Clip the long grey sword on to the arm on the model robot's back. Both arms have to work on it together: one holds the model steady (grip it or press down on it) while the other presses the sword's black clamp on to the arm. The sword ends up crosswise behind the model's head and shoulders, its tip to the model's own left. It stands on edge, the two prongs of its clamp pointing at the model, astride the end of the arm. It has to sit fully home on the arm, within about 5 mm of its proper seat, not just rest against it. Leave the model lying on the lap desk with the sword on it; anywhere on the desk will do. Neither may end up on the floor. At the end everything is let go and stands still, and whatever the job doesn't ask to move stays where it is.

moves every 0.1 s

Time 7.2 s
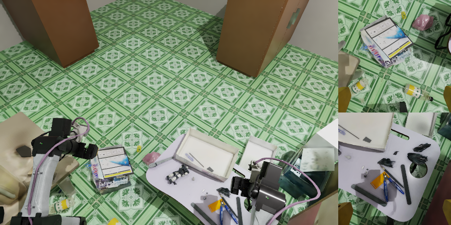C550 R578707328512588546597499477094 L408710372513588545597499475094

R489508507501504499482
R479516513502507498482
R471521519503511496490
R473517522506515495500
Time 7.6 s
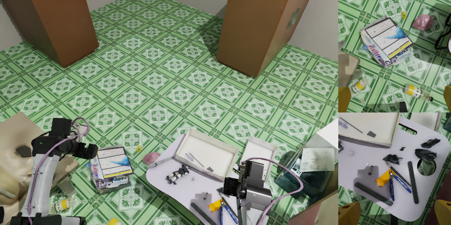C550 R568714331513589543597497477077 L408710372513588545597499475094

R478514525509519494500
R480513525510520494500
R481513525510521494500
R480513526510521494500
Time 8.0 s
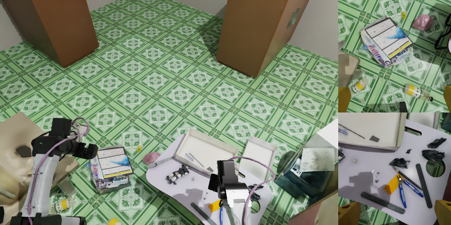C550 R558721337523587544594493466077 L408710372513588545597499475094

R480516527509521494500
R478519527509521494500
R478519525509521494500
R478518525510520495500
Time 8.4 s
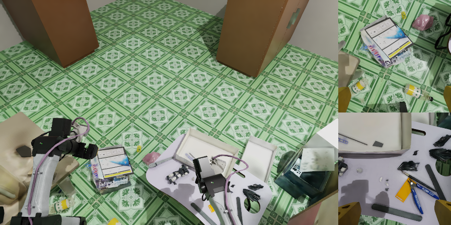C550 R548729344533584543588489454077 L408710372513588545597499475094

R478517524510520495500
R477517523510519494500
R475515524510519494500
R474511525511518495500
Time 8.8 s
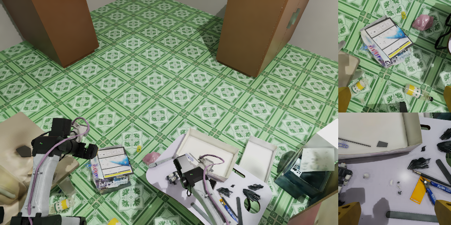C550 R538738350544581540580486441077 L408710372513588545597499475094

R474509525511518495500
R476511522510518494500
R476513520508517493500
R476514518507516492500
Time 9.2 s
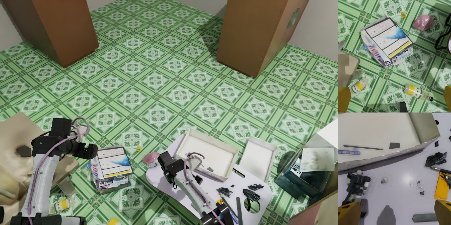C550 R527745358551577538570488430077 L408710372513588545597499475094

R476514517507516492500
R478515516506515492500
R480516516506514492500
R484516514504512492500
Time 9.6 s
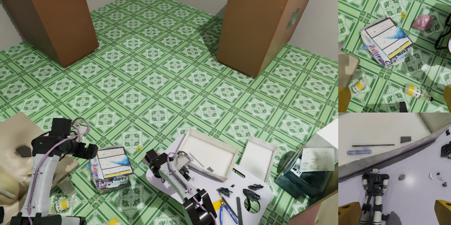C550 R517753366558574534560490420077 L408710372513588545597499475094

R492509507503509492500
R497507505502505492500
R501506504501503493500
R500507507501502493500
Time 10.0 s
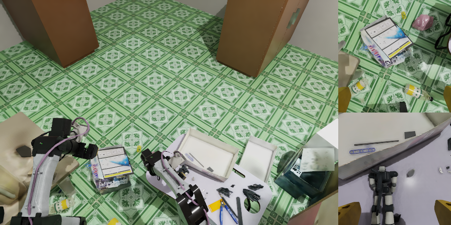C550 R513758369561572532554491417077 L408710372513588545597499475094

R500509507500501494500
R501508506500500494500
R502505505500500494500
R502503506500500494500
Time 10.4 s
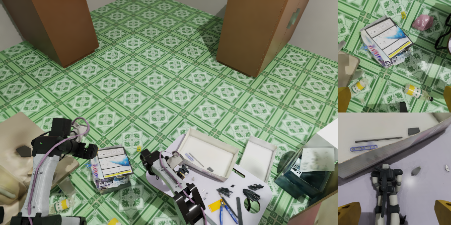C550 R512761371562572531554490416077 L408710372513588545597499475094

R501503507501500494500
R503504505500500494500
R504504503500500494500
R505501502500500494500
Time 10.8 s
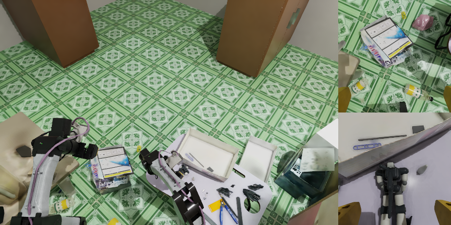C550 R511763372562572532554490416077 L408710372513588545597499475094

R504499502500500494500
R504497502500500495500
R505497501500500494500
R506498499499500494500
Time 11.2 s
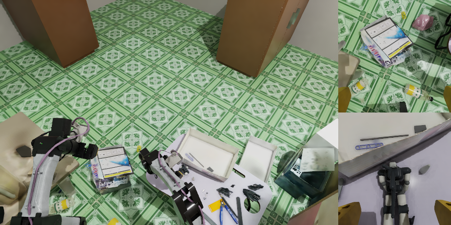C550 R511763373562572532554491416077 L408710372513588545597499475094

R506498498499500494500
R505499499499500495500
R504498499500500496500
R502498500
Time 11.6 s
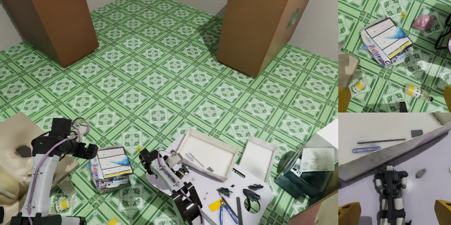C550 R512763373565569531553488416077 L408710372513588545597499475094

hold
hold
hold
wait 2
R505514505500499501495
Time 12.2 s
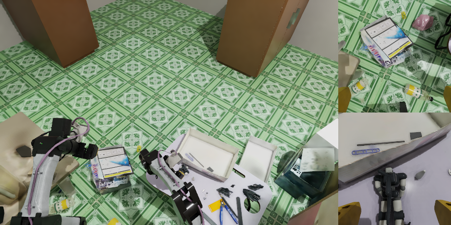C550 R513763373566568532553488416076 L408710372513588545597499475094

R510526509500499501495
R510529510
R511527512
R508524512502498502500
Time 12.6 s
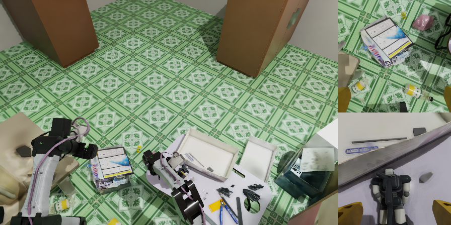C550 R516771375566568531553487416073 L408710372513588545597499475094

R507525508
R506522507
R504515508
R504513507
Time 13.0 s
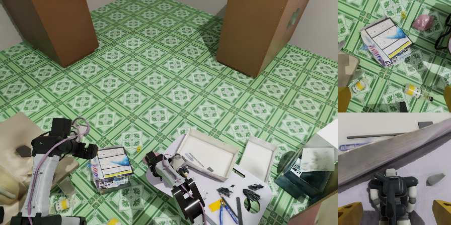C550 R518776377565569532554489416073 L408710372513588545597499475094

R505513505
R505513503
R505514502
R505513502
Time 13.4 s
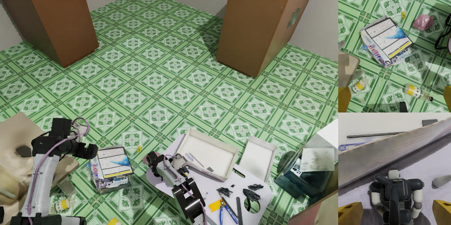C550 R518779378565569533554490416073 L408710372513588545597499475094

R505514502
R505512501
R504509501
R503506500
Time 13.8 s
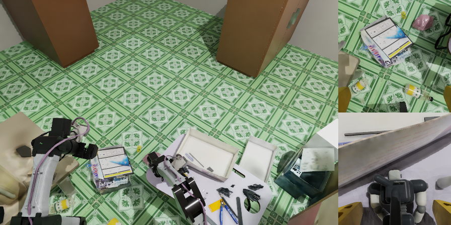C550 R519781378564569533554490416073 L408710372513588545597499475094

R503505500
R503505499
R503505499
R503504499
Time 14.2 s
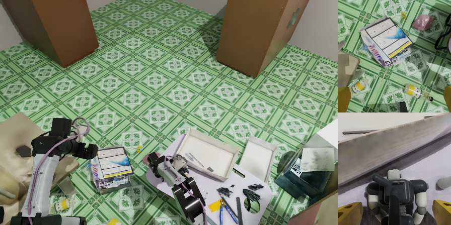C550 R519782378565569533554489417073 L408710372513588545597499475094

R502502500
hold
hold
hold
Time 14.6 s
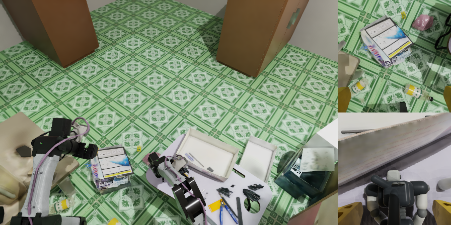C550 R520782378565569533555488417073 L408710372513588545597499475094

hold
R500499500500500500460
R499499500500500500460
R499499500500500500460
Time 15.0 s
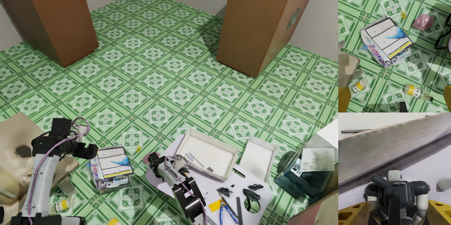C550 R520782378565569533555488417058 L408710372513588545597499475094

R499499500500500500460
R500499500500500500460
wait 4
R494486495500497500490
R489473489500493500490
R490468488500493500490
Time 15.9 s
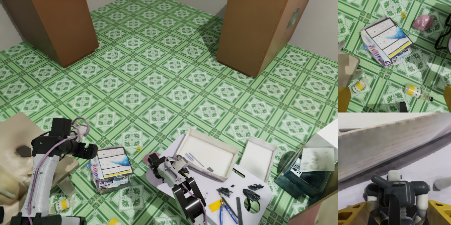C550 R520781376565569533556486419058 L408710372513588545597499475094

R486459487501486501490
R484455489502480502490
R486459490502476502490
R484464497503473503490
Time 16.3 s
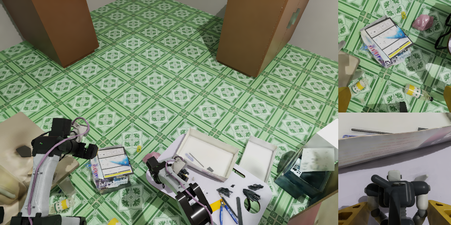C550 R518771370559569542570483430058 L408710372513588545597499475094

R483474503503472504490
R483482506503471504490
R482487508503470505490
R480487509503469506490
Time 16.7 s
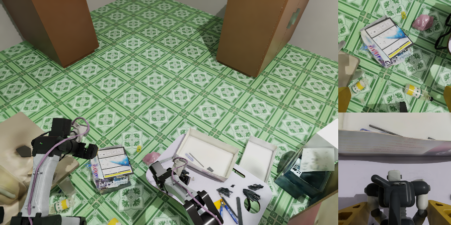C550 R518769367547570554585480452058 L408710372513588545597499475094

R479484510504469507490
R478482512504469507490
R479481512505469508490
R479481512505468508490
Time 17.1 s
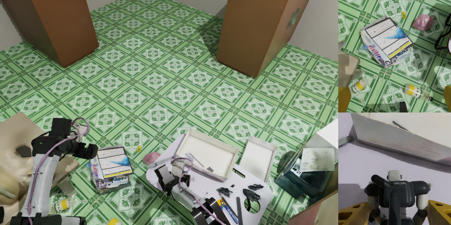C550 R516768366530572562595480477058 L408710372513588545597499475094

R479481510505468507490 L512508503499505500460
R478479510505467508490 L524517506498509500460
R477478509506467508490 L533524509497513499464
R477478508506467508490 L536525512497514499485
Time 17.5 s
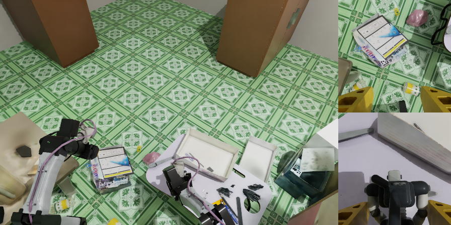C550 R515767365511575565598481504058 L414715373516590541594498467044

R476477508506467508490 L536524514498514499492
R475477507506466508490 L538523514499515498500
R476477507506466508490 L539523513499515498500
R477478506506465508490 L539523512499515497500
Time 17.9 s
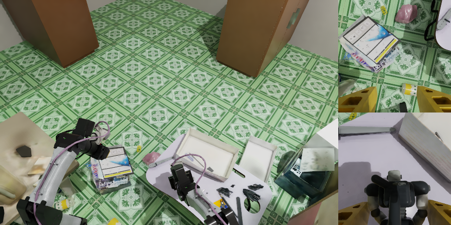C550 R514766365492577564594484531058 L425724376521591535588497454040

R477479506507465508490 L540523512498516497500
R478480505507465507490 L541523512498516497500
R478479505507465507490 L541524512498516497500
R478478505507464508490 L541524510498517497500
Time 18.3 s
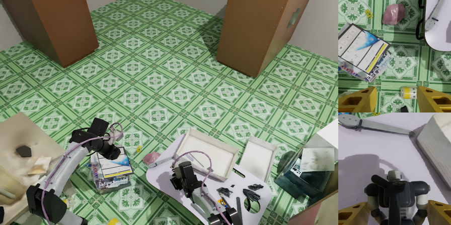C550 R513767365474578557582486555058 L437732380526592528580495441040

R478478505507464508490 L541524509498517496500
R478478506507464508490 L541524509497517496500
R477481505506464507490 L542524509497517496500
R478484502505464507490 L542523510497517496500
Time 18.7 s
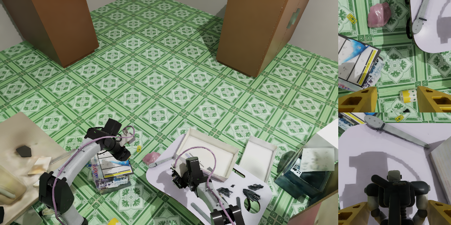C550 R512765367458577548564487576058 L448742382530593518570491429040

R480485500505464507490 L543518511499517496500
R481485499504464507490 L544515512499517495500
R482485498504465507490 L544516511499517495500
R482485497504465507490 L543518510498517495500
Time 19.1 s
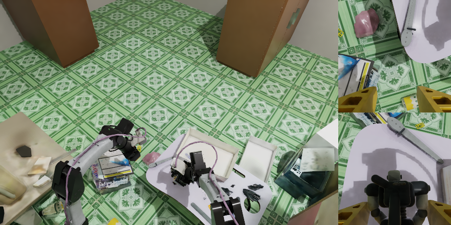C550 R511764368446577534540488591058 L459750386534594511558488420040

R483486495503465508490 L542520508498516496500
R484487494502465508490 L542520507497515496500
R486487493501467508490 L539519506498513496500
R487488491501471508490 L534517505498510496500
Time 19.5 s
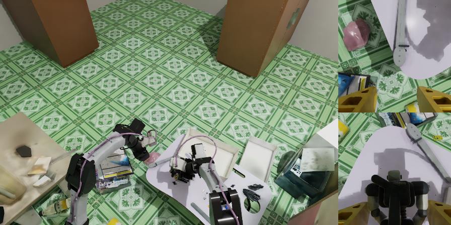C550 R509764369439577517512488599058 L471758389535594504548486413040

R487488489500475509490 L528514503498507496500
R488489489500482509490 L520507502499505496500
R489488491500485509490 L518505502499504496500
R489488494500487509490 L517505502499503496500
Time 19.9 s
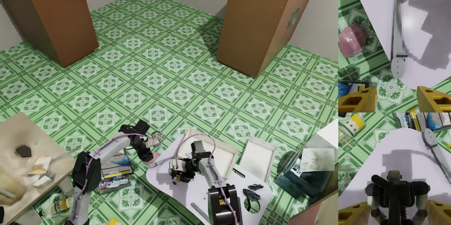C550 R509764367437578505495489599058 L475761391536593503545485412040

R489487498501488509490 L518506502499503497500
R490488499501489509490 L517507500499503497500
R490488497500491509490 L516506500498502497500
R490488497500492509490 L514505500499502497500
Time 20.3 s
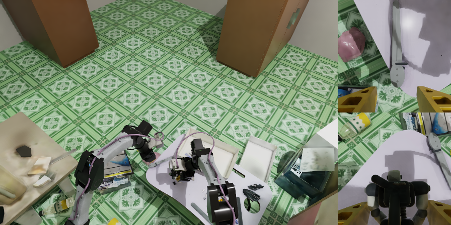C550 R509764367437578500486488598058 L478764391536593502543486411040

R490488498499492510490 L514505501498502497500
R490488499500492510490 L514505500498502497500
R490489499500494510490 L513504499498501497500
R490489498499496509490 L510502498498501498500
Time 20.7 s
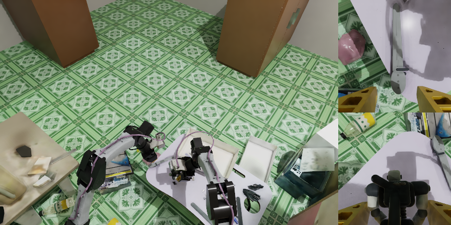C550 R509764367437578496480488597058 L480766392537593503542486410040

R490488498499498509490 L509500498498501498500
R490488500500499510490 L507500498498501498500
R490489500500499510490 L507500498498501498500
R491489501500499509490 L506501497497500498500
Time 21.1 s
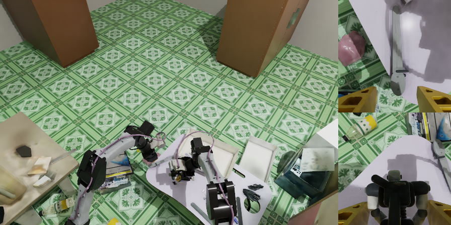C550 R508763366435576495480488597058 L480765392537593503542486410040

R492491501500499507490 L506501497498500498500
R494493501500500505490 L504500497
R496497500 L502499498
hold
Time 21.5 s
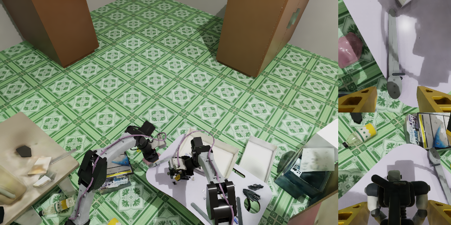C550 R506760367431572495480487597058 L482766391539592501541484410040

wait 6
R501502500
R501502499
R501502499
R501502499 L506514501500499500494
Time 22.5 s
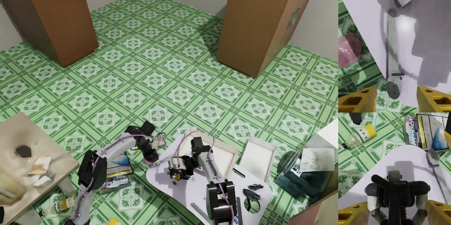C550 R506760367430572496480486597058 L482765392539592501542484411039

R501502499 L512525502500499500494
R501501499 L513528502
L511534500499499501500
L508531500
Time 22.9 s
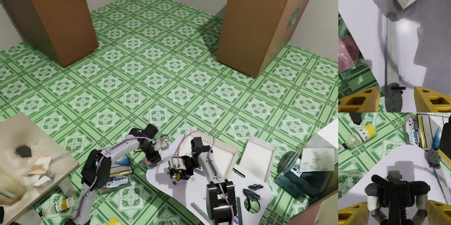C550 R506760367430572495480487597058 L486772392539592501542483411034

L507527501500498501500
L507524502
L505520501
L501518501
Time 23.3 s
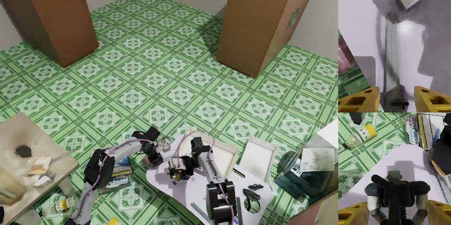C550 R506760367431572495480487597058 L488778392540592501543483411034

L499517500
L498517500
L498518500
L498518500
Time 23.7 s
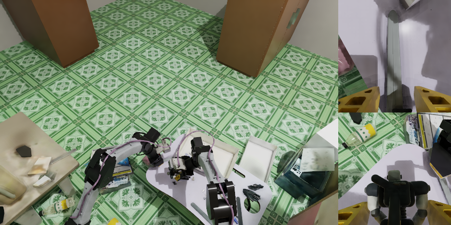C550 R506761367431572495480487597058 L488780393540591502543483411034

L498518499
L498515499
L498512499
L498510499
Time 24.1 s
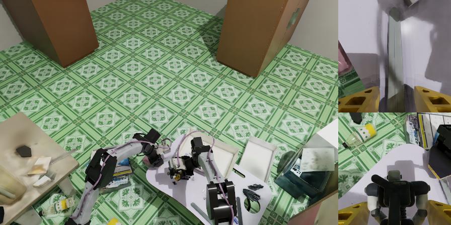C550 R506761367431572495480487597058 L488782393541591502543483411034

L497509499
L497510498
L497509498
L498506499
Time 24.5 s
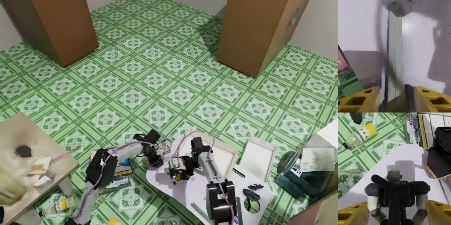C550 R506761367431572495480487597058 L488784392539592501543483412034

L499502500
hold
hold
hold
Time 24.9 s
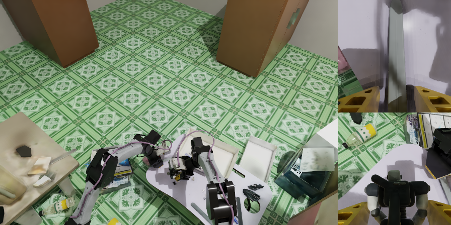C550 R506761367431572495480487597058 L487785392538592502544483412034

L500499501500499500465
L500499501500499500465
L500499500500500500483
L500499500500500500483
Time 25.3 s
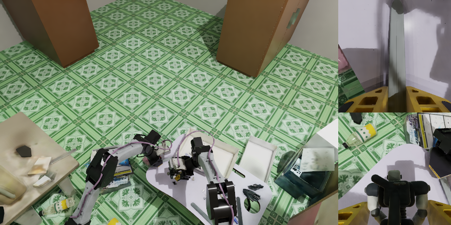C550 R506761367431572495480487597058 L487785392538592502544483412017

L500499500500500500483
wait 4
L490478494502502499490
L480458488504503498490
L472438482508506496490
L471421482513509494490
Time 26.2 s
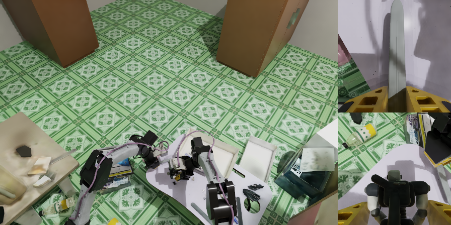C550 R506761367431572495480487597058 L482776387539592502541485410017

L478431489517512491490
L484450491519514491490
L490473491519516492490
L496482493520517491490
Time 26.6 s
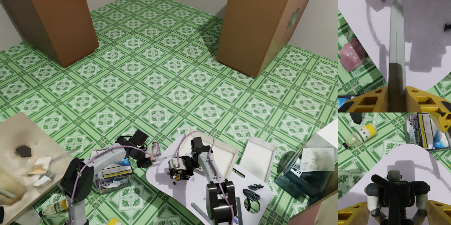C550 R506761367431572495480487597058 L476763381545589511529497404017

L501479498523518489490
L505473500526519486490
L507469501527520485490
L507468501527520485490
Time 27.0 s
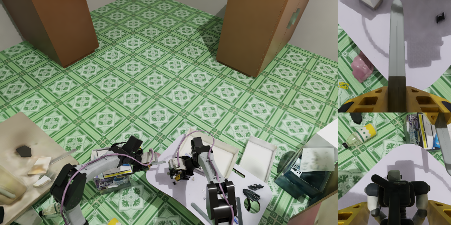C550 R506761367431572495480487597058 L475762378553583519514514402017

L507468501527520485490
L506469500527520485490
L506468499527520485490
L506468499527520485490
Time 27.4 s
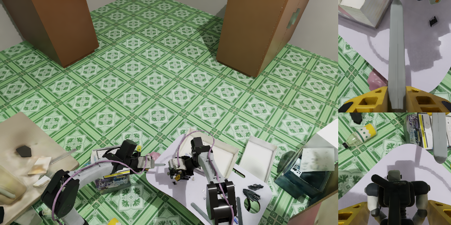C550 R506761367431572495480487597058 L475758376564573524499533406017

L508468498527520484490
L509469497528520485490
L512471495528521485490
L514471494528521485490
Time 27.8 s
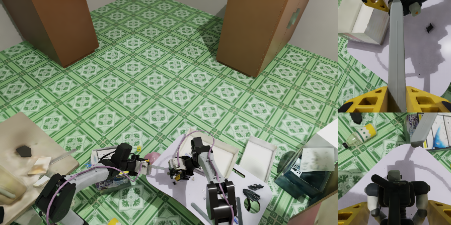C550 R506761367431572495480487597058 L476756373575561526487552415017

L515472493528521484490
L514472492528520484490
L514471491529520484490
L514470491529520484490
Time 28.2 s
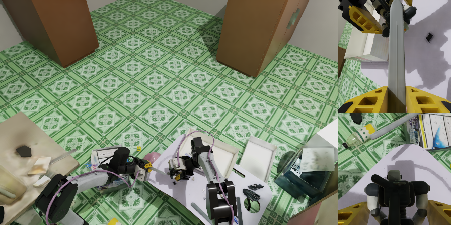C550 R506761367431572495480487597058 L479755370584549523479569431017

L514470490529521484490
L514473489529521485490
L513478487528521486490
L511482486527520487490
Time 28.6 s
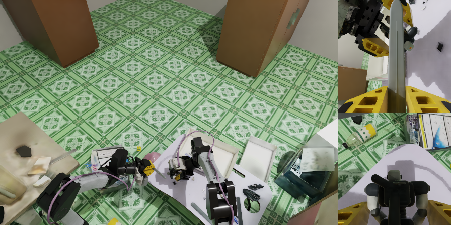C550 R506761367431572495480487597058 L483751368592534517477585453017

L511483485526520487490
L511482484527521486490
L510482484527521486490
L509483482527521487490
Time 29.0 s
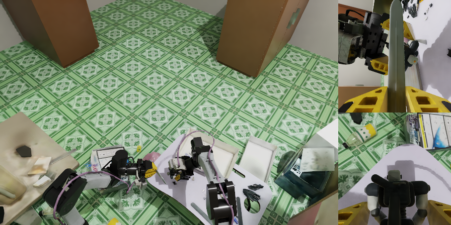C550 R506761367431572495480487597058 L486749365597523507480595475017

L510483480527520487490
L510484479527520487490
L516486473526520487490
L519486468526520488490
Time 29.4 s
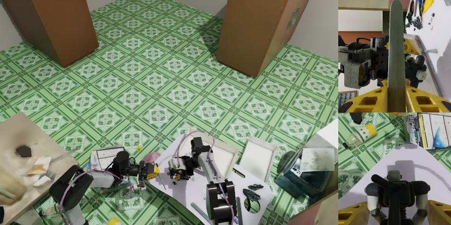C550 R506761367431572495480487597058 L490748359599514494486599499017

L516486474520516490490
L517486483517512491490
L518488491514509492490
L520490493512507493490
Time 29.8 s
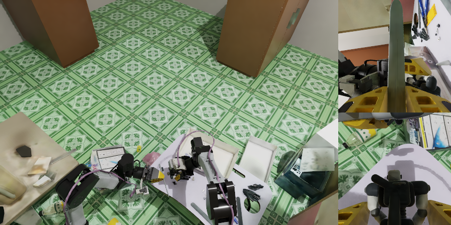C550 R506761367431572495480487597058 L496747354598510484492599513017

L518491493511506494490
L513491496509505494490
L511491500507503495490
L510492503505502496490
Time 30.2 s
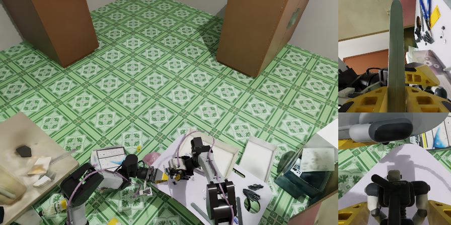C550 R506761367431572495480487597058 L500747352598509480495598518017

L510493503505502497490
L511493503504501497490
L511495503503501497490
L509496503503500498490
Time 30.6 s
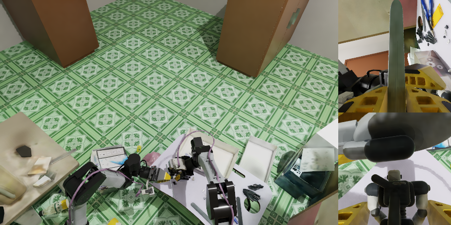C550 R506761367431572495480487597058 L503747353597508479496598520017

L506495503503500498490
L503493503503500498490
L502494502503500498490
L502494502502500498490
L502494502502500498490
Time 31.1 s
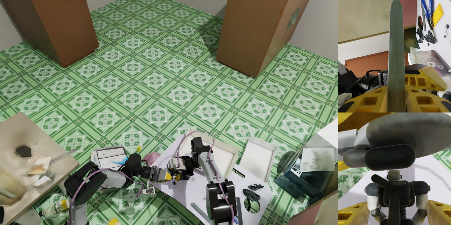C550 R506761367431572495480487597058 L504747353597508479496598520017

L502495502
L501496501
L501498501
hold
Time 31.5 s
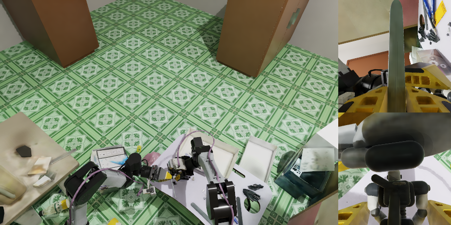C550 R506761367431572495480487597058 L504746354598507479498598521017

hold
hold
hold
hold
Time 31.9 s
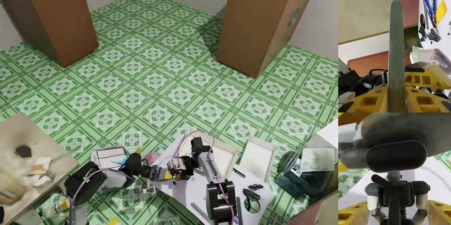C550 R506761367431572495480487597058 L504745354598507479498598522017

L500503499
L501505498
L502507497499501499490
L502509496
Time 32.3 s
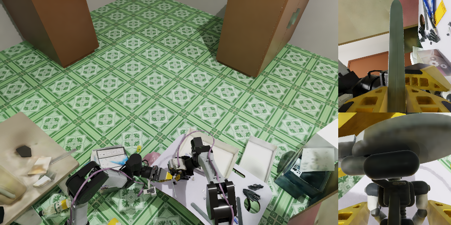C550 R506761367431572495480487597058 L505747353597506479499597522017

L501507497
L499502498
L499499498
L498500498
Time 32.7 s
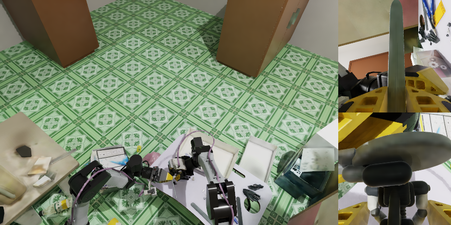C550 R506761367431572495480487597058 L505748353597505478500597523017

L498501498
L498501498
L498502498
L498502498
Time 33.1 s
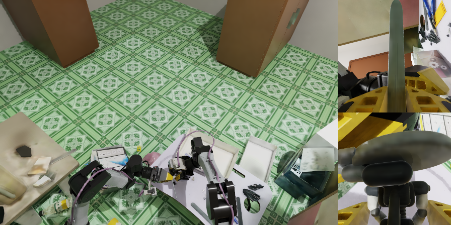C550 R506761367431572495480487597058 L505748353597505478500598522017

L498502498
L499501499
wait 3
L500500500502501500490
L500501501504501501490
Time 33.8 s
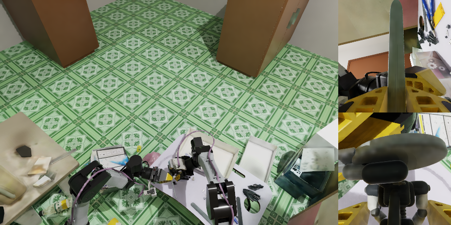C550 R506761367431572495480487597058 L505748353597506478499598521017

L500502501504501501490
L500503502504501500490
L501503503504501499490
L501505503503501499490
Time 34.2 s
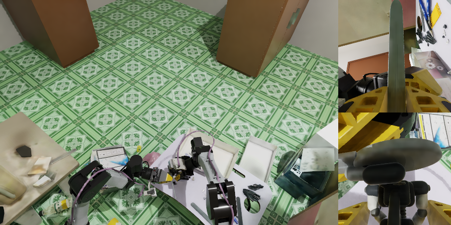C550 R506761367431572495480487597058 L505749353597507478498597523017

L501507504
L501510504
L501509504
L501509503
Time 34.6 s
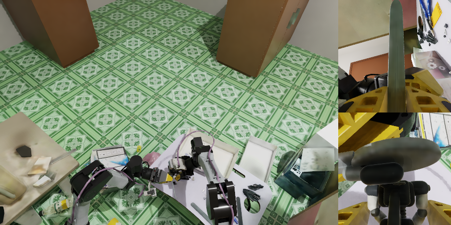C550 R506761367431573496480487597058 L505750353597506477500597525017

L501508503
L501508503
L501508504
L501508504
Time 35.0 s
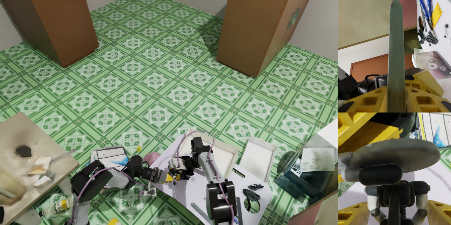C550 R506761367431573496480487597058 L505750353597505477501597526017

L500508504
R499499498 L499508503
R499499498 L499508503499498503490
R499500497 L499507503498498503490
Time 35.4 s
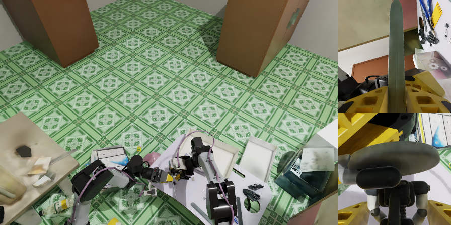C550 R507761367432573496480486597058 L506750353597505476502596527017

R499499497 L499506503498498502490
R499499497 L498506502498499502490
R499500497 L499506502498499502490
R499499497 L499506501498499502490
R499499497 L499505501498499502490
R499500497 L499505501498499502490
R499499497 L499505501498499502490
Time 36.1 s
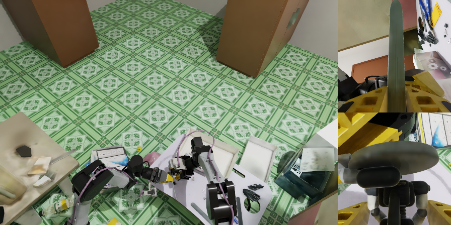C550 R507761368432573496480486597058 L505750353597505476501596527017

R499499497 L499505501
R499499497 L499504501
R499499497 L499503501
R499498498 L499502501
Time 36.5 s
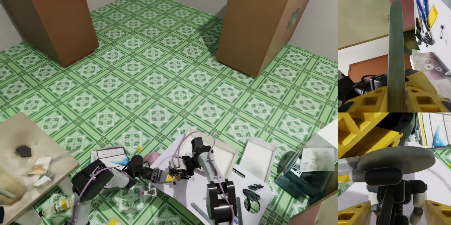C550 R507761367431573495481489597054 L505752353597507476499597526017

R499498499499500501460
R498498504503498501460 L500497500
R498498504504498501460 L500497500
R498498504504498501490 L500497500
R498498504503499501490 L500497500
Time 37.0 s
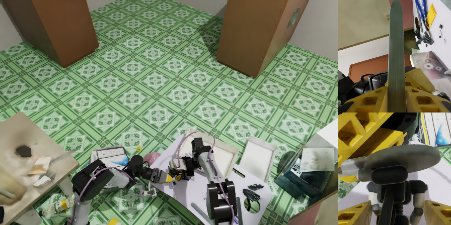C550 R507761366432573494481490598053 L505752353597507476499596526017

R498498504503499501490 L501497500
R498498504503499501490 L501497499
R498498504503499501490 L500494499
R498498504503499501490 L500491498
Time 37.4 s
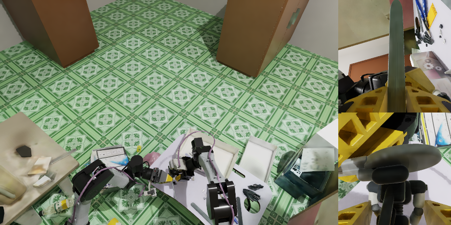C550 R507761366431573494481490598053 L505752353597507477499597526017

R498498504503499501490 L500491498
R499498503 L501492498
R499499503 L501493497
R500499502 L501493497
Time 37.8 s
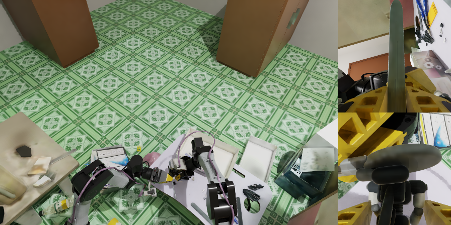C550 R507761367431572495481488597053 L505752353597507478499597525017

L501493497
L501493496
L500494496
L501495497
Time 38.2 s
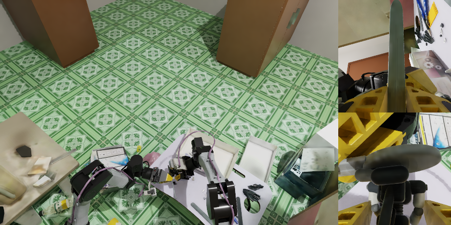C550 R507761367430571495480487597053 L505751353597507478498597524017

L501496497
L501496497
L501496497
L500496498
L500496499
L500497499
L500497500
L500497500
L500498500
L500498499
L500498500
L500498500
L500498500
L501498499
L501498499
L500498500
L500498500
L500495499
L500493498
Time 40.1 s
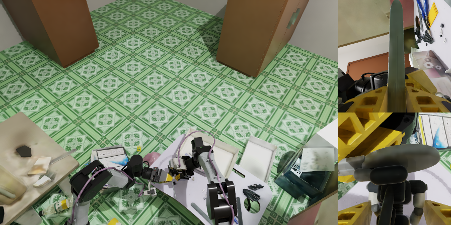C550 R507761367430571495480487597053 L505751353597508478498597524017

L500493499
L500494499
L501496499
L501497499
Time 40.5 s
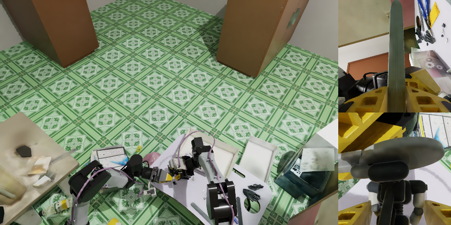C550 R507761367430572495480487597053 L505750353597508478498597524017

L501497499
L501497499
L501497499
L501497499
L500498500
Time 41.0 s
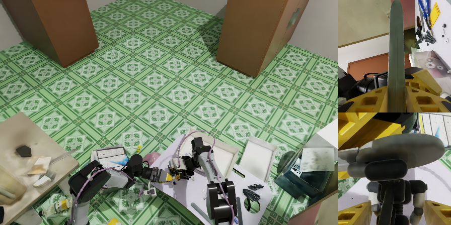C550 R507761367431572495480487597053 L505749353597507478498597524017

L500498500
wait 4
L498501499503501500490
L496502497505503500490
L496502497504503501490
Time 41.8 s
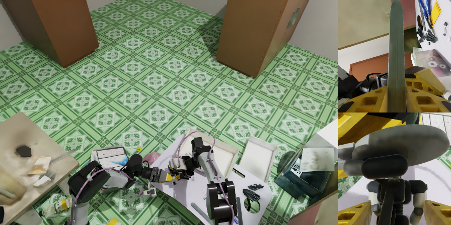C550 R507761367431572495480487597053 L505749353597507477499596528017

L494505495504504501490
L492507493504505502490
L493507493503505502490
L494506495501504502490
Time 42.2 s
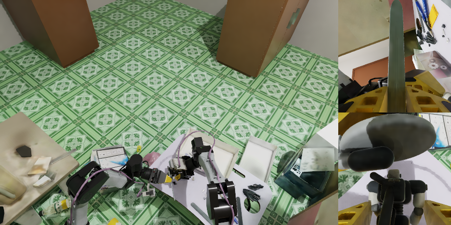C550 R507761367431572495480487597053 L504749351596509475500595533017

L495504498500503502490
L496505499
L496504499
L497503500
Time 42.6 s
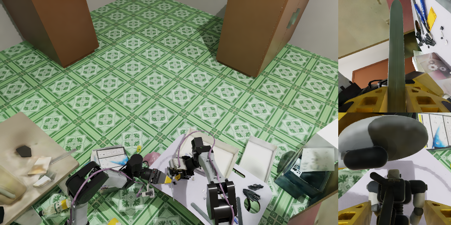C550 R507761367431572495480487597053 L503750351596510474499594533017

L497502500
L498501500
hold
hold
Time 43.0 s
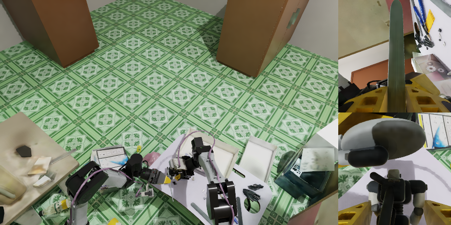C550 R507761367431572495480487597053 L503750350596511473499595532017

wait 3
R499501500498499500490 L501500502498499499490
R499501499495498500490 L502500503497498499490
R499502499493497500490 L503500504495497499490
R499506498491497500490 L503502504494497500490
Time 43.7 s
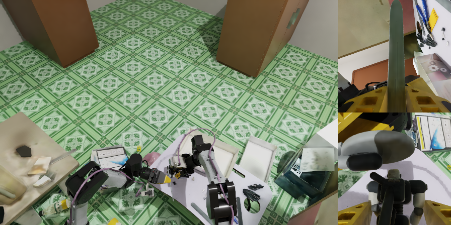C550 R507757368431572495479486597053 L503749351596509473500595531017

R499515494488497500490 L504504505493496501490
R499518491486496500490 L505507506492495501490
R499515492488497501490 L504508505493496501490
R499512493491498501490 L504509504495496502490
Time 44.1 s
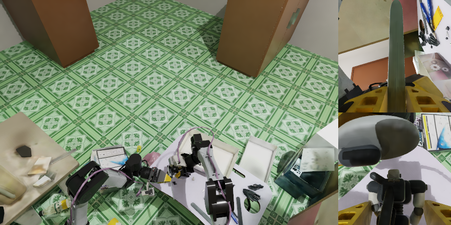C550 R507759368432572489477493597053 L503747351596507474501596527017

R499510493493499501490 L504510503496497502490
R499509495494499501490 L503511503496497502490
R499509496495499501490 L503511502497498502490
R498509497495500501490 L503509502497498502490
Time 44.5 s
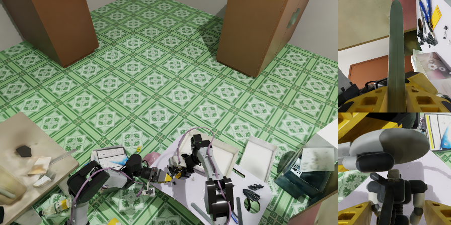C550 R507759367432572486476495597053 L504749352597507476499597525017

R498509498495500501490 L502506501
R499506498497500501490 L501502501
R499503499
hold
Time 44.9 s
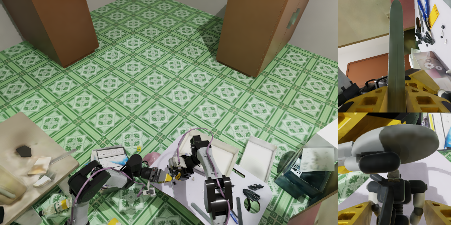C550 R506762366431571484476498597053 L504750353597508477498597523017

hold
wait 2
L501502498
L502504498500501498490
L502505499
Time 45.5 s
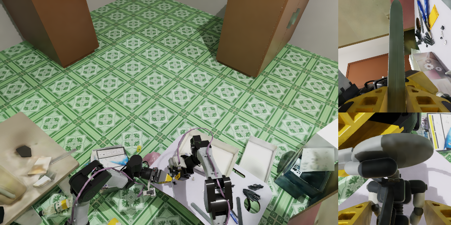C550 R506762366431571484476498597053 L504751353597507477498597523017

L501505500
L500502501
L500502501
L500504501
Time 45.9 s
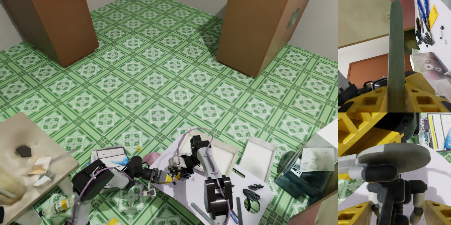C550 R506762366431571484475497597053 L505752353597506477500597524017

L500504501
L500505502
L499505502
R500498500 L499505502
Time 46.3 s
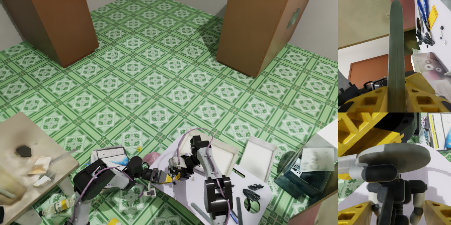C550 R506762366431571484475498597053 L505753353597505476501597524017

R500498500 L499504502
R500498500 L499503502
R499498500 L499503502
R499498500 L499503502
R500498500 L500503501
R499498500 L500503500
R500498500 L500503500
R500498500 L500503500
R499498500 L500503500
R499497500 L500502500
R499497500 L500502500
R499497500
R499497500
R499498500
R499498500 L500499500
R499498500 L500497499
R499498500 L500495499
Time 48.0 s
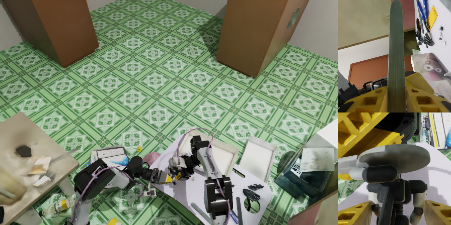C550 R507762366432571484476498597053 L505753353597505476501597524017

R499498500 L499493498
R499498500 L499493498
R499498500 L499493498
R499498500 L499493498
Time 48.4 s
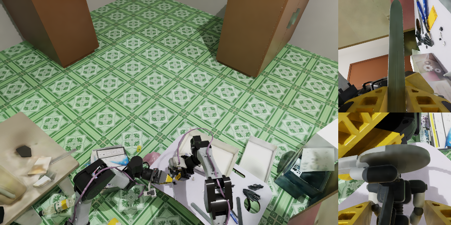C550 R507762366432571484476499597053 L505753353597506476500597524017

R499498500 L499493498
R499498501 L499494499
R499498501 L499495499
L500496500
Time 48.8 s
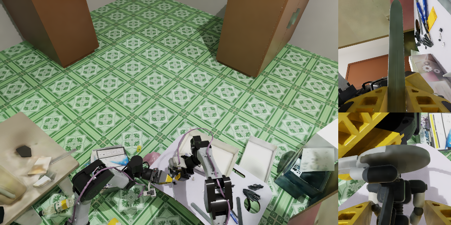C550 R506762366431571483476499597053 L505752352597507476499597522017

L500496500
L500497500
L500497500
L500497501
L500497501
L500497501
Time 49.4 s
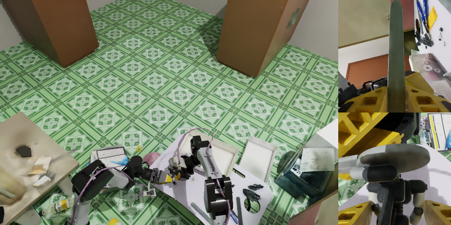C550 R506762366431570483476499597053 L504752352597507476499597523017

L500497500
L500498500
hold
hold
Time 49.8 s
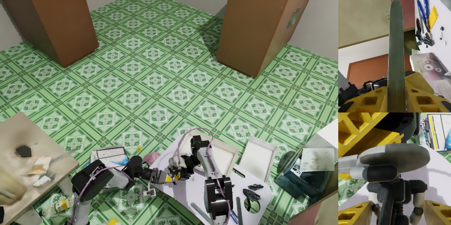C550 R506761366431570484476499597053 L504752352597506476499597523017

R501502501
R501502501
R501502501 L501501500
R501502501 L501503501
R501502501 L501505501
R500502501 L501506502
R500502501 L501507502
R501502501 L501507502
R501502500 L501506500
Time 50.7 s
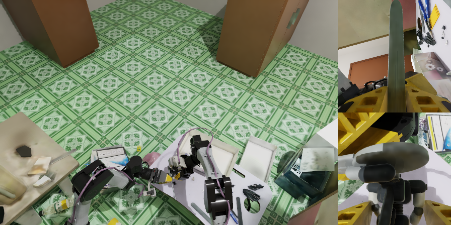C550 R506761367431570485475497597053 L504751353597505476500597524017

R502502499 L501505500
R502502498 L501505500
R502502498 L501505500
R502502498 L501505500499500501522
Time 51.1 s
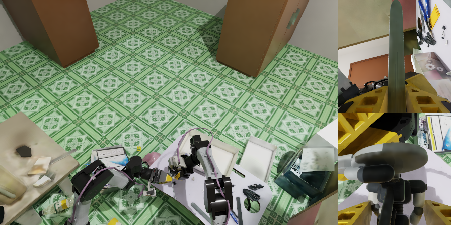C550 R506761367431570485475497597053 L504751353597505476500597524018

R502502498 L501505500499500501522
R502502498 L500505500499500501518
R502502498 L500505501
R502502498 L500505500
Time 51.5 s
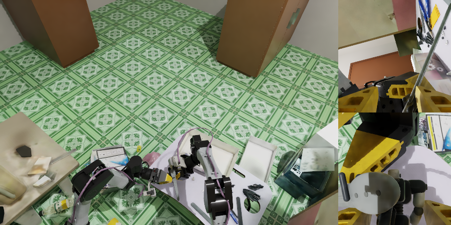C550 R506761367431571485475497597053 L504751353597505476500597524038

R502502498 L500505500
R501502499 L500504500
R501502499 L500503500
hold
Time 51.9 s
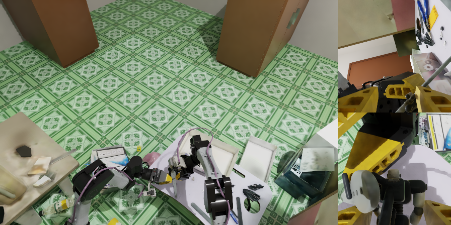C550 R506761367431571484475497597053 L504752353597506476500597523038

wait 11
L500500501
L500501501
L500501501500500500495
L501501501501500500495
L501500501501500500495
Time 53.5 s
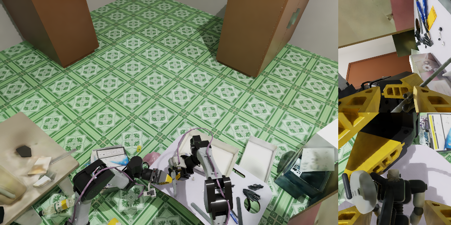C550 R506761366431571484475498597053 L504753353597506476499597523033

L501500501
L501501501
L501501502
L501501502501500500495
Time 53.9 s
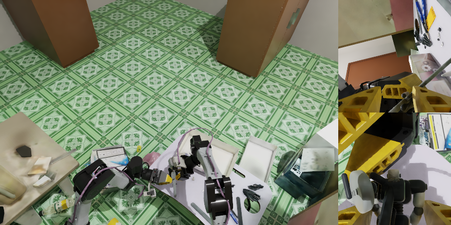C550 R506761366431571484475498597053 L504753353597507476499597522030

L501500502501500500495
L501500502501500499495
L501500502
L501500502
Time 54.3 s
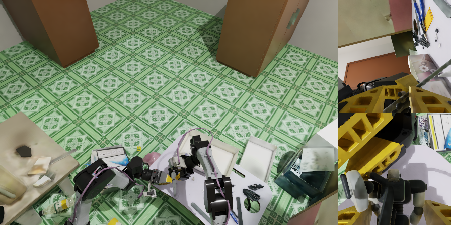C550 R506761366431571484475498597053 L504755353597507476498598522025

L501497502
L501495502
L501495502
L501495502
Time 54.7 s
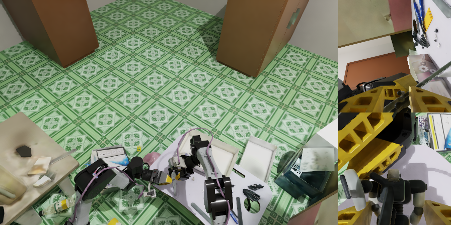C550 R506761366431571484475498597053 L504755353597507476498598522025

L501496502
L501496502
L501497502
L501498501
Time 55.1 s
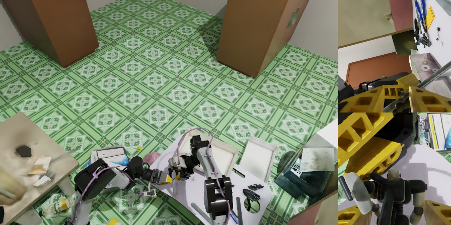C550 R506761366431571484475498597053 L505754353597506476499597523025

hold
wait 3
L499500501
hold
R500500501 L499500502
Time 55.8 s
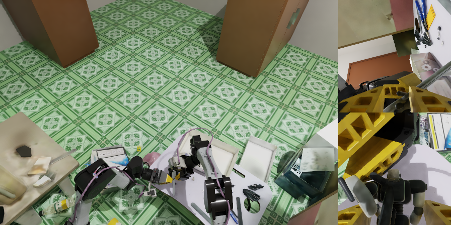C550 R506761366431571484475498597053 L505754353597506476500597524025

R500500502 L499500502
R500499503500501500490 L499501503501501500500
R499499504 L499501503
R499499506501501500490 L498502504
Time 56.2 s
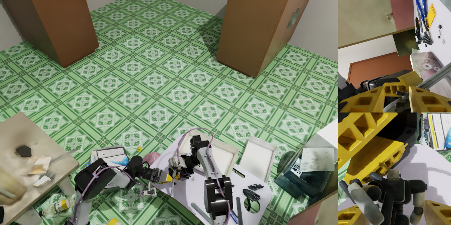C550 R506761366431571484476498597053 L505753354597506476500597524025

R499499507501501500490 L498502504501502500500
R500499508502502499490 L498502505
R500499509 L498502506501502500500
R500500509 L498502505502502500500
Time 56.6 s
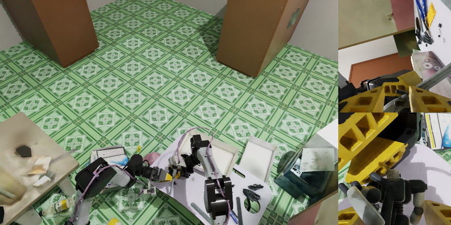C550 R506761368431571486478497597053 L505753355597505474502597525025

R500501509502502499490 L498503506
R500502509 L498504505502502500500
R500503509502502499490 L498505505
R500504509 L498505505501502500500
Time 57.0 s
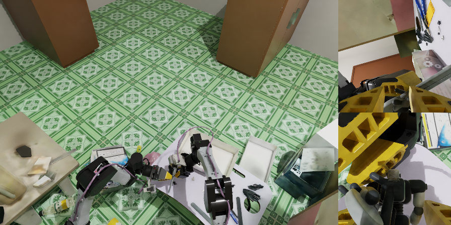C550 R506761370431572489479496598053 L504754357596505473503596526025

R500504509502502498490 L498504505
R500505509 L498504505501502500500
R499505509 L498504504
R499505509 L498504504501502500500
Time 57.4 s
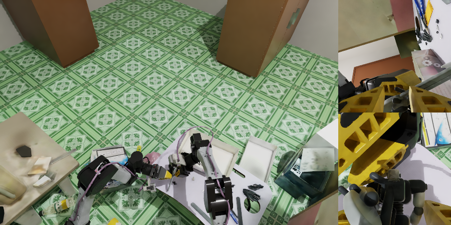C550 R506761371432572490481495598053 L504755359596504472504596527024

R499505509502501499490 L498504504502502500500
R499504508 L498503503
R500503507 L498503502
R500504505 L498503501
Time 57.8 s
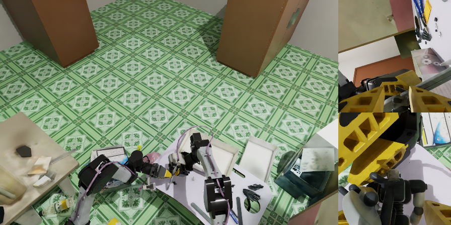C550 R506762372432572491482495598053 L504755360596504471504596528024

R500504505 L498503500
R500504505 L498503500
R500504505 L499503500
R499503504 L499503500
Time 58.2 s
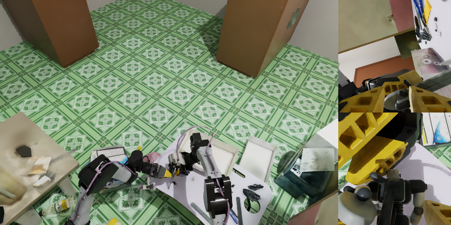C550 R506763373432573491482495598053 L504755360596504471505596529024

R499501503 L499503500
R499499502 L499503499
R499498502 L499502499
R499498502 L499501499
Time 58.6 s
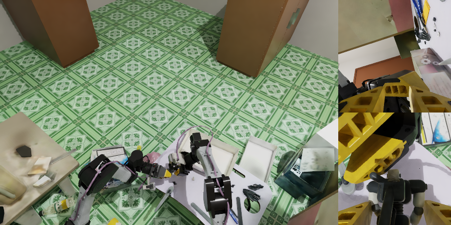C550 R506763374432573492482494598053 L504756360596505471504596529024

hold
hold
R499502498
R500502498
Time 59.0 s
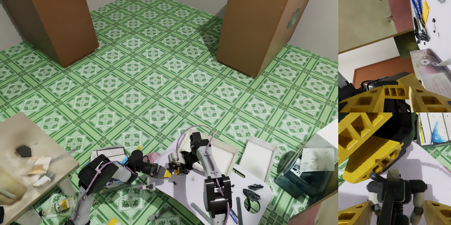C550 R506762374432573493482493598053 L503756360595505470504596528024

R500502499
R500502499
hold
hold
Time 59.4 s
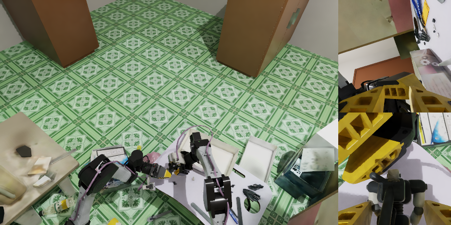C550 R506763374432573492482493598053 L503756360595505470504596528024

hold
hold
L486496504499500500515
L472492508499500500515
L465490509498499500509
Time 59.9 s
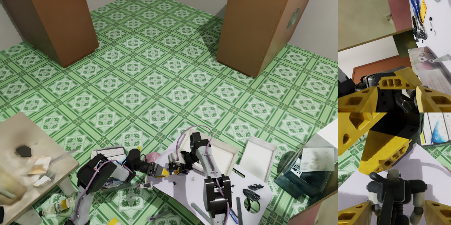C550 R506763374432573492482493598053 L498757363596505472503596527039

L470488501494496502500
L479488491490493503500
R498498496500509500490 L485491486485490505500
R496495492500517500490 L488494488482487506500
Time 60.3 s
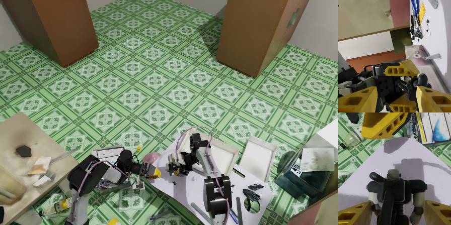C550 R506766371432573492485498599053 L490755361597507478497599516040

R496490495502523500490 L491494492481484507500
R495476511509526501490 L491494494481482507500
R495472523512528502490 L492494494481482507500
R497478524511529502490 L492497493479482507500
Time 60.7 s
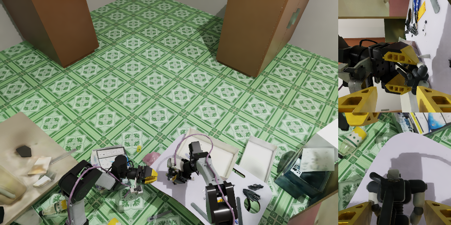C550 R505767367434575505509500600053 L486754358599511491489599497040

R498483523509530502490 L491500493478481508500
R498484522509530501490 L490502493478481508500
R498481524510531502490 L490502493478481508500
R498478525512531502490 L489503494478481508500
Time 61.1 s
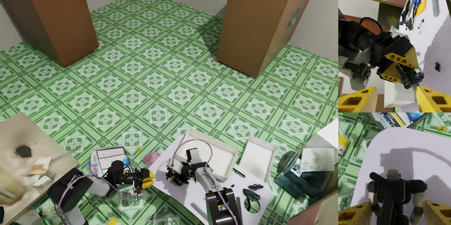C550 R504770367440577522535501594053 L483754355598518505484595475040

R499476525512531502490 L488504493477481509500
R500476526512531502490 L488505493477481509500
R501475526512531502490 L487507492477480510500
R502475525512532502490 L486510492476480510500
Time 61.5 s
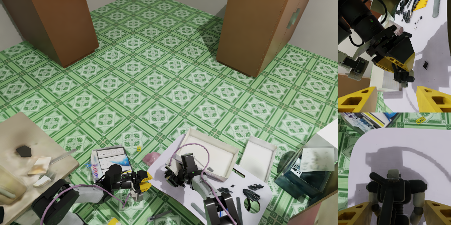C550 R503771369450578538559498581053 L480753352595526516483587454040

R503475524512532502490 L485512491475480510500
R503474523513532503490 L484513492475480510500
R504475523513532503490 L483514491475480511500
R505475523513533502490 L482514490476480511500
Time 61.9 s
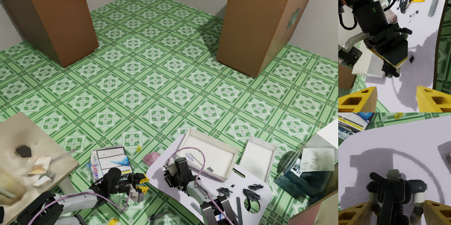C550 R503773370465579551578495562053 L476754349589538524486574434040

R505475523514533502490 L482515489476480511500
R506476523514533502490 L483514490476480510500
R507479521513533502490 L487516490477480510500
R508482520512533502490 L492517491478480509500
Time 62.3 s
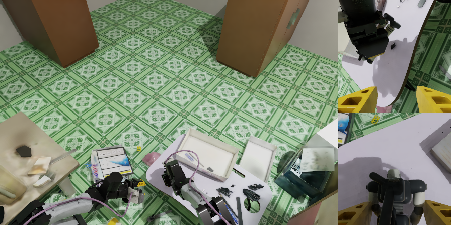C550 R503772371482577562592490539053 L472759344580554527491555417040

R508485520511533501490 L496518490479480508500
R507485521511533501490 L497518491480479508500
R507483521511533501490 L499518491481479508500
R508483519511534501490 L499518492481479507500
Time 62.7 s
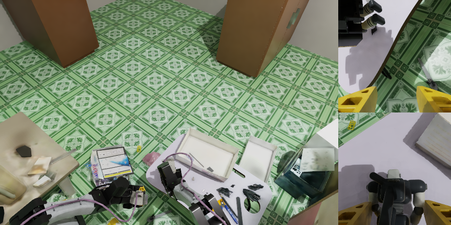C550 R503774373501575566598487512053 L471767339569567526501535406040

R509485517511534500490 L499518492482478507500
R509487514510534500490 L500518492482478507500
R510488512509533499490 L501517491482479506500
R510488511509533499490 L501516491482479506500
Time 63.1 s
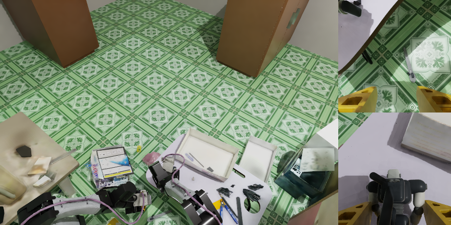C550 R502775375521573565598486484053 L471774334558579522515516403040

R511498510509532499490 L501517491483480506500
R512509508508530498490 L502519490483481506500
R512510505507523498490 L503527494489485503500
R511504505507516498490 L503534498494489501500
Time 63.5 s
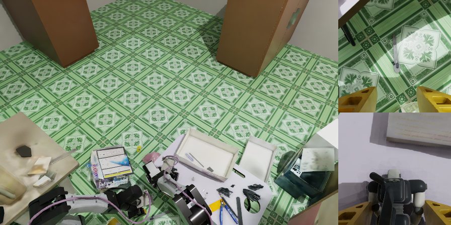C550 R503781376537572559591486461053 L470783331548586516530501405040

R509493506508510498490 L505535502498493499500
R507494507507507498490 L506537503501495497500
R506497508506506497490 L509535506503497495500
R505499508505505497490 L511535507504498494500
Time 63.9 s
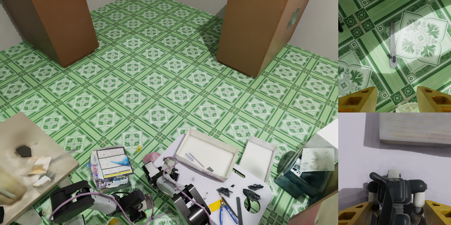C550 R504781377540570559588487455053 L468799330543589513534498406040

R505500507504504497490 L512521507505499493500
R504500505503503498490 L515519509506499492500
R504500504503502498490 L517522511506499492500
R504500504502502498490 L515531510505499494500
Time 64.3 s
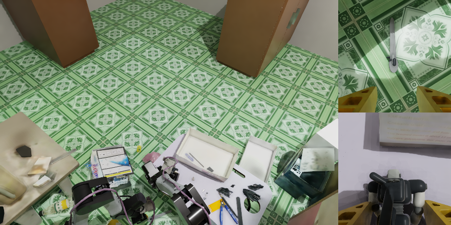C550 R504781377541569559588487454053 L469810330543589514534498406040

R504500504502502498490 L513522509505499495500
R504500504502502498490 L520512512506499492500
R504500503502502498490 L522507514506499491500
R503500502 L519510513505499493500
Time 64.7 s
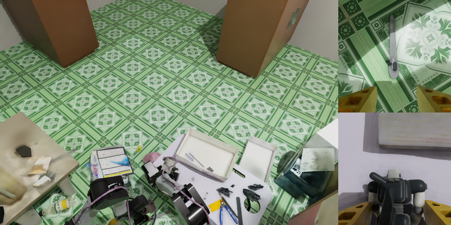C550 R505781378543568560587487453053 L472818331545588515534498406040

R503500501 L513511510504499496500
R502500501 L511508509504500496500
L509506508504500497500
L507505507503500497500
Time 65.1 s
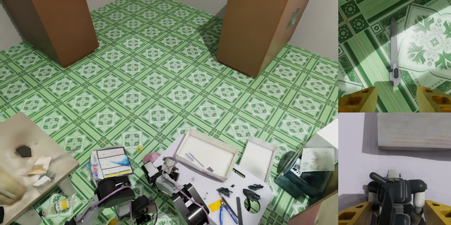C550 R505781378543567560587487452053 L474822333547587516534498406040

L506505507503500498500
L506506507503500498500
L506506506503500498500
L504504504503500498500
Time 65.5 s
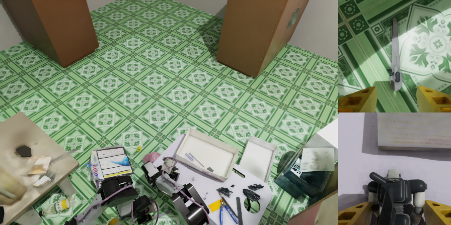C550 R505781378543567560587487452053 L475824334547587516535498406040

L503500503503500498500
L503498503503500498500
L503498503503500499500
L502498503
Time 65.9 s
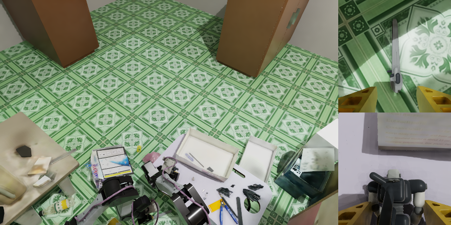C550 R505781378543567560587487452053 L475824334548586516535499406040

L502499503
L501499503
L501499502
hold
hold
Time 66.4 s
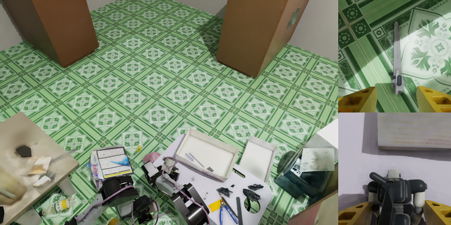C550 R505781378543567560587487452053 L476824335548586518535500406040

hold
hold
hold
R500500500500499500514
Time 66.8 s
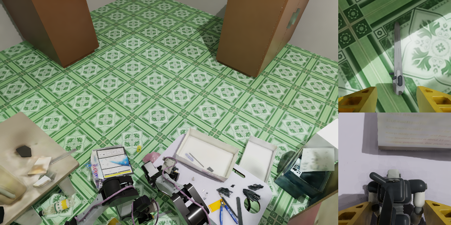C550 R505781378543567560587487452053 L476824335548586518535500406040

R500500500500499500511
R500500500500500500510
hold
R499496501
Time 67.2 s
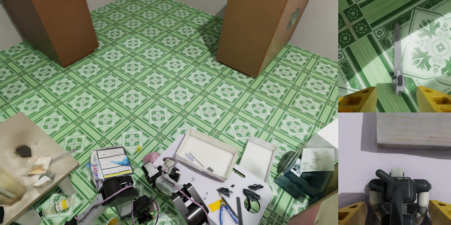C550 R505782378544567559587486452064 L476824335548586518535500406040

R499496501
R499496501501500501511
R499496501501500501511
R499496500501500501506
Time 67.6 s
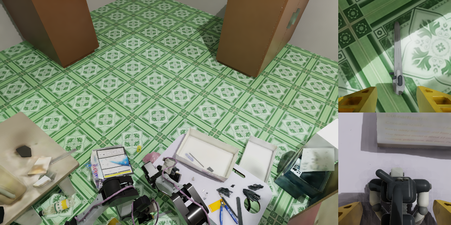C550 R505782378544567559587486452074 L476824335548586518535500406040

R499496500
R500496501
R500496501
R500497500
R499496501
R494484494
R488471487
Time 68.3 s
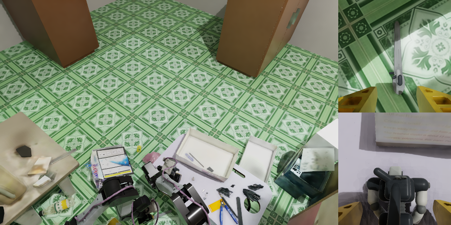C550 R505782377544568559587486452074 L476824335548586518535500406040

R486463482
R484456481
R486454483
R490454486
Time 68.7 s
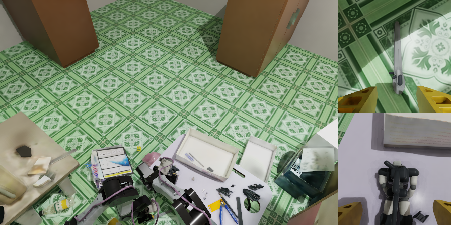C550 R500770372541568560588488454074 L476824335548586518535500406040

R497456487501500503500
R503459486501498506500
R510468488501496513500
R514479490500493518500
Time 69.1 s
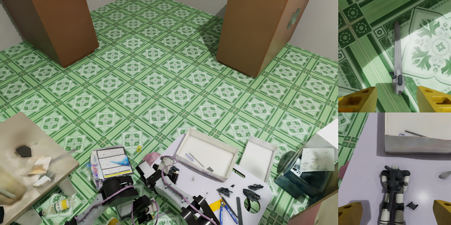C550 R501757367534570562589497455074 L476824335548586518535500406040

R514489495500491521500
R511491500501489523500
R504489502502488525468
R500486503503486526468
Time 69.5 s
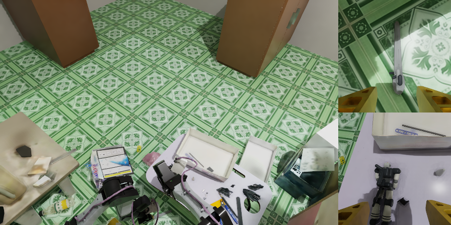C550 R509755364514577563590515460051 L476824335548586518535500406040

R499484503504486527484
R500483502504486527500
R499483502504485527500
R499483501505485527500
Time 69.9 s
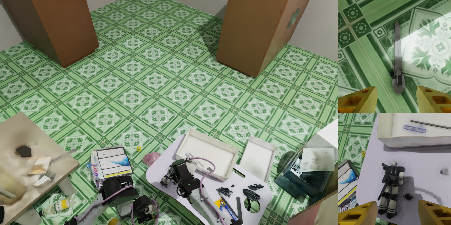C550 R515751363490576564586539467043 L476824335548586518535500406040

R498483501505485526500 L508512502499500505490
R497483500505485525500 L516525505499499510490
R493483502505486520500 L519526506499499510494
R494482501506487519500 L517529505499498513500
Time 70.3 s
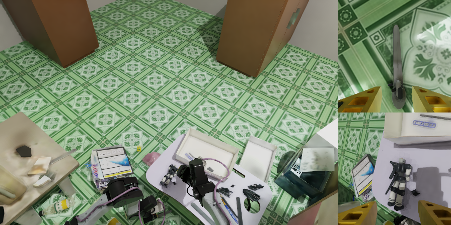C550 R519749362469571563578557474043 L482830337543589518534502406030

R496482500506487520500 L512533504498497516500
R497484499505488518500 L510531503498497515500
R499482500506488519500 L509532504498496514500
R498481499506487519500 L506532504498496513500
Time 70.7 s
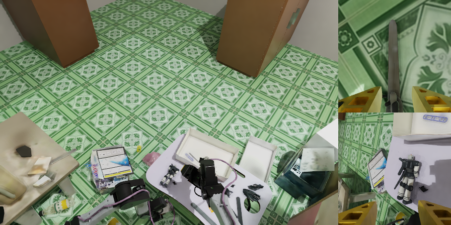C550 R521746362453563561568571479043 L488840338532593517534505406030

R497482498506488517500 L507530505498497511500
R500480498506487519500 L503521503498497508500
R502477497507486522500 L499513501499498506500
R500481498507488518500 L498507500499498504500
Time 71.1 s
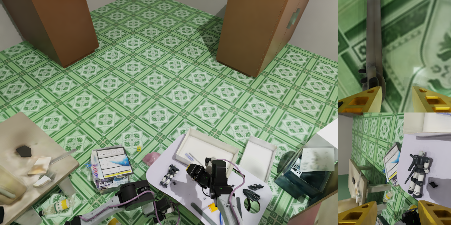C550 R526743361439552560555582484043 L490847339525595516535507407030

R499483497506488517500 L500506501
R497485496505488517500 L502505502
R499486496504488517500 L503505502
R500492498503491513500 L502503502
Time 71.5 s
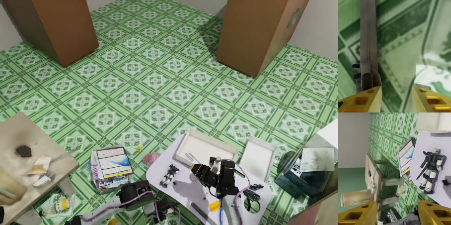C550 R527738360428541557543590491043 L490848339524596516535507407030

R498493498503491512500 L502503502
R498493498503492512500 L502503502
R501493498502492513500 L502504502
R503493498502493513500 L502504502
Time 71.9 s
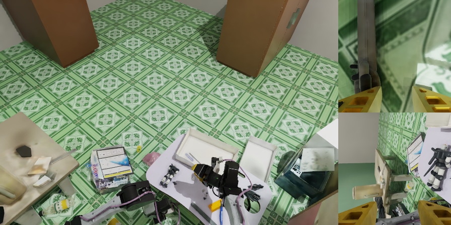C550 R529737360422533554535594493043 L490849339524596516535507407030

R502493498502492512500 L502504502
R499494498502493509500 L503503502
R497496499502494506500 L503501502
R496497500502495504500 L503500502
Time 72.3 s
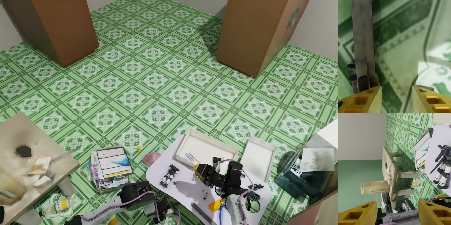C550 R529735359419527552528596495043 L489850339523596516535507407030

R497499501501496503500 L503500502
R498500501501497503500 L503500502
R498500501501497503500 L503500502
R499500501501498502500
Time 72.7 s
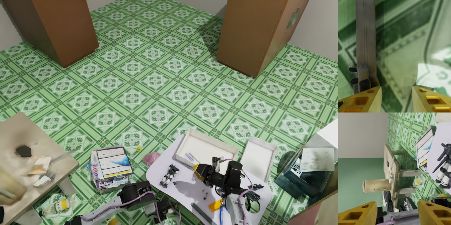C550 R529735359417525550527596496043 L491850340524596516536507407030

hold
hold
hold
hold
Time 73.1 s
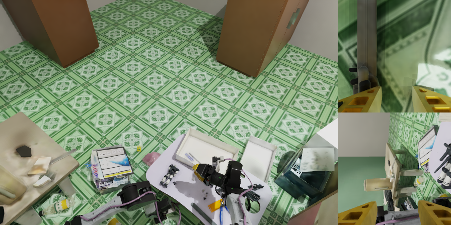C550 R529735359416524549526597497043 L491850340524596516536507407030

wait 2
L501485502501501498500
L503471503501502497500
L508463511503505490500
L522456522506508482500
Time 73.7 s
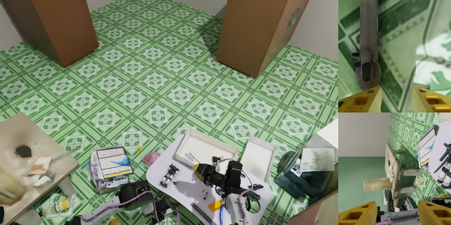C550 R529735359416524549526597497043 L488846339524596516535507407030

L531457530508510476500
L532459532508512474500
L500500500500500500500
L500500500500500500500
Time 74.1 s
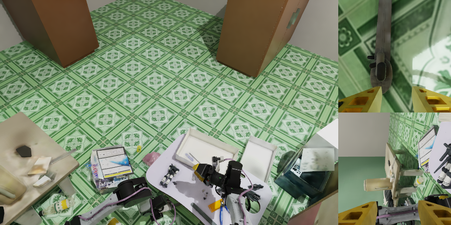C550 R529735359416524549526597497043 L487845342529594517532507406030

L501503494500498503500
L502502495499498503500
L500500497
L498500500
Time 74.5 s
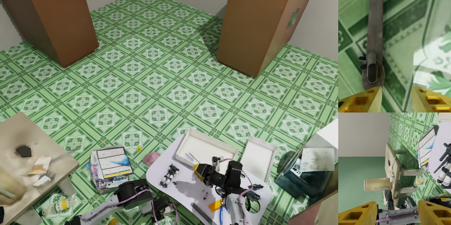C550 R529735359416524549526597497043 L488845340527595516532507406030

hold
L499499502
L500499502
hold
L501498502502501494500
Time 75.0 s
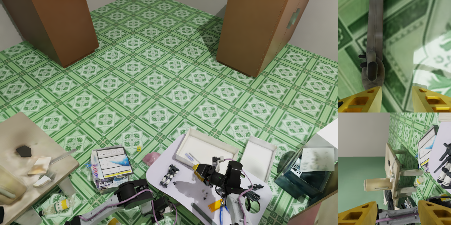C550 R529735359416524549526597497043 L488845340527595516533506406030

L502498503503502489500
L502497503504503485500
L505497505504504482500
L509495506505505480500
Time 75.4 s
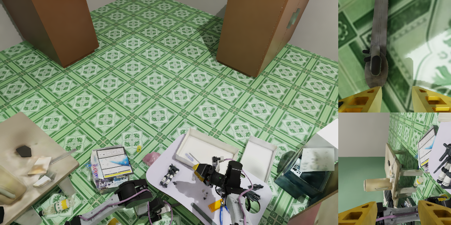C550 R529735359417524550526597497043 L485846340536591519533507406030

L512492506505506478500
L514490505505507477500
L515488505505507477500
L521488508505507479500
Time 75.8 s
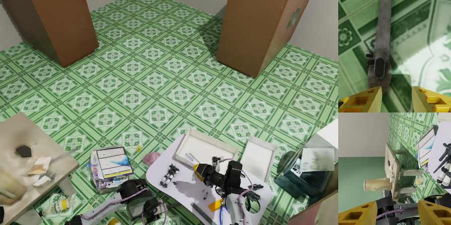C550 R529735359417524550526597497043 L486847342550584521532504405030

L526488512505507481500
L535488517505506483500
L540489520504506485500
L540492520504505488500
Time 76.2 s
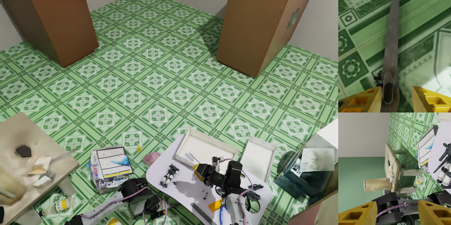C550 R529735359417524550526597497043 L495845348562575523530504405030

L534496517502505491500
L520500509501504495500
L514505504499504498500
L512507501499504500500
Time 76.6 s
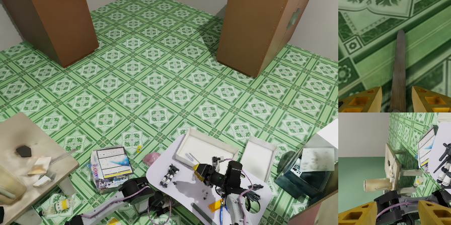C550 R529735359417524550526597497043 L502846352566571523529504404030

L515506503500503499500
L515503503500503498500
L514500502501503498500
L513499501501503497500
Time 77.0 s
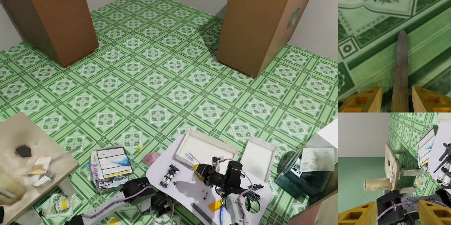C550 R529735359417524550526597497043 L505849353565572523529504404030

L512498501501503497500
L512498501501503497500
L511499501501503497500
L510500500501503497500
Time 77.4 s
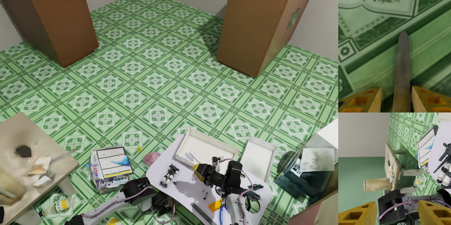C550 R529735359417524550526597497043 L506850354565572523529504404030

L509501500501503497500
L507500499501503497500
L506499498501503497500
L504499498501502498500
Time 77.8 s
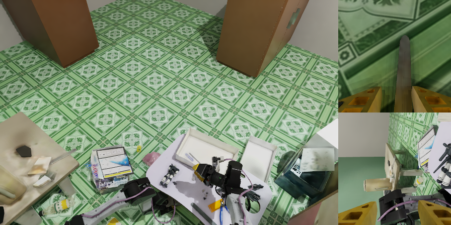C550 R529735359417524550526597497043 L507850354566572523529504404030

L504499497501503498500
L504499497501503498500
L504499498501502498500
L503499497501502498500
L502499497
L502499497
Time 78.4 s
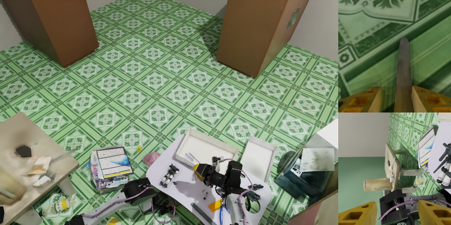C550 R529735359417524550526597497043 L508850354567571523528504404030

L501499497
L501499498
hold
hold
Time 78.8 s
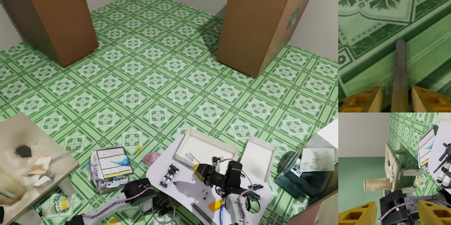C550 R529735359417524550526597497043 L508850354568570522527504404030

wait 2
L502497501
L504494501
L504494502
L504494502
L503494502499500500470
L503494502499500500470
L503494502499500500486
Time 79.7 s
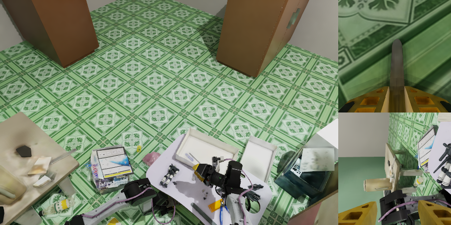C550 R529735359417524550526597497043 L509850353568570522527504404015

L503494502500500501485
L503494503500500501485
L503494503
L504494503
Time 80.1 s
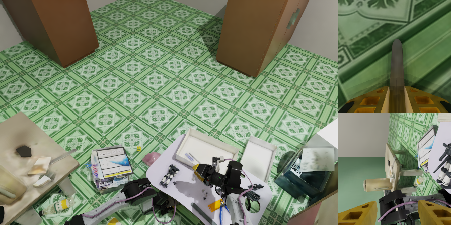C550 R529735359417524550526597497043 L508850353567571521527503404015

L504494503
L504494503
L504494503
L504494503
L504495503
L504495503
L504495503
L504495503
L504495503
L504495503
L504495503
R500503500500500505500 L498496501
R501506499500500510500 L491497498
R500505499501500510500 L479494492
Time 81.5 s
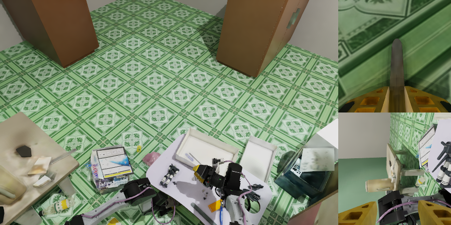C550 R529739359416522550521597494043 L506850351565574520526503403015

R500497501502499507500 L470492488501499497490
R499486503505498503500 L467492487501499496490
R499485502506498502500 L462496485500498498490
R499488501504498501500 L458499482499498500490
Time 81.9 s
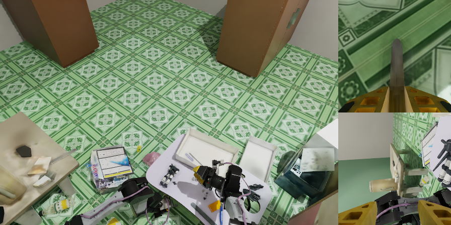C550 R529739359415518550518598494043 L498844347565573520526504404015

R499489501504498501500 L457501480499498501490
R500491501503499500500 L457499479498498503490
R500492502 L457495479498497503490
R500494502 L461494481498497503490
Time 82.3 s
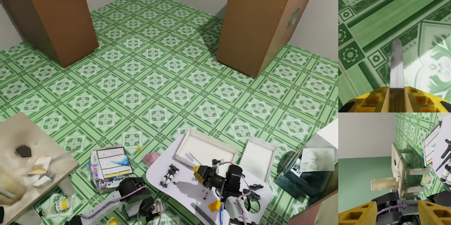C550 R529738359415517550517598496043 L486840341562576519526503404015

R500495502 L467487484498497504490
R500496501 L470481485497496506490
R500498500 L473479486496496507490
L472479485495495508490
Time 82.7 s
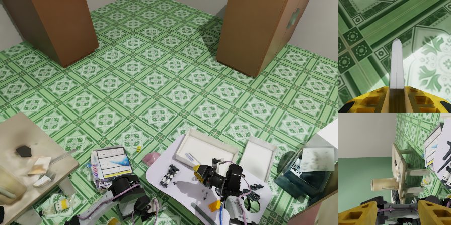C550 R529737359415517550517598497043 L482827339561576520528503404015

L467484481494496511490
L467488480493496512490
L471486483494496511490
L474485486495497510490
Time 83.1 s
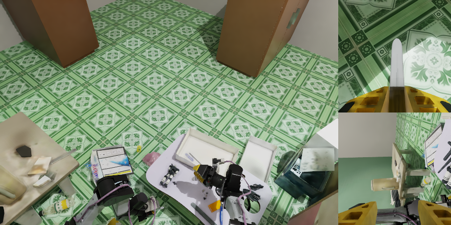C550 R529736359415516550517598497043 L479814336559578520529502404015

L474487487495497510490
L474486487495497510490
L474487487494497510490
L474489486494497511490
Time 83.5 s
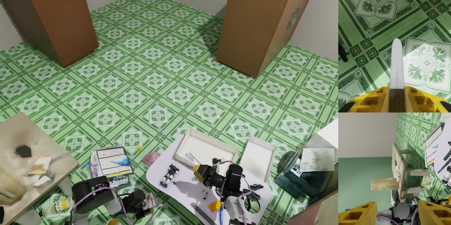C550 R529736359415516550517598497043 L478799336560577521529503404015

L475489487494497511490
L475490487494498512490
L476492488494498512490
L478490489494498512490
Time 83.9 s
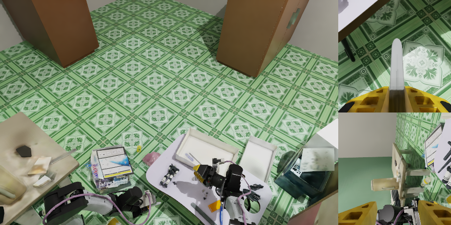C550 R529737359415516550517598497043 L476786334560578520529503404015

L482487490494498511490
L485486492494498510490
L489485495492496506490
L491486498489494504490
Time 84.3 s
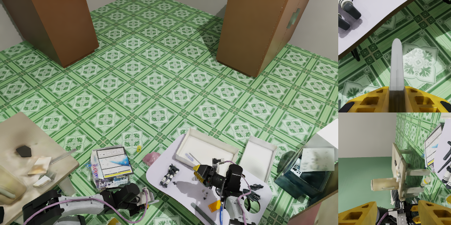C550 R529737359415517550517598497043 L474774333560578520530502404015

L497490503485491498490
L503491508482489493490
L508493511480487489490
L512491511479488486490
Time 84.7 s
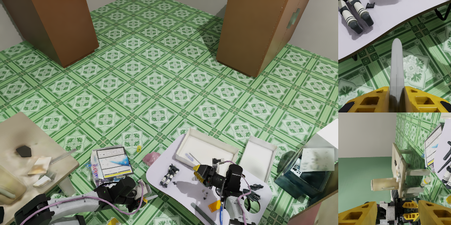C550 R529737359415517550517598497043 L473767336565574517539487409015

L517485512480488483490
L520481514481488480490
L523477515482488479490
L523476517482488478490
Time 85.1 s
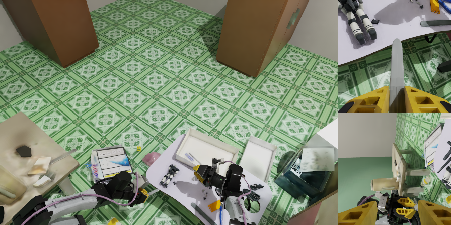C550 R529737359415517550517598497043 L476760339575564515546466418015

L523476518482488478490
L523475519482487477490
L524475520482487477490
L523477521482487478490
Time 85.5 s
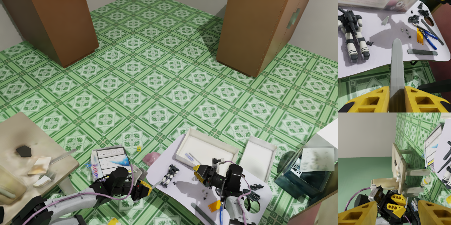C550 R529737359415517550517598497043 L480751343585549518546445430015

L525484523481488478490
L528492525481488479490
L531498527481487479490
L531497527482487478490
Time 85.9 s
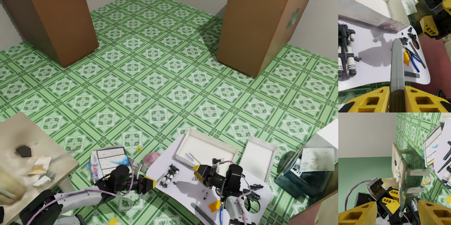C550 R529737359415517550518598497043 L487747349591535522542426447015

L532495528483486477490
L532493529484485476490
L532491530485485476490
L532489531485485475490
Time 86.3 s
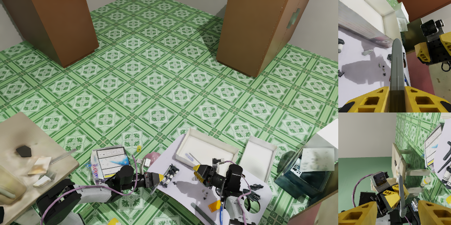C550 R529737359415517550518598497043 L495745356593522529532412464015

L530489531486484475490
L529492530485484475490
L527495529484484476490
L526497530484484476490
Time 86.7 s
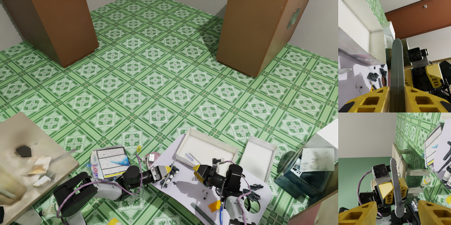C550 R529737359415517550518598497043 L504741363591506540516404479015

L523500528485485477490
L520504525486486480490
L516508521487488483490
L510511516490491488490
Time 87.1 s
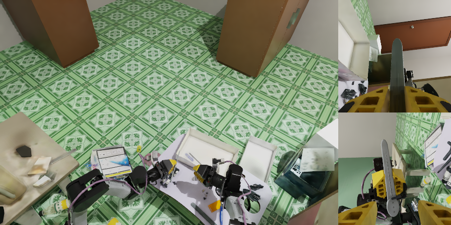C550 R529737359415517550518598497043 L510736369586495550499400490015

L508515514491493490490
L508519513492494492490
L510521512492494493490
L511522510492495494490
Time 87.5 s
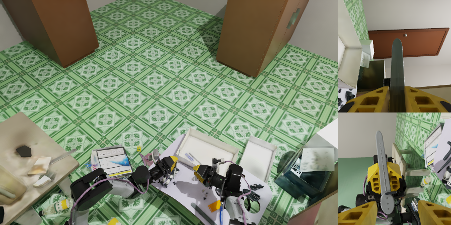C550 R529737359415517550518598497043 L512734372583490555491400495015

L510523509492495494490
L510523510492495494490
L508525509493496495490
L506526507495497497490
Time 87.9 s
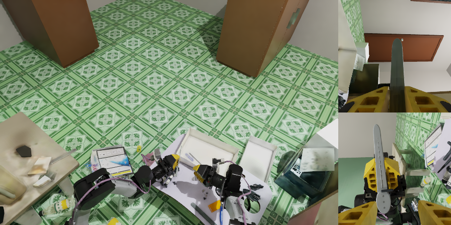C550 R529737359415517550518598497043 L513733374580488558486401499015

L505527505496498498490
L505527504497498499490
L505527503497499500490
L505527502497499500490
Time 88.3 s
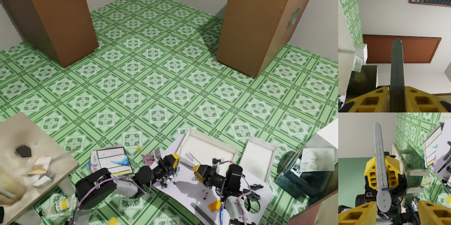C550 R529737359415517550518598497043 L514734375579487560484401500015

L504525502497499501490
L503520502
L501513501
L500507501
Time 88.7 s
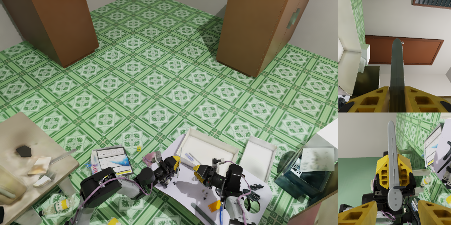C550 R529737359415517550518598497043 L514739375579489561484401502015

L500503500
L500503500
L500503500
L501503500
L500503500
L500502500
L500502500
L500502500
L500502500
L500502500
L500502500
R488501509501502500500 L500502500
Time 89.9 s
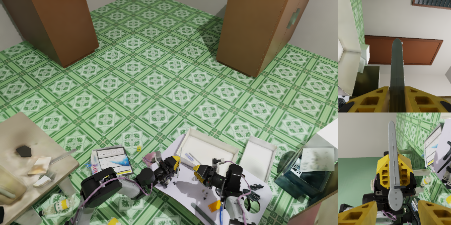C550 R529737359415517550518598497043 L514739375579488561484401501015

R478503516503504500500 L500502500
R478503517503504500500
R479504519502505501500
R484503519501506501500
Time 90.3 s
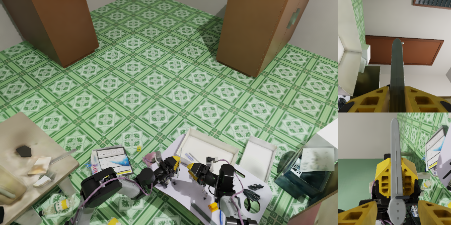C550 R522738362416516552519598499043 L514740375579489561485401502015

R483503518501505501500
R484504515501504501500
R490503513501504501500
R492502511501504501500
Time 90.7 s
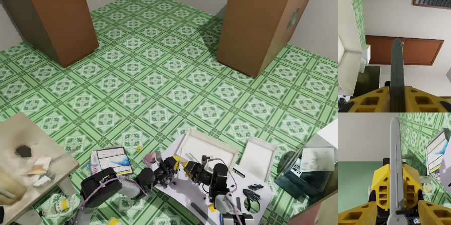C550 R517738365418516554519598500043 L514740375579489561485401502015

R493501510
R494502507
R493504507
R492504507
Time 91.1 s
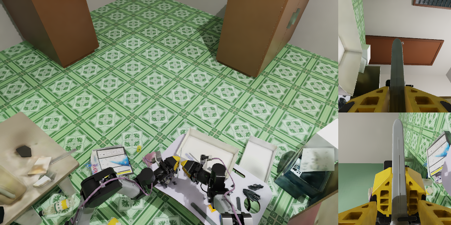C550 R515738366419515556519598500043 L514740375579489561485401502015

R490504507
R490504507
R493502507
R496501506
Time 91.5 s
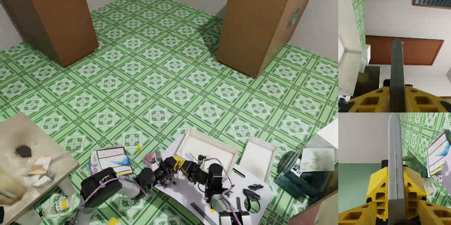C550 R513740367419516556519598499043 L514740375579489561485401502015

R498500506
R498499505
R498500505
R498500505
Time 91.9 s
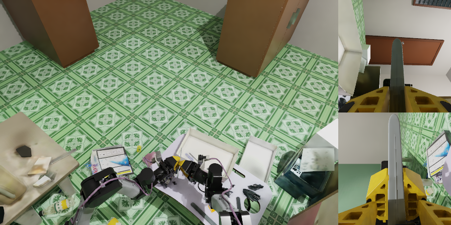C550 R513740367419516556519598499043 L514740375579489561485401502015

R498500504
R499498504
R499496503
R500495503
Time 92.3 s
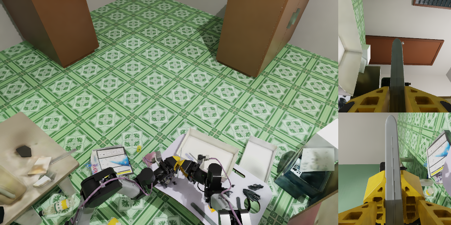C550 R512740368419515556518598499043 L514740375579489561485401502015

R500497502
hold
hold
hold
hold
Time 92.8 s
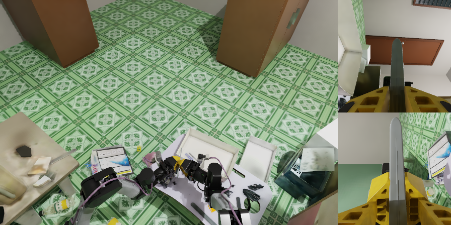C550 R512739368419515556518598500043 L514740375579489561485401502015

R500501499500499500460
R500501499500499500460
R500500499500500500481
R500500499500500500485
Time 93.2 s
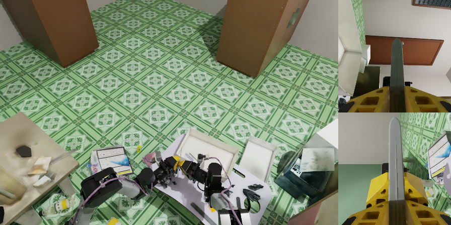C550 R512739368419515556518598500016 L514740375579489561485401502015

R500500499500500500485
R500500499500499500485
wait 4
L500500500500500500530
L500500500500500500530
L500500500500500500524
hold
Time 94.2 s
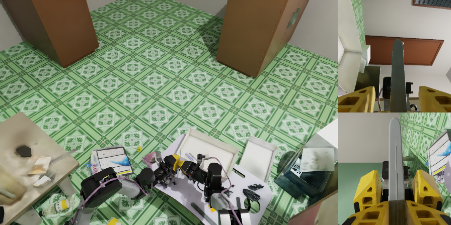C550 R512739368418515555517598500016 L514740375579489561485401502044

hold
hold
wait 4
L485503500500501501531
L471506500501501502531
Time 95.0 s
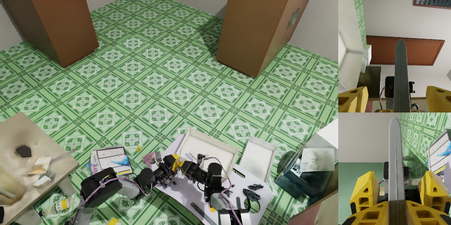C550 R512739368418515555518598500016 L513743375579492561487401503067

L470504500501501502517
R513499499500500499490 L477490501506502505500
R525497497500499498490 L487480499510504508500
R530496492499494493490 L491483496512506514500
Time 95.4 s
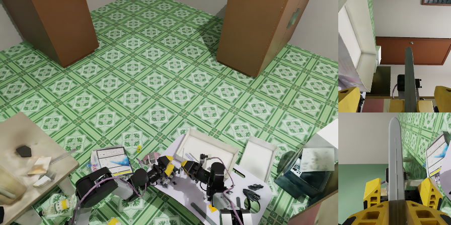C550 R517740369419517556519598498016 L506745374580497560496400501076

R526495487499488488490 L491494496512507520500
R518493481499482485490 L491504496511506524500
R514498476498479483490 L491509496510506526500
R514506471495478483490 L492511495510506526500
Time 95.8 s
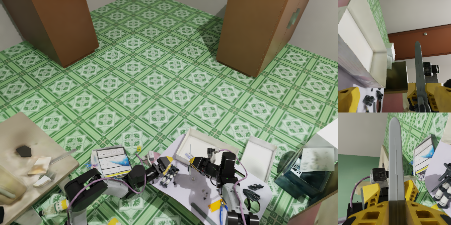C550 R526735370417529548536593506016 L504744373582508556517402490076

R514513467492477483490 L491511496510506526500
R514519464489477483490 L490511496510506527500
R514521461488478484490 L490509497510506526500
R507516463489483489490 L492508499510506526500
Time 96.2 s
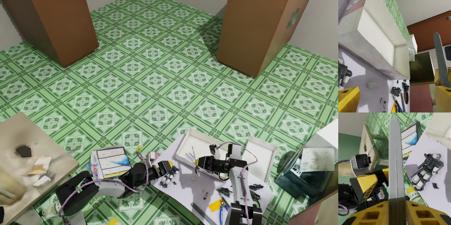C550 R533737367417546532552584512016 L501750371581526553541411480076

R501512468491489495490 L494506502510506525500
R497508474492494499490 L496507504511506525500
R497505483494497501490 L496507504511505525500
R497503488495498502490 L497508505511505525500
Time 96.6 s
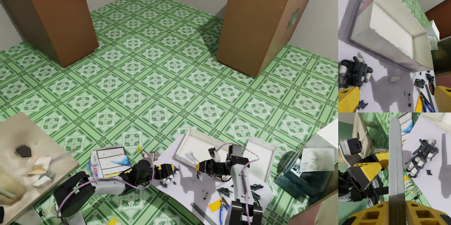C550 R533739362418551525555582513016 L501754371576542550560426470076

R497502491495499502490 L497508505512504524500
R498502493496500502490 L497508505512504524500
R498501496497500502490 L498512503511504525500
R499501497 L497515504511504526500
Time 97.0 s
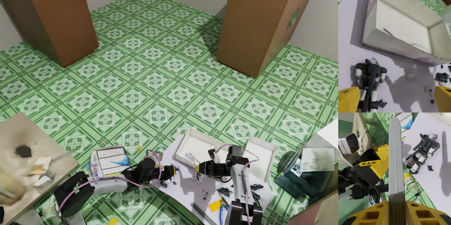C550 R533739360417551523555583511016 L501757371568552551573445459076

R499501498 L497518505510504527500
L495514505507502521500
L495512505507502519500
L495509505507502517500
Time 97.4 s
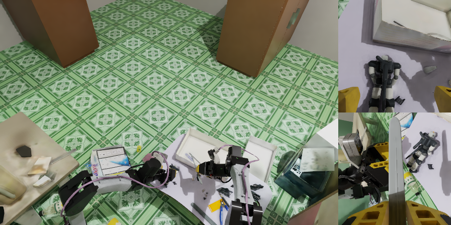C550 R533739360417551522554583510016 L500761372558562553581464453076

L497508505507502517500
L498508505507502516500
L498508505507501516500
L498508505507501516500
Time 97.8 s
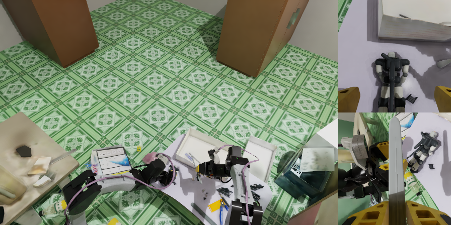C550 R532739360417551522554584510016 L500765372550567555583480448076

L498505505506500513500
L497501505504500509500
L497498505503499505500
L498497505502499503500
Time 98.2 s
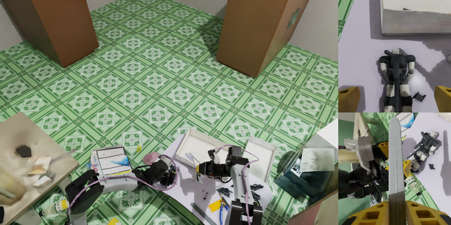C550 R532739360417550522553584510016 L499767372545570556584489446076

L499496505
L500496505
L500496504
L500498503
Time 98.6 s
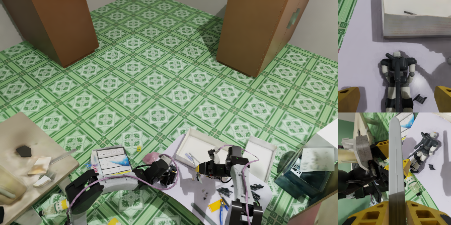C550 R532739360417550522554584511016 L500765373544569557584490447076

hold
hold
hold
hold
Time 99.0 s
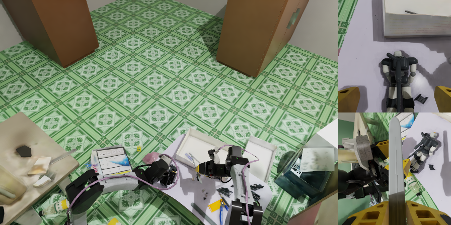C550 R532739360417550522554584511016 L499766373544570557584491447076

hold
L509510506
L517518510
L516518510
L512518509
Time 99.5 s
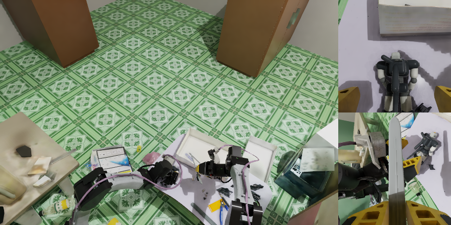C550 R532739360417550522554584511016 L503772375542572556584492447076

L510512509502499497500
L512510510502499496500
L510510510502499496500
L507505508502499496500
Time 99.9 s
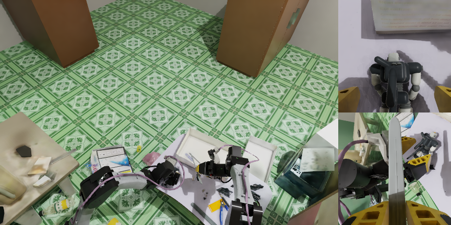C550 R532739360417550522554584511016 L505778376542571556584492447076

L506503508502499496500
L505501508502499497500
L505503508501499497500
L503504507
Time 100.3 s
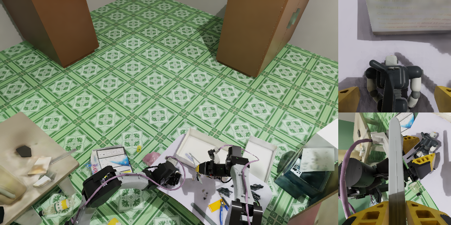C550 R532739360417550522554584511016 L506780377542571557584492447076

L503505507
L503505508
L503503507
L502500506
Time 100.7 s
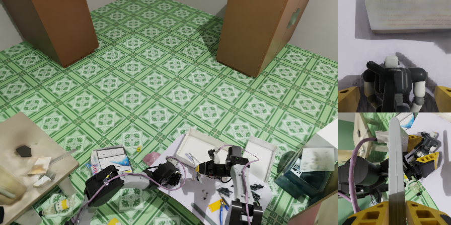C550 R532739360417550522554584511016 L507782378542571557585492447076

L501497505
L501497505
L501497504
L501498503
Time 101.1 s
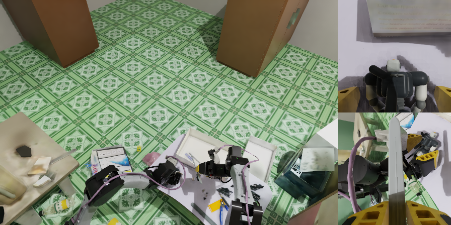C550 R532739360417550522554584511016 L507781379543570558585491448076

hold
hold
hold
hold
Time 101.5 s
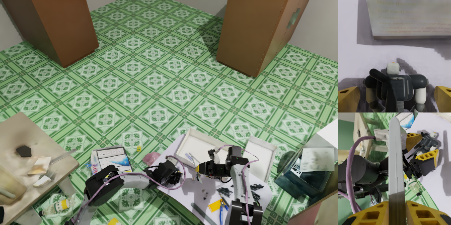C550 R532739360417550522554584511016 L507781379544569558585490448076

hold
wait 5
L499501500500500500460
L499501500500500501460
L499501500500500501460
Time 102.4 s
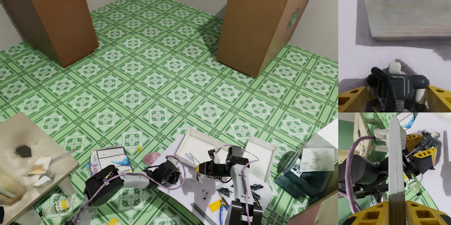C550 R532739360417550522554584511016 L508781380544569558584490447056

L498502499500500501460
L498503499499500501460
L498502499499500501460
L498502499499500501460
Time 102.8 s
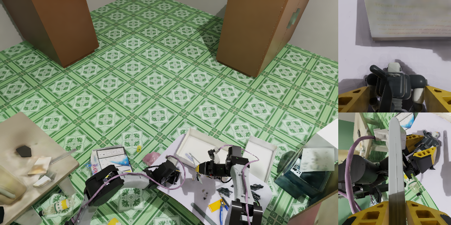C550 R532739360417550522554584511016 L508781380544569558584490447054

L498503499
L498502499
L498502499
L498502499
L498502499
L498502499
L498502499
L498502499
L498502499
L498502499
L498502499
L498502499
L498501500
L499501500
L499501500500500501514
L499501500500500501512
L499501500500500501511
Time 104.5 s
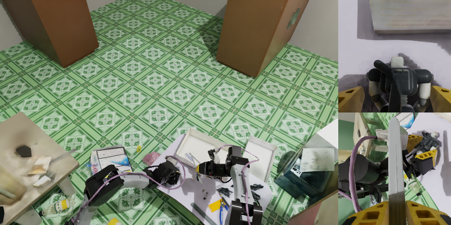C550 R532739360417550522554584511016 L506783379542572556585491448066

L504496502502500498500
L506494502503500496500
L506493502503500496500
L506495502502502496500
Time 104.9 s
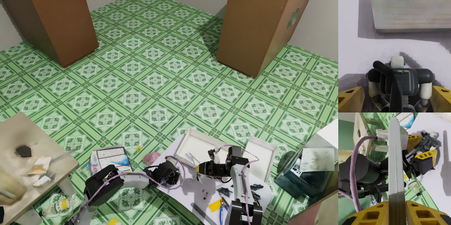C550 R532739360417550522554584511016 L506782379542571556585491448066

L505497502501503496500
L503499501500505496500
L501501501499505497500
L500500501500504498500
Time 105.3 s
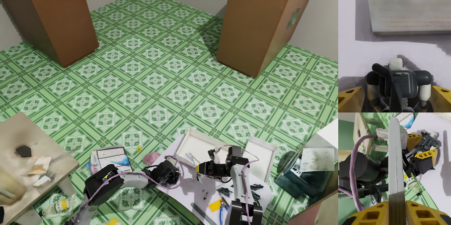C550 R532739360417550522554584511016 L506783380546570555583489445066

L502499500500503499500
L502499499
L502499500
L501499500
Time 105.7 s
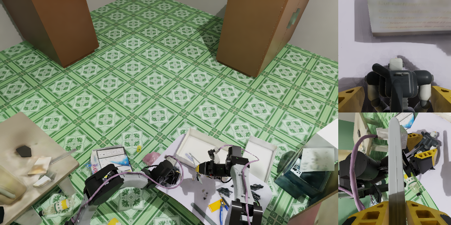C550 R532739360417550522554584511016 L507783380547569555582489444066

hold
hold
hold
hold
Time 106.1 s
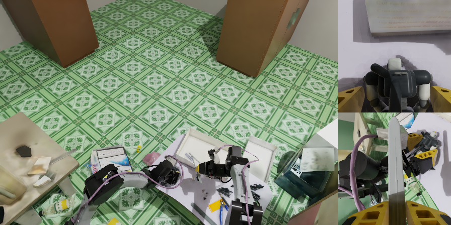C550 R532739360417550522554584511016 L507783379547569554582488444066

hold
hold
L500499500500500499460
L501499500500500499460
L500499500500500500460
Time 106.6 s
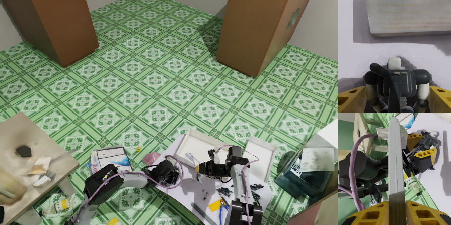C550 R532739360417550522554584511016 L507782380547569554582488444060

L500499500500500500460
L500499500500500500460
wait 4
L498485496501501499490
L496470493502502498490
L495462491502502498490
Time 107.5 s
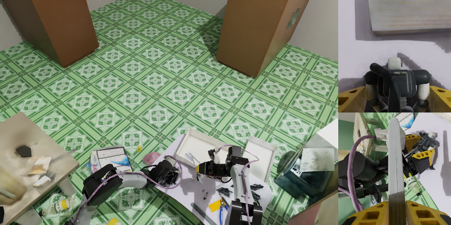C550 R532739360417550522554584511016 L505780379548569554581488443060

L496457489507507494490
L496462486511511491490
L494472482513515490490
L498473484516517487490
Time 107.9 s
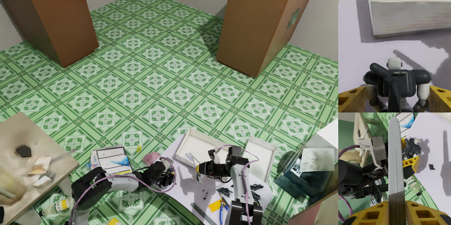C550 R532739360417550522554584511016 L501774373556564554575489435060

L502466487518518483490
L505459489520519480490
L506454489522519479490
L507452488522520478490
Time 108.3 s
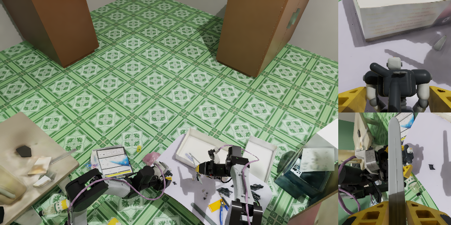C550 R532739360417550522554584511016 L498771369571549550562491422060

R486498504500498498490 L506453487522519479490
R471496508499497496490 L506454487521519480490
R467495510500496495490 L506457488518516482490
R461492513501496494490 L505458488517516483490
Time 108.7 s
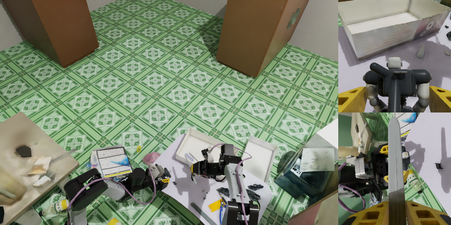C550 R524739360417553517555583511016 L498765366584532544548495413060

R464489518502497494490 L503462486517516484490
R468490518502498494490 L501467486516514486490
R465490519502499495490 L502475489512511489490
R464491518501500495490 L504482492508507492490
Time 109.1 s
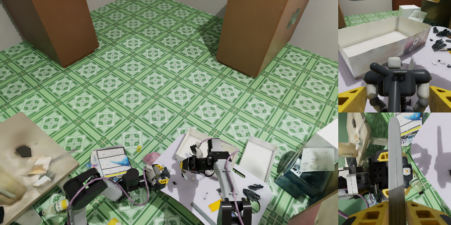C550 R513738363419557513558580513016 L497758363591518538539501408060

R467490518502500496490 L504488495505505495490
R464489520502501497490 L502494496503503497490
R464488521503502498490 L502497496502503498490
R466488520503502498490 L501497497
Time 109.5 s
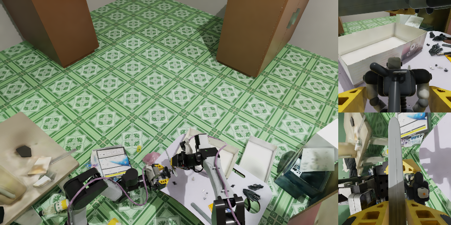C550 R501737367420559511560579513016 L498756363592514536536502407060

R469493516503502499490 L501499498
R474496513504503499490
R478500511504503499490
R480501510504502499490
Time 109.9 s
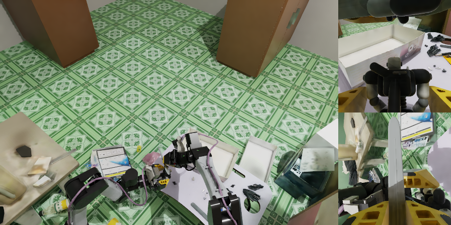C550 R493736369420559512561578514016 L498755362593513535535503406060

R484503508503502500490
R488506506
R490506505
R491506504
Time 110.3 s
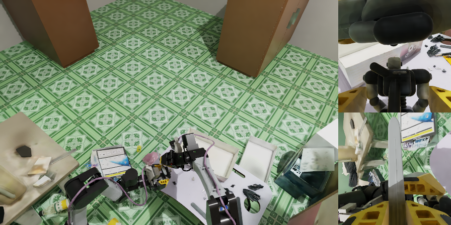C550 R490738369421559512561579512016 L498755362593513535535503406060

R491505504503501499490
R491505503503500499490
R492503503504500499490
R493502504504500500490
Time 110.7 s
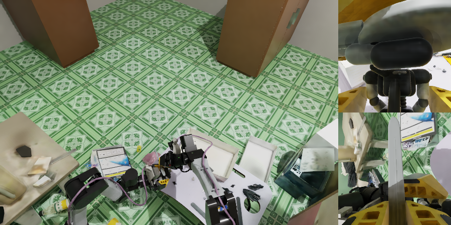C550 R489740369421560512561578513016 L498755362593513535535503406060

R495501504503501500490
R496498504503501500490
R496498504503500500490
R496497504503500500490
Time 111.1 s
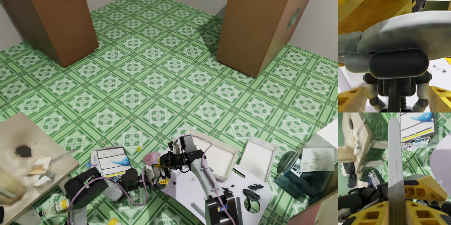C550 R489741369421560513561578513016 L498755362593513535535503406060

R496497503503500500490
R497498502
R499498502
hold
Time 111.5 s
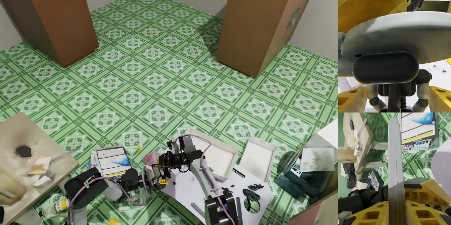C550 R488740370421559514561578514016 L498755362593513535535503406060

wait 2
R507500502 L505501501
R513502503 L511503503
R518503505 L516503504
R521504505 L520499506
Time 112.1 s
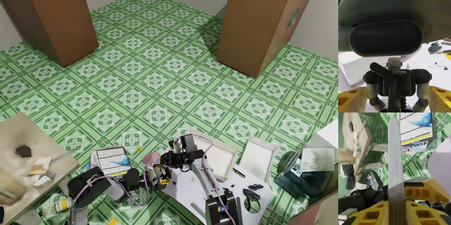C550 R491741371421560516562577514016 L500758363593515535535502406060

R522504504499498500490 L522496506
R519503502498497500490 L523496505
R512500501499497501490 L517496503
R510497500500497501490 L515497502
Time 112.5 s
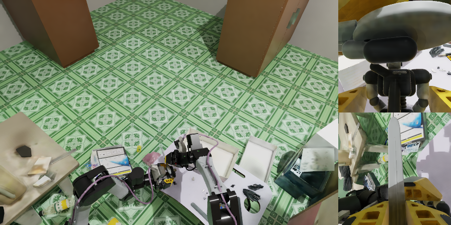C550 R497743373423561515563577513016 L505759365593514534534503406060

R510497500500497502490 L515497502
R511496501500497502490 L516497503
R509496501500497502490 L513497502
R507496501500497502490 L512496501
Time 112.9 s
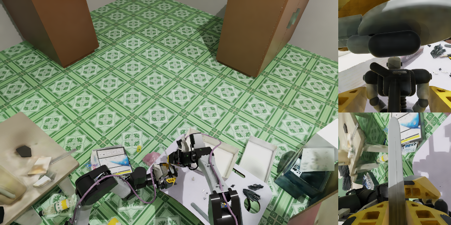C550 R500743374423562515563576513016 L507759366593514535535503406060

R506496500500497502490 L513496501
R507497501500497502490 L514496501
R509497501499498502490 L515496501
R508497501499498502490 L513496501
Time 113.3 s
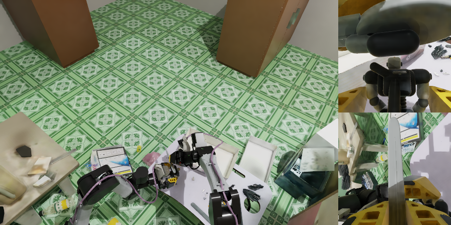C550 R502744374423562515564576513016 L509760366593514535534503406060

R505496499499498502490 L510495501
R502495498500498502490 L508495500
R500495498500498503490 L507495500
R500495499500498503490 L507494500
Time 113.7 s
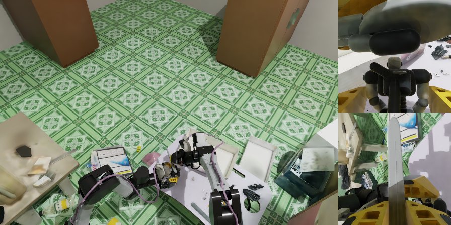C550 R503744374423562514563576513016 L510760367593515535535503406060

R500495499500498503490 L507494500
R500496499 L506495499
R500497500 L503497499
hold
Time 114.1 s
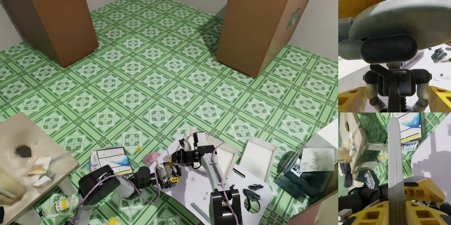C550 R503743374421560513562577514016 L511759366593514535535504406060

hold
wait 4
R500501501
R500503501
R500505502500501499490
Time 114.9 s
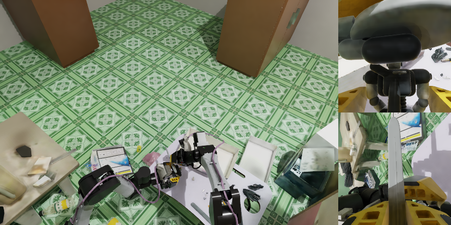C550 R502743374421560513561578514016 L511759366593514535535503406060

R500506503
R500506503
R500505502
R500504502
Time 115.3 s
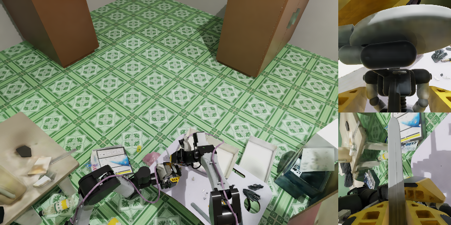C550 R502744374421560513561578514016 L511759366593514535535503406060

R500503501
R500503501
R500503501
R500503501
R501504500
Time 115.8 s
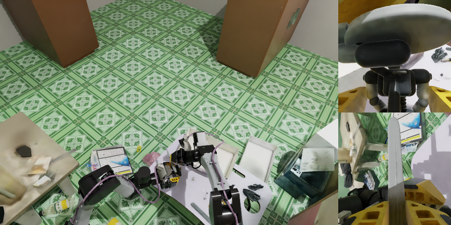C550 R502743375421560514561578515016 L511759366593514535535503406060

R501504499
R501504499
R500503498
hold
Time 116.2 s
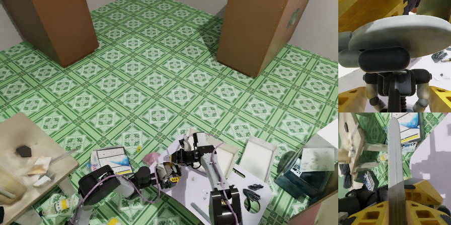C550 R503745375422560514562577514016 L511759366593514535535503406060

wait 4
R501500500
R501501501
R502503501
R503504501
R504506501
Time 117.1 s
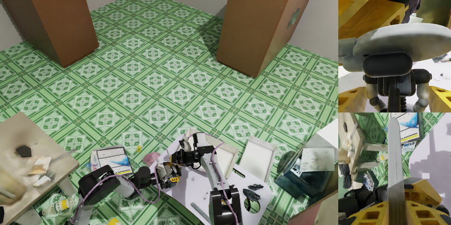C550 R503745375422561513562577513016 L511759366593514535535503406060

R505507501
R504506501
R504505501
R503503501
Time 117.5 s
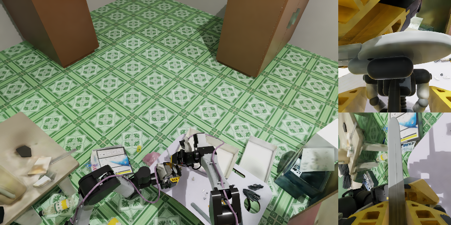C550 R503746375422561514562577513016 L511759366593514535535503406060

R503503501
R503503501
R503503501
R503503501
R503503501
R503503501
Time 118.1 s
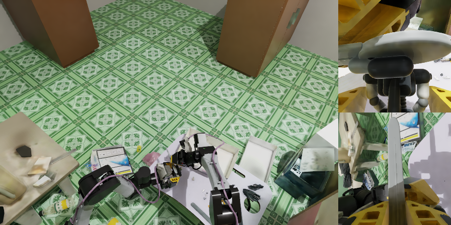C550 R503746375421560513561578514016 L511759366593514535535503406060

R503503501
R502503501
R502503501
R502503501
R502502501
R502502501
R502502501
R502502501
R502502501
R501501501
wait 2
L500498500
R499498500 L500498500
R497495500
R495493500
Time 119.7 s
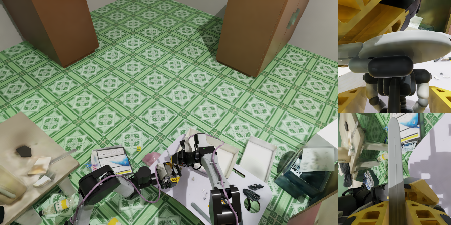C550 R503746375421560513561578514016 L511759366593515535535503406060

R493490499
R493490500
R493490500
R493490500
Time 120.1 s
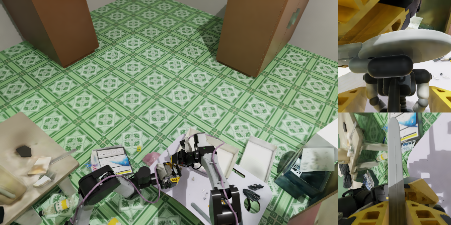C550 R504746375422561513562578512016 L512759366593514535535503406060

R493490500
R493490500
R493491500
R494491500
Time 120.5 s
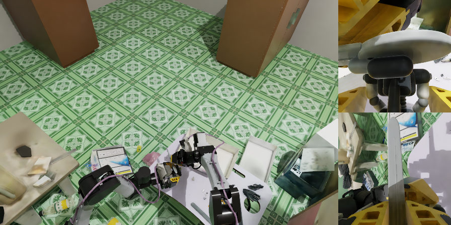C550 R503746375422561513563577512016 L511759367593513535535503407060

R495492499
R496493499
R497494499
R498494499
R498494499
R498494499
R498494499
R498495499
R498495499 L500502499
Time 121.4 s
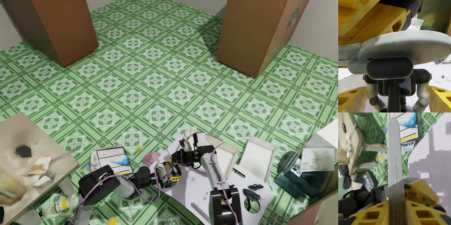C550 R503745375422561514563577512016 L511758367592512536536503407060

R498496499 L500503499
R498497500 L500504499
R498497500 L500504499
R498498500 L500504499
R498498500 L500504499
R498498500 L500504499
R498498500 L500504499
R498498500 L500504499
R498498500 L500504499
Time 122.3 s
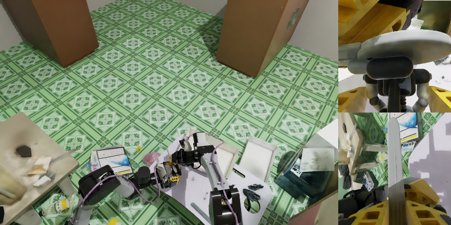C550 R503745375422561514563577512016 L511758367593512536536503407060

R499498500 L500504499
R499498500 L500503499
hold
R501500498 L499501502
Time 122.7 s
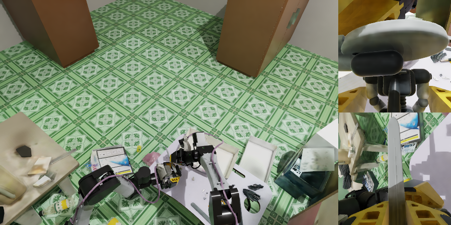C550 R502744375422561514562577514016 L512759366593514534534503406060

R501500498 L499500502
R501500499
R502501499
R502502499
R502502499
R499499498
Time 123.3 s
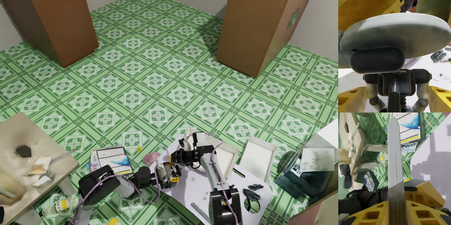C550 R502744375422560514562577514016 L512759366593514534534503406060

R496495498
R497495499
R497495500
R499498499501501500490
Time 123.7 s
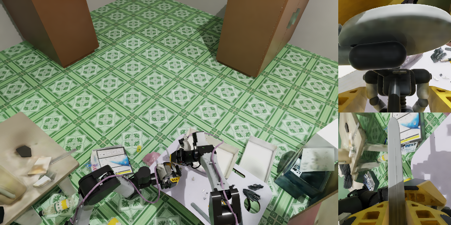C550 R502743375422560514562577514016 L512759366593514534534503406060

R501501498
R503503499
R504507499
R503509500
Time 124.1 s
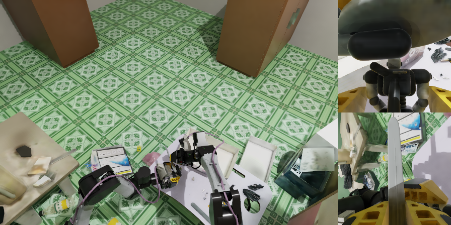C550 R502742375421560515562577515016 L512759366593514535534503406060

R502509499
R501508500
R501507500
R501507500
R501507500
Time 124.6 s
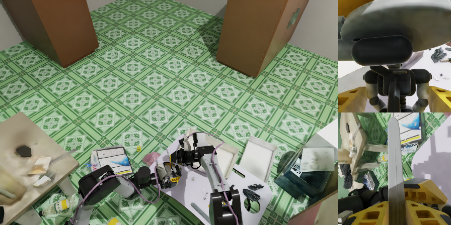C550 R502743374421560515562577515016 L512759366593514535534503406060

R501506500
R501504500
R501503501
R501502501
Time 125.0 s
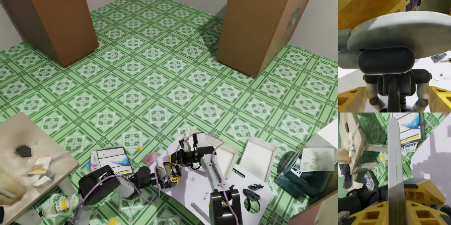C550 R502744374421560515562577514016 L512759366593514535534503406060

R501502501
R501502500
R501502500
R501502500
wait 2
R501502500
R501503500500499498490
R502504500
R503506500
R504507501
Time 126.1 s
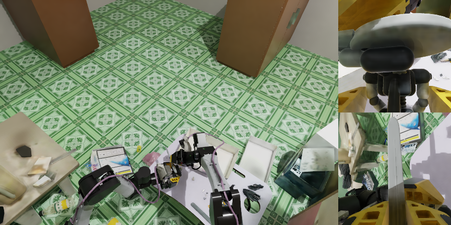C550 R503744374422560515562577515016 L512759366593514535534503406060

R505508501
R505510500
R504511500
R502511499
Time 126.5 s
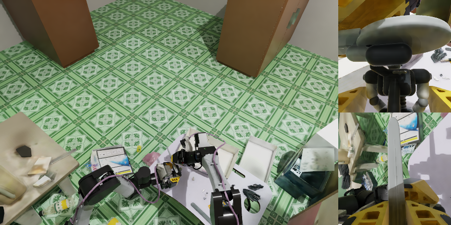C550 R504744375422560516562577516016 L512759366593514535534503406060

R501510499
R501510499
R501509500
R501509500
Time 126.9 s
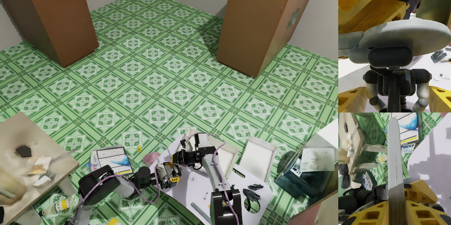C550 R504745375422560515562577516016 L512759366593514535534503406060

R501508500
R501507500
R501506500
R501505500 L501497500
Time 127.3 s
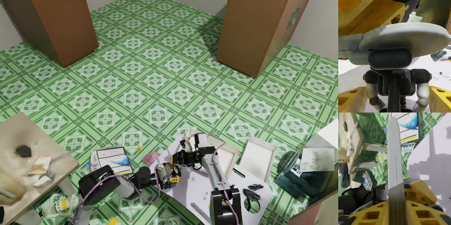C550 R504746375422560514562577516016 L511760366593515534534502406060

R501503500 L501497501
R501503500 L501496501
R501502500 L501496501
R501502500 L501496500
R501502500 L501496501
R501502500 L501496501
R501502500 L501496501
L501496500
L501496500
R498498500498501500490 L501496501
R496495499498502500490 L501496501
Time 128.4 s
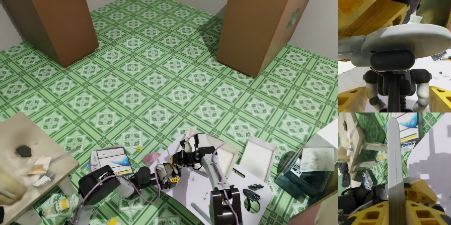C550 R504746374421560513562577515016 L511760366593515534534502406060

R493492499497503501490 L501496501
R492490499497504501490 L501497501
R493489499499503501490
R494489499
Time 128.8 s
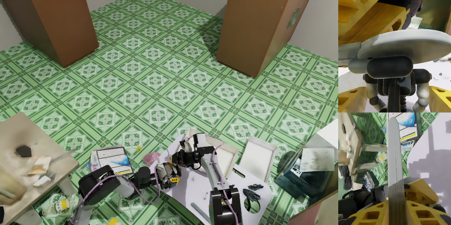C550 R503746375422561514563577510016 L511759366593514535535502406060

R496491499
R498493499
R500495499
R501496499
R500496499
R499496498
R499496498
R499496498
R499496498
R499496498
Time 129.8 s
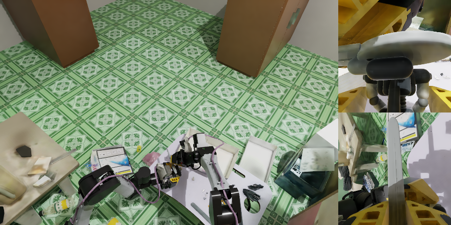C550 R503747375422561514563577510016 L511759366592514535535502406060

R499496498
R499496498 L501498500
R499496499 L501498500
R499497499
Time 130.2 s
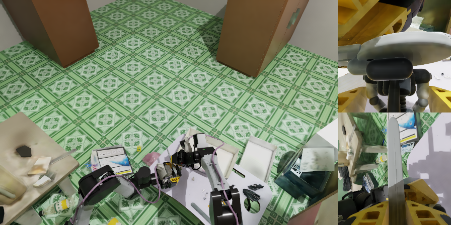C550 R503746375422561515563577511016 L511759367592514535535503406060

R499497499
R499498499
R499498499
R499498499
R500498499
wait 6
R500500499
R500501499
R500502500
R501503500
R501503500
R500503500
R500503500
R500503500
R500503500
R500503500
R500503500
R500503500
R500503500
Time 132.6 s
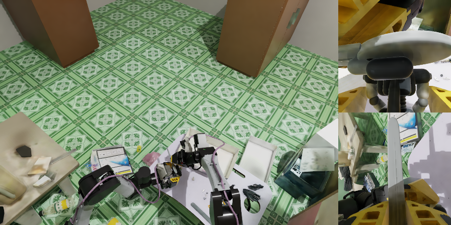C550 R504746375422561515562578511016 L512759366593513535535503406060

R500503500
R500503500
R501503501
R501503501
R501503501
R501504501
R502505501
R502505501
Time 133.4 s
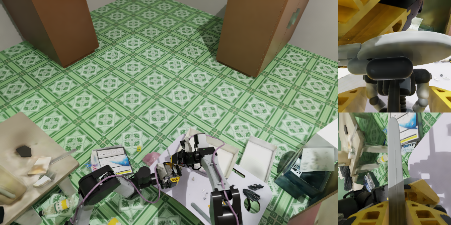C550 R504746375422560515562578512016 L512759366593514535535503406060

R502505501
R502505501
R502505501
R502505501
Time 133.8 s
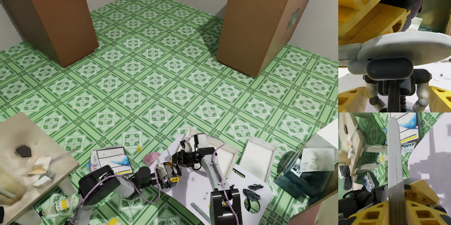C550 R504746375422560515562578512016 L512759366593514535535503406060

R502505501
R502505501
R502504501
R501503501
R501503501
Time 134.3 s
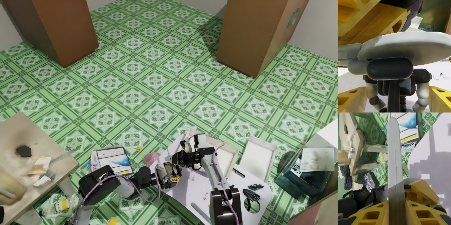C550 R504747375421560514561578512016 L512760366593515535535502406060

R501502501
L500498500
L500498500
L500498500
R501501501 L500498500
R502502501 L500497500
R502502501 L500497500
R502503501 L500497500
R502502501 L500497500
R502502501 L500497500
R502502501 L500497500
R502502501 L500497500
R502502501 L500497500
R502502501 L500497500
R502502501 L500497500
R502502501 L500498500
R502502501 L500498500
R502502501 L500497500
R502502501 L500498500
R502502501 L500498500
R502502501 L500498500
R500500500 L500498500
R498497499 L500498500
R497495498 L500498500
R495492498 L500498500
R495492498 L500498500
R495492498 L500498500
R495492498 L500498500
R495492498 L501498500
R496492498 L500498500
R497492499 L500498500
R498492499 L500498501
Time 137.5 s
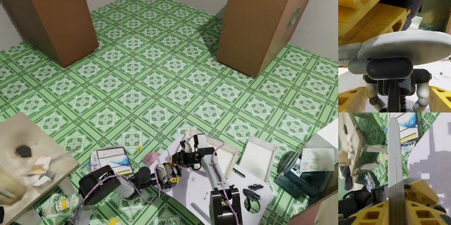C550 R503747374422560515562578510016 L511760366593514535535502406060

R498493499 L501498500
R498494499
R498496499
R498497499
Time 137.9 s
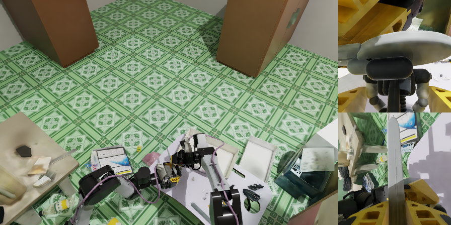C550 R503746375423561515563577511016 L512759366593513535535503406060

R498497499
R498497499
R498497499
R498497499
R499497500
R499497500
R498497499
R499497499
R499497500
R499498500
R499498500
R499498500 L500502501
R499498500
R499498500
L500502500
L500502500
R500499498 L500502500
R501499496 L500503500
R500499496 L500502500
R500499496 L500502499
R500500495 L499503499
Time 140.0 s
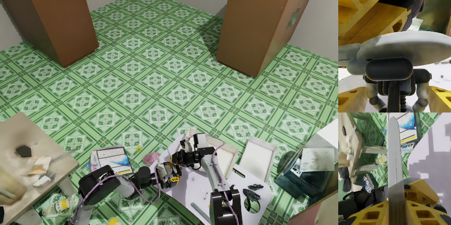C550 R504745375423562516563577511016 L512758367593513535535503406060

R500501495 L499504499
R500501495 L499504500
R500501496 L499503499
R499500497 L499503500
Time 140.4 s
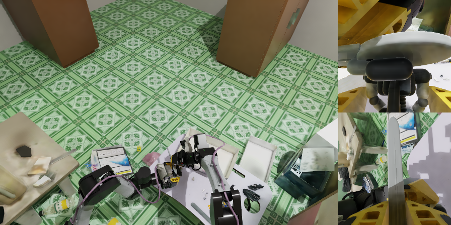C550 R504745374423561516563577511016 L512758366593513535535504406060

R499500497 L499503500
R499500497 L499503500
R499500498 L499503500
R499499498 L499502500
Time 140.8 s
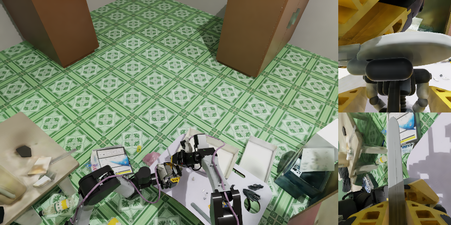C550 R504746374423561516563577511016 L512758366593513534534503406060

R499499498 L499502500
R499499498 L499502500
R499499498 L499502500
R499499499 L499502500
R499499499
R499499499 L499502500
R499499499
hold
R498498500
R497497500
R497497500
R497497500 L499502501
R497497500 L499502501
R497497500
R497498501
R497498501
R497498501 L499502501
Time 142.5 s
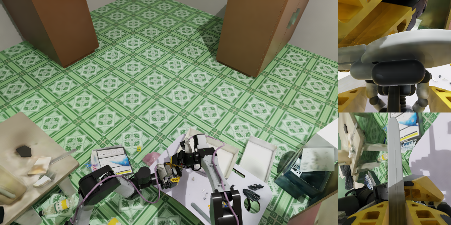C550 R503745373422561514562578510016 L512758366593513534534503406060

R500500504 L499503500
R501500506 L499502501
R502500506 L499502501
R502500506 L499502501
R502500506 L499502501
R502500506 L500502501
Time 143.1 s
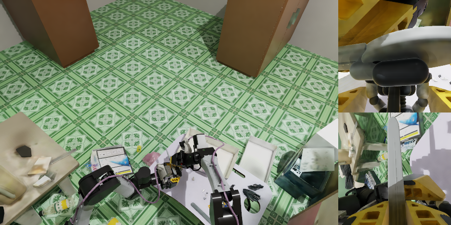C550 R503745372422561513562578510016 L512758366593513534534503406060

R502500505 L500502501
R502500505 L500502500
R502501505 L501502499
R502501505 L501502497
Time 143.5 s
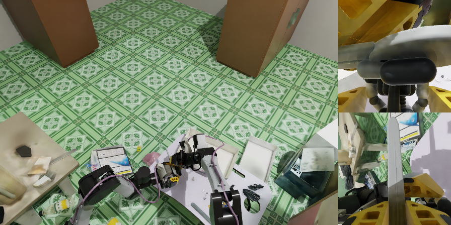C550 R503745373422561514562578510016 L511758367593513536536503407060

R502501504 L502502497
R501501504 L502502497
R501501503 L501502497
R501501502 L501502497
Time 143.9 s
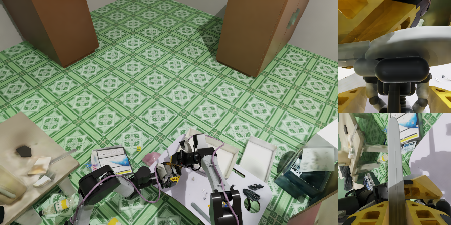C550 R503745374422561515562577511016 L511758367592513536536503407060

L501502497
L501502497
L501502497
R499498500 L501502498
R497496500 L501502498
R497495500 L500502499
R496496498
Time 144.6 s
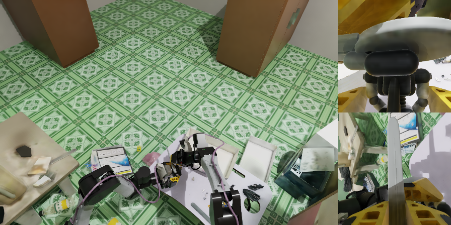C550 R503744375422561516563577511016 L511758367593513536536503407060

R498500498
R500502498
R501503498
R502504499
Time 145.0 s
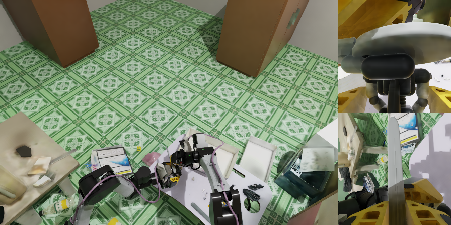C550 R503745375423561516563577510016 L512758367593513535535503406060

R502502499
R501501498
R500500498
R500500498
R501500498
R501500498
R500500498
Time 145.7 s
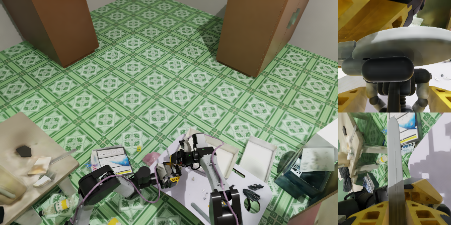C550 R503745375423561516563577511016 L511759367593514535535503406060

R500500498
R500500498
R500500498
R500500498
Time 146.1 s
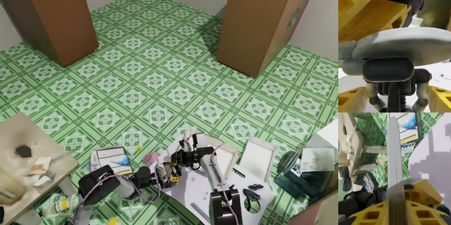C550 R503745375423561516563577511016 L511759367593514535535503406060

R500500498
R500500498
hold
hold
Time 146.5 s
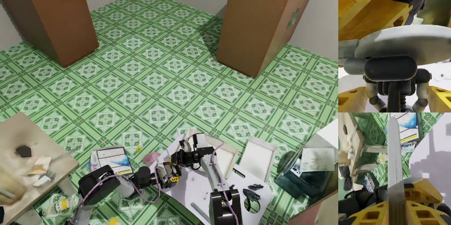C550 R503745374422561515563577511016 L511759367593514535535503406060

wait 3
R501501501
R502501502
R502502502
R502503503
R502503503
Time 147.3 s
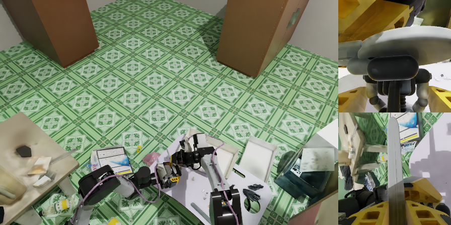C550 R503745374422560514562578511016 L511759367593514535535503406060

R503503503
R504504503
R504505504
R504506504
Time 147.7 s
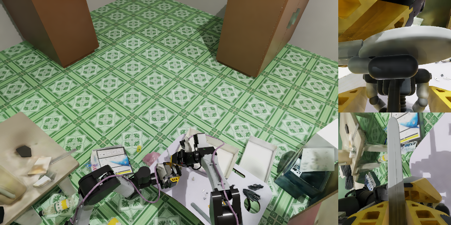C550 R503745374421560514561578511016 L511759367593514535535503406059

R504507504
R503506504
R503506503
R503505503
R503505503
R503505503
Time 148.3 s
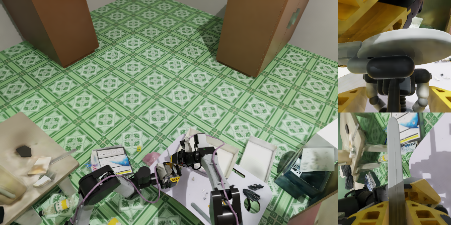C550 R503746375421559514561578512016 L512759367593514535535503406059

R503505502
R502504502
R502503502 L500498500
R502503502 L500498500
R502502501 L500498500
R502502501 L500497501
R502501501 L500497501
R502501501 L500497501
R502501501 L500497500
R501501501 L500497500
R501501501 L500497500
R501501501 L500497500
R501501501 L500497500
L500497500
L500497500
L500497500
R500498500 L500497500
R498496499 L500497500
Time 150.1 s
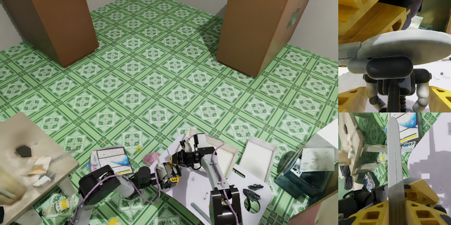C550 R503747375421560514562578511016 L511760366593515535535503406059

R498495497 L500497500
R497494496 L501497500
R498493496 L501496500
R498493496 L501496501
R498493496 L501496501
R498493496 L501496501
R498493496 L501496500
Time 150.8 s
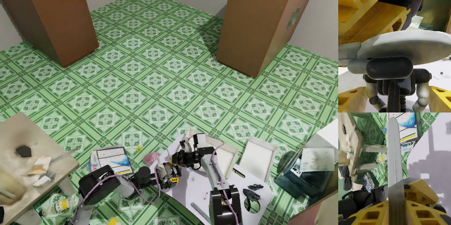C550 R503747375422561514563577510016 L511760366593515535535502406059

R498493496 L501496501
R498494496 L501497501
R498495496
R498497497
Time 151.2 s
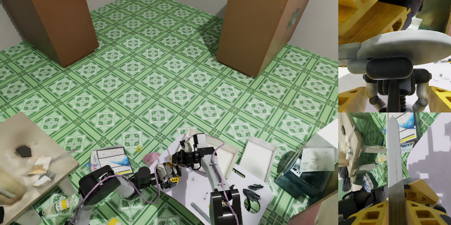C550 R503746374423562515564576511016 L512759366593513535535503406059

R497497498
R498498498
R498498498
R498498498
R498498498
R498498498
R498499498
R498499498
R498499498
R498499498
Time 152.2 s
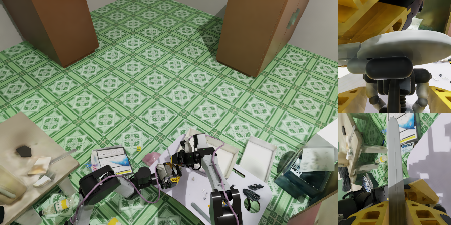C550 R504746374423562516563577511016 L512759366593513535534503406059

R498499498
R499499499
hold
hold
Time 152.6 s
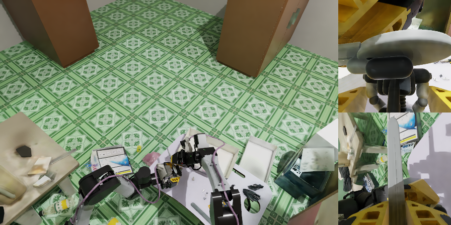C550 R504745374422561516563577511016 L512758366593513534534503406059

hold
R500501500
R500502502
R501503502
R502504503
R502504503
R501504502
R499503502
R498502502
R498502502
R499502502
R500502502
R499502502
R499502502
R500502502
R500502502
R500502502
R499502502
R499502502
R500501502
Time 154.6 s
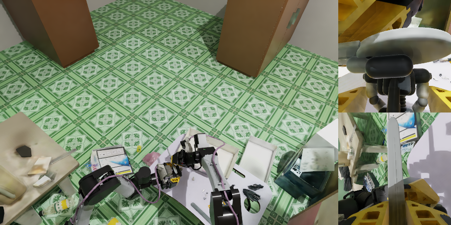C550 R504746374422561515563577510016 L512759366593514534534503406059

R500500502
R500500502
R500500502
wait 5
R499499503
R498499504
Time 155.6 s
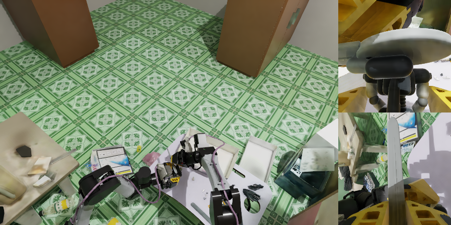C550 R504746375422561515562578510016 L512759366593514535535503406059

R499499503
R499498503
R500499502 L500499498
R500499502 L500499498
R500499502 L500499498
R500499502
R500499502
R500499502
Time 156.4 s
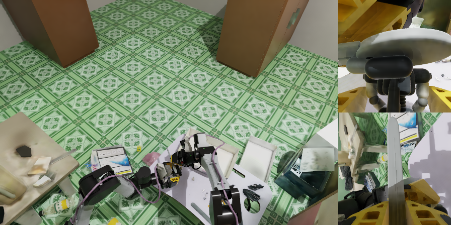C550 R503746375422560514562578510016 L512759367592514536536503407059

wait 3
R502501501
R503502500
R503502500
R503502500
R503502500
R503502500
R503502500
R502502500
R501502499
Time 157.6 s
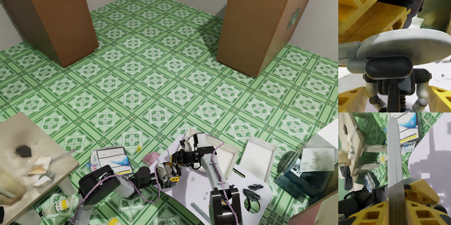C550 R503746375422561514562578511016 L511759367592514536536503407059

R501502499
hold
L501498501
L501497501
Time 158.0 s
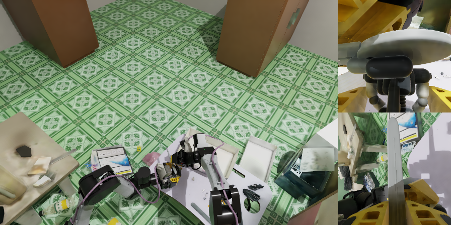C550 R503747375422561514562578511016 L511760366592515535535502406059

L501497501
L501497501
L501497501
R501498500 L501497501
R501498500500500500523 L501497501
R501498500500500500523 L501497501
R501498500500500500518 L501497501
R498496498 L500502502
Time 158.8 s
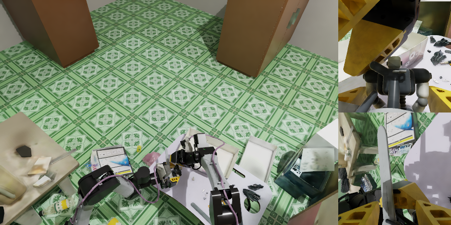C550 R504747376424562516564576510038 L512757366593511535534504406059

R497496497 L500506502498498502490
R497496497 L500507502498498502490
R497496497 L500507502498498502490
R497496497 L500507502498498502490
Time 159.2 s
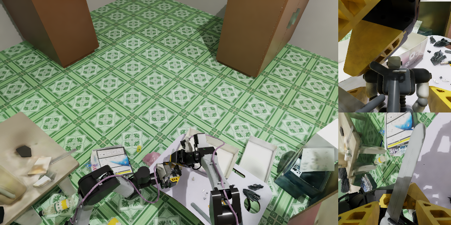C550 R504747376423562516564576510038 L512757366593512535534504406059

R497496497 L500506502
R497497498 L500506501
R498497499 L500505501
R499497500 L499504501
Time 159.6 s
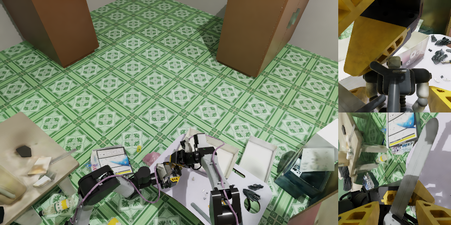C550 R504747375422561514563577510038 L512758367593513535535503407059

R500498501 L500504500
R500498502 L500503499
R500499502 L500503499
L500503499
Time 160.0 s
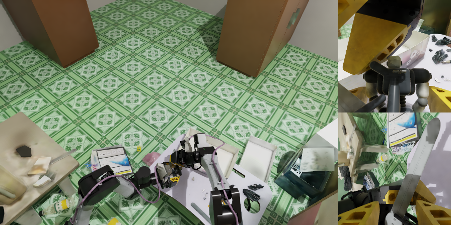C550 R504747375422561514562577510038 L512758367593513536536503407059

L500503499
L500503500
L500503500
L500503500
L499503500
L499502500
hold
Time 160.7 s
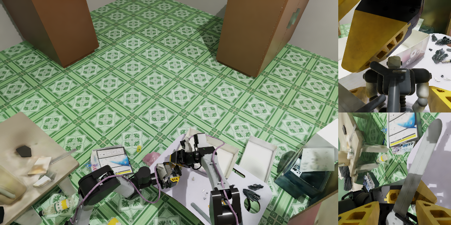C550 R504746375422561514562577510038 L512758367592513536536503407059

hold
R503496507500502498500
R506492513500504496500
R507496514498508492500
R506508510494512488500
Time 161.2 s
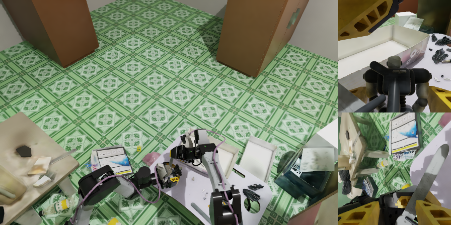C550 R504740379424562521565575513038 L512758367592513536536503407059

R507520505490515484500
R506521504490517483500
R504516505491518482500
R505513507492519482500
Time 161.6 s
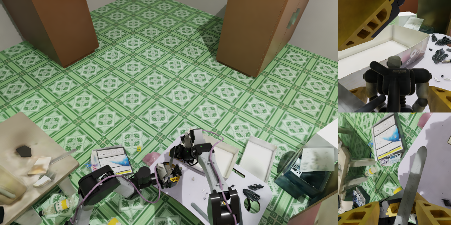C550 R505744381437573526576565500038 L512758367592513536536503407059

R507511508493519482500
R509513508493519482500
R510517507492520481500
R510521506491520481500
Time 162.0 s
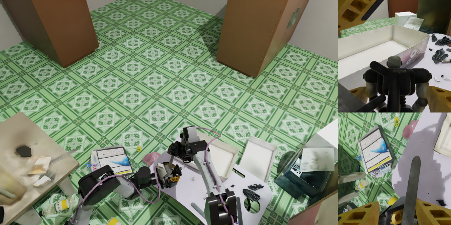C550 R505741384453581534584554487038 L512758367592513536536503407059

R509524503492515485500
R509525500492511489500
R510523498493508493500
R508521499494506495500
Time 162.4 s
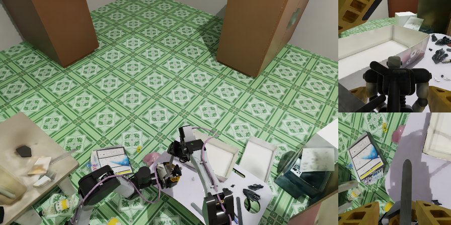C550 R506742385462586535586546480038 L512758367592513536536503407059

R505519499494504496500
R504519499494504496500
R503517499495503497500
R502510499497502498500
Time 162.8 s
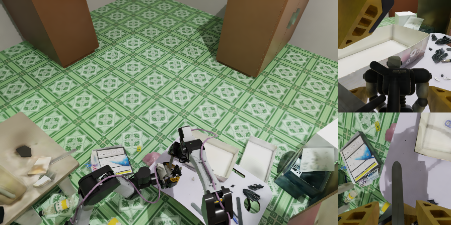C550 R507747384466588533587543475038 L511759367592514536536503407059

R500502499
hold
hold
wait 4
R498502500500499500492
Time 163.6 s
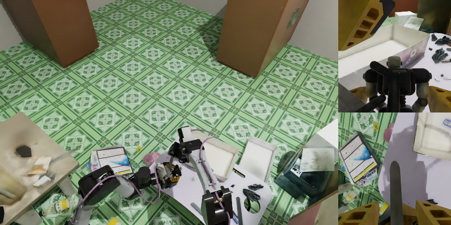C550 R507747384467589532587542474036 L511759367592514536536503407059

R497505500500499500492
R496508501
R496510501
R497510502
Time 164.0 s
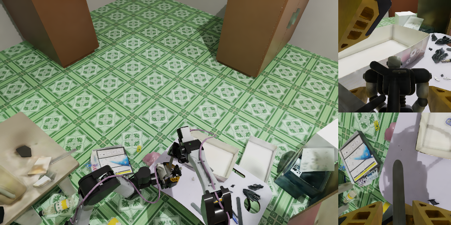C550 R506747384466588532587542475031 L511759367592514536536503407059

R497513502
R497514502
R497514502
R497515502
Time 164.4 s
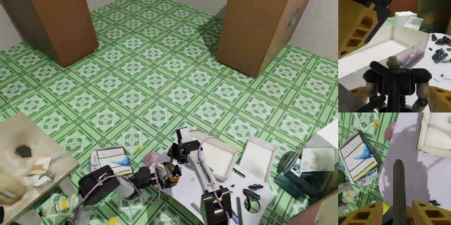C550 R505749384466588532587543475031 L511759367592514536536503407059

R496515503
R497513502
R498511502
R500509502
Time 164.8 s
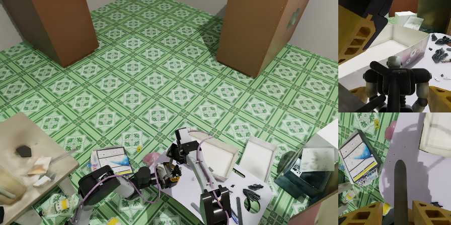C550 R504750384466588532587543475031 L511759367592514536536503407059

R501509502
R501509501
R501509501
R501508501
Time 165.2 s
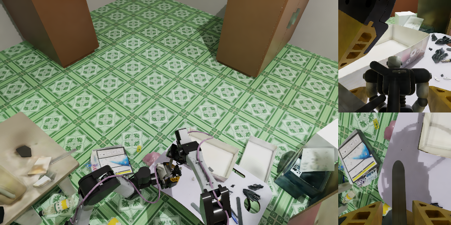C550 R504752384466589532587542475031 L511759367592514536536503407059

R501504502
hold
hold
hold
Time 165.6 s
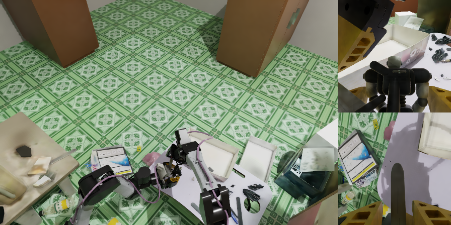C550 R504753385466588532587542475031 L511759367592514536536503407059

hold
hold
R501500499500501500470
R500500499500500500470
R500499499500500500488
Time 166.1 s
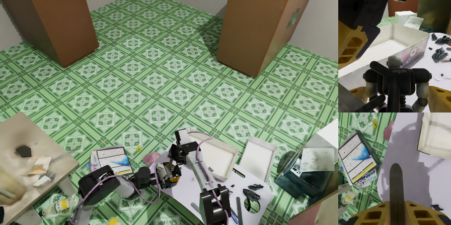C550 R504753385466589532587543474014 L511759366592514536536503407059

R500498500501500500487
R500498500501500500487
hold
R501498499
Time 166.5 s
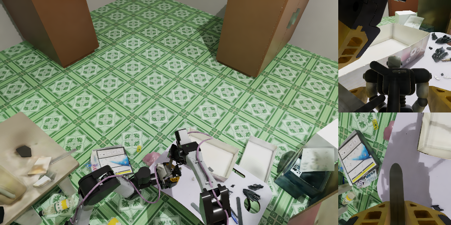C550 R504753385466588532587543474014 L511759366592514536536503407059

R501498499 L501498500
R501497499 L501498501
R501496499 L501496501
R501496499 L501495501
R501495499 L501496500
R500496499 L501496500
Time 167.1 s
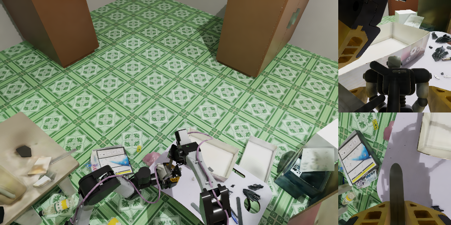C550 R504753385466588532587543474014 L511759366592515536536502407059

R500496499 L501496501
R500498499 L501498501
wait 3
R501496500
R501492501
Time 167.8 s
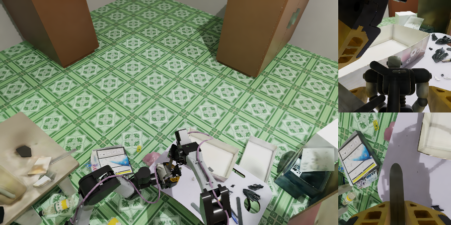C550 R504753385466588533587543474014 L511759367592514536536503407059

R501489506
R499487510
R496490519
R494501524 L499503499
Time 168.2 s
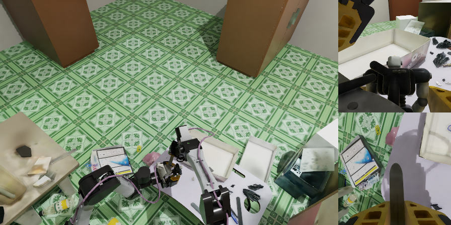C550 R505746388468588535587542475014 L512757367592511537536504407059

R493510523497499501490 L497509484498501503490
R494513518497498501490 L495510470498501503490
R495513509497498501490 L486507464498501503490
R496513505497498501490 L478495467
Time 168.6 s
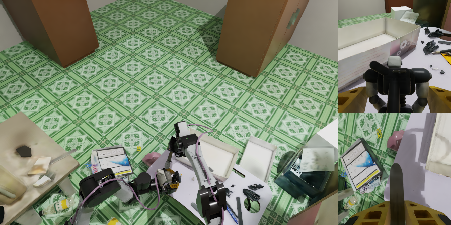C550 R504747392468588534587541475014 L510763358593518533533502406059

R494514503498492498490 L469481479502498497490
R492516503500485494490 L464475486503498495490
R491519502501480491490 L462478486502498495490
R492521500502477489490 L460481487502499496490
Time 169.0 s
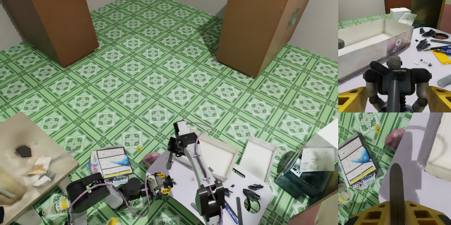C550 R504748392469590532592537485014 L499758352592516534534503406059

R490521499502475488490 L459483488501499497490
R489521498502474488490 L459483487501500497490
R489520499502474488490 L473487489
R490521498502474487490 L486493492
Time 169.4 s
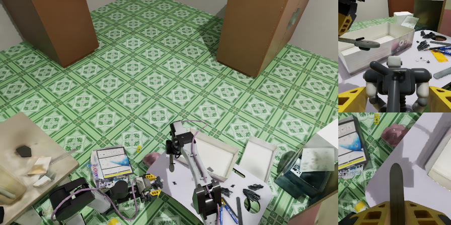C550 R502751391473592528596525509014 L489754349592514537537503407059

R491521498502474487490 L496498495
R491522498502474487490 L496500496
R491522498502474487490 L496500496
R491522499502475487490 L496500496
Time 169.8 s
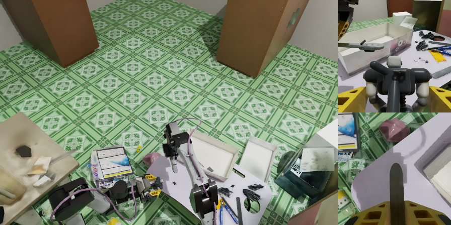C550 R500754390479594526594512533014 L488754348592514536536503407059

R491524498502475487490 L497499497
R491525497502475487490 L498498499
R492531495502474487490
R492538493501474486490
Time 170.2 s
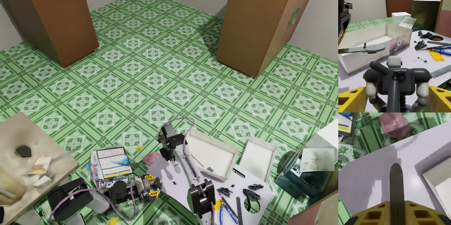C550 R499760388486596523584499555014 L488753348593514535535503406059

R492538492502474487490
R490527496506474489490
R490522501507479493490
R490515505508484496490
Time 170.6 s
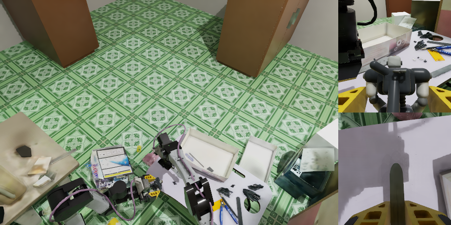C550 R498773383494598518568491573014 L488753348593514535535503406059

R491511509508488498490
R492510508507491499490
R491504507506494501490
R491503506505496502490
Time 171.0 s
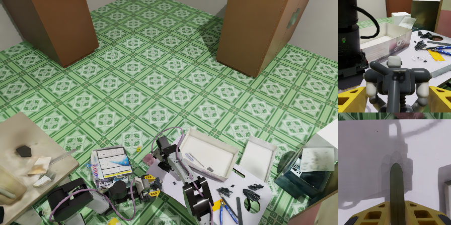C550 R498778383496598521562486577014 L488753348593514535535503406059

R491501506504497503490
R492502506504498503490
R492504504503498502490
R493506503502499502490
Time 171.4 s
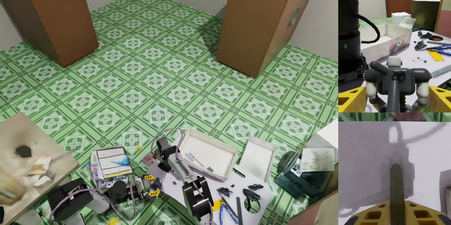C550 R498780384495597523561485578014 L488753348593513535535503406059

R493505503502499502490
R493505503502499502490
R493504502
R493502502
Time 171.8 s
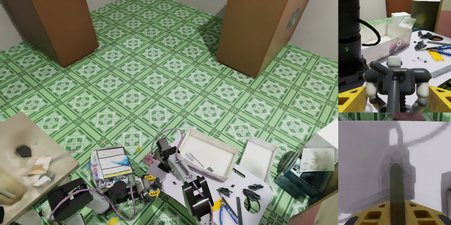C550 R498781384495597524561484578014 L488753348593513535535503406059

R492501502
R493501502
R494501501
R496501501
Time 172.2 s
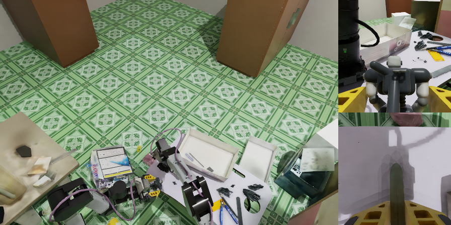C550 R497780385494597525560483578014 L488753348593513535535503406059

R498502501
R499502500
R499502500
R499502499
R499502499
R499502499
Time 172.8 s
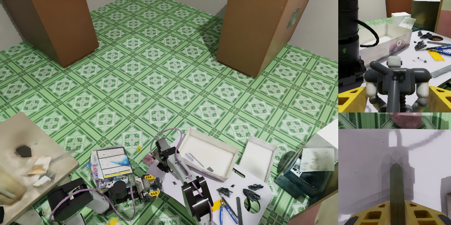C550 R497780385494597525560484578014 L488753348593513535535503406059

R500502499
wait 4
R500505500
R500508500
R500510500
R501514499
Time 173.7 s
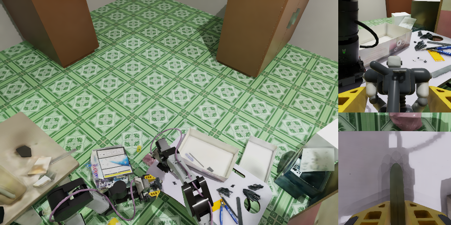C550 R496781385493596526560483578014 L488753348593513535535503406059

R501516498
R501517498
R501515498
R501512499
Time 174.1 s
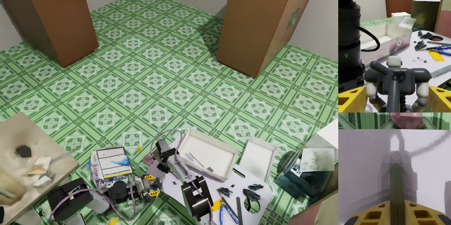C550 R496783385493596526561483578014 L488753348593513535535503406059

R501511498
R501510498
R501510498
R501510498
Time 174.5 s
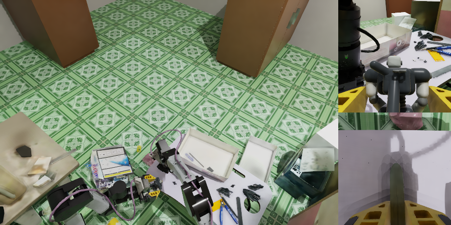C550 R496783386493596526561483578014 L488753348593513535535503406059

R501509497
R501506498
hold
hold
R501501499499500500519
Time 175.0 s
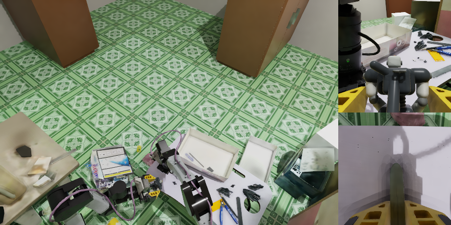C550 R496785385493597525560484578015 L488753348593513535535503406059

R500501499499500500519
R500501499499500500516
hold
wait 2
R510490492501499503505
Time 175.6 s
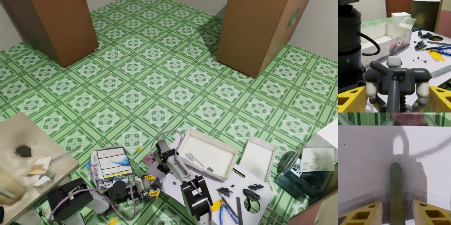C550 R496785385493596525560484578032 L488753348593513535535503406059

R519480484503499505505
R523478479504498506500
R520477485505498506500
R513476499509498507500
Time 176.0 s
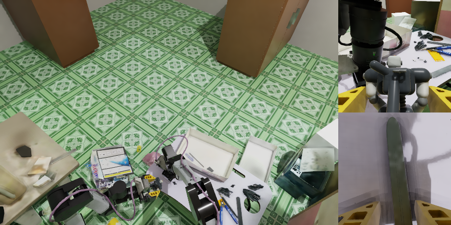C550 R503785376490597522560488579035 L488753348593513535535503406059

R507474506511498507500
R505473508511498507500
R504472509511499506500
R505472509511499506500
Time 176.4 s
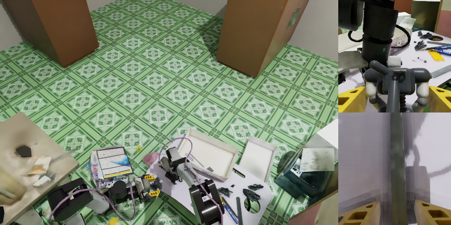C550 R505785374486596524559489580035 L488753348593513535535503406059

R506472508510499506500
R505472507510499505500
R503474509509499504500
R501475510509499504500
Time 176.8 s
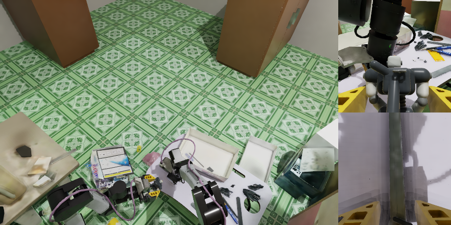C550 R507783373483595526559488580035 L488753348593513535535503406059

R500477511508500503500
R501477510507500503500
R501477510507500502500
R501477509507500502500
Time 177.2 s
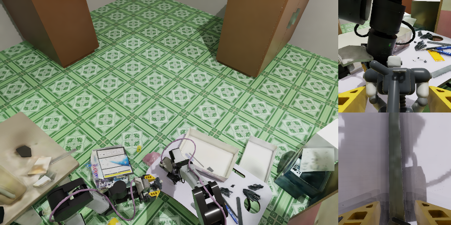C550 R507782374482594528559488580035 L488753348593513535535503406059

R501479509507501502500
R500486506505501502500
R501496502
R501504499
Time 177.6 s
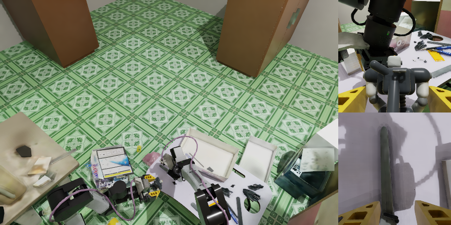C550 R507776376480592534560484579035 L488753348593513535535503406059

R501505498
R500504499
R500503499
R500503499
R500503499
R500503500
R500503500
R500502500
R500502500
R500502500
R500502500
R500502500
R499502492494500498500
R498502484488501497500
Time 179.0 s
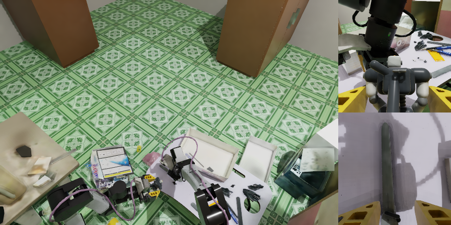C550 R507777375481593531560486579035 L488753348593513535535503406059

R497501477483502496500
R496498474481502495500
R495502473482502496500
R495507472483501496500
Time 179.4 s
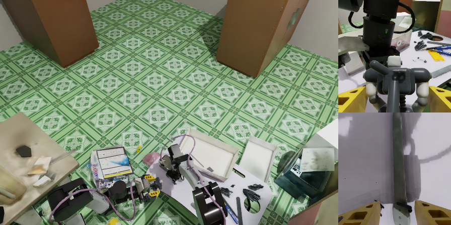C550 R506778371485597519561494579035 L488753348593513535535503406059

R500509480487501497500
R503506489491501498500
R504502498495500499500
R504499504
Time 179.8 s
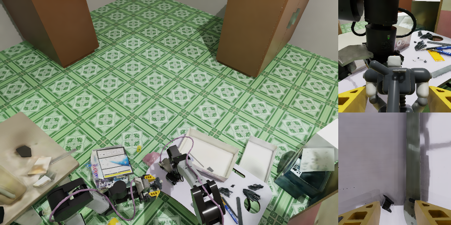C550 R507780368487599511561500579035 L488753348593513535535503406059

R503498503
R504499503
R505499503
R503499503
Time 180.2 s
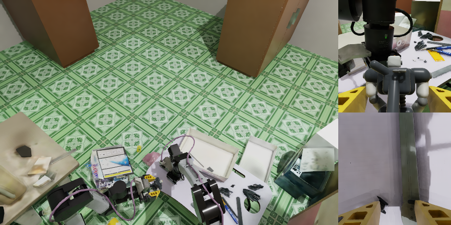C550 R508781370487599510562500578035 L488753348593513535535503406059

R504500504
R504500504
R504500503
R503499501
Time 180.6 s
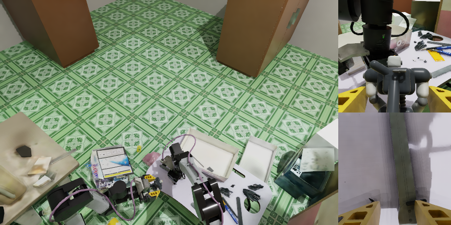C550 R509781371487599511562500578035 L488753348593513535535503406059

R501498499
R500498498
R499498498
R499498499
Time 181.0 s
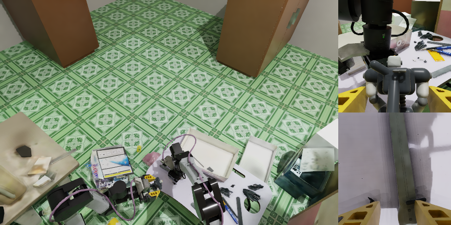C550 R510781371487599510562500578035 L488753348593513535535503406059

R500498499
hold
hold
hold
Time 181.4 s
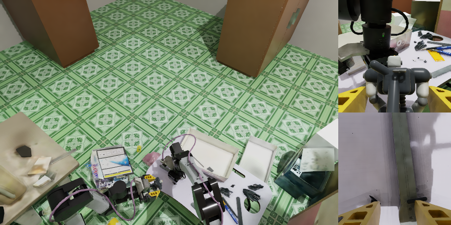C550 R510781371487599509561501579035 L488753348593513535535503406059

hold
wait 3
R500498501
R500498501
R500498501
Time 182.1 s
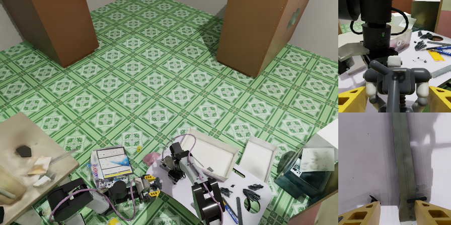C550 R509781371487599509561501579035 L488753348593513535535503406059

R500498500
R500497500
R500497499
R500497500
R500496499
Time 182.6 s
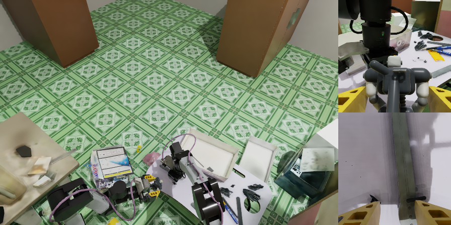C550 R509780371487599509561501579035 L488753348593513535535503406059

R500495500
R499493502503499501500
R498490504507498502500
R496491507511496503500
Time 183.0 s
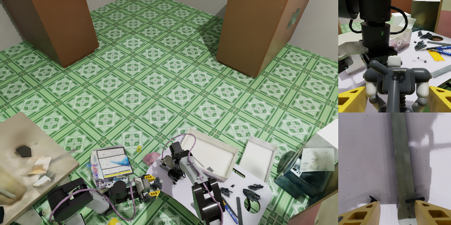C550 R509781371487599510560500580035 L488753348593513535535503406059

R495491509515494504500
R495487510516494505500
R493485514518493505500
R492485516519493506500
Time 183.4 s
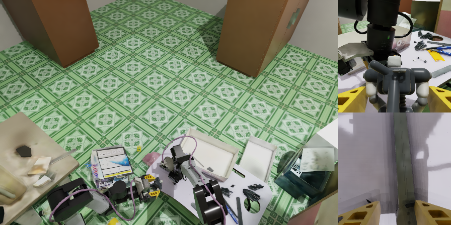C550 R509781372483597519556494583035 L488753348593513535535503406059

R493486516518494505500
R494486513514496504500
R495485511510498503500
R496485508508499503500
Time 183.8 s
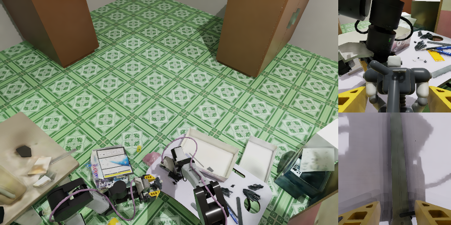C550 R508781375480594526553488584035 L488753348593513535535503406059

R497486505506499502500
R498487503505499502500
R499488502504500502500
R499493501
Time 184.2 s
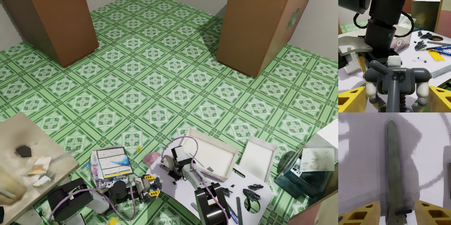C550 R507778376478593531552485584035 L488753348593513535535503406059

hold
R500502499
R501503499
R501503499
R501502499
R501502499
R501502499
R500502499
R500502499
hold
R499504501494500503495
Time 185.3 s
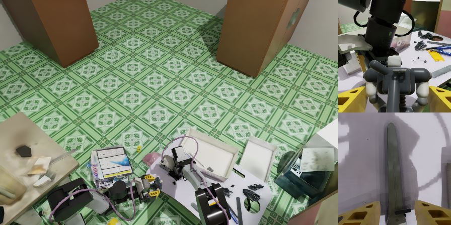C550 R507777376477592531552485584035 L488753348593513535535503406059

R498507502488500507495
R497509503483500510500
R496513502481500512500
R495515495484499509500
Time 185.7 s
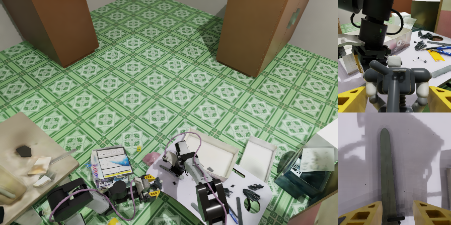C550 R507779379469593521554499584031 L488753348593513535535503406059

R495516490487499506500
R495512490492499503500
R495511494495499501500
R496512497497499501500
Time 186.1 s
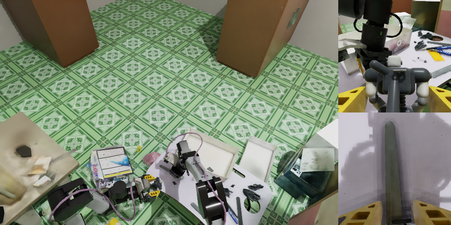C550 R507781378466593515554506584031 L488753348593513535535503406059

R496514498497499500500
R496513498497499500500
R497512498497499500500
R497510498
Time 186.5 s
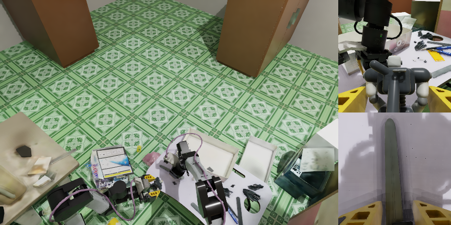C550 R507782377466593514554507584031 L488753348593513535535503406059

R497509498
R497509498
R497507499
R497503500
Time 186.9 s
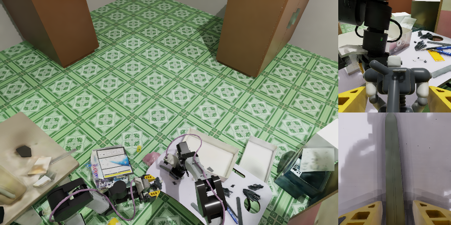C550 R507785377466593512554509584031 L488753348593513535535503406059

R497499501
R497497502
R498497501
R499498500
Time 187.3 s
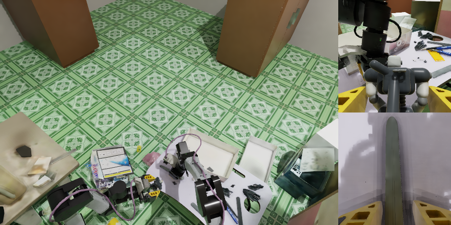C550 R506784377466593512554509584031 L488753348593513535535503406059

hold
hold
R499499498500500500493
R498500497500500500493
R499500497
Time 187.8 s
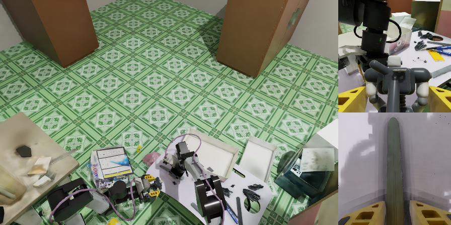C550 R506784377465593512553509584025 L488753348593513535535503406059

R500500497
R501500498
R501500498
R501500498
R501500498
R501499498
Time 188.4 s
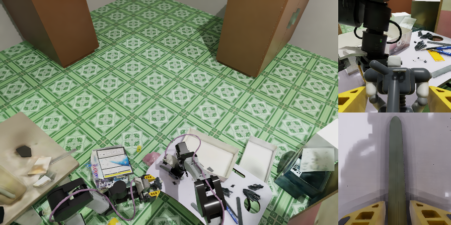C550 R506785376466593512553509584025 L488753348593513535535503406059

R501498499
R500497501
R500496501
R500496501
R500496501
R500496501
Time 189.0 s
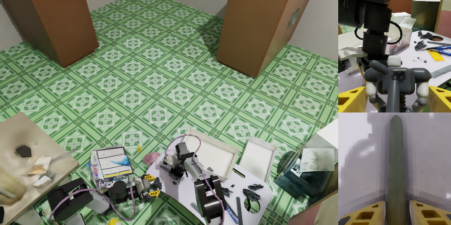C550 R506785376466593512554509584025 L488753348593513535535503406059

R500496501500500500475
R500497500500500500475
R501499500500500500484
R501499500500500500484
R500499500500500500484
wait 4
R504485498
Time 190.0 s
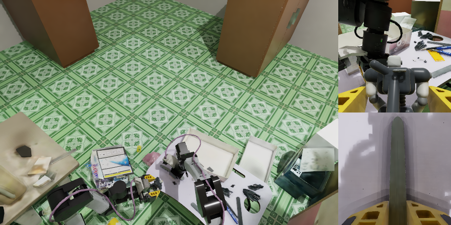C550 R506784376465593512554509584017 L488753348593513535535503406059

R507471497
R510458496500501500490
R508465499
R508468501497505505490
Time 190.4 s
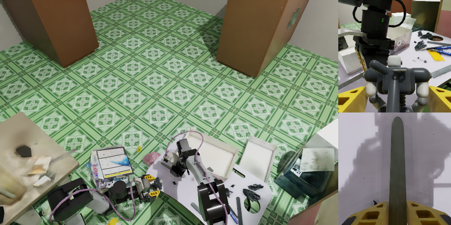C550 R507773375465593513554509584017 L488753348593513535535503406059

R508473499492509509490
R507475497488513514490
R505472497486515517490
R502471496485516518490
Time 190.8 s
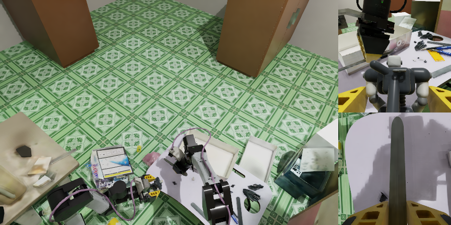C550 R510765375456589510562523575017 L488753348593513535535503406059

R499468497485517519490
R498468497485517520490
R499469496485518520490
R500467497485518520490
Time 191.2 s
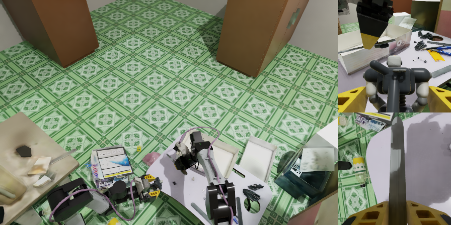C550 R511757374443582506569543558017 L488753348593513535535503406059

R499465498486518520490
R498464500486518521490 L512503509
R498465500487517521490 L524505518
R498474501490512516490 L523505517
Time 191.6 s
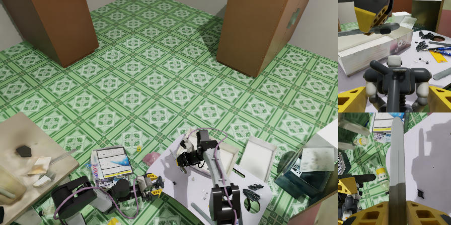C550 R511748374431572508569562539017 L492754351593514535535503406059

R494477503490512515490 L525505519
R490479504489513516490 L527506521
R491483504492511513490 L524505519
R490481505492512515490 L525507520
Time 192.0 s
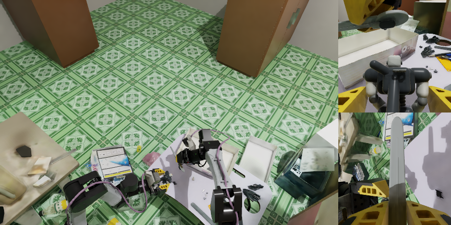C550 R509742374424564510565573524017 L500754357593512535535503406059

R489482506491513516490 L525510520
R491487507492511514490 L523512518
R492494507496507509490 L521513516499500503490
R493500506499504506490 L519513514498500503490
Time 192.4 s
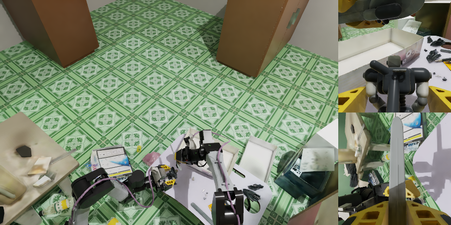C550 R507739375419557514559580511017 L507755362593511536535503407059

R494504504500502504490 L520512515
R494504503501501503490 L517513513498500503490
R494502503502500502490 L510512508498500503490
R492503502503499502490 L505512505499500503490
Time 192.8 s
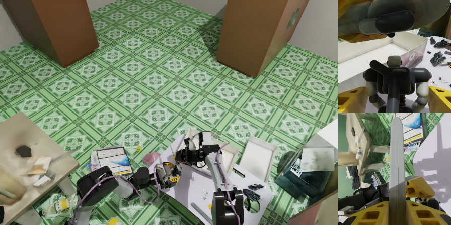C550 R507740375419557514558581508017 L511756366593511536535503407059

R491505502503499502490 L503510503
R491507501502499502490 L502509503
R493505502 L502508503
R494505503503499501490 L502508502
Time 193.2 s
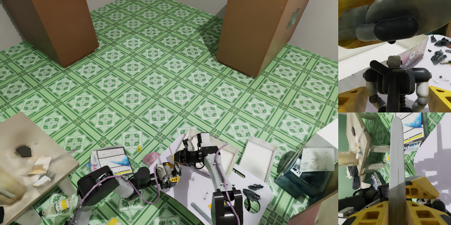C550 R505742374419556514558581508017 L511757366593513536536503407059

R493506502503499501490 L502505502
R493508501 L501503501
R494507502 L501502500
R496504503
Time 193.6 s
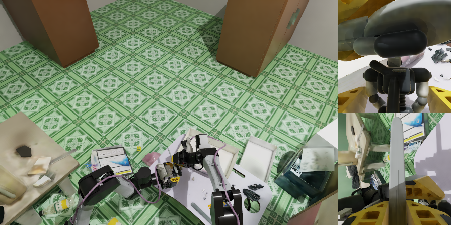C550 R504744373418556514557582509017 L512759366592514536536503407059

R498502504
R498501504
R498502503
R498502503
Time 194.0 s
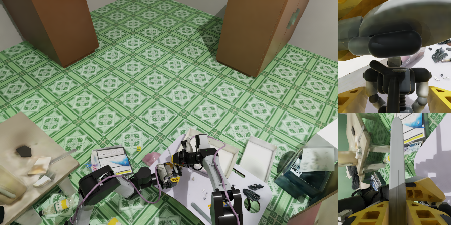C550 R503744374418556515557582510017 L512759366592514536536503407059

R498502502
R499501502
hold
hold
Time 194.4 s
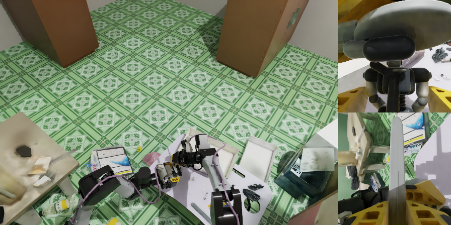C550 R503744374418555515557581511017 L512759366592514536536503407059

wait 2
R499503500500499501490
R499505501
R499505501
R499505500
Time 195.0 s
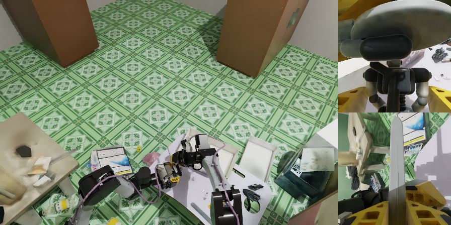C550 R503744375418555516557582512017 L512759366592514536536503407059

R499505500
R499505499
R499505500
R499505500
R499505500
R500505500
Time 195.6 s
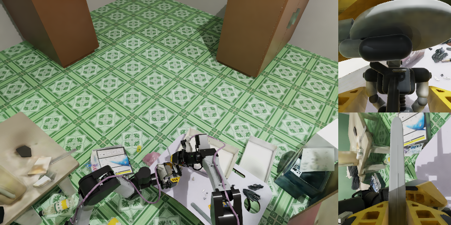C550 R503744375417554516556582512017 L512759366592514536536503407059

R500505500
R500505500
R500505500
R500503500
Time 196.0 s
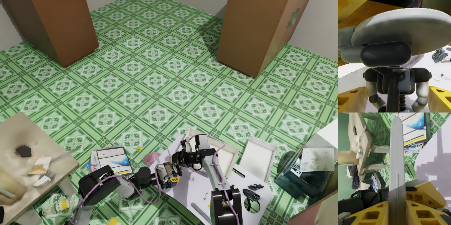C550 R503745375417554515556582512017 L512759366592514536535503407059

hold
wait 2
R501502500501499499490
R501503501
R501504501
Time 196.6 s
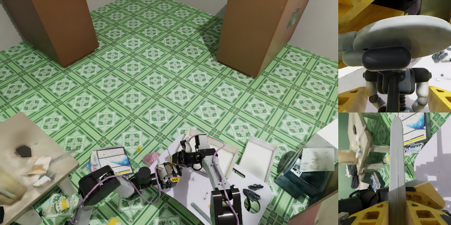C550 R503745375417554515556582513017 L512759366592514536535503407059

R502504501
R503503501
R503504501
R504504502
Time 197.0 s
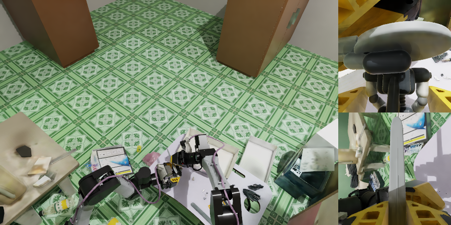C550 R503746375417554514556582514017 L512759366592514536535503407059

R504505502
R505506502
R505506502
R505506502
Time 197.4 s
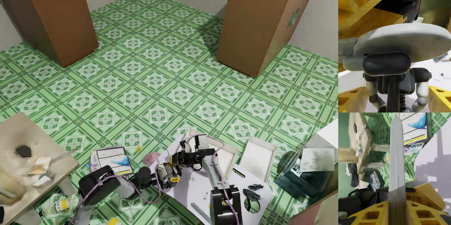C550 R502746375417553514555582515017 L512759366592514536535503407059

R504506502
R504506502
R505506502
R505506501499501497490
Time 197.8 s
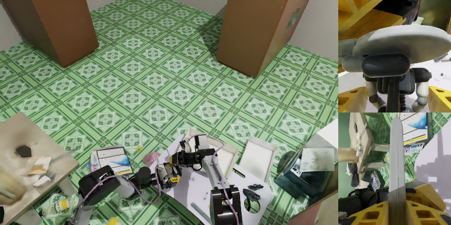C550 R502746375416553514555582515017 L512759366592514536536503407059

R504506501499501497490
R504505501499501498490 L500498501
R504504501498502498490 L500497500
R504503501498502498490 L500497500
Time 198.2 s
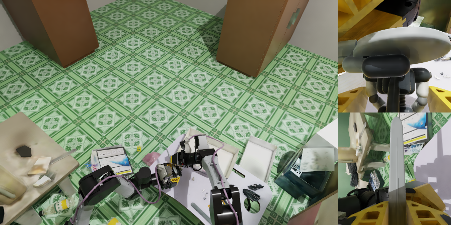C550 R502747375416553513555582516017 L512760366592515535535503407059

R504503501499502498490 L500496500
R504503501 L500496500
R503502501 L500497501
R503502501 L500497501
R503502500 L500496501
R503502500 L500497502
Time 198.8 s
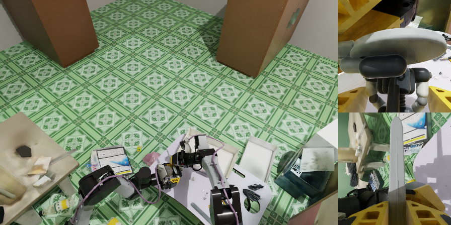C550 R502747375417553513555582516017 L512760366593515534534503406059

R503502500 L499497502
R503502500 L500497502
R502502500 L500497502
R502502500 L500497502
R502501500 L499497502
R502501500 L500497502
R502501500 L500496502
R502501500 L500496502
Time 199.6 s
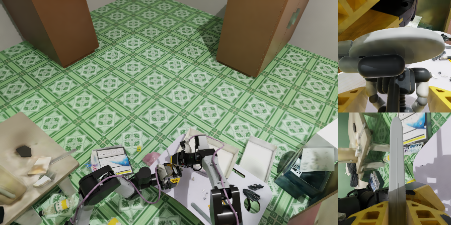C550 R502747375417554514555582515017 L512760366593515534534502406059

R502501500 L500496502
R502501500 L500496502
L500496502
L500496502
L500496501
R500497499 L500496501
R498493498 L500496501
R497490497 L500496501
R496488495 L500496501
R495488496 L500496501
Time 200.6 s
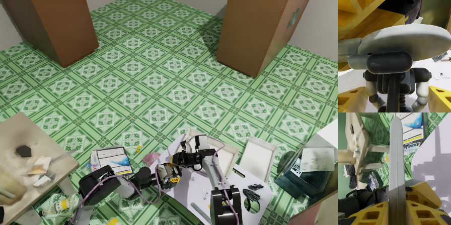C550 R503746374418556515557581513017 L512759366593514535535503406059

R493488496
R494491497
R495493498
R496495498
R497496499
R497496499
R497496499
R497496499
R497496499
R497496499
R497496499
R497496499
R496496499
R496496499
R496496499
R497496500
R497496500
R497496500
R497497500
R497497500
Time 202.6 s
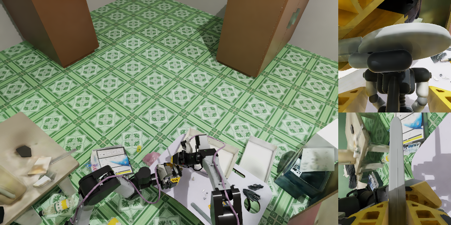C550 R503746374418556515557581513017 L512758366593513535535504406059

R498498500
R498498500
R498499499 L500502500
R498499499 L500502499
R498499499 L500502499
R498499499 L500502499
R498499499 L500503499
R498499499 L500502499
R498499499 L500502499
R498499499 L500502499
L500502499
R499501500 L500503500
R500502500 L500502499
R501503500 L500502500
R501504500 L500502499
R501506500 L500502499
R501508501 L500503499
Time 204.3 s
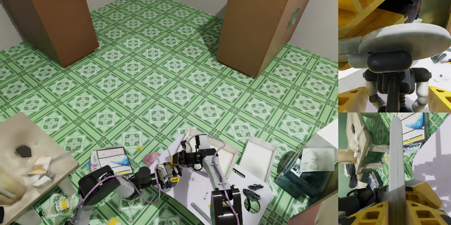C550 R503745374418555515557581514017 L512758366593513535535504406059

R501508501 L500503499
R502508501 L500503499
R502508500 L500503499
R502508500 L500502499
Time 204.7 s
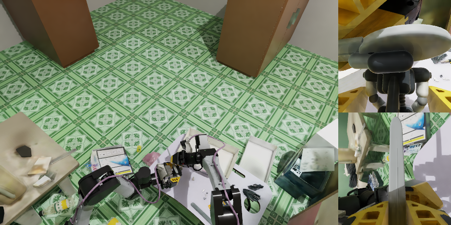C550 R503745374417554514556581515017 L512758366593513535535503406059

R502508500 L500502499
R502508500 L500502499
R502507501 L500502499
R502506501
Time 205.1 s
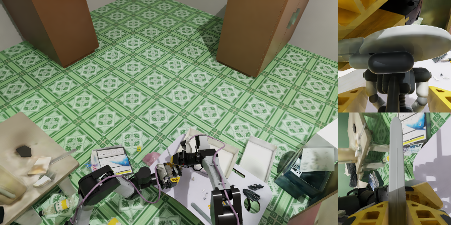C550 R503746374417554514556582515017 L512759366593514535535503406059

R502505500
R502504500
R502504500
R502503500 L501498499
R502503500 L501498499
R502503500 L500498499
R502503500 L500498499
R502503500 L500498499
R502503500 L501498499
R501503500 L500498499
R501502500 L500498499
R501502500
R501502500
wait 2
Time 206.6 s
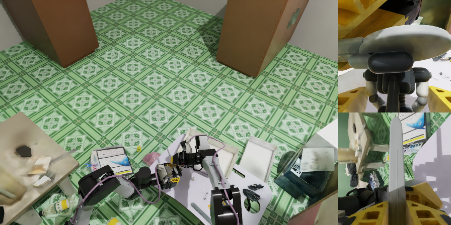C550 R503747374417554514555582515017 L512759366593515535535503406059

L501498500
L501498501
L501498501
R501502501 L501498501
R502503501 L501498501
R502504501 L501497501
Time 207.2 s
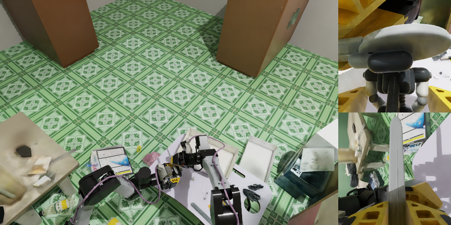C550 R503747374417554514556582514017 L512760366593515535535503406059

R503504501 L500497501
R503504502 L500496501
R504505502 L501496501
R503505502 L500496501
R503505502 L500496501
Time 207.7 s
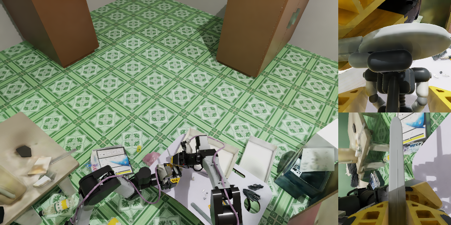C550 R503747374417554513555582514017 L512760366593515535535503406059

R503504502 L500496501
R503505502 L500496501
R503504502 L501496501
R503504502 L500496501
R503504502 L500496501
R503504502 L500496501
R503504502 L501496501
R503504502 L500496501
R503504502 L500496501
R503504502 L501496501
R503504502 L501496501
R504505502 L500496501
R504506502 L501496500
R505507502 L501496501
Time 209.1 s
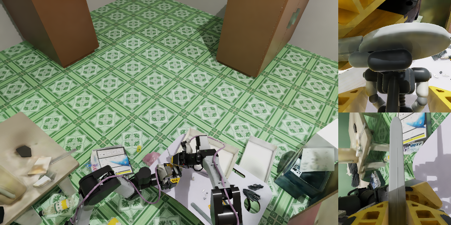C550 R503747374416553513554583513017 L512760366593515535535503406059

R505508503 L500497501
R506509503 L501496500
R506510503 L501496500
R506510503501500497490 L500497500
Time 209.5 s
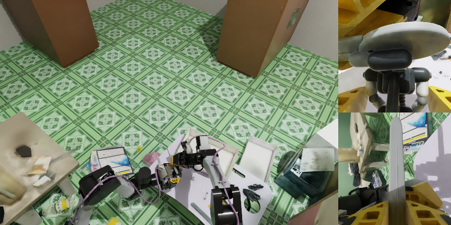C550 R503747374416552513553584513017 L512760366593515535535503406059

R506510503501500497490 L500496501
R506510503501500496490 L500496501
R506509503502500496490 L501496501
R506508503502500496490 L501495501
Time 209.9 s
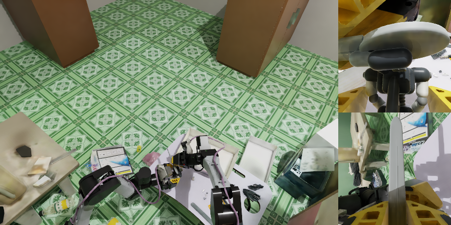C550 R504748374415552512553584513017 L512761366593516534534503406059

R506508503502500496490 L501495501
R505508503502500496490 L500495501
R505508503502500496490 L500495501
R505508503502500496490 L500495501
R505508503502500496490 L501495501
R505508503502500496490 L500496501
R506508503502501496490 L500496501
R505508503502501496490 L501496501
R506509504502501495490 L501496501
R506510504502501494490 L501495501
R506511504503501493490 L501496501
R507511504503501492490 L500496501
R507511504503501492490 L500496501
R507511504503501492490 L501496501
R507511504503501492490 L500496501
R507512504503501492490 L500496501
R507511504503501492490 L501496501
R507511504503501492490 L500496501
R507511504503501492490 L500496501
R507511504503501492490 L500496501
R507511504503501492490 L500496501
R507511504503501492490 L500496501
R507511504503501492490 L501496501
R507511504503501492490 L501496501
R507511504503501492490 L500496501
R505507503502501494490 L501496501
R502503502501501496490 L501496501
R501500501501501496490 L500496501
R499498500501501496490 L500496501
R498495500501501496490 L501496500
R498493500501501496490 L500496501
R497491499501501496490 L501496500
R496490499501501496490 L500497500
R496491498501500496490 L500498500
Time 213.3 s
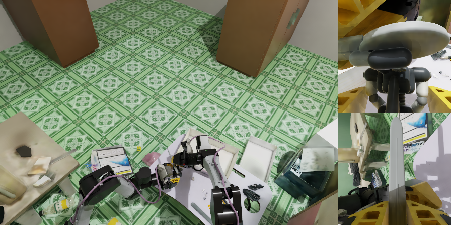C550 R504747374416552513554583513017 L512760366593515534534503406059

R496492498501500497490
R496492498502500497490
R496494498502500497490
R496494498502500497490
R496494498502500497490
R496494498502500497490
R496494498502500497490
R496494498502500497490
R496494498502500497490
R496494498502500497490
R496494498502500497490
R496494498502500497490
R496494498502500497490
R496494498502500497490
R496494498501500497490
R496494498502500497490
R496494498502500497490
R496494498501500497490
R496494498501500497490
R496494498501500497490
R496494498502500497490
R496494498502500497490
R496494498502500497490
R496494498501500497490
R496494498501500497490
R496494498501500497490
R496494498502500497490
R495492498502500497490
R494491497502500497490
R494491497501500497490
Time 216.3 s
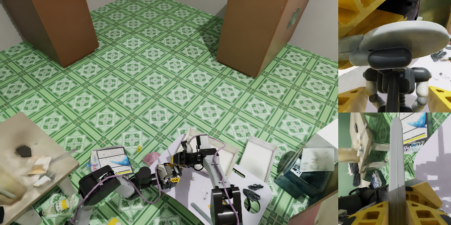C550 R504746375416552513554583513017 L512759366593515535535503406058

R495491497501500497490
R495492497501501497490
R495491498502501497490
R495492498502501497490
R496493498
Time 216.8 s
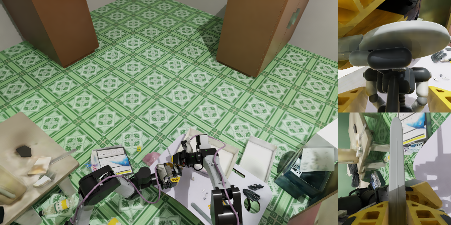C550 R504746375417554514555582513017 L512758366593513535535503406058

R496494498 L500503499
R497496498 L499504499
R497497498 L499506498
R497498497 L500506498498501502490
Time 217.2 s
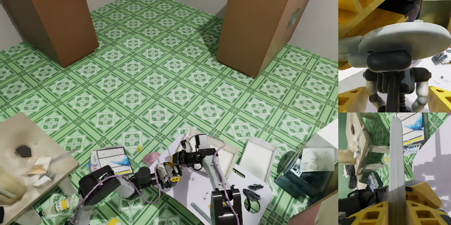C550 R503745375418556515558581514017 L512758366593512536535504407058

R497498497 L500506498498501502490
R498498497 L500506498
R498498497 L500506498
R498498497 L500506498
R498498498 L500506498
R498498498 L500506498
R498498498 L499506498
R498498499 L499506499
R498498499 L499506499
R498498499 L499505499
R498498499 L499505499
R498498499 L499505499
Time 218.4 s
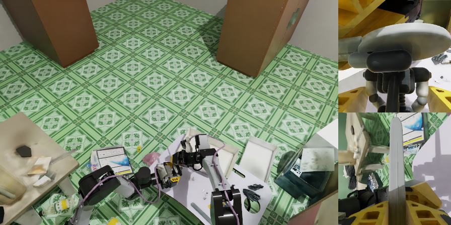C550 R503745375418556516558581514017 L512758366593512535535504407058

R498498499 L499505499
R499498499 L499505499
R499498499 L499505499
R499498499 L499505500
R499499499 L499505500
R499501499 L499505499
R500502499 L500505500
R500503499 L499505500
R500503499 L499504500
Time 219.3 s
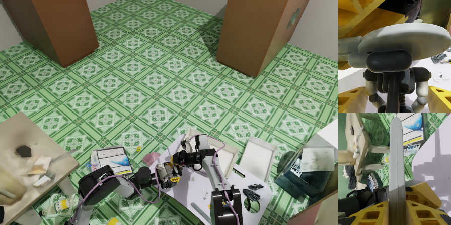C550 R503745375418556516558581514017 L512758366593513535535503406058

R501504499 L500503500
R501503500 L500503500
R501502500
hold
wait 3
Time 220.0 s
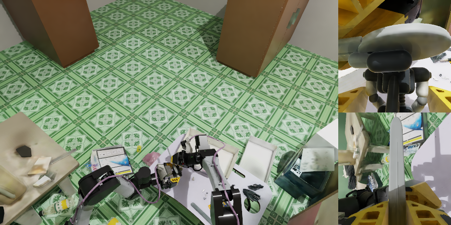C550 R503746374418556516558581514017 L512759366593514535534503406058

hold
hold
hold
hold
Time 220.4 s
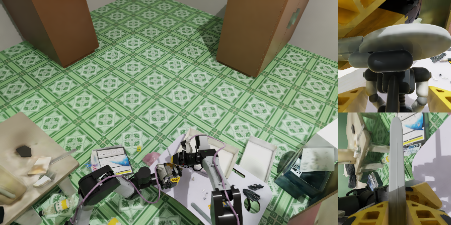C550 R503746374418555515557581515017 L512759366593514534534503406058

hold
R501502501
R502502504
R502502504
R502502503
R500499502
R499496501
R497494500
R496492500
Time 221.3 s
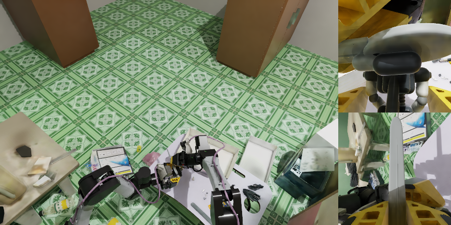C550 R503746373417554514556582514017 L512759366593514534534502406058

R496491500
R496491499
R498492500
R499494500
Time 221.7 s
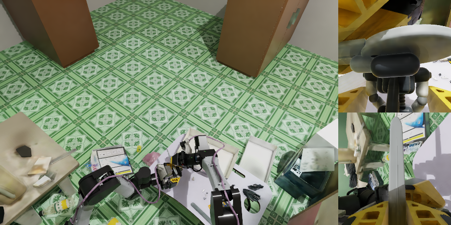C550 R503746373418555514557581514017 L512759366593514534534503406058

R501495501
R502497501
R502497501
R501497501
R501497501
R501497501
R502497501
R502497501
R501497501
R500497500
R500497500
R501497501
R501497501
R500497501
R500497500
R501497502
R502496503
R501497503
R502498503
R502500503
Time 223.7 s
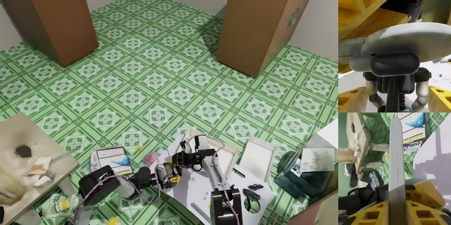C550 R503746373418555514557581514017 L512759366593513535535503406058

R503501503
R503501503
R503501503
R503501503
R503501503
R503501503
R502501503
R502501503
R502502504
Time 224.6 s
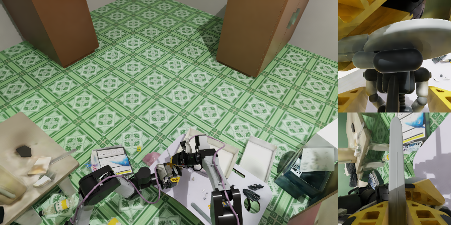C550 R503745373418555514557581514017 L512759366593513535535503406058

R501502503
R501502503
R501501503
R501501503
R501501502
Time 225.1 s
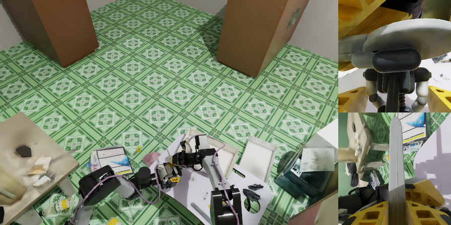C550 R503746374417555513556582514017 L512759366593514535535503406058

R501500502
R501500502
hold
hold
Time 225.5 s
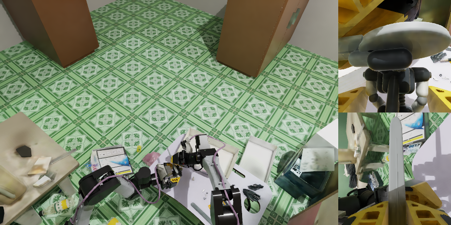C550 R503746374418555514557581514017 L512759366593514535535503406058

hold
hold
R499499499
R499499499
hold
hold
hold
R499499501
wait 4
R499500502
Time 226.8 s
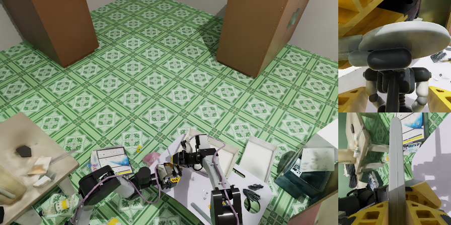C550 R504746375418555514557581513017 L512759366593514535535503406058

R499500503
R499500503
R499500502
R499500502
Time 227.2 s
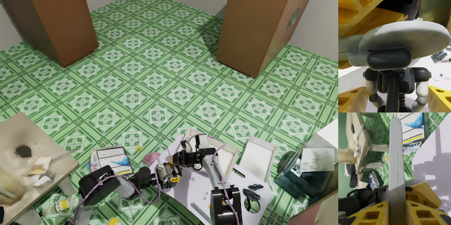C550 R503746375418555514557581513017 L512759366593514535535503406058

R499500502
R499500502
R499500502
R499500502
R499500502
R499500502
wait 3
R501500500
R502501500
R502502500
R503503500
R503505501
R504506501
R504506501
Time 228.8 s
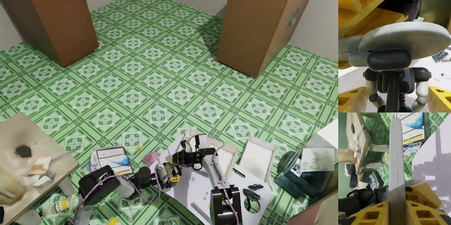C550 R503746375418555514557581513017 L512759367592514536536503407058

R504505500
R504505500 L501498499
R504505500 L500498500
R504505500
R504504500
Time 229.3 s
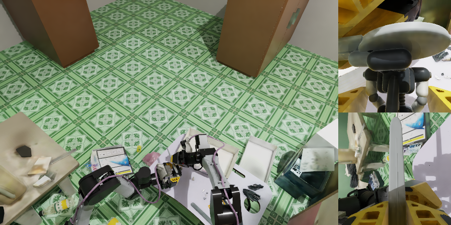C550 R503746375417554514556582514017 L511759367592515536536503407058

R503504500 L501498499
R503504500 L501498499
R503504500 L501498499
R503504500 L501497499
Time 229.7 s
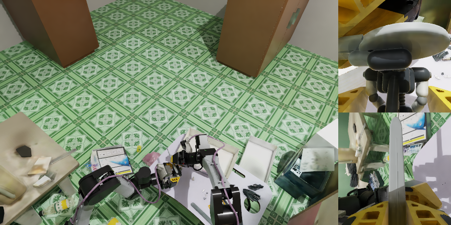C550 R503747375417554514555582515017 L511760366592515536536503407058

R503503500 L501497499
R503503500 L500497500
R503503500 L500497500
R503503500 L500497500
R503503500 L501497499
R503503500 L501497499
R502503500 L501497499
R502502500 L500497500
R502502500 L500497501
R502503500 L500497501
R501502500 L500497501
R501502500 L500497501
R501502500 L500497501
R501502500 L500497501
R501502500 L500497501
R501502500 L500497501
R501501500 L500497501
R500500500 L500497501
R499499499 L500497501
R499498499 L500497500
R499498499 L500497500
R499498499 L500497501
R499498499 L500497501
R499498499 L500498501
R499498499 L500497500
R499498499 L500497501
R499498499 L500498500
R499498499 L500498500
R499498499 L500498500
R499498499 L500498501
R499498499 L500498501
R499498499 L500498501
R499498499 L500498500
R498497499499500499522 L500498501
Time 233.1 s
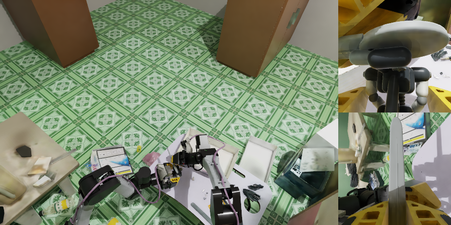C550 R504747375417554514556582514018 L512760366593515535535503406058

R498497499499500499522 L500498501
R498496499499500500518
R493494495498498502500 L500506500
R492494494498498503500 L500506500499500503490
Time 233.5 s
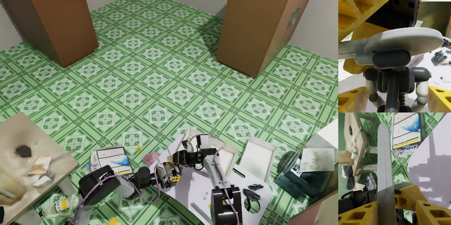C550 R505747376419556516558580514038 L512757366593511535535503406058

R492494494498498503500 L500506500499500503490
R492494495498498503500 L499507500499500503490
R493494495498498503500 L499507500499500503490
R494495495498498502500 L500506500499500503490
R495496496498499502500 L500507500498500503490
R495496496499499502500 L500507500498500503490
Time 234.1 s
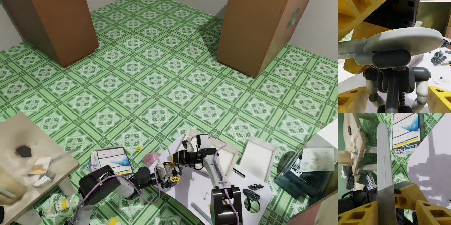C550 R505747376419557516559580514038 L512757366593511535535504406058

R495496497499499503500 L500507500498500503490
R495496497499499503500 L500507500498500503490
R495497497 L500507500498500502490
R495496497 L500506500497500502490
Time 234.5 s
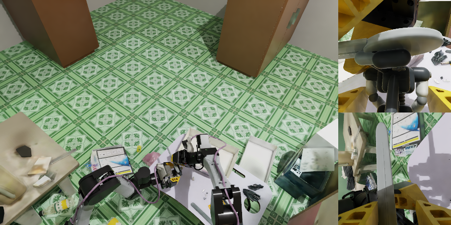C550 R505747376419557516559580513038 L512757366593511535535504406058

R495497497 L500506500497500502490
R495497497 L499506499498500502490
R496497497 L499505499
R498497498 L499504499
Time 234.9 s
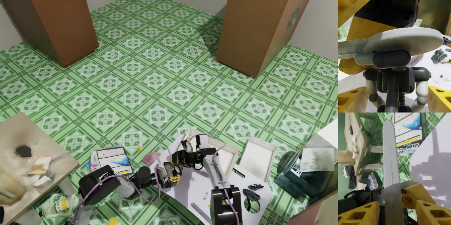C550 R504747375418556515557581512038 L512758366593513535535504406058

R499498499 L499503499
L499503499
L499502499
R502500501 L499502500
R502500501 L499502500
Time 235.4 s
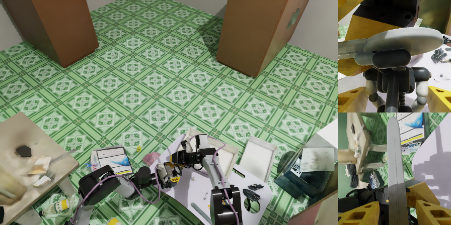C550 R504747375417555514556582512038 L512759366593513535535504406058

R502499501
R502499501
R502499501
R502499501
R502499501
R503497503
R505494504
R511490507
R515485510
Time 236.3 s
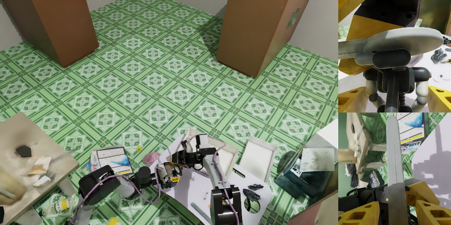C550 R504745375418555513557582512038 L512758366593513535534504406058

R526479510503500496500 L499502500
R535478509504501494500 L499504499
R537483504503501492500 L499504499
R539488497503503487500 L499504499
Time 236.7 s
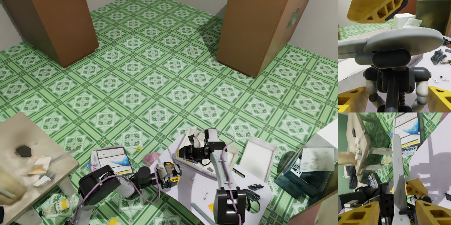C550 R514738377420557517560579514038 L512758366593512535534504406058

R540490490503504483500 L499504499
R537490488504504482500 L499504499
R540481487507504481500 L497507503496498505490
R543477486509504479500 L495510506493496509490
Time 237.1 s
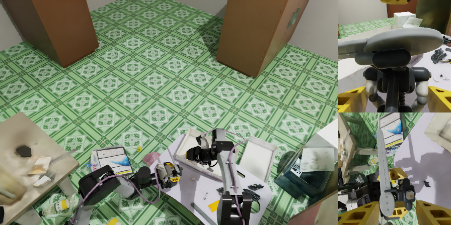C550 R524735374430568521571569512038 L512759366593515535535503406058

R541481488508504480500 L494510508492495510490
R543483487507505479500 L494510511491495512490
R544484487507505479500 L494512513490494513490
R542486488506505480500 L495511514491494512490
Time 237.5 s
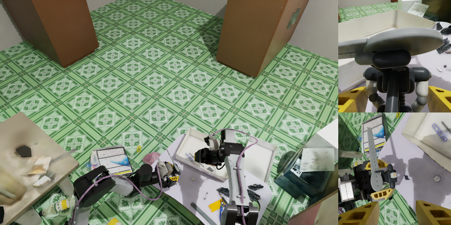C550 R536730370443577529582555513038 L510762368588527538539499408058

R531490492505503485500 L494511515490494514490
R518495496503502490500 L493513516489493515490
R510499499502501493500 L491514517488492517490
R508499500501501495500 L490515516487492518490
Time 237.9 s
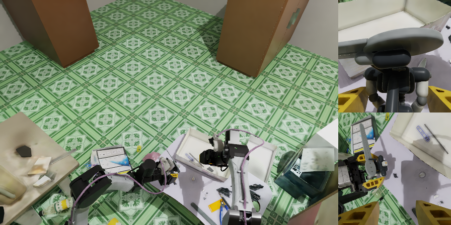C550 R541729368450581531587549512038 L508765373581543540546496411058

R507497501502500496500 L488517516486492519490
R506496501502500496500 L488517515485492520490
R504495502503500497500 L486518514485492520490
R503495502503500498500 L485520513485492520490
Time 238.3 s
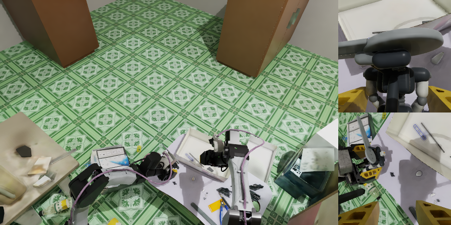C550 R542729367452582531588546512038 L506766378570559540553494416058

R502494502 L486531508487493518490
R501495502 L487539505489495515490
R501496503 L488545501490496513490
R501497503 L490540501492497511490
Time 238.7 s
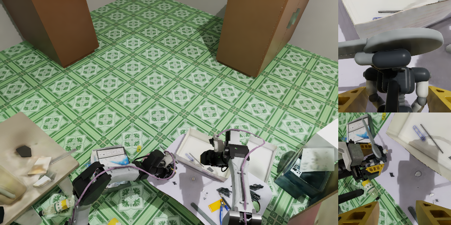C550 R542728367453582532588545513038 L503773379561570537558493419058

R501498503 L494525503495498507490
R501499502 L498516505497499503490
L499513505
L500513505
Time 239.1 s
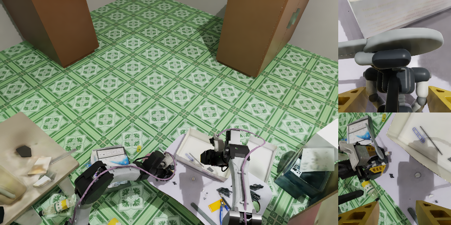C550 R542728368453582533588545513038 L502777379558573536559493420058

L501514504
L501515504
L501517504
L501518503
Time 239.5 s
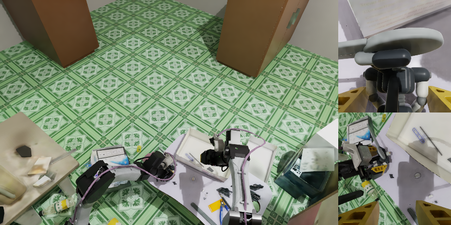C550 R542728368453582533588545513038 L502779379558573536559493420058

L500516503
L499514502
L499512502
L498512501
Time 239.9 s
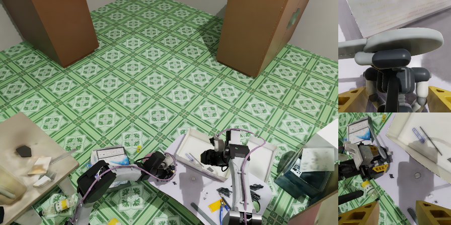C550 R542728368453582533588545513038 L503779380558573536559493420058

L498513501
L498513501498499502490
L498511501
L499506500
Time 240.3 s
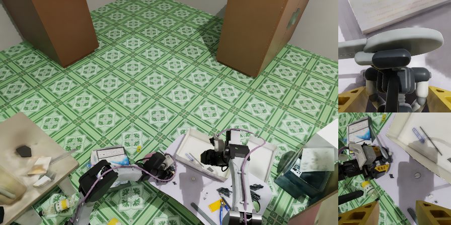C550 R542728368453582533588545513038 L502783380557574535559492420058

hold
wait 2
L500500501
L500501501
L500501501500500500514
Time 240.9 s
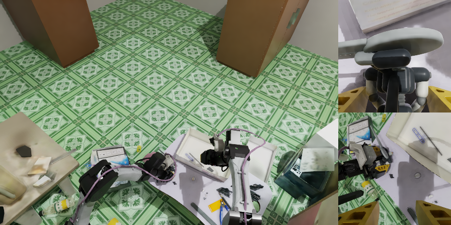C550 R542728368453582533588545513038 L502783380557574535560492420058

L500501501500500500514
L500501501500500500513
hold
hold
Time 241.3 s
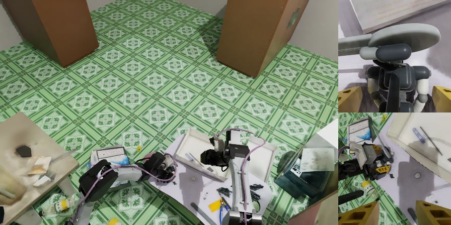C550 R542728368453582533588545513038 L502783380557574535560492420071

hold
L492486495
L484472490
L479457486
L477444485
L479442485
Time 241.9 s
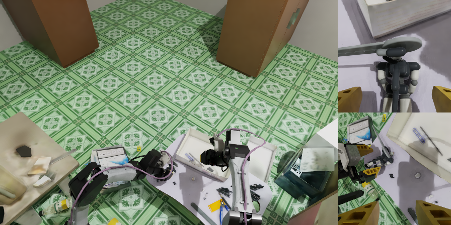C550 R542728368453582533588545513038 L498770378558572538561492421071

L477449483
L481472484497502504500
L487488487497502504500
L493497490498502503500
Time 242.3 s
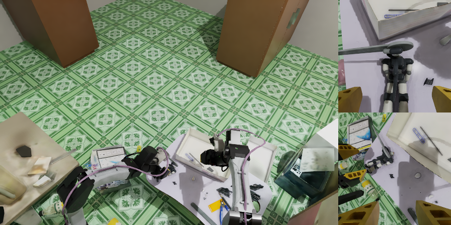C550 R542728368453582533588545513038 L494761376557573537561492421071

L495497492498502502500
L497495493
L497494494
L499492495
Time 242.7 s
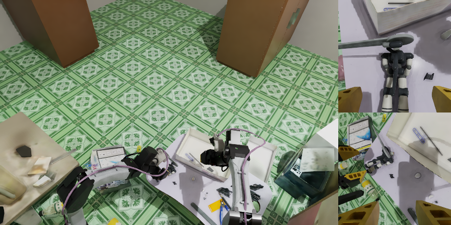C550 R542728368453582533588545513038 L493762375556575536561492421071

L500492496
L501494498
L501498498
hold
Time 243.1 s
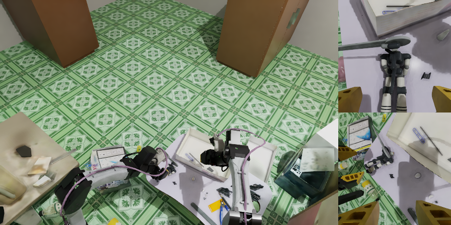C550 R542728368453582533588545513038 L493760374557574535560492420071

hold
hold
hold
hold
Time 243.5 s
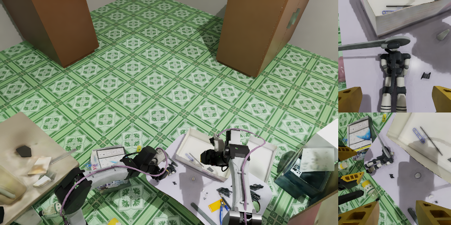C550 R542728368453582533588545513038 L493760374557574535560492420071

hold
hold
hold
hold
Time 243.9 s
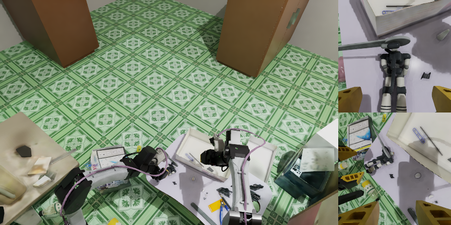C550 R542728368453582533588545513038 L493760374557574535560492420071

hold
hold
hold
hold
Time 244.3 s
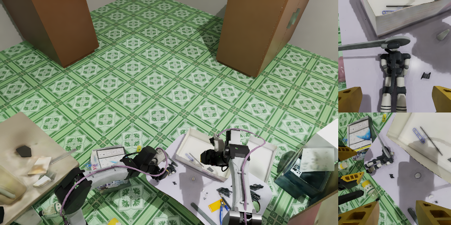C550 R542728368453582533588545513038 L493760374557574535560492420071

done
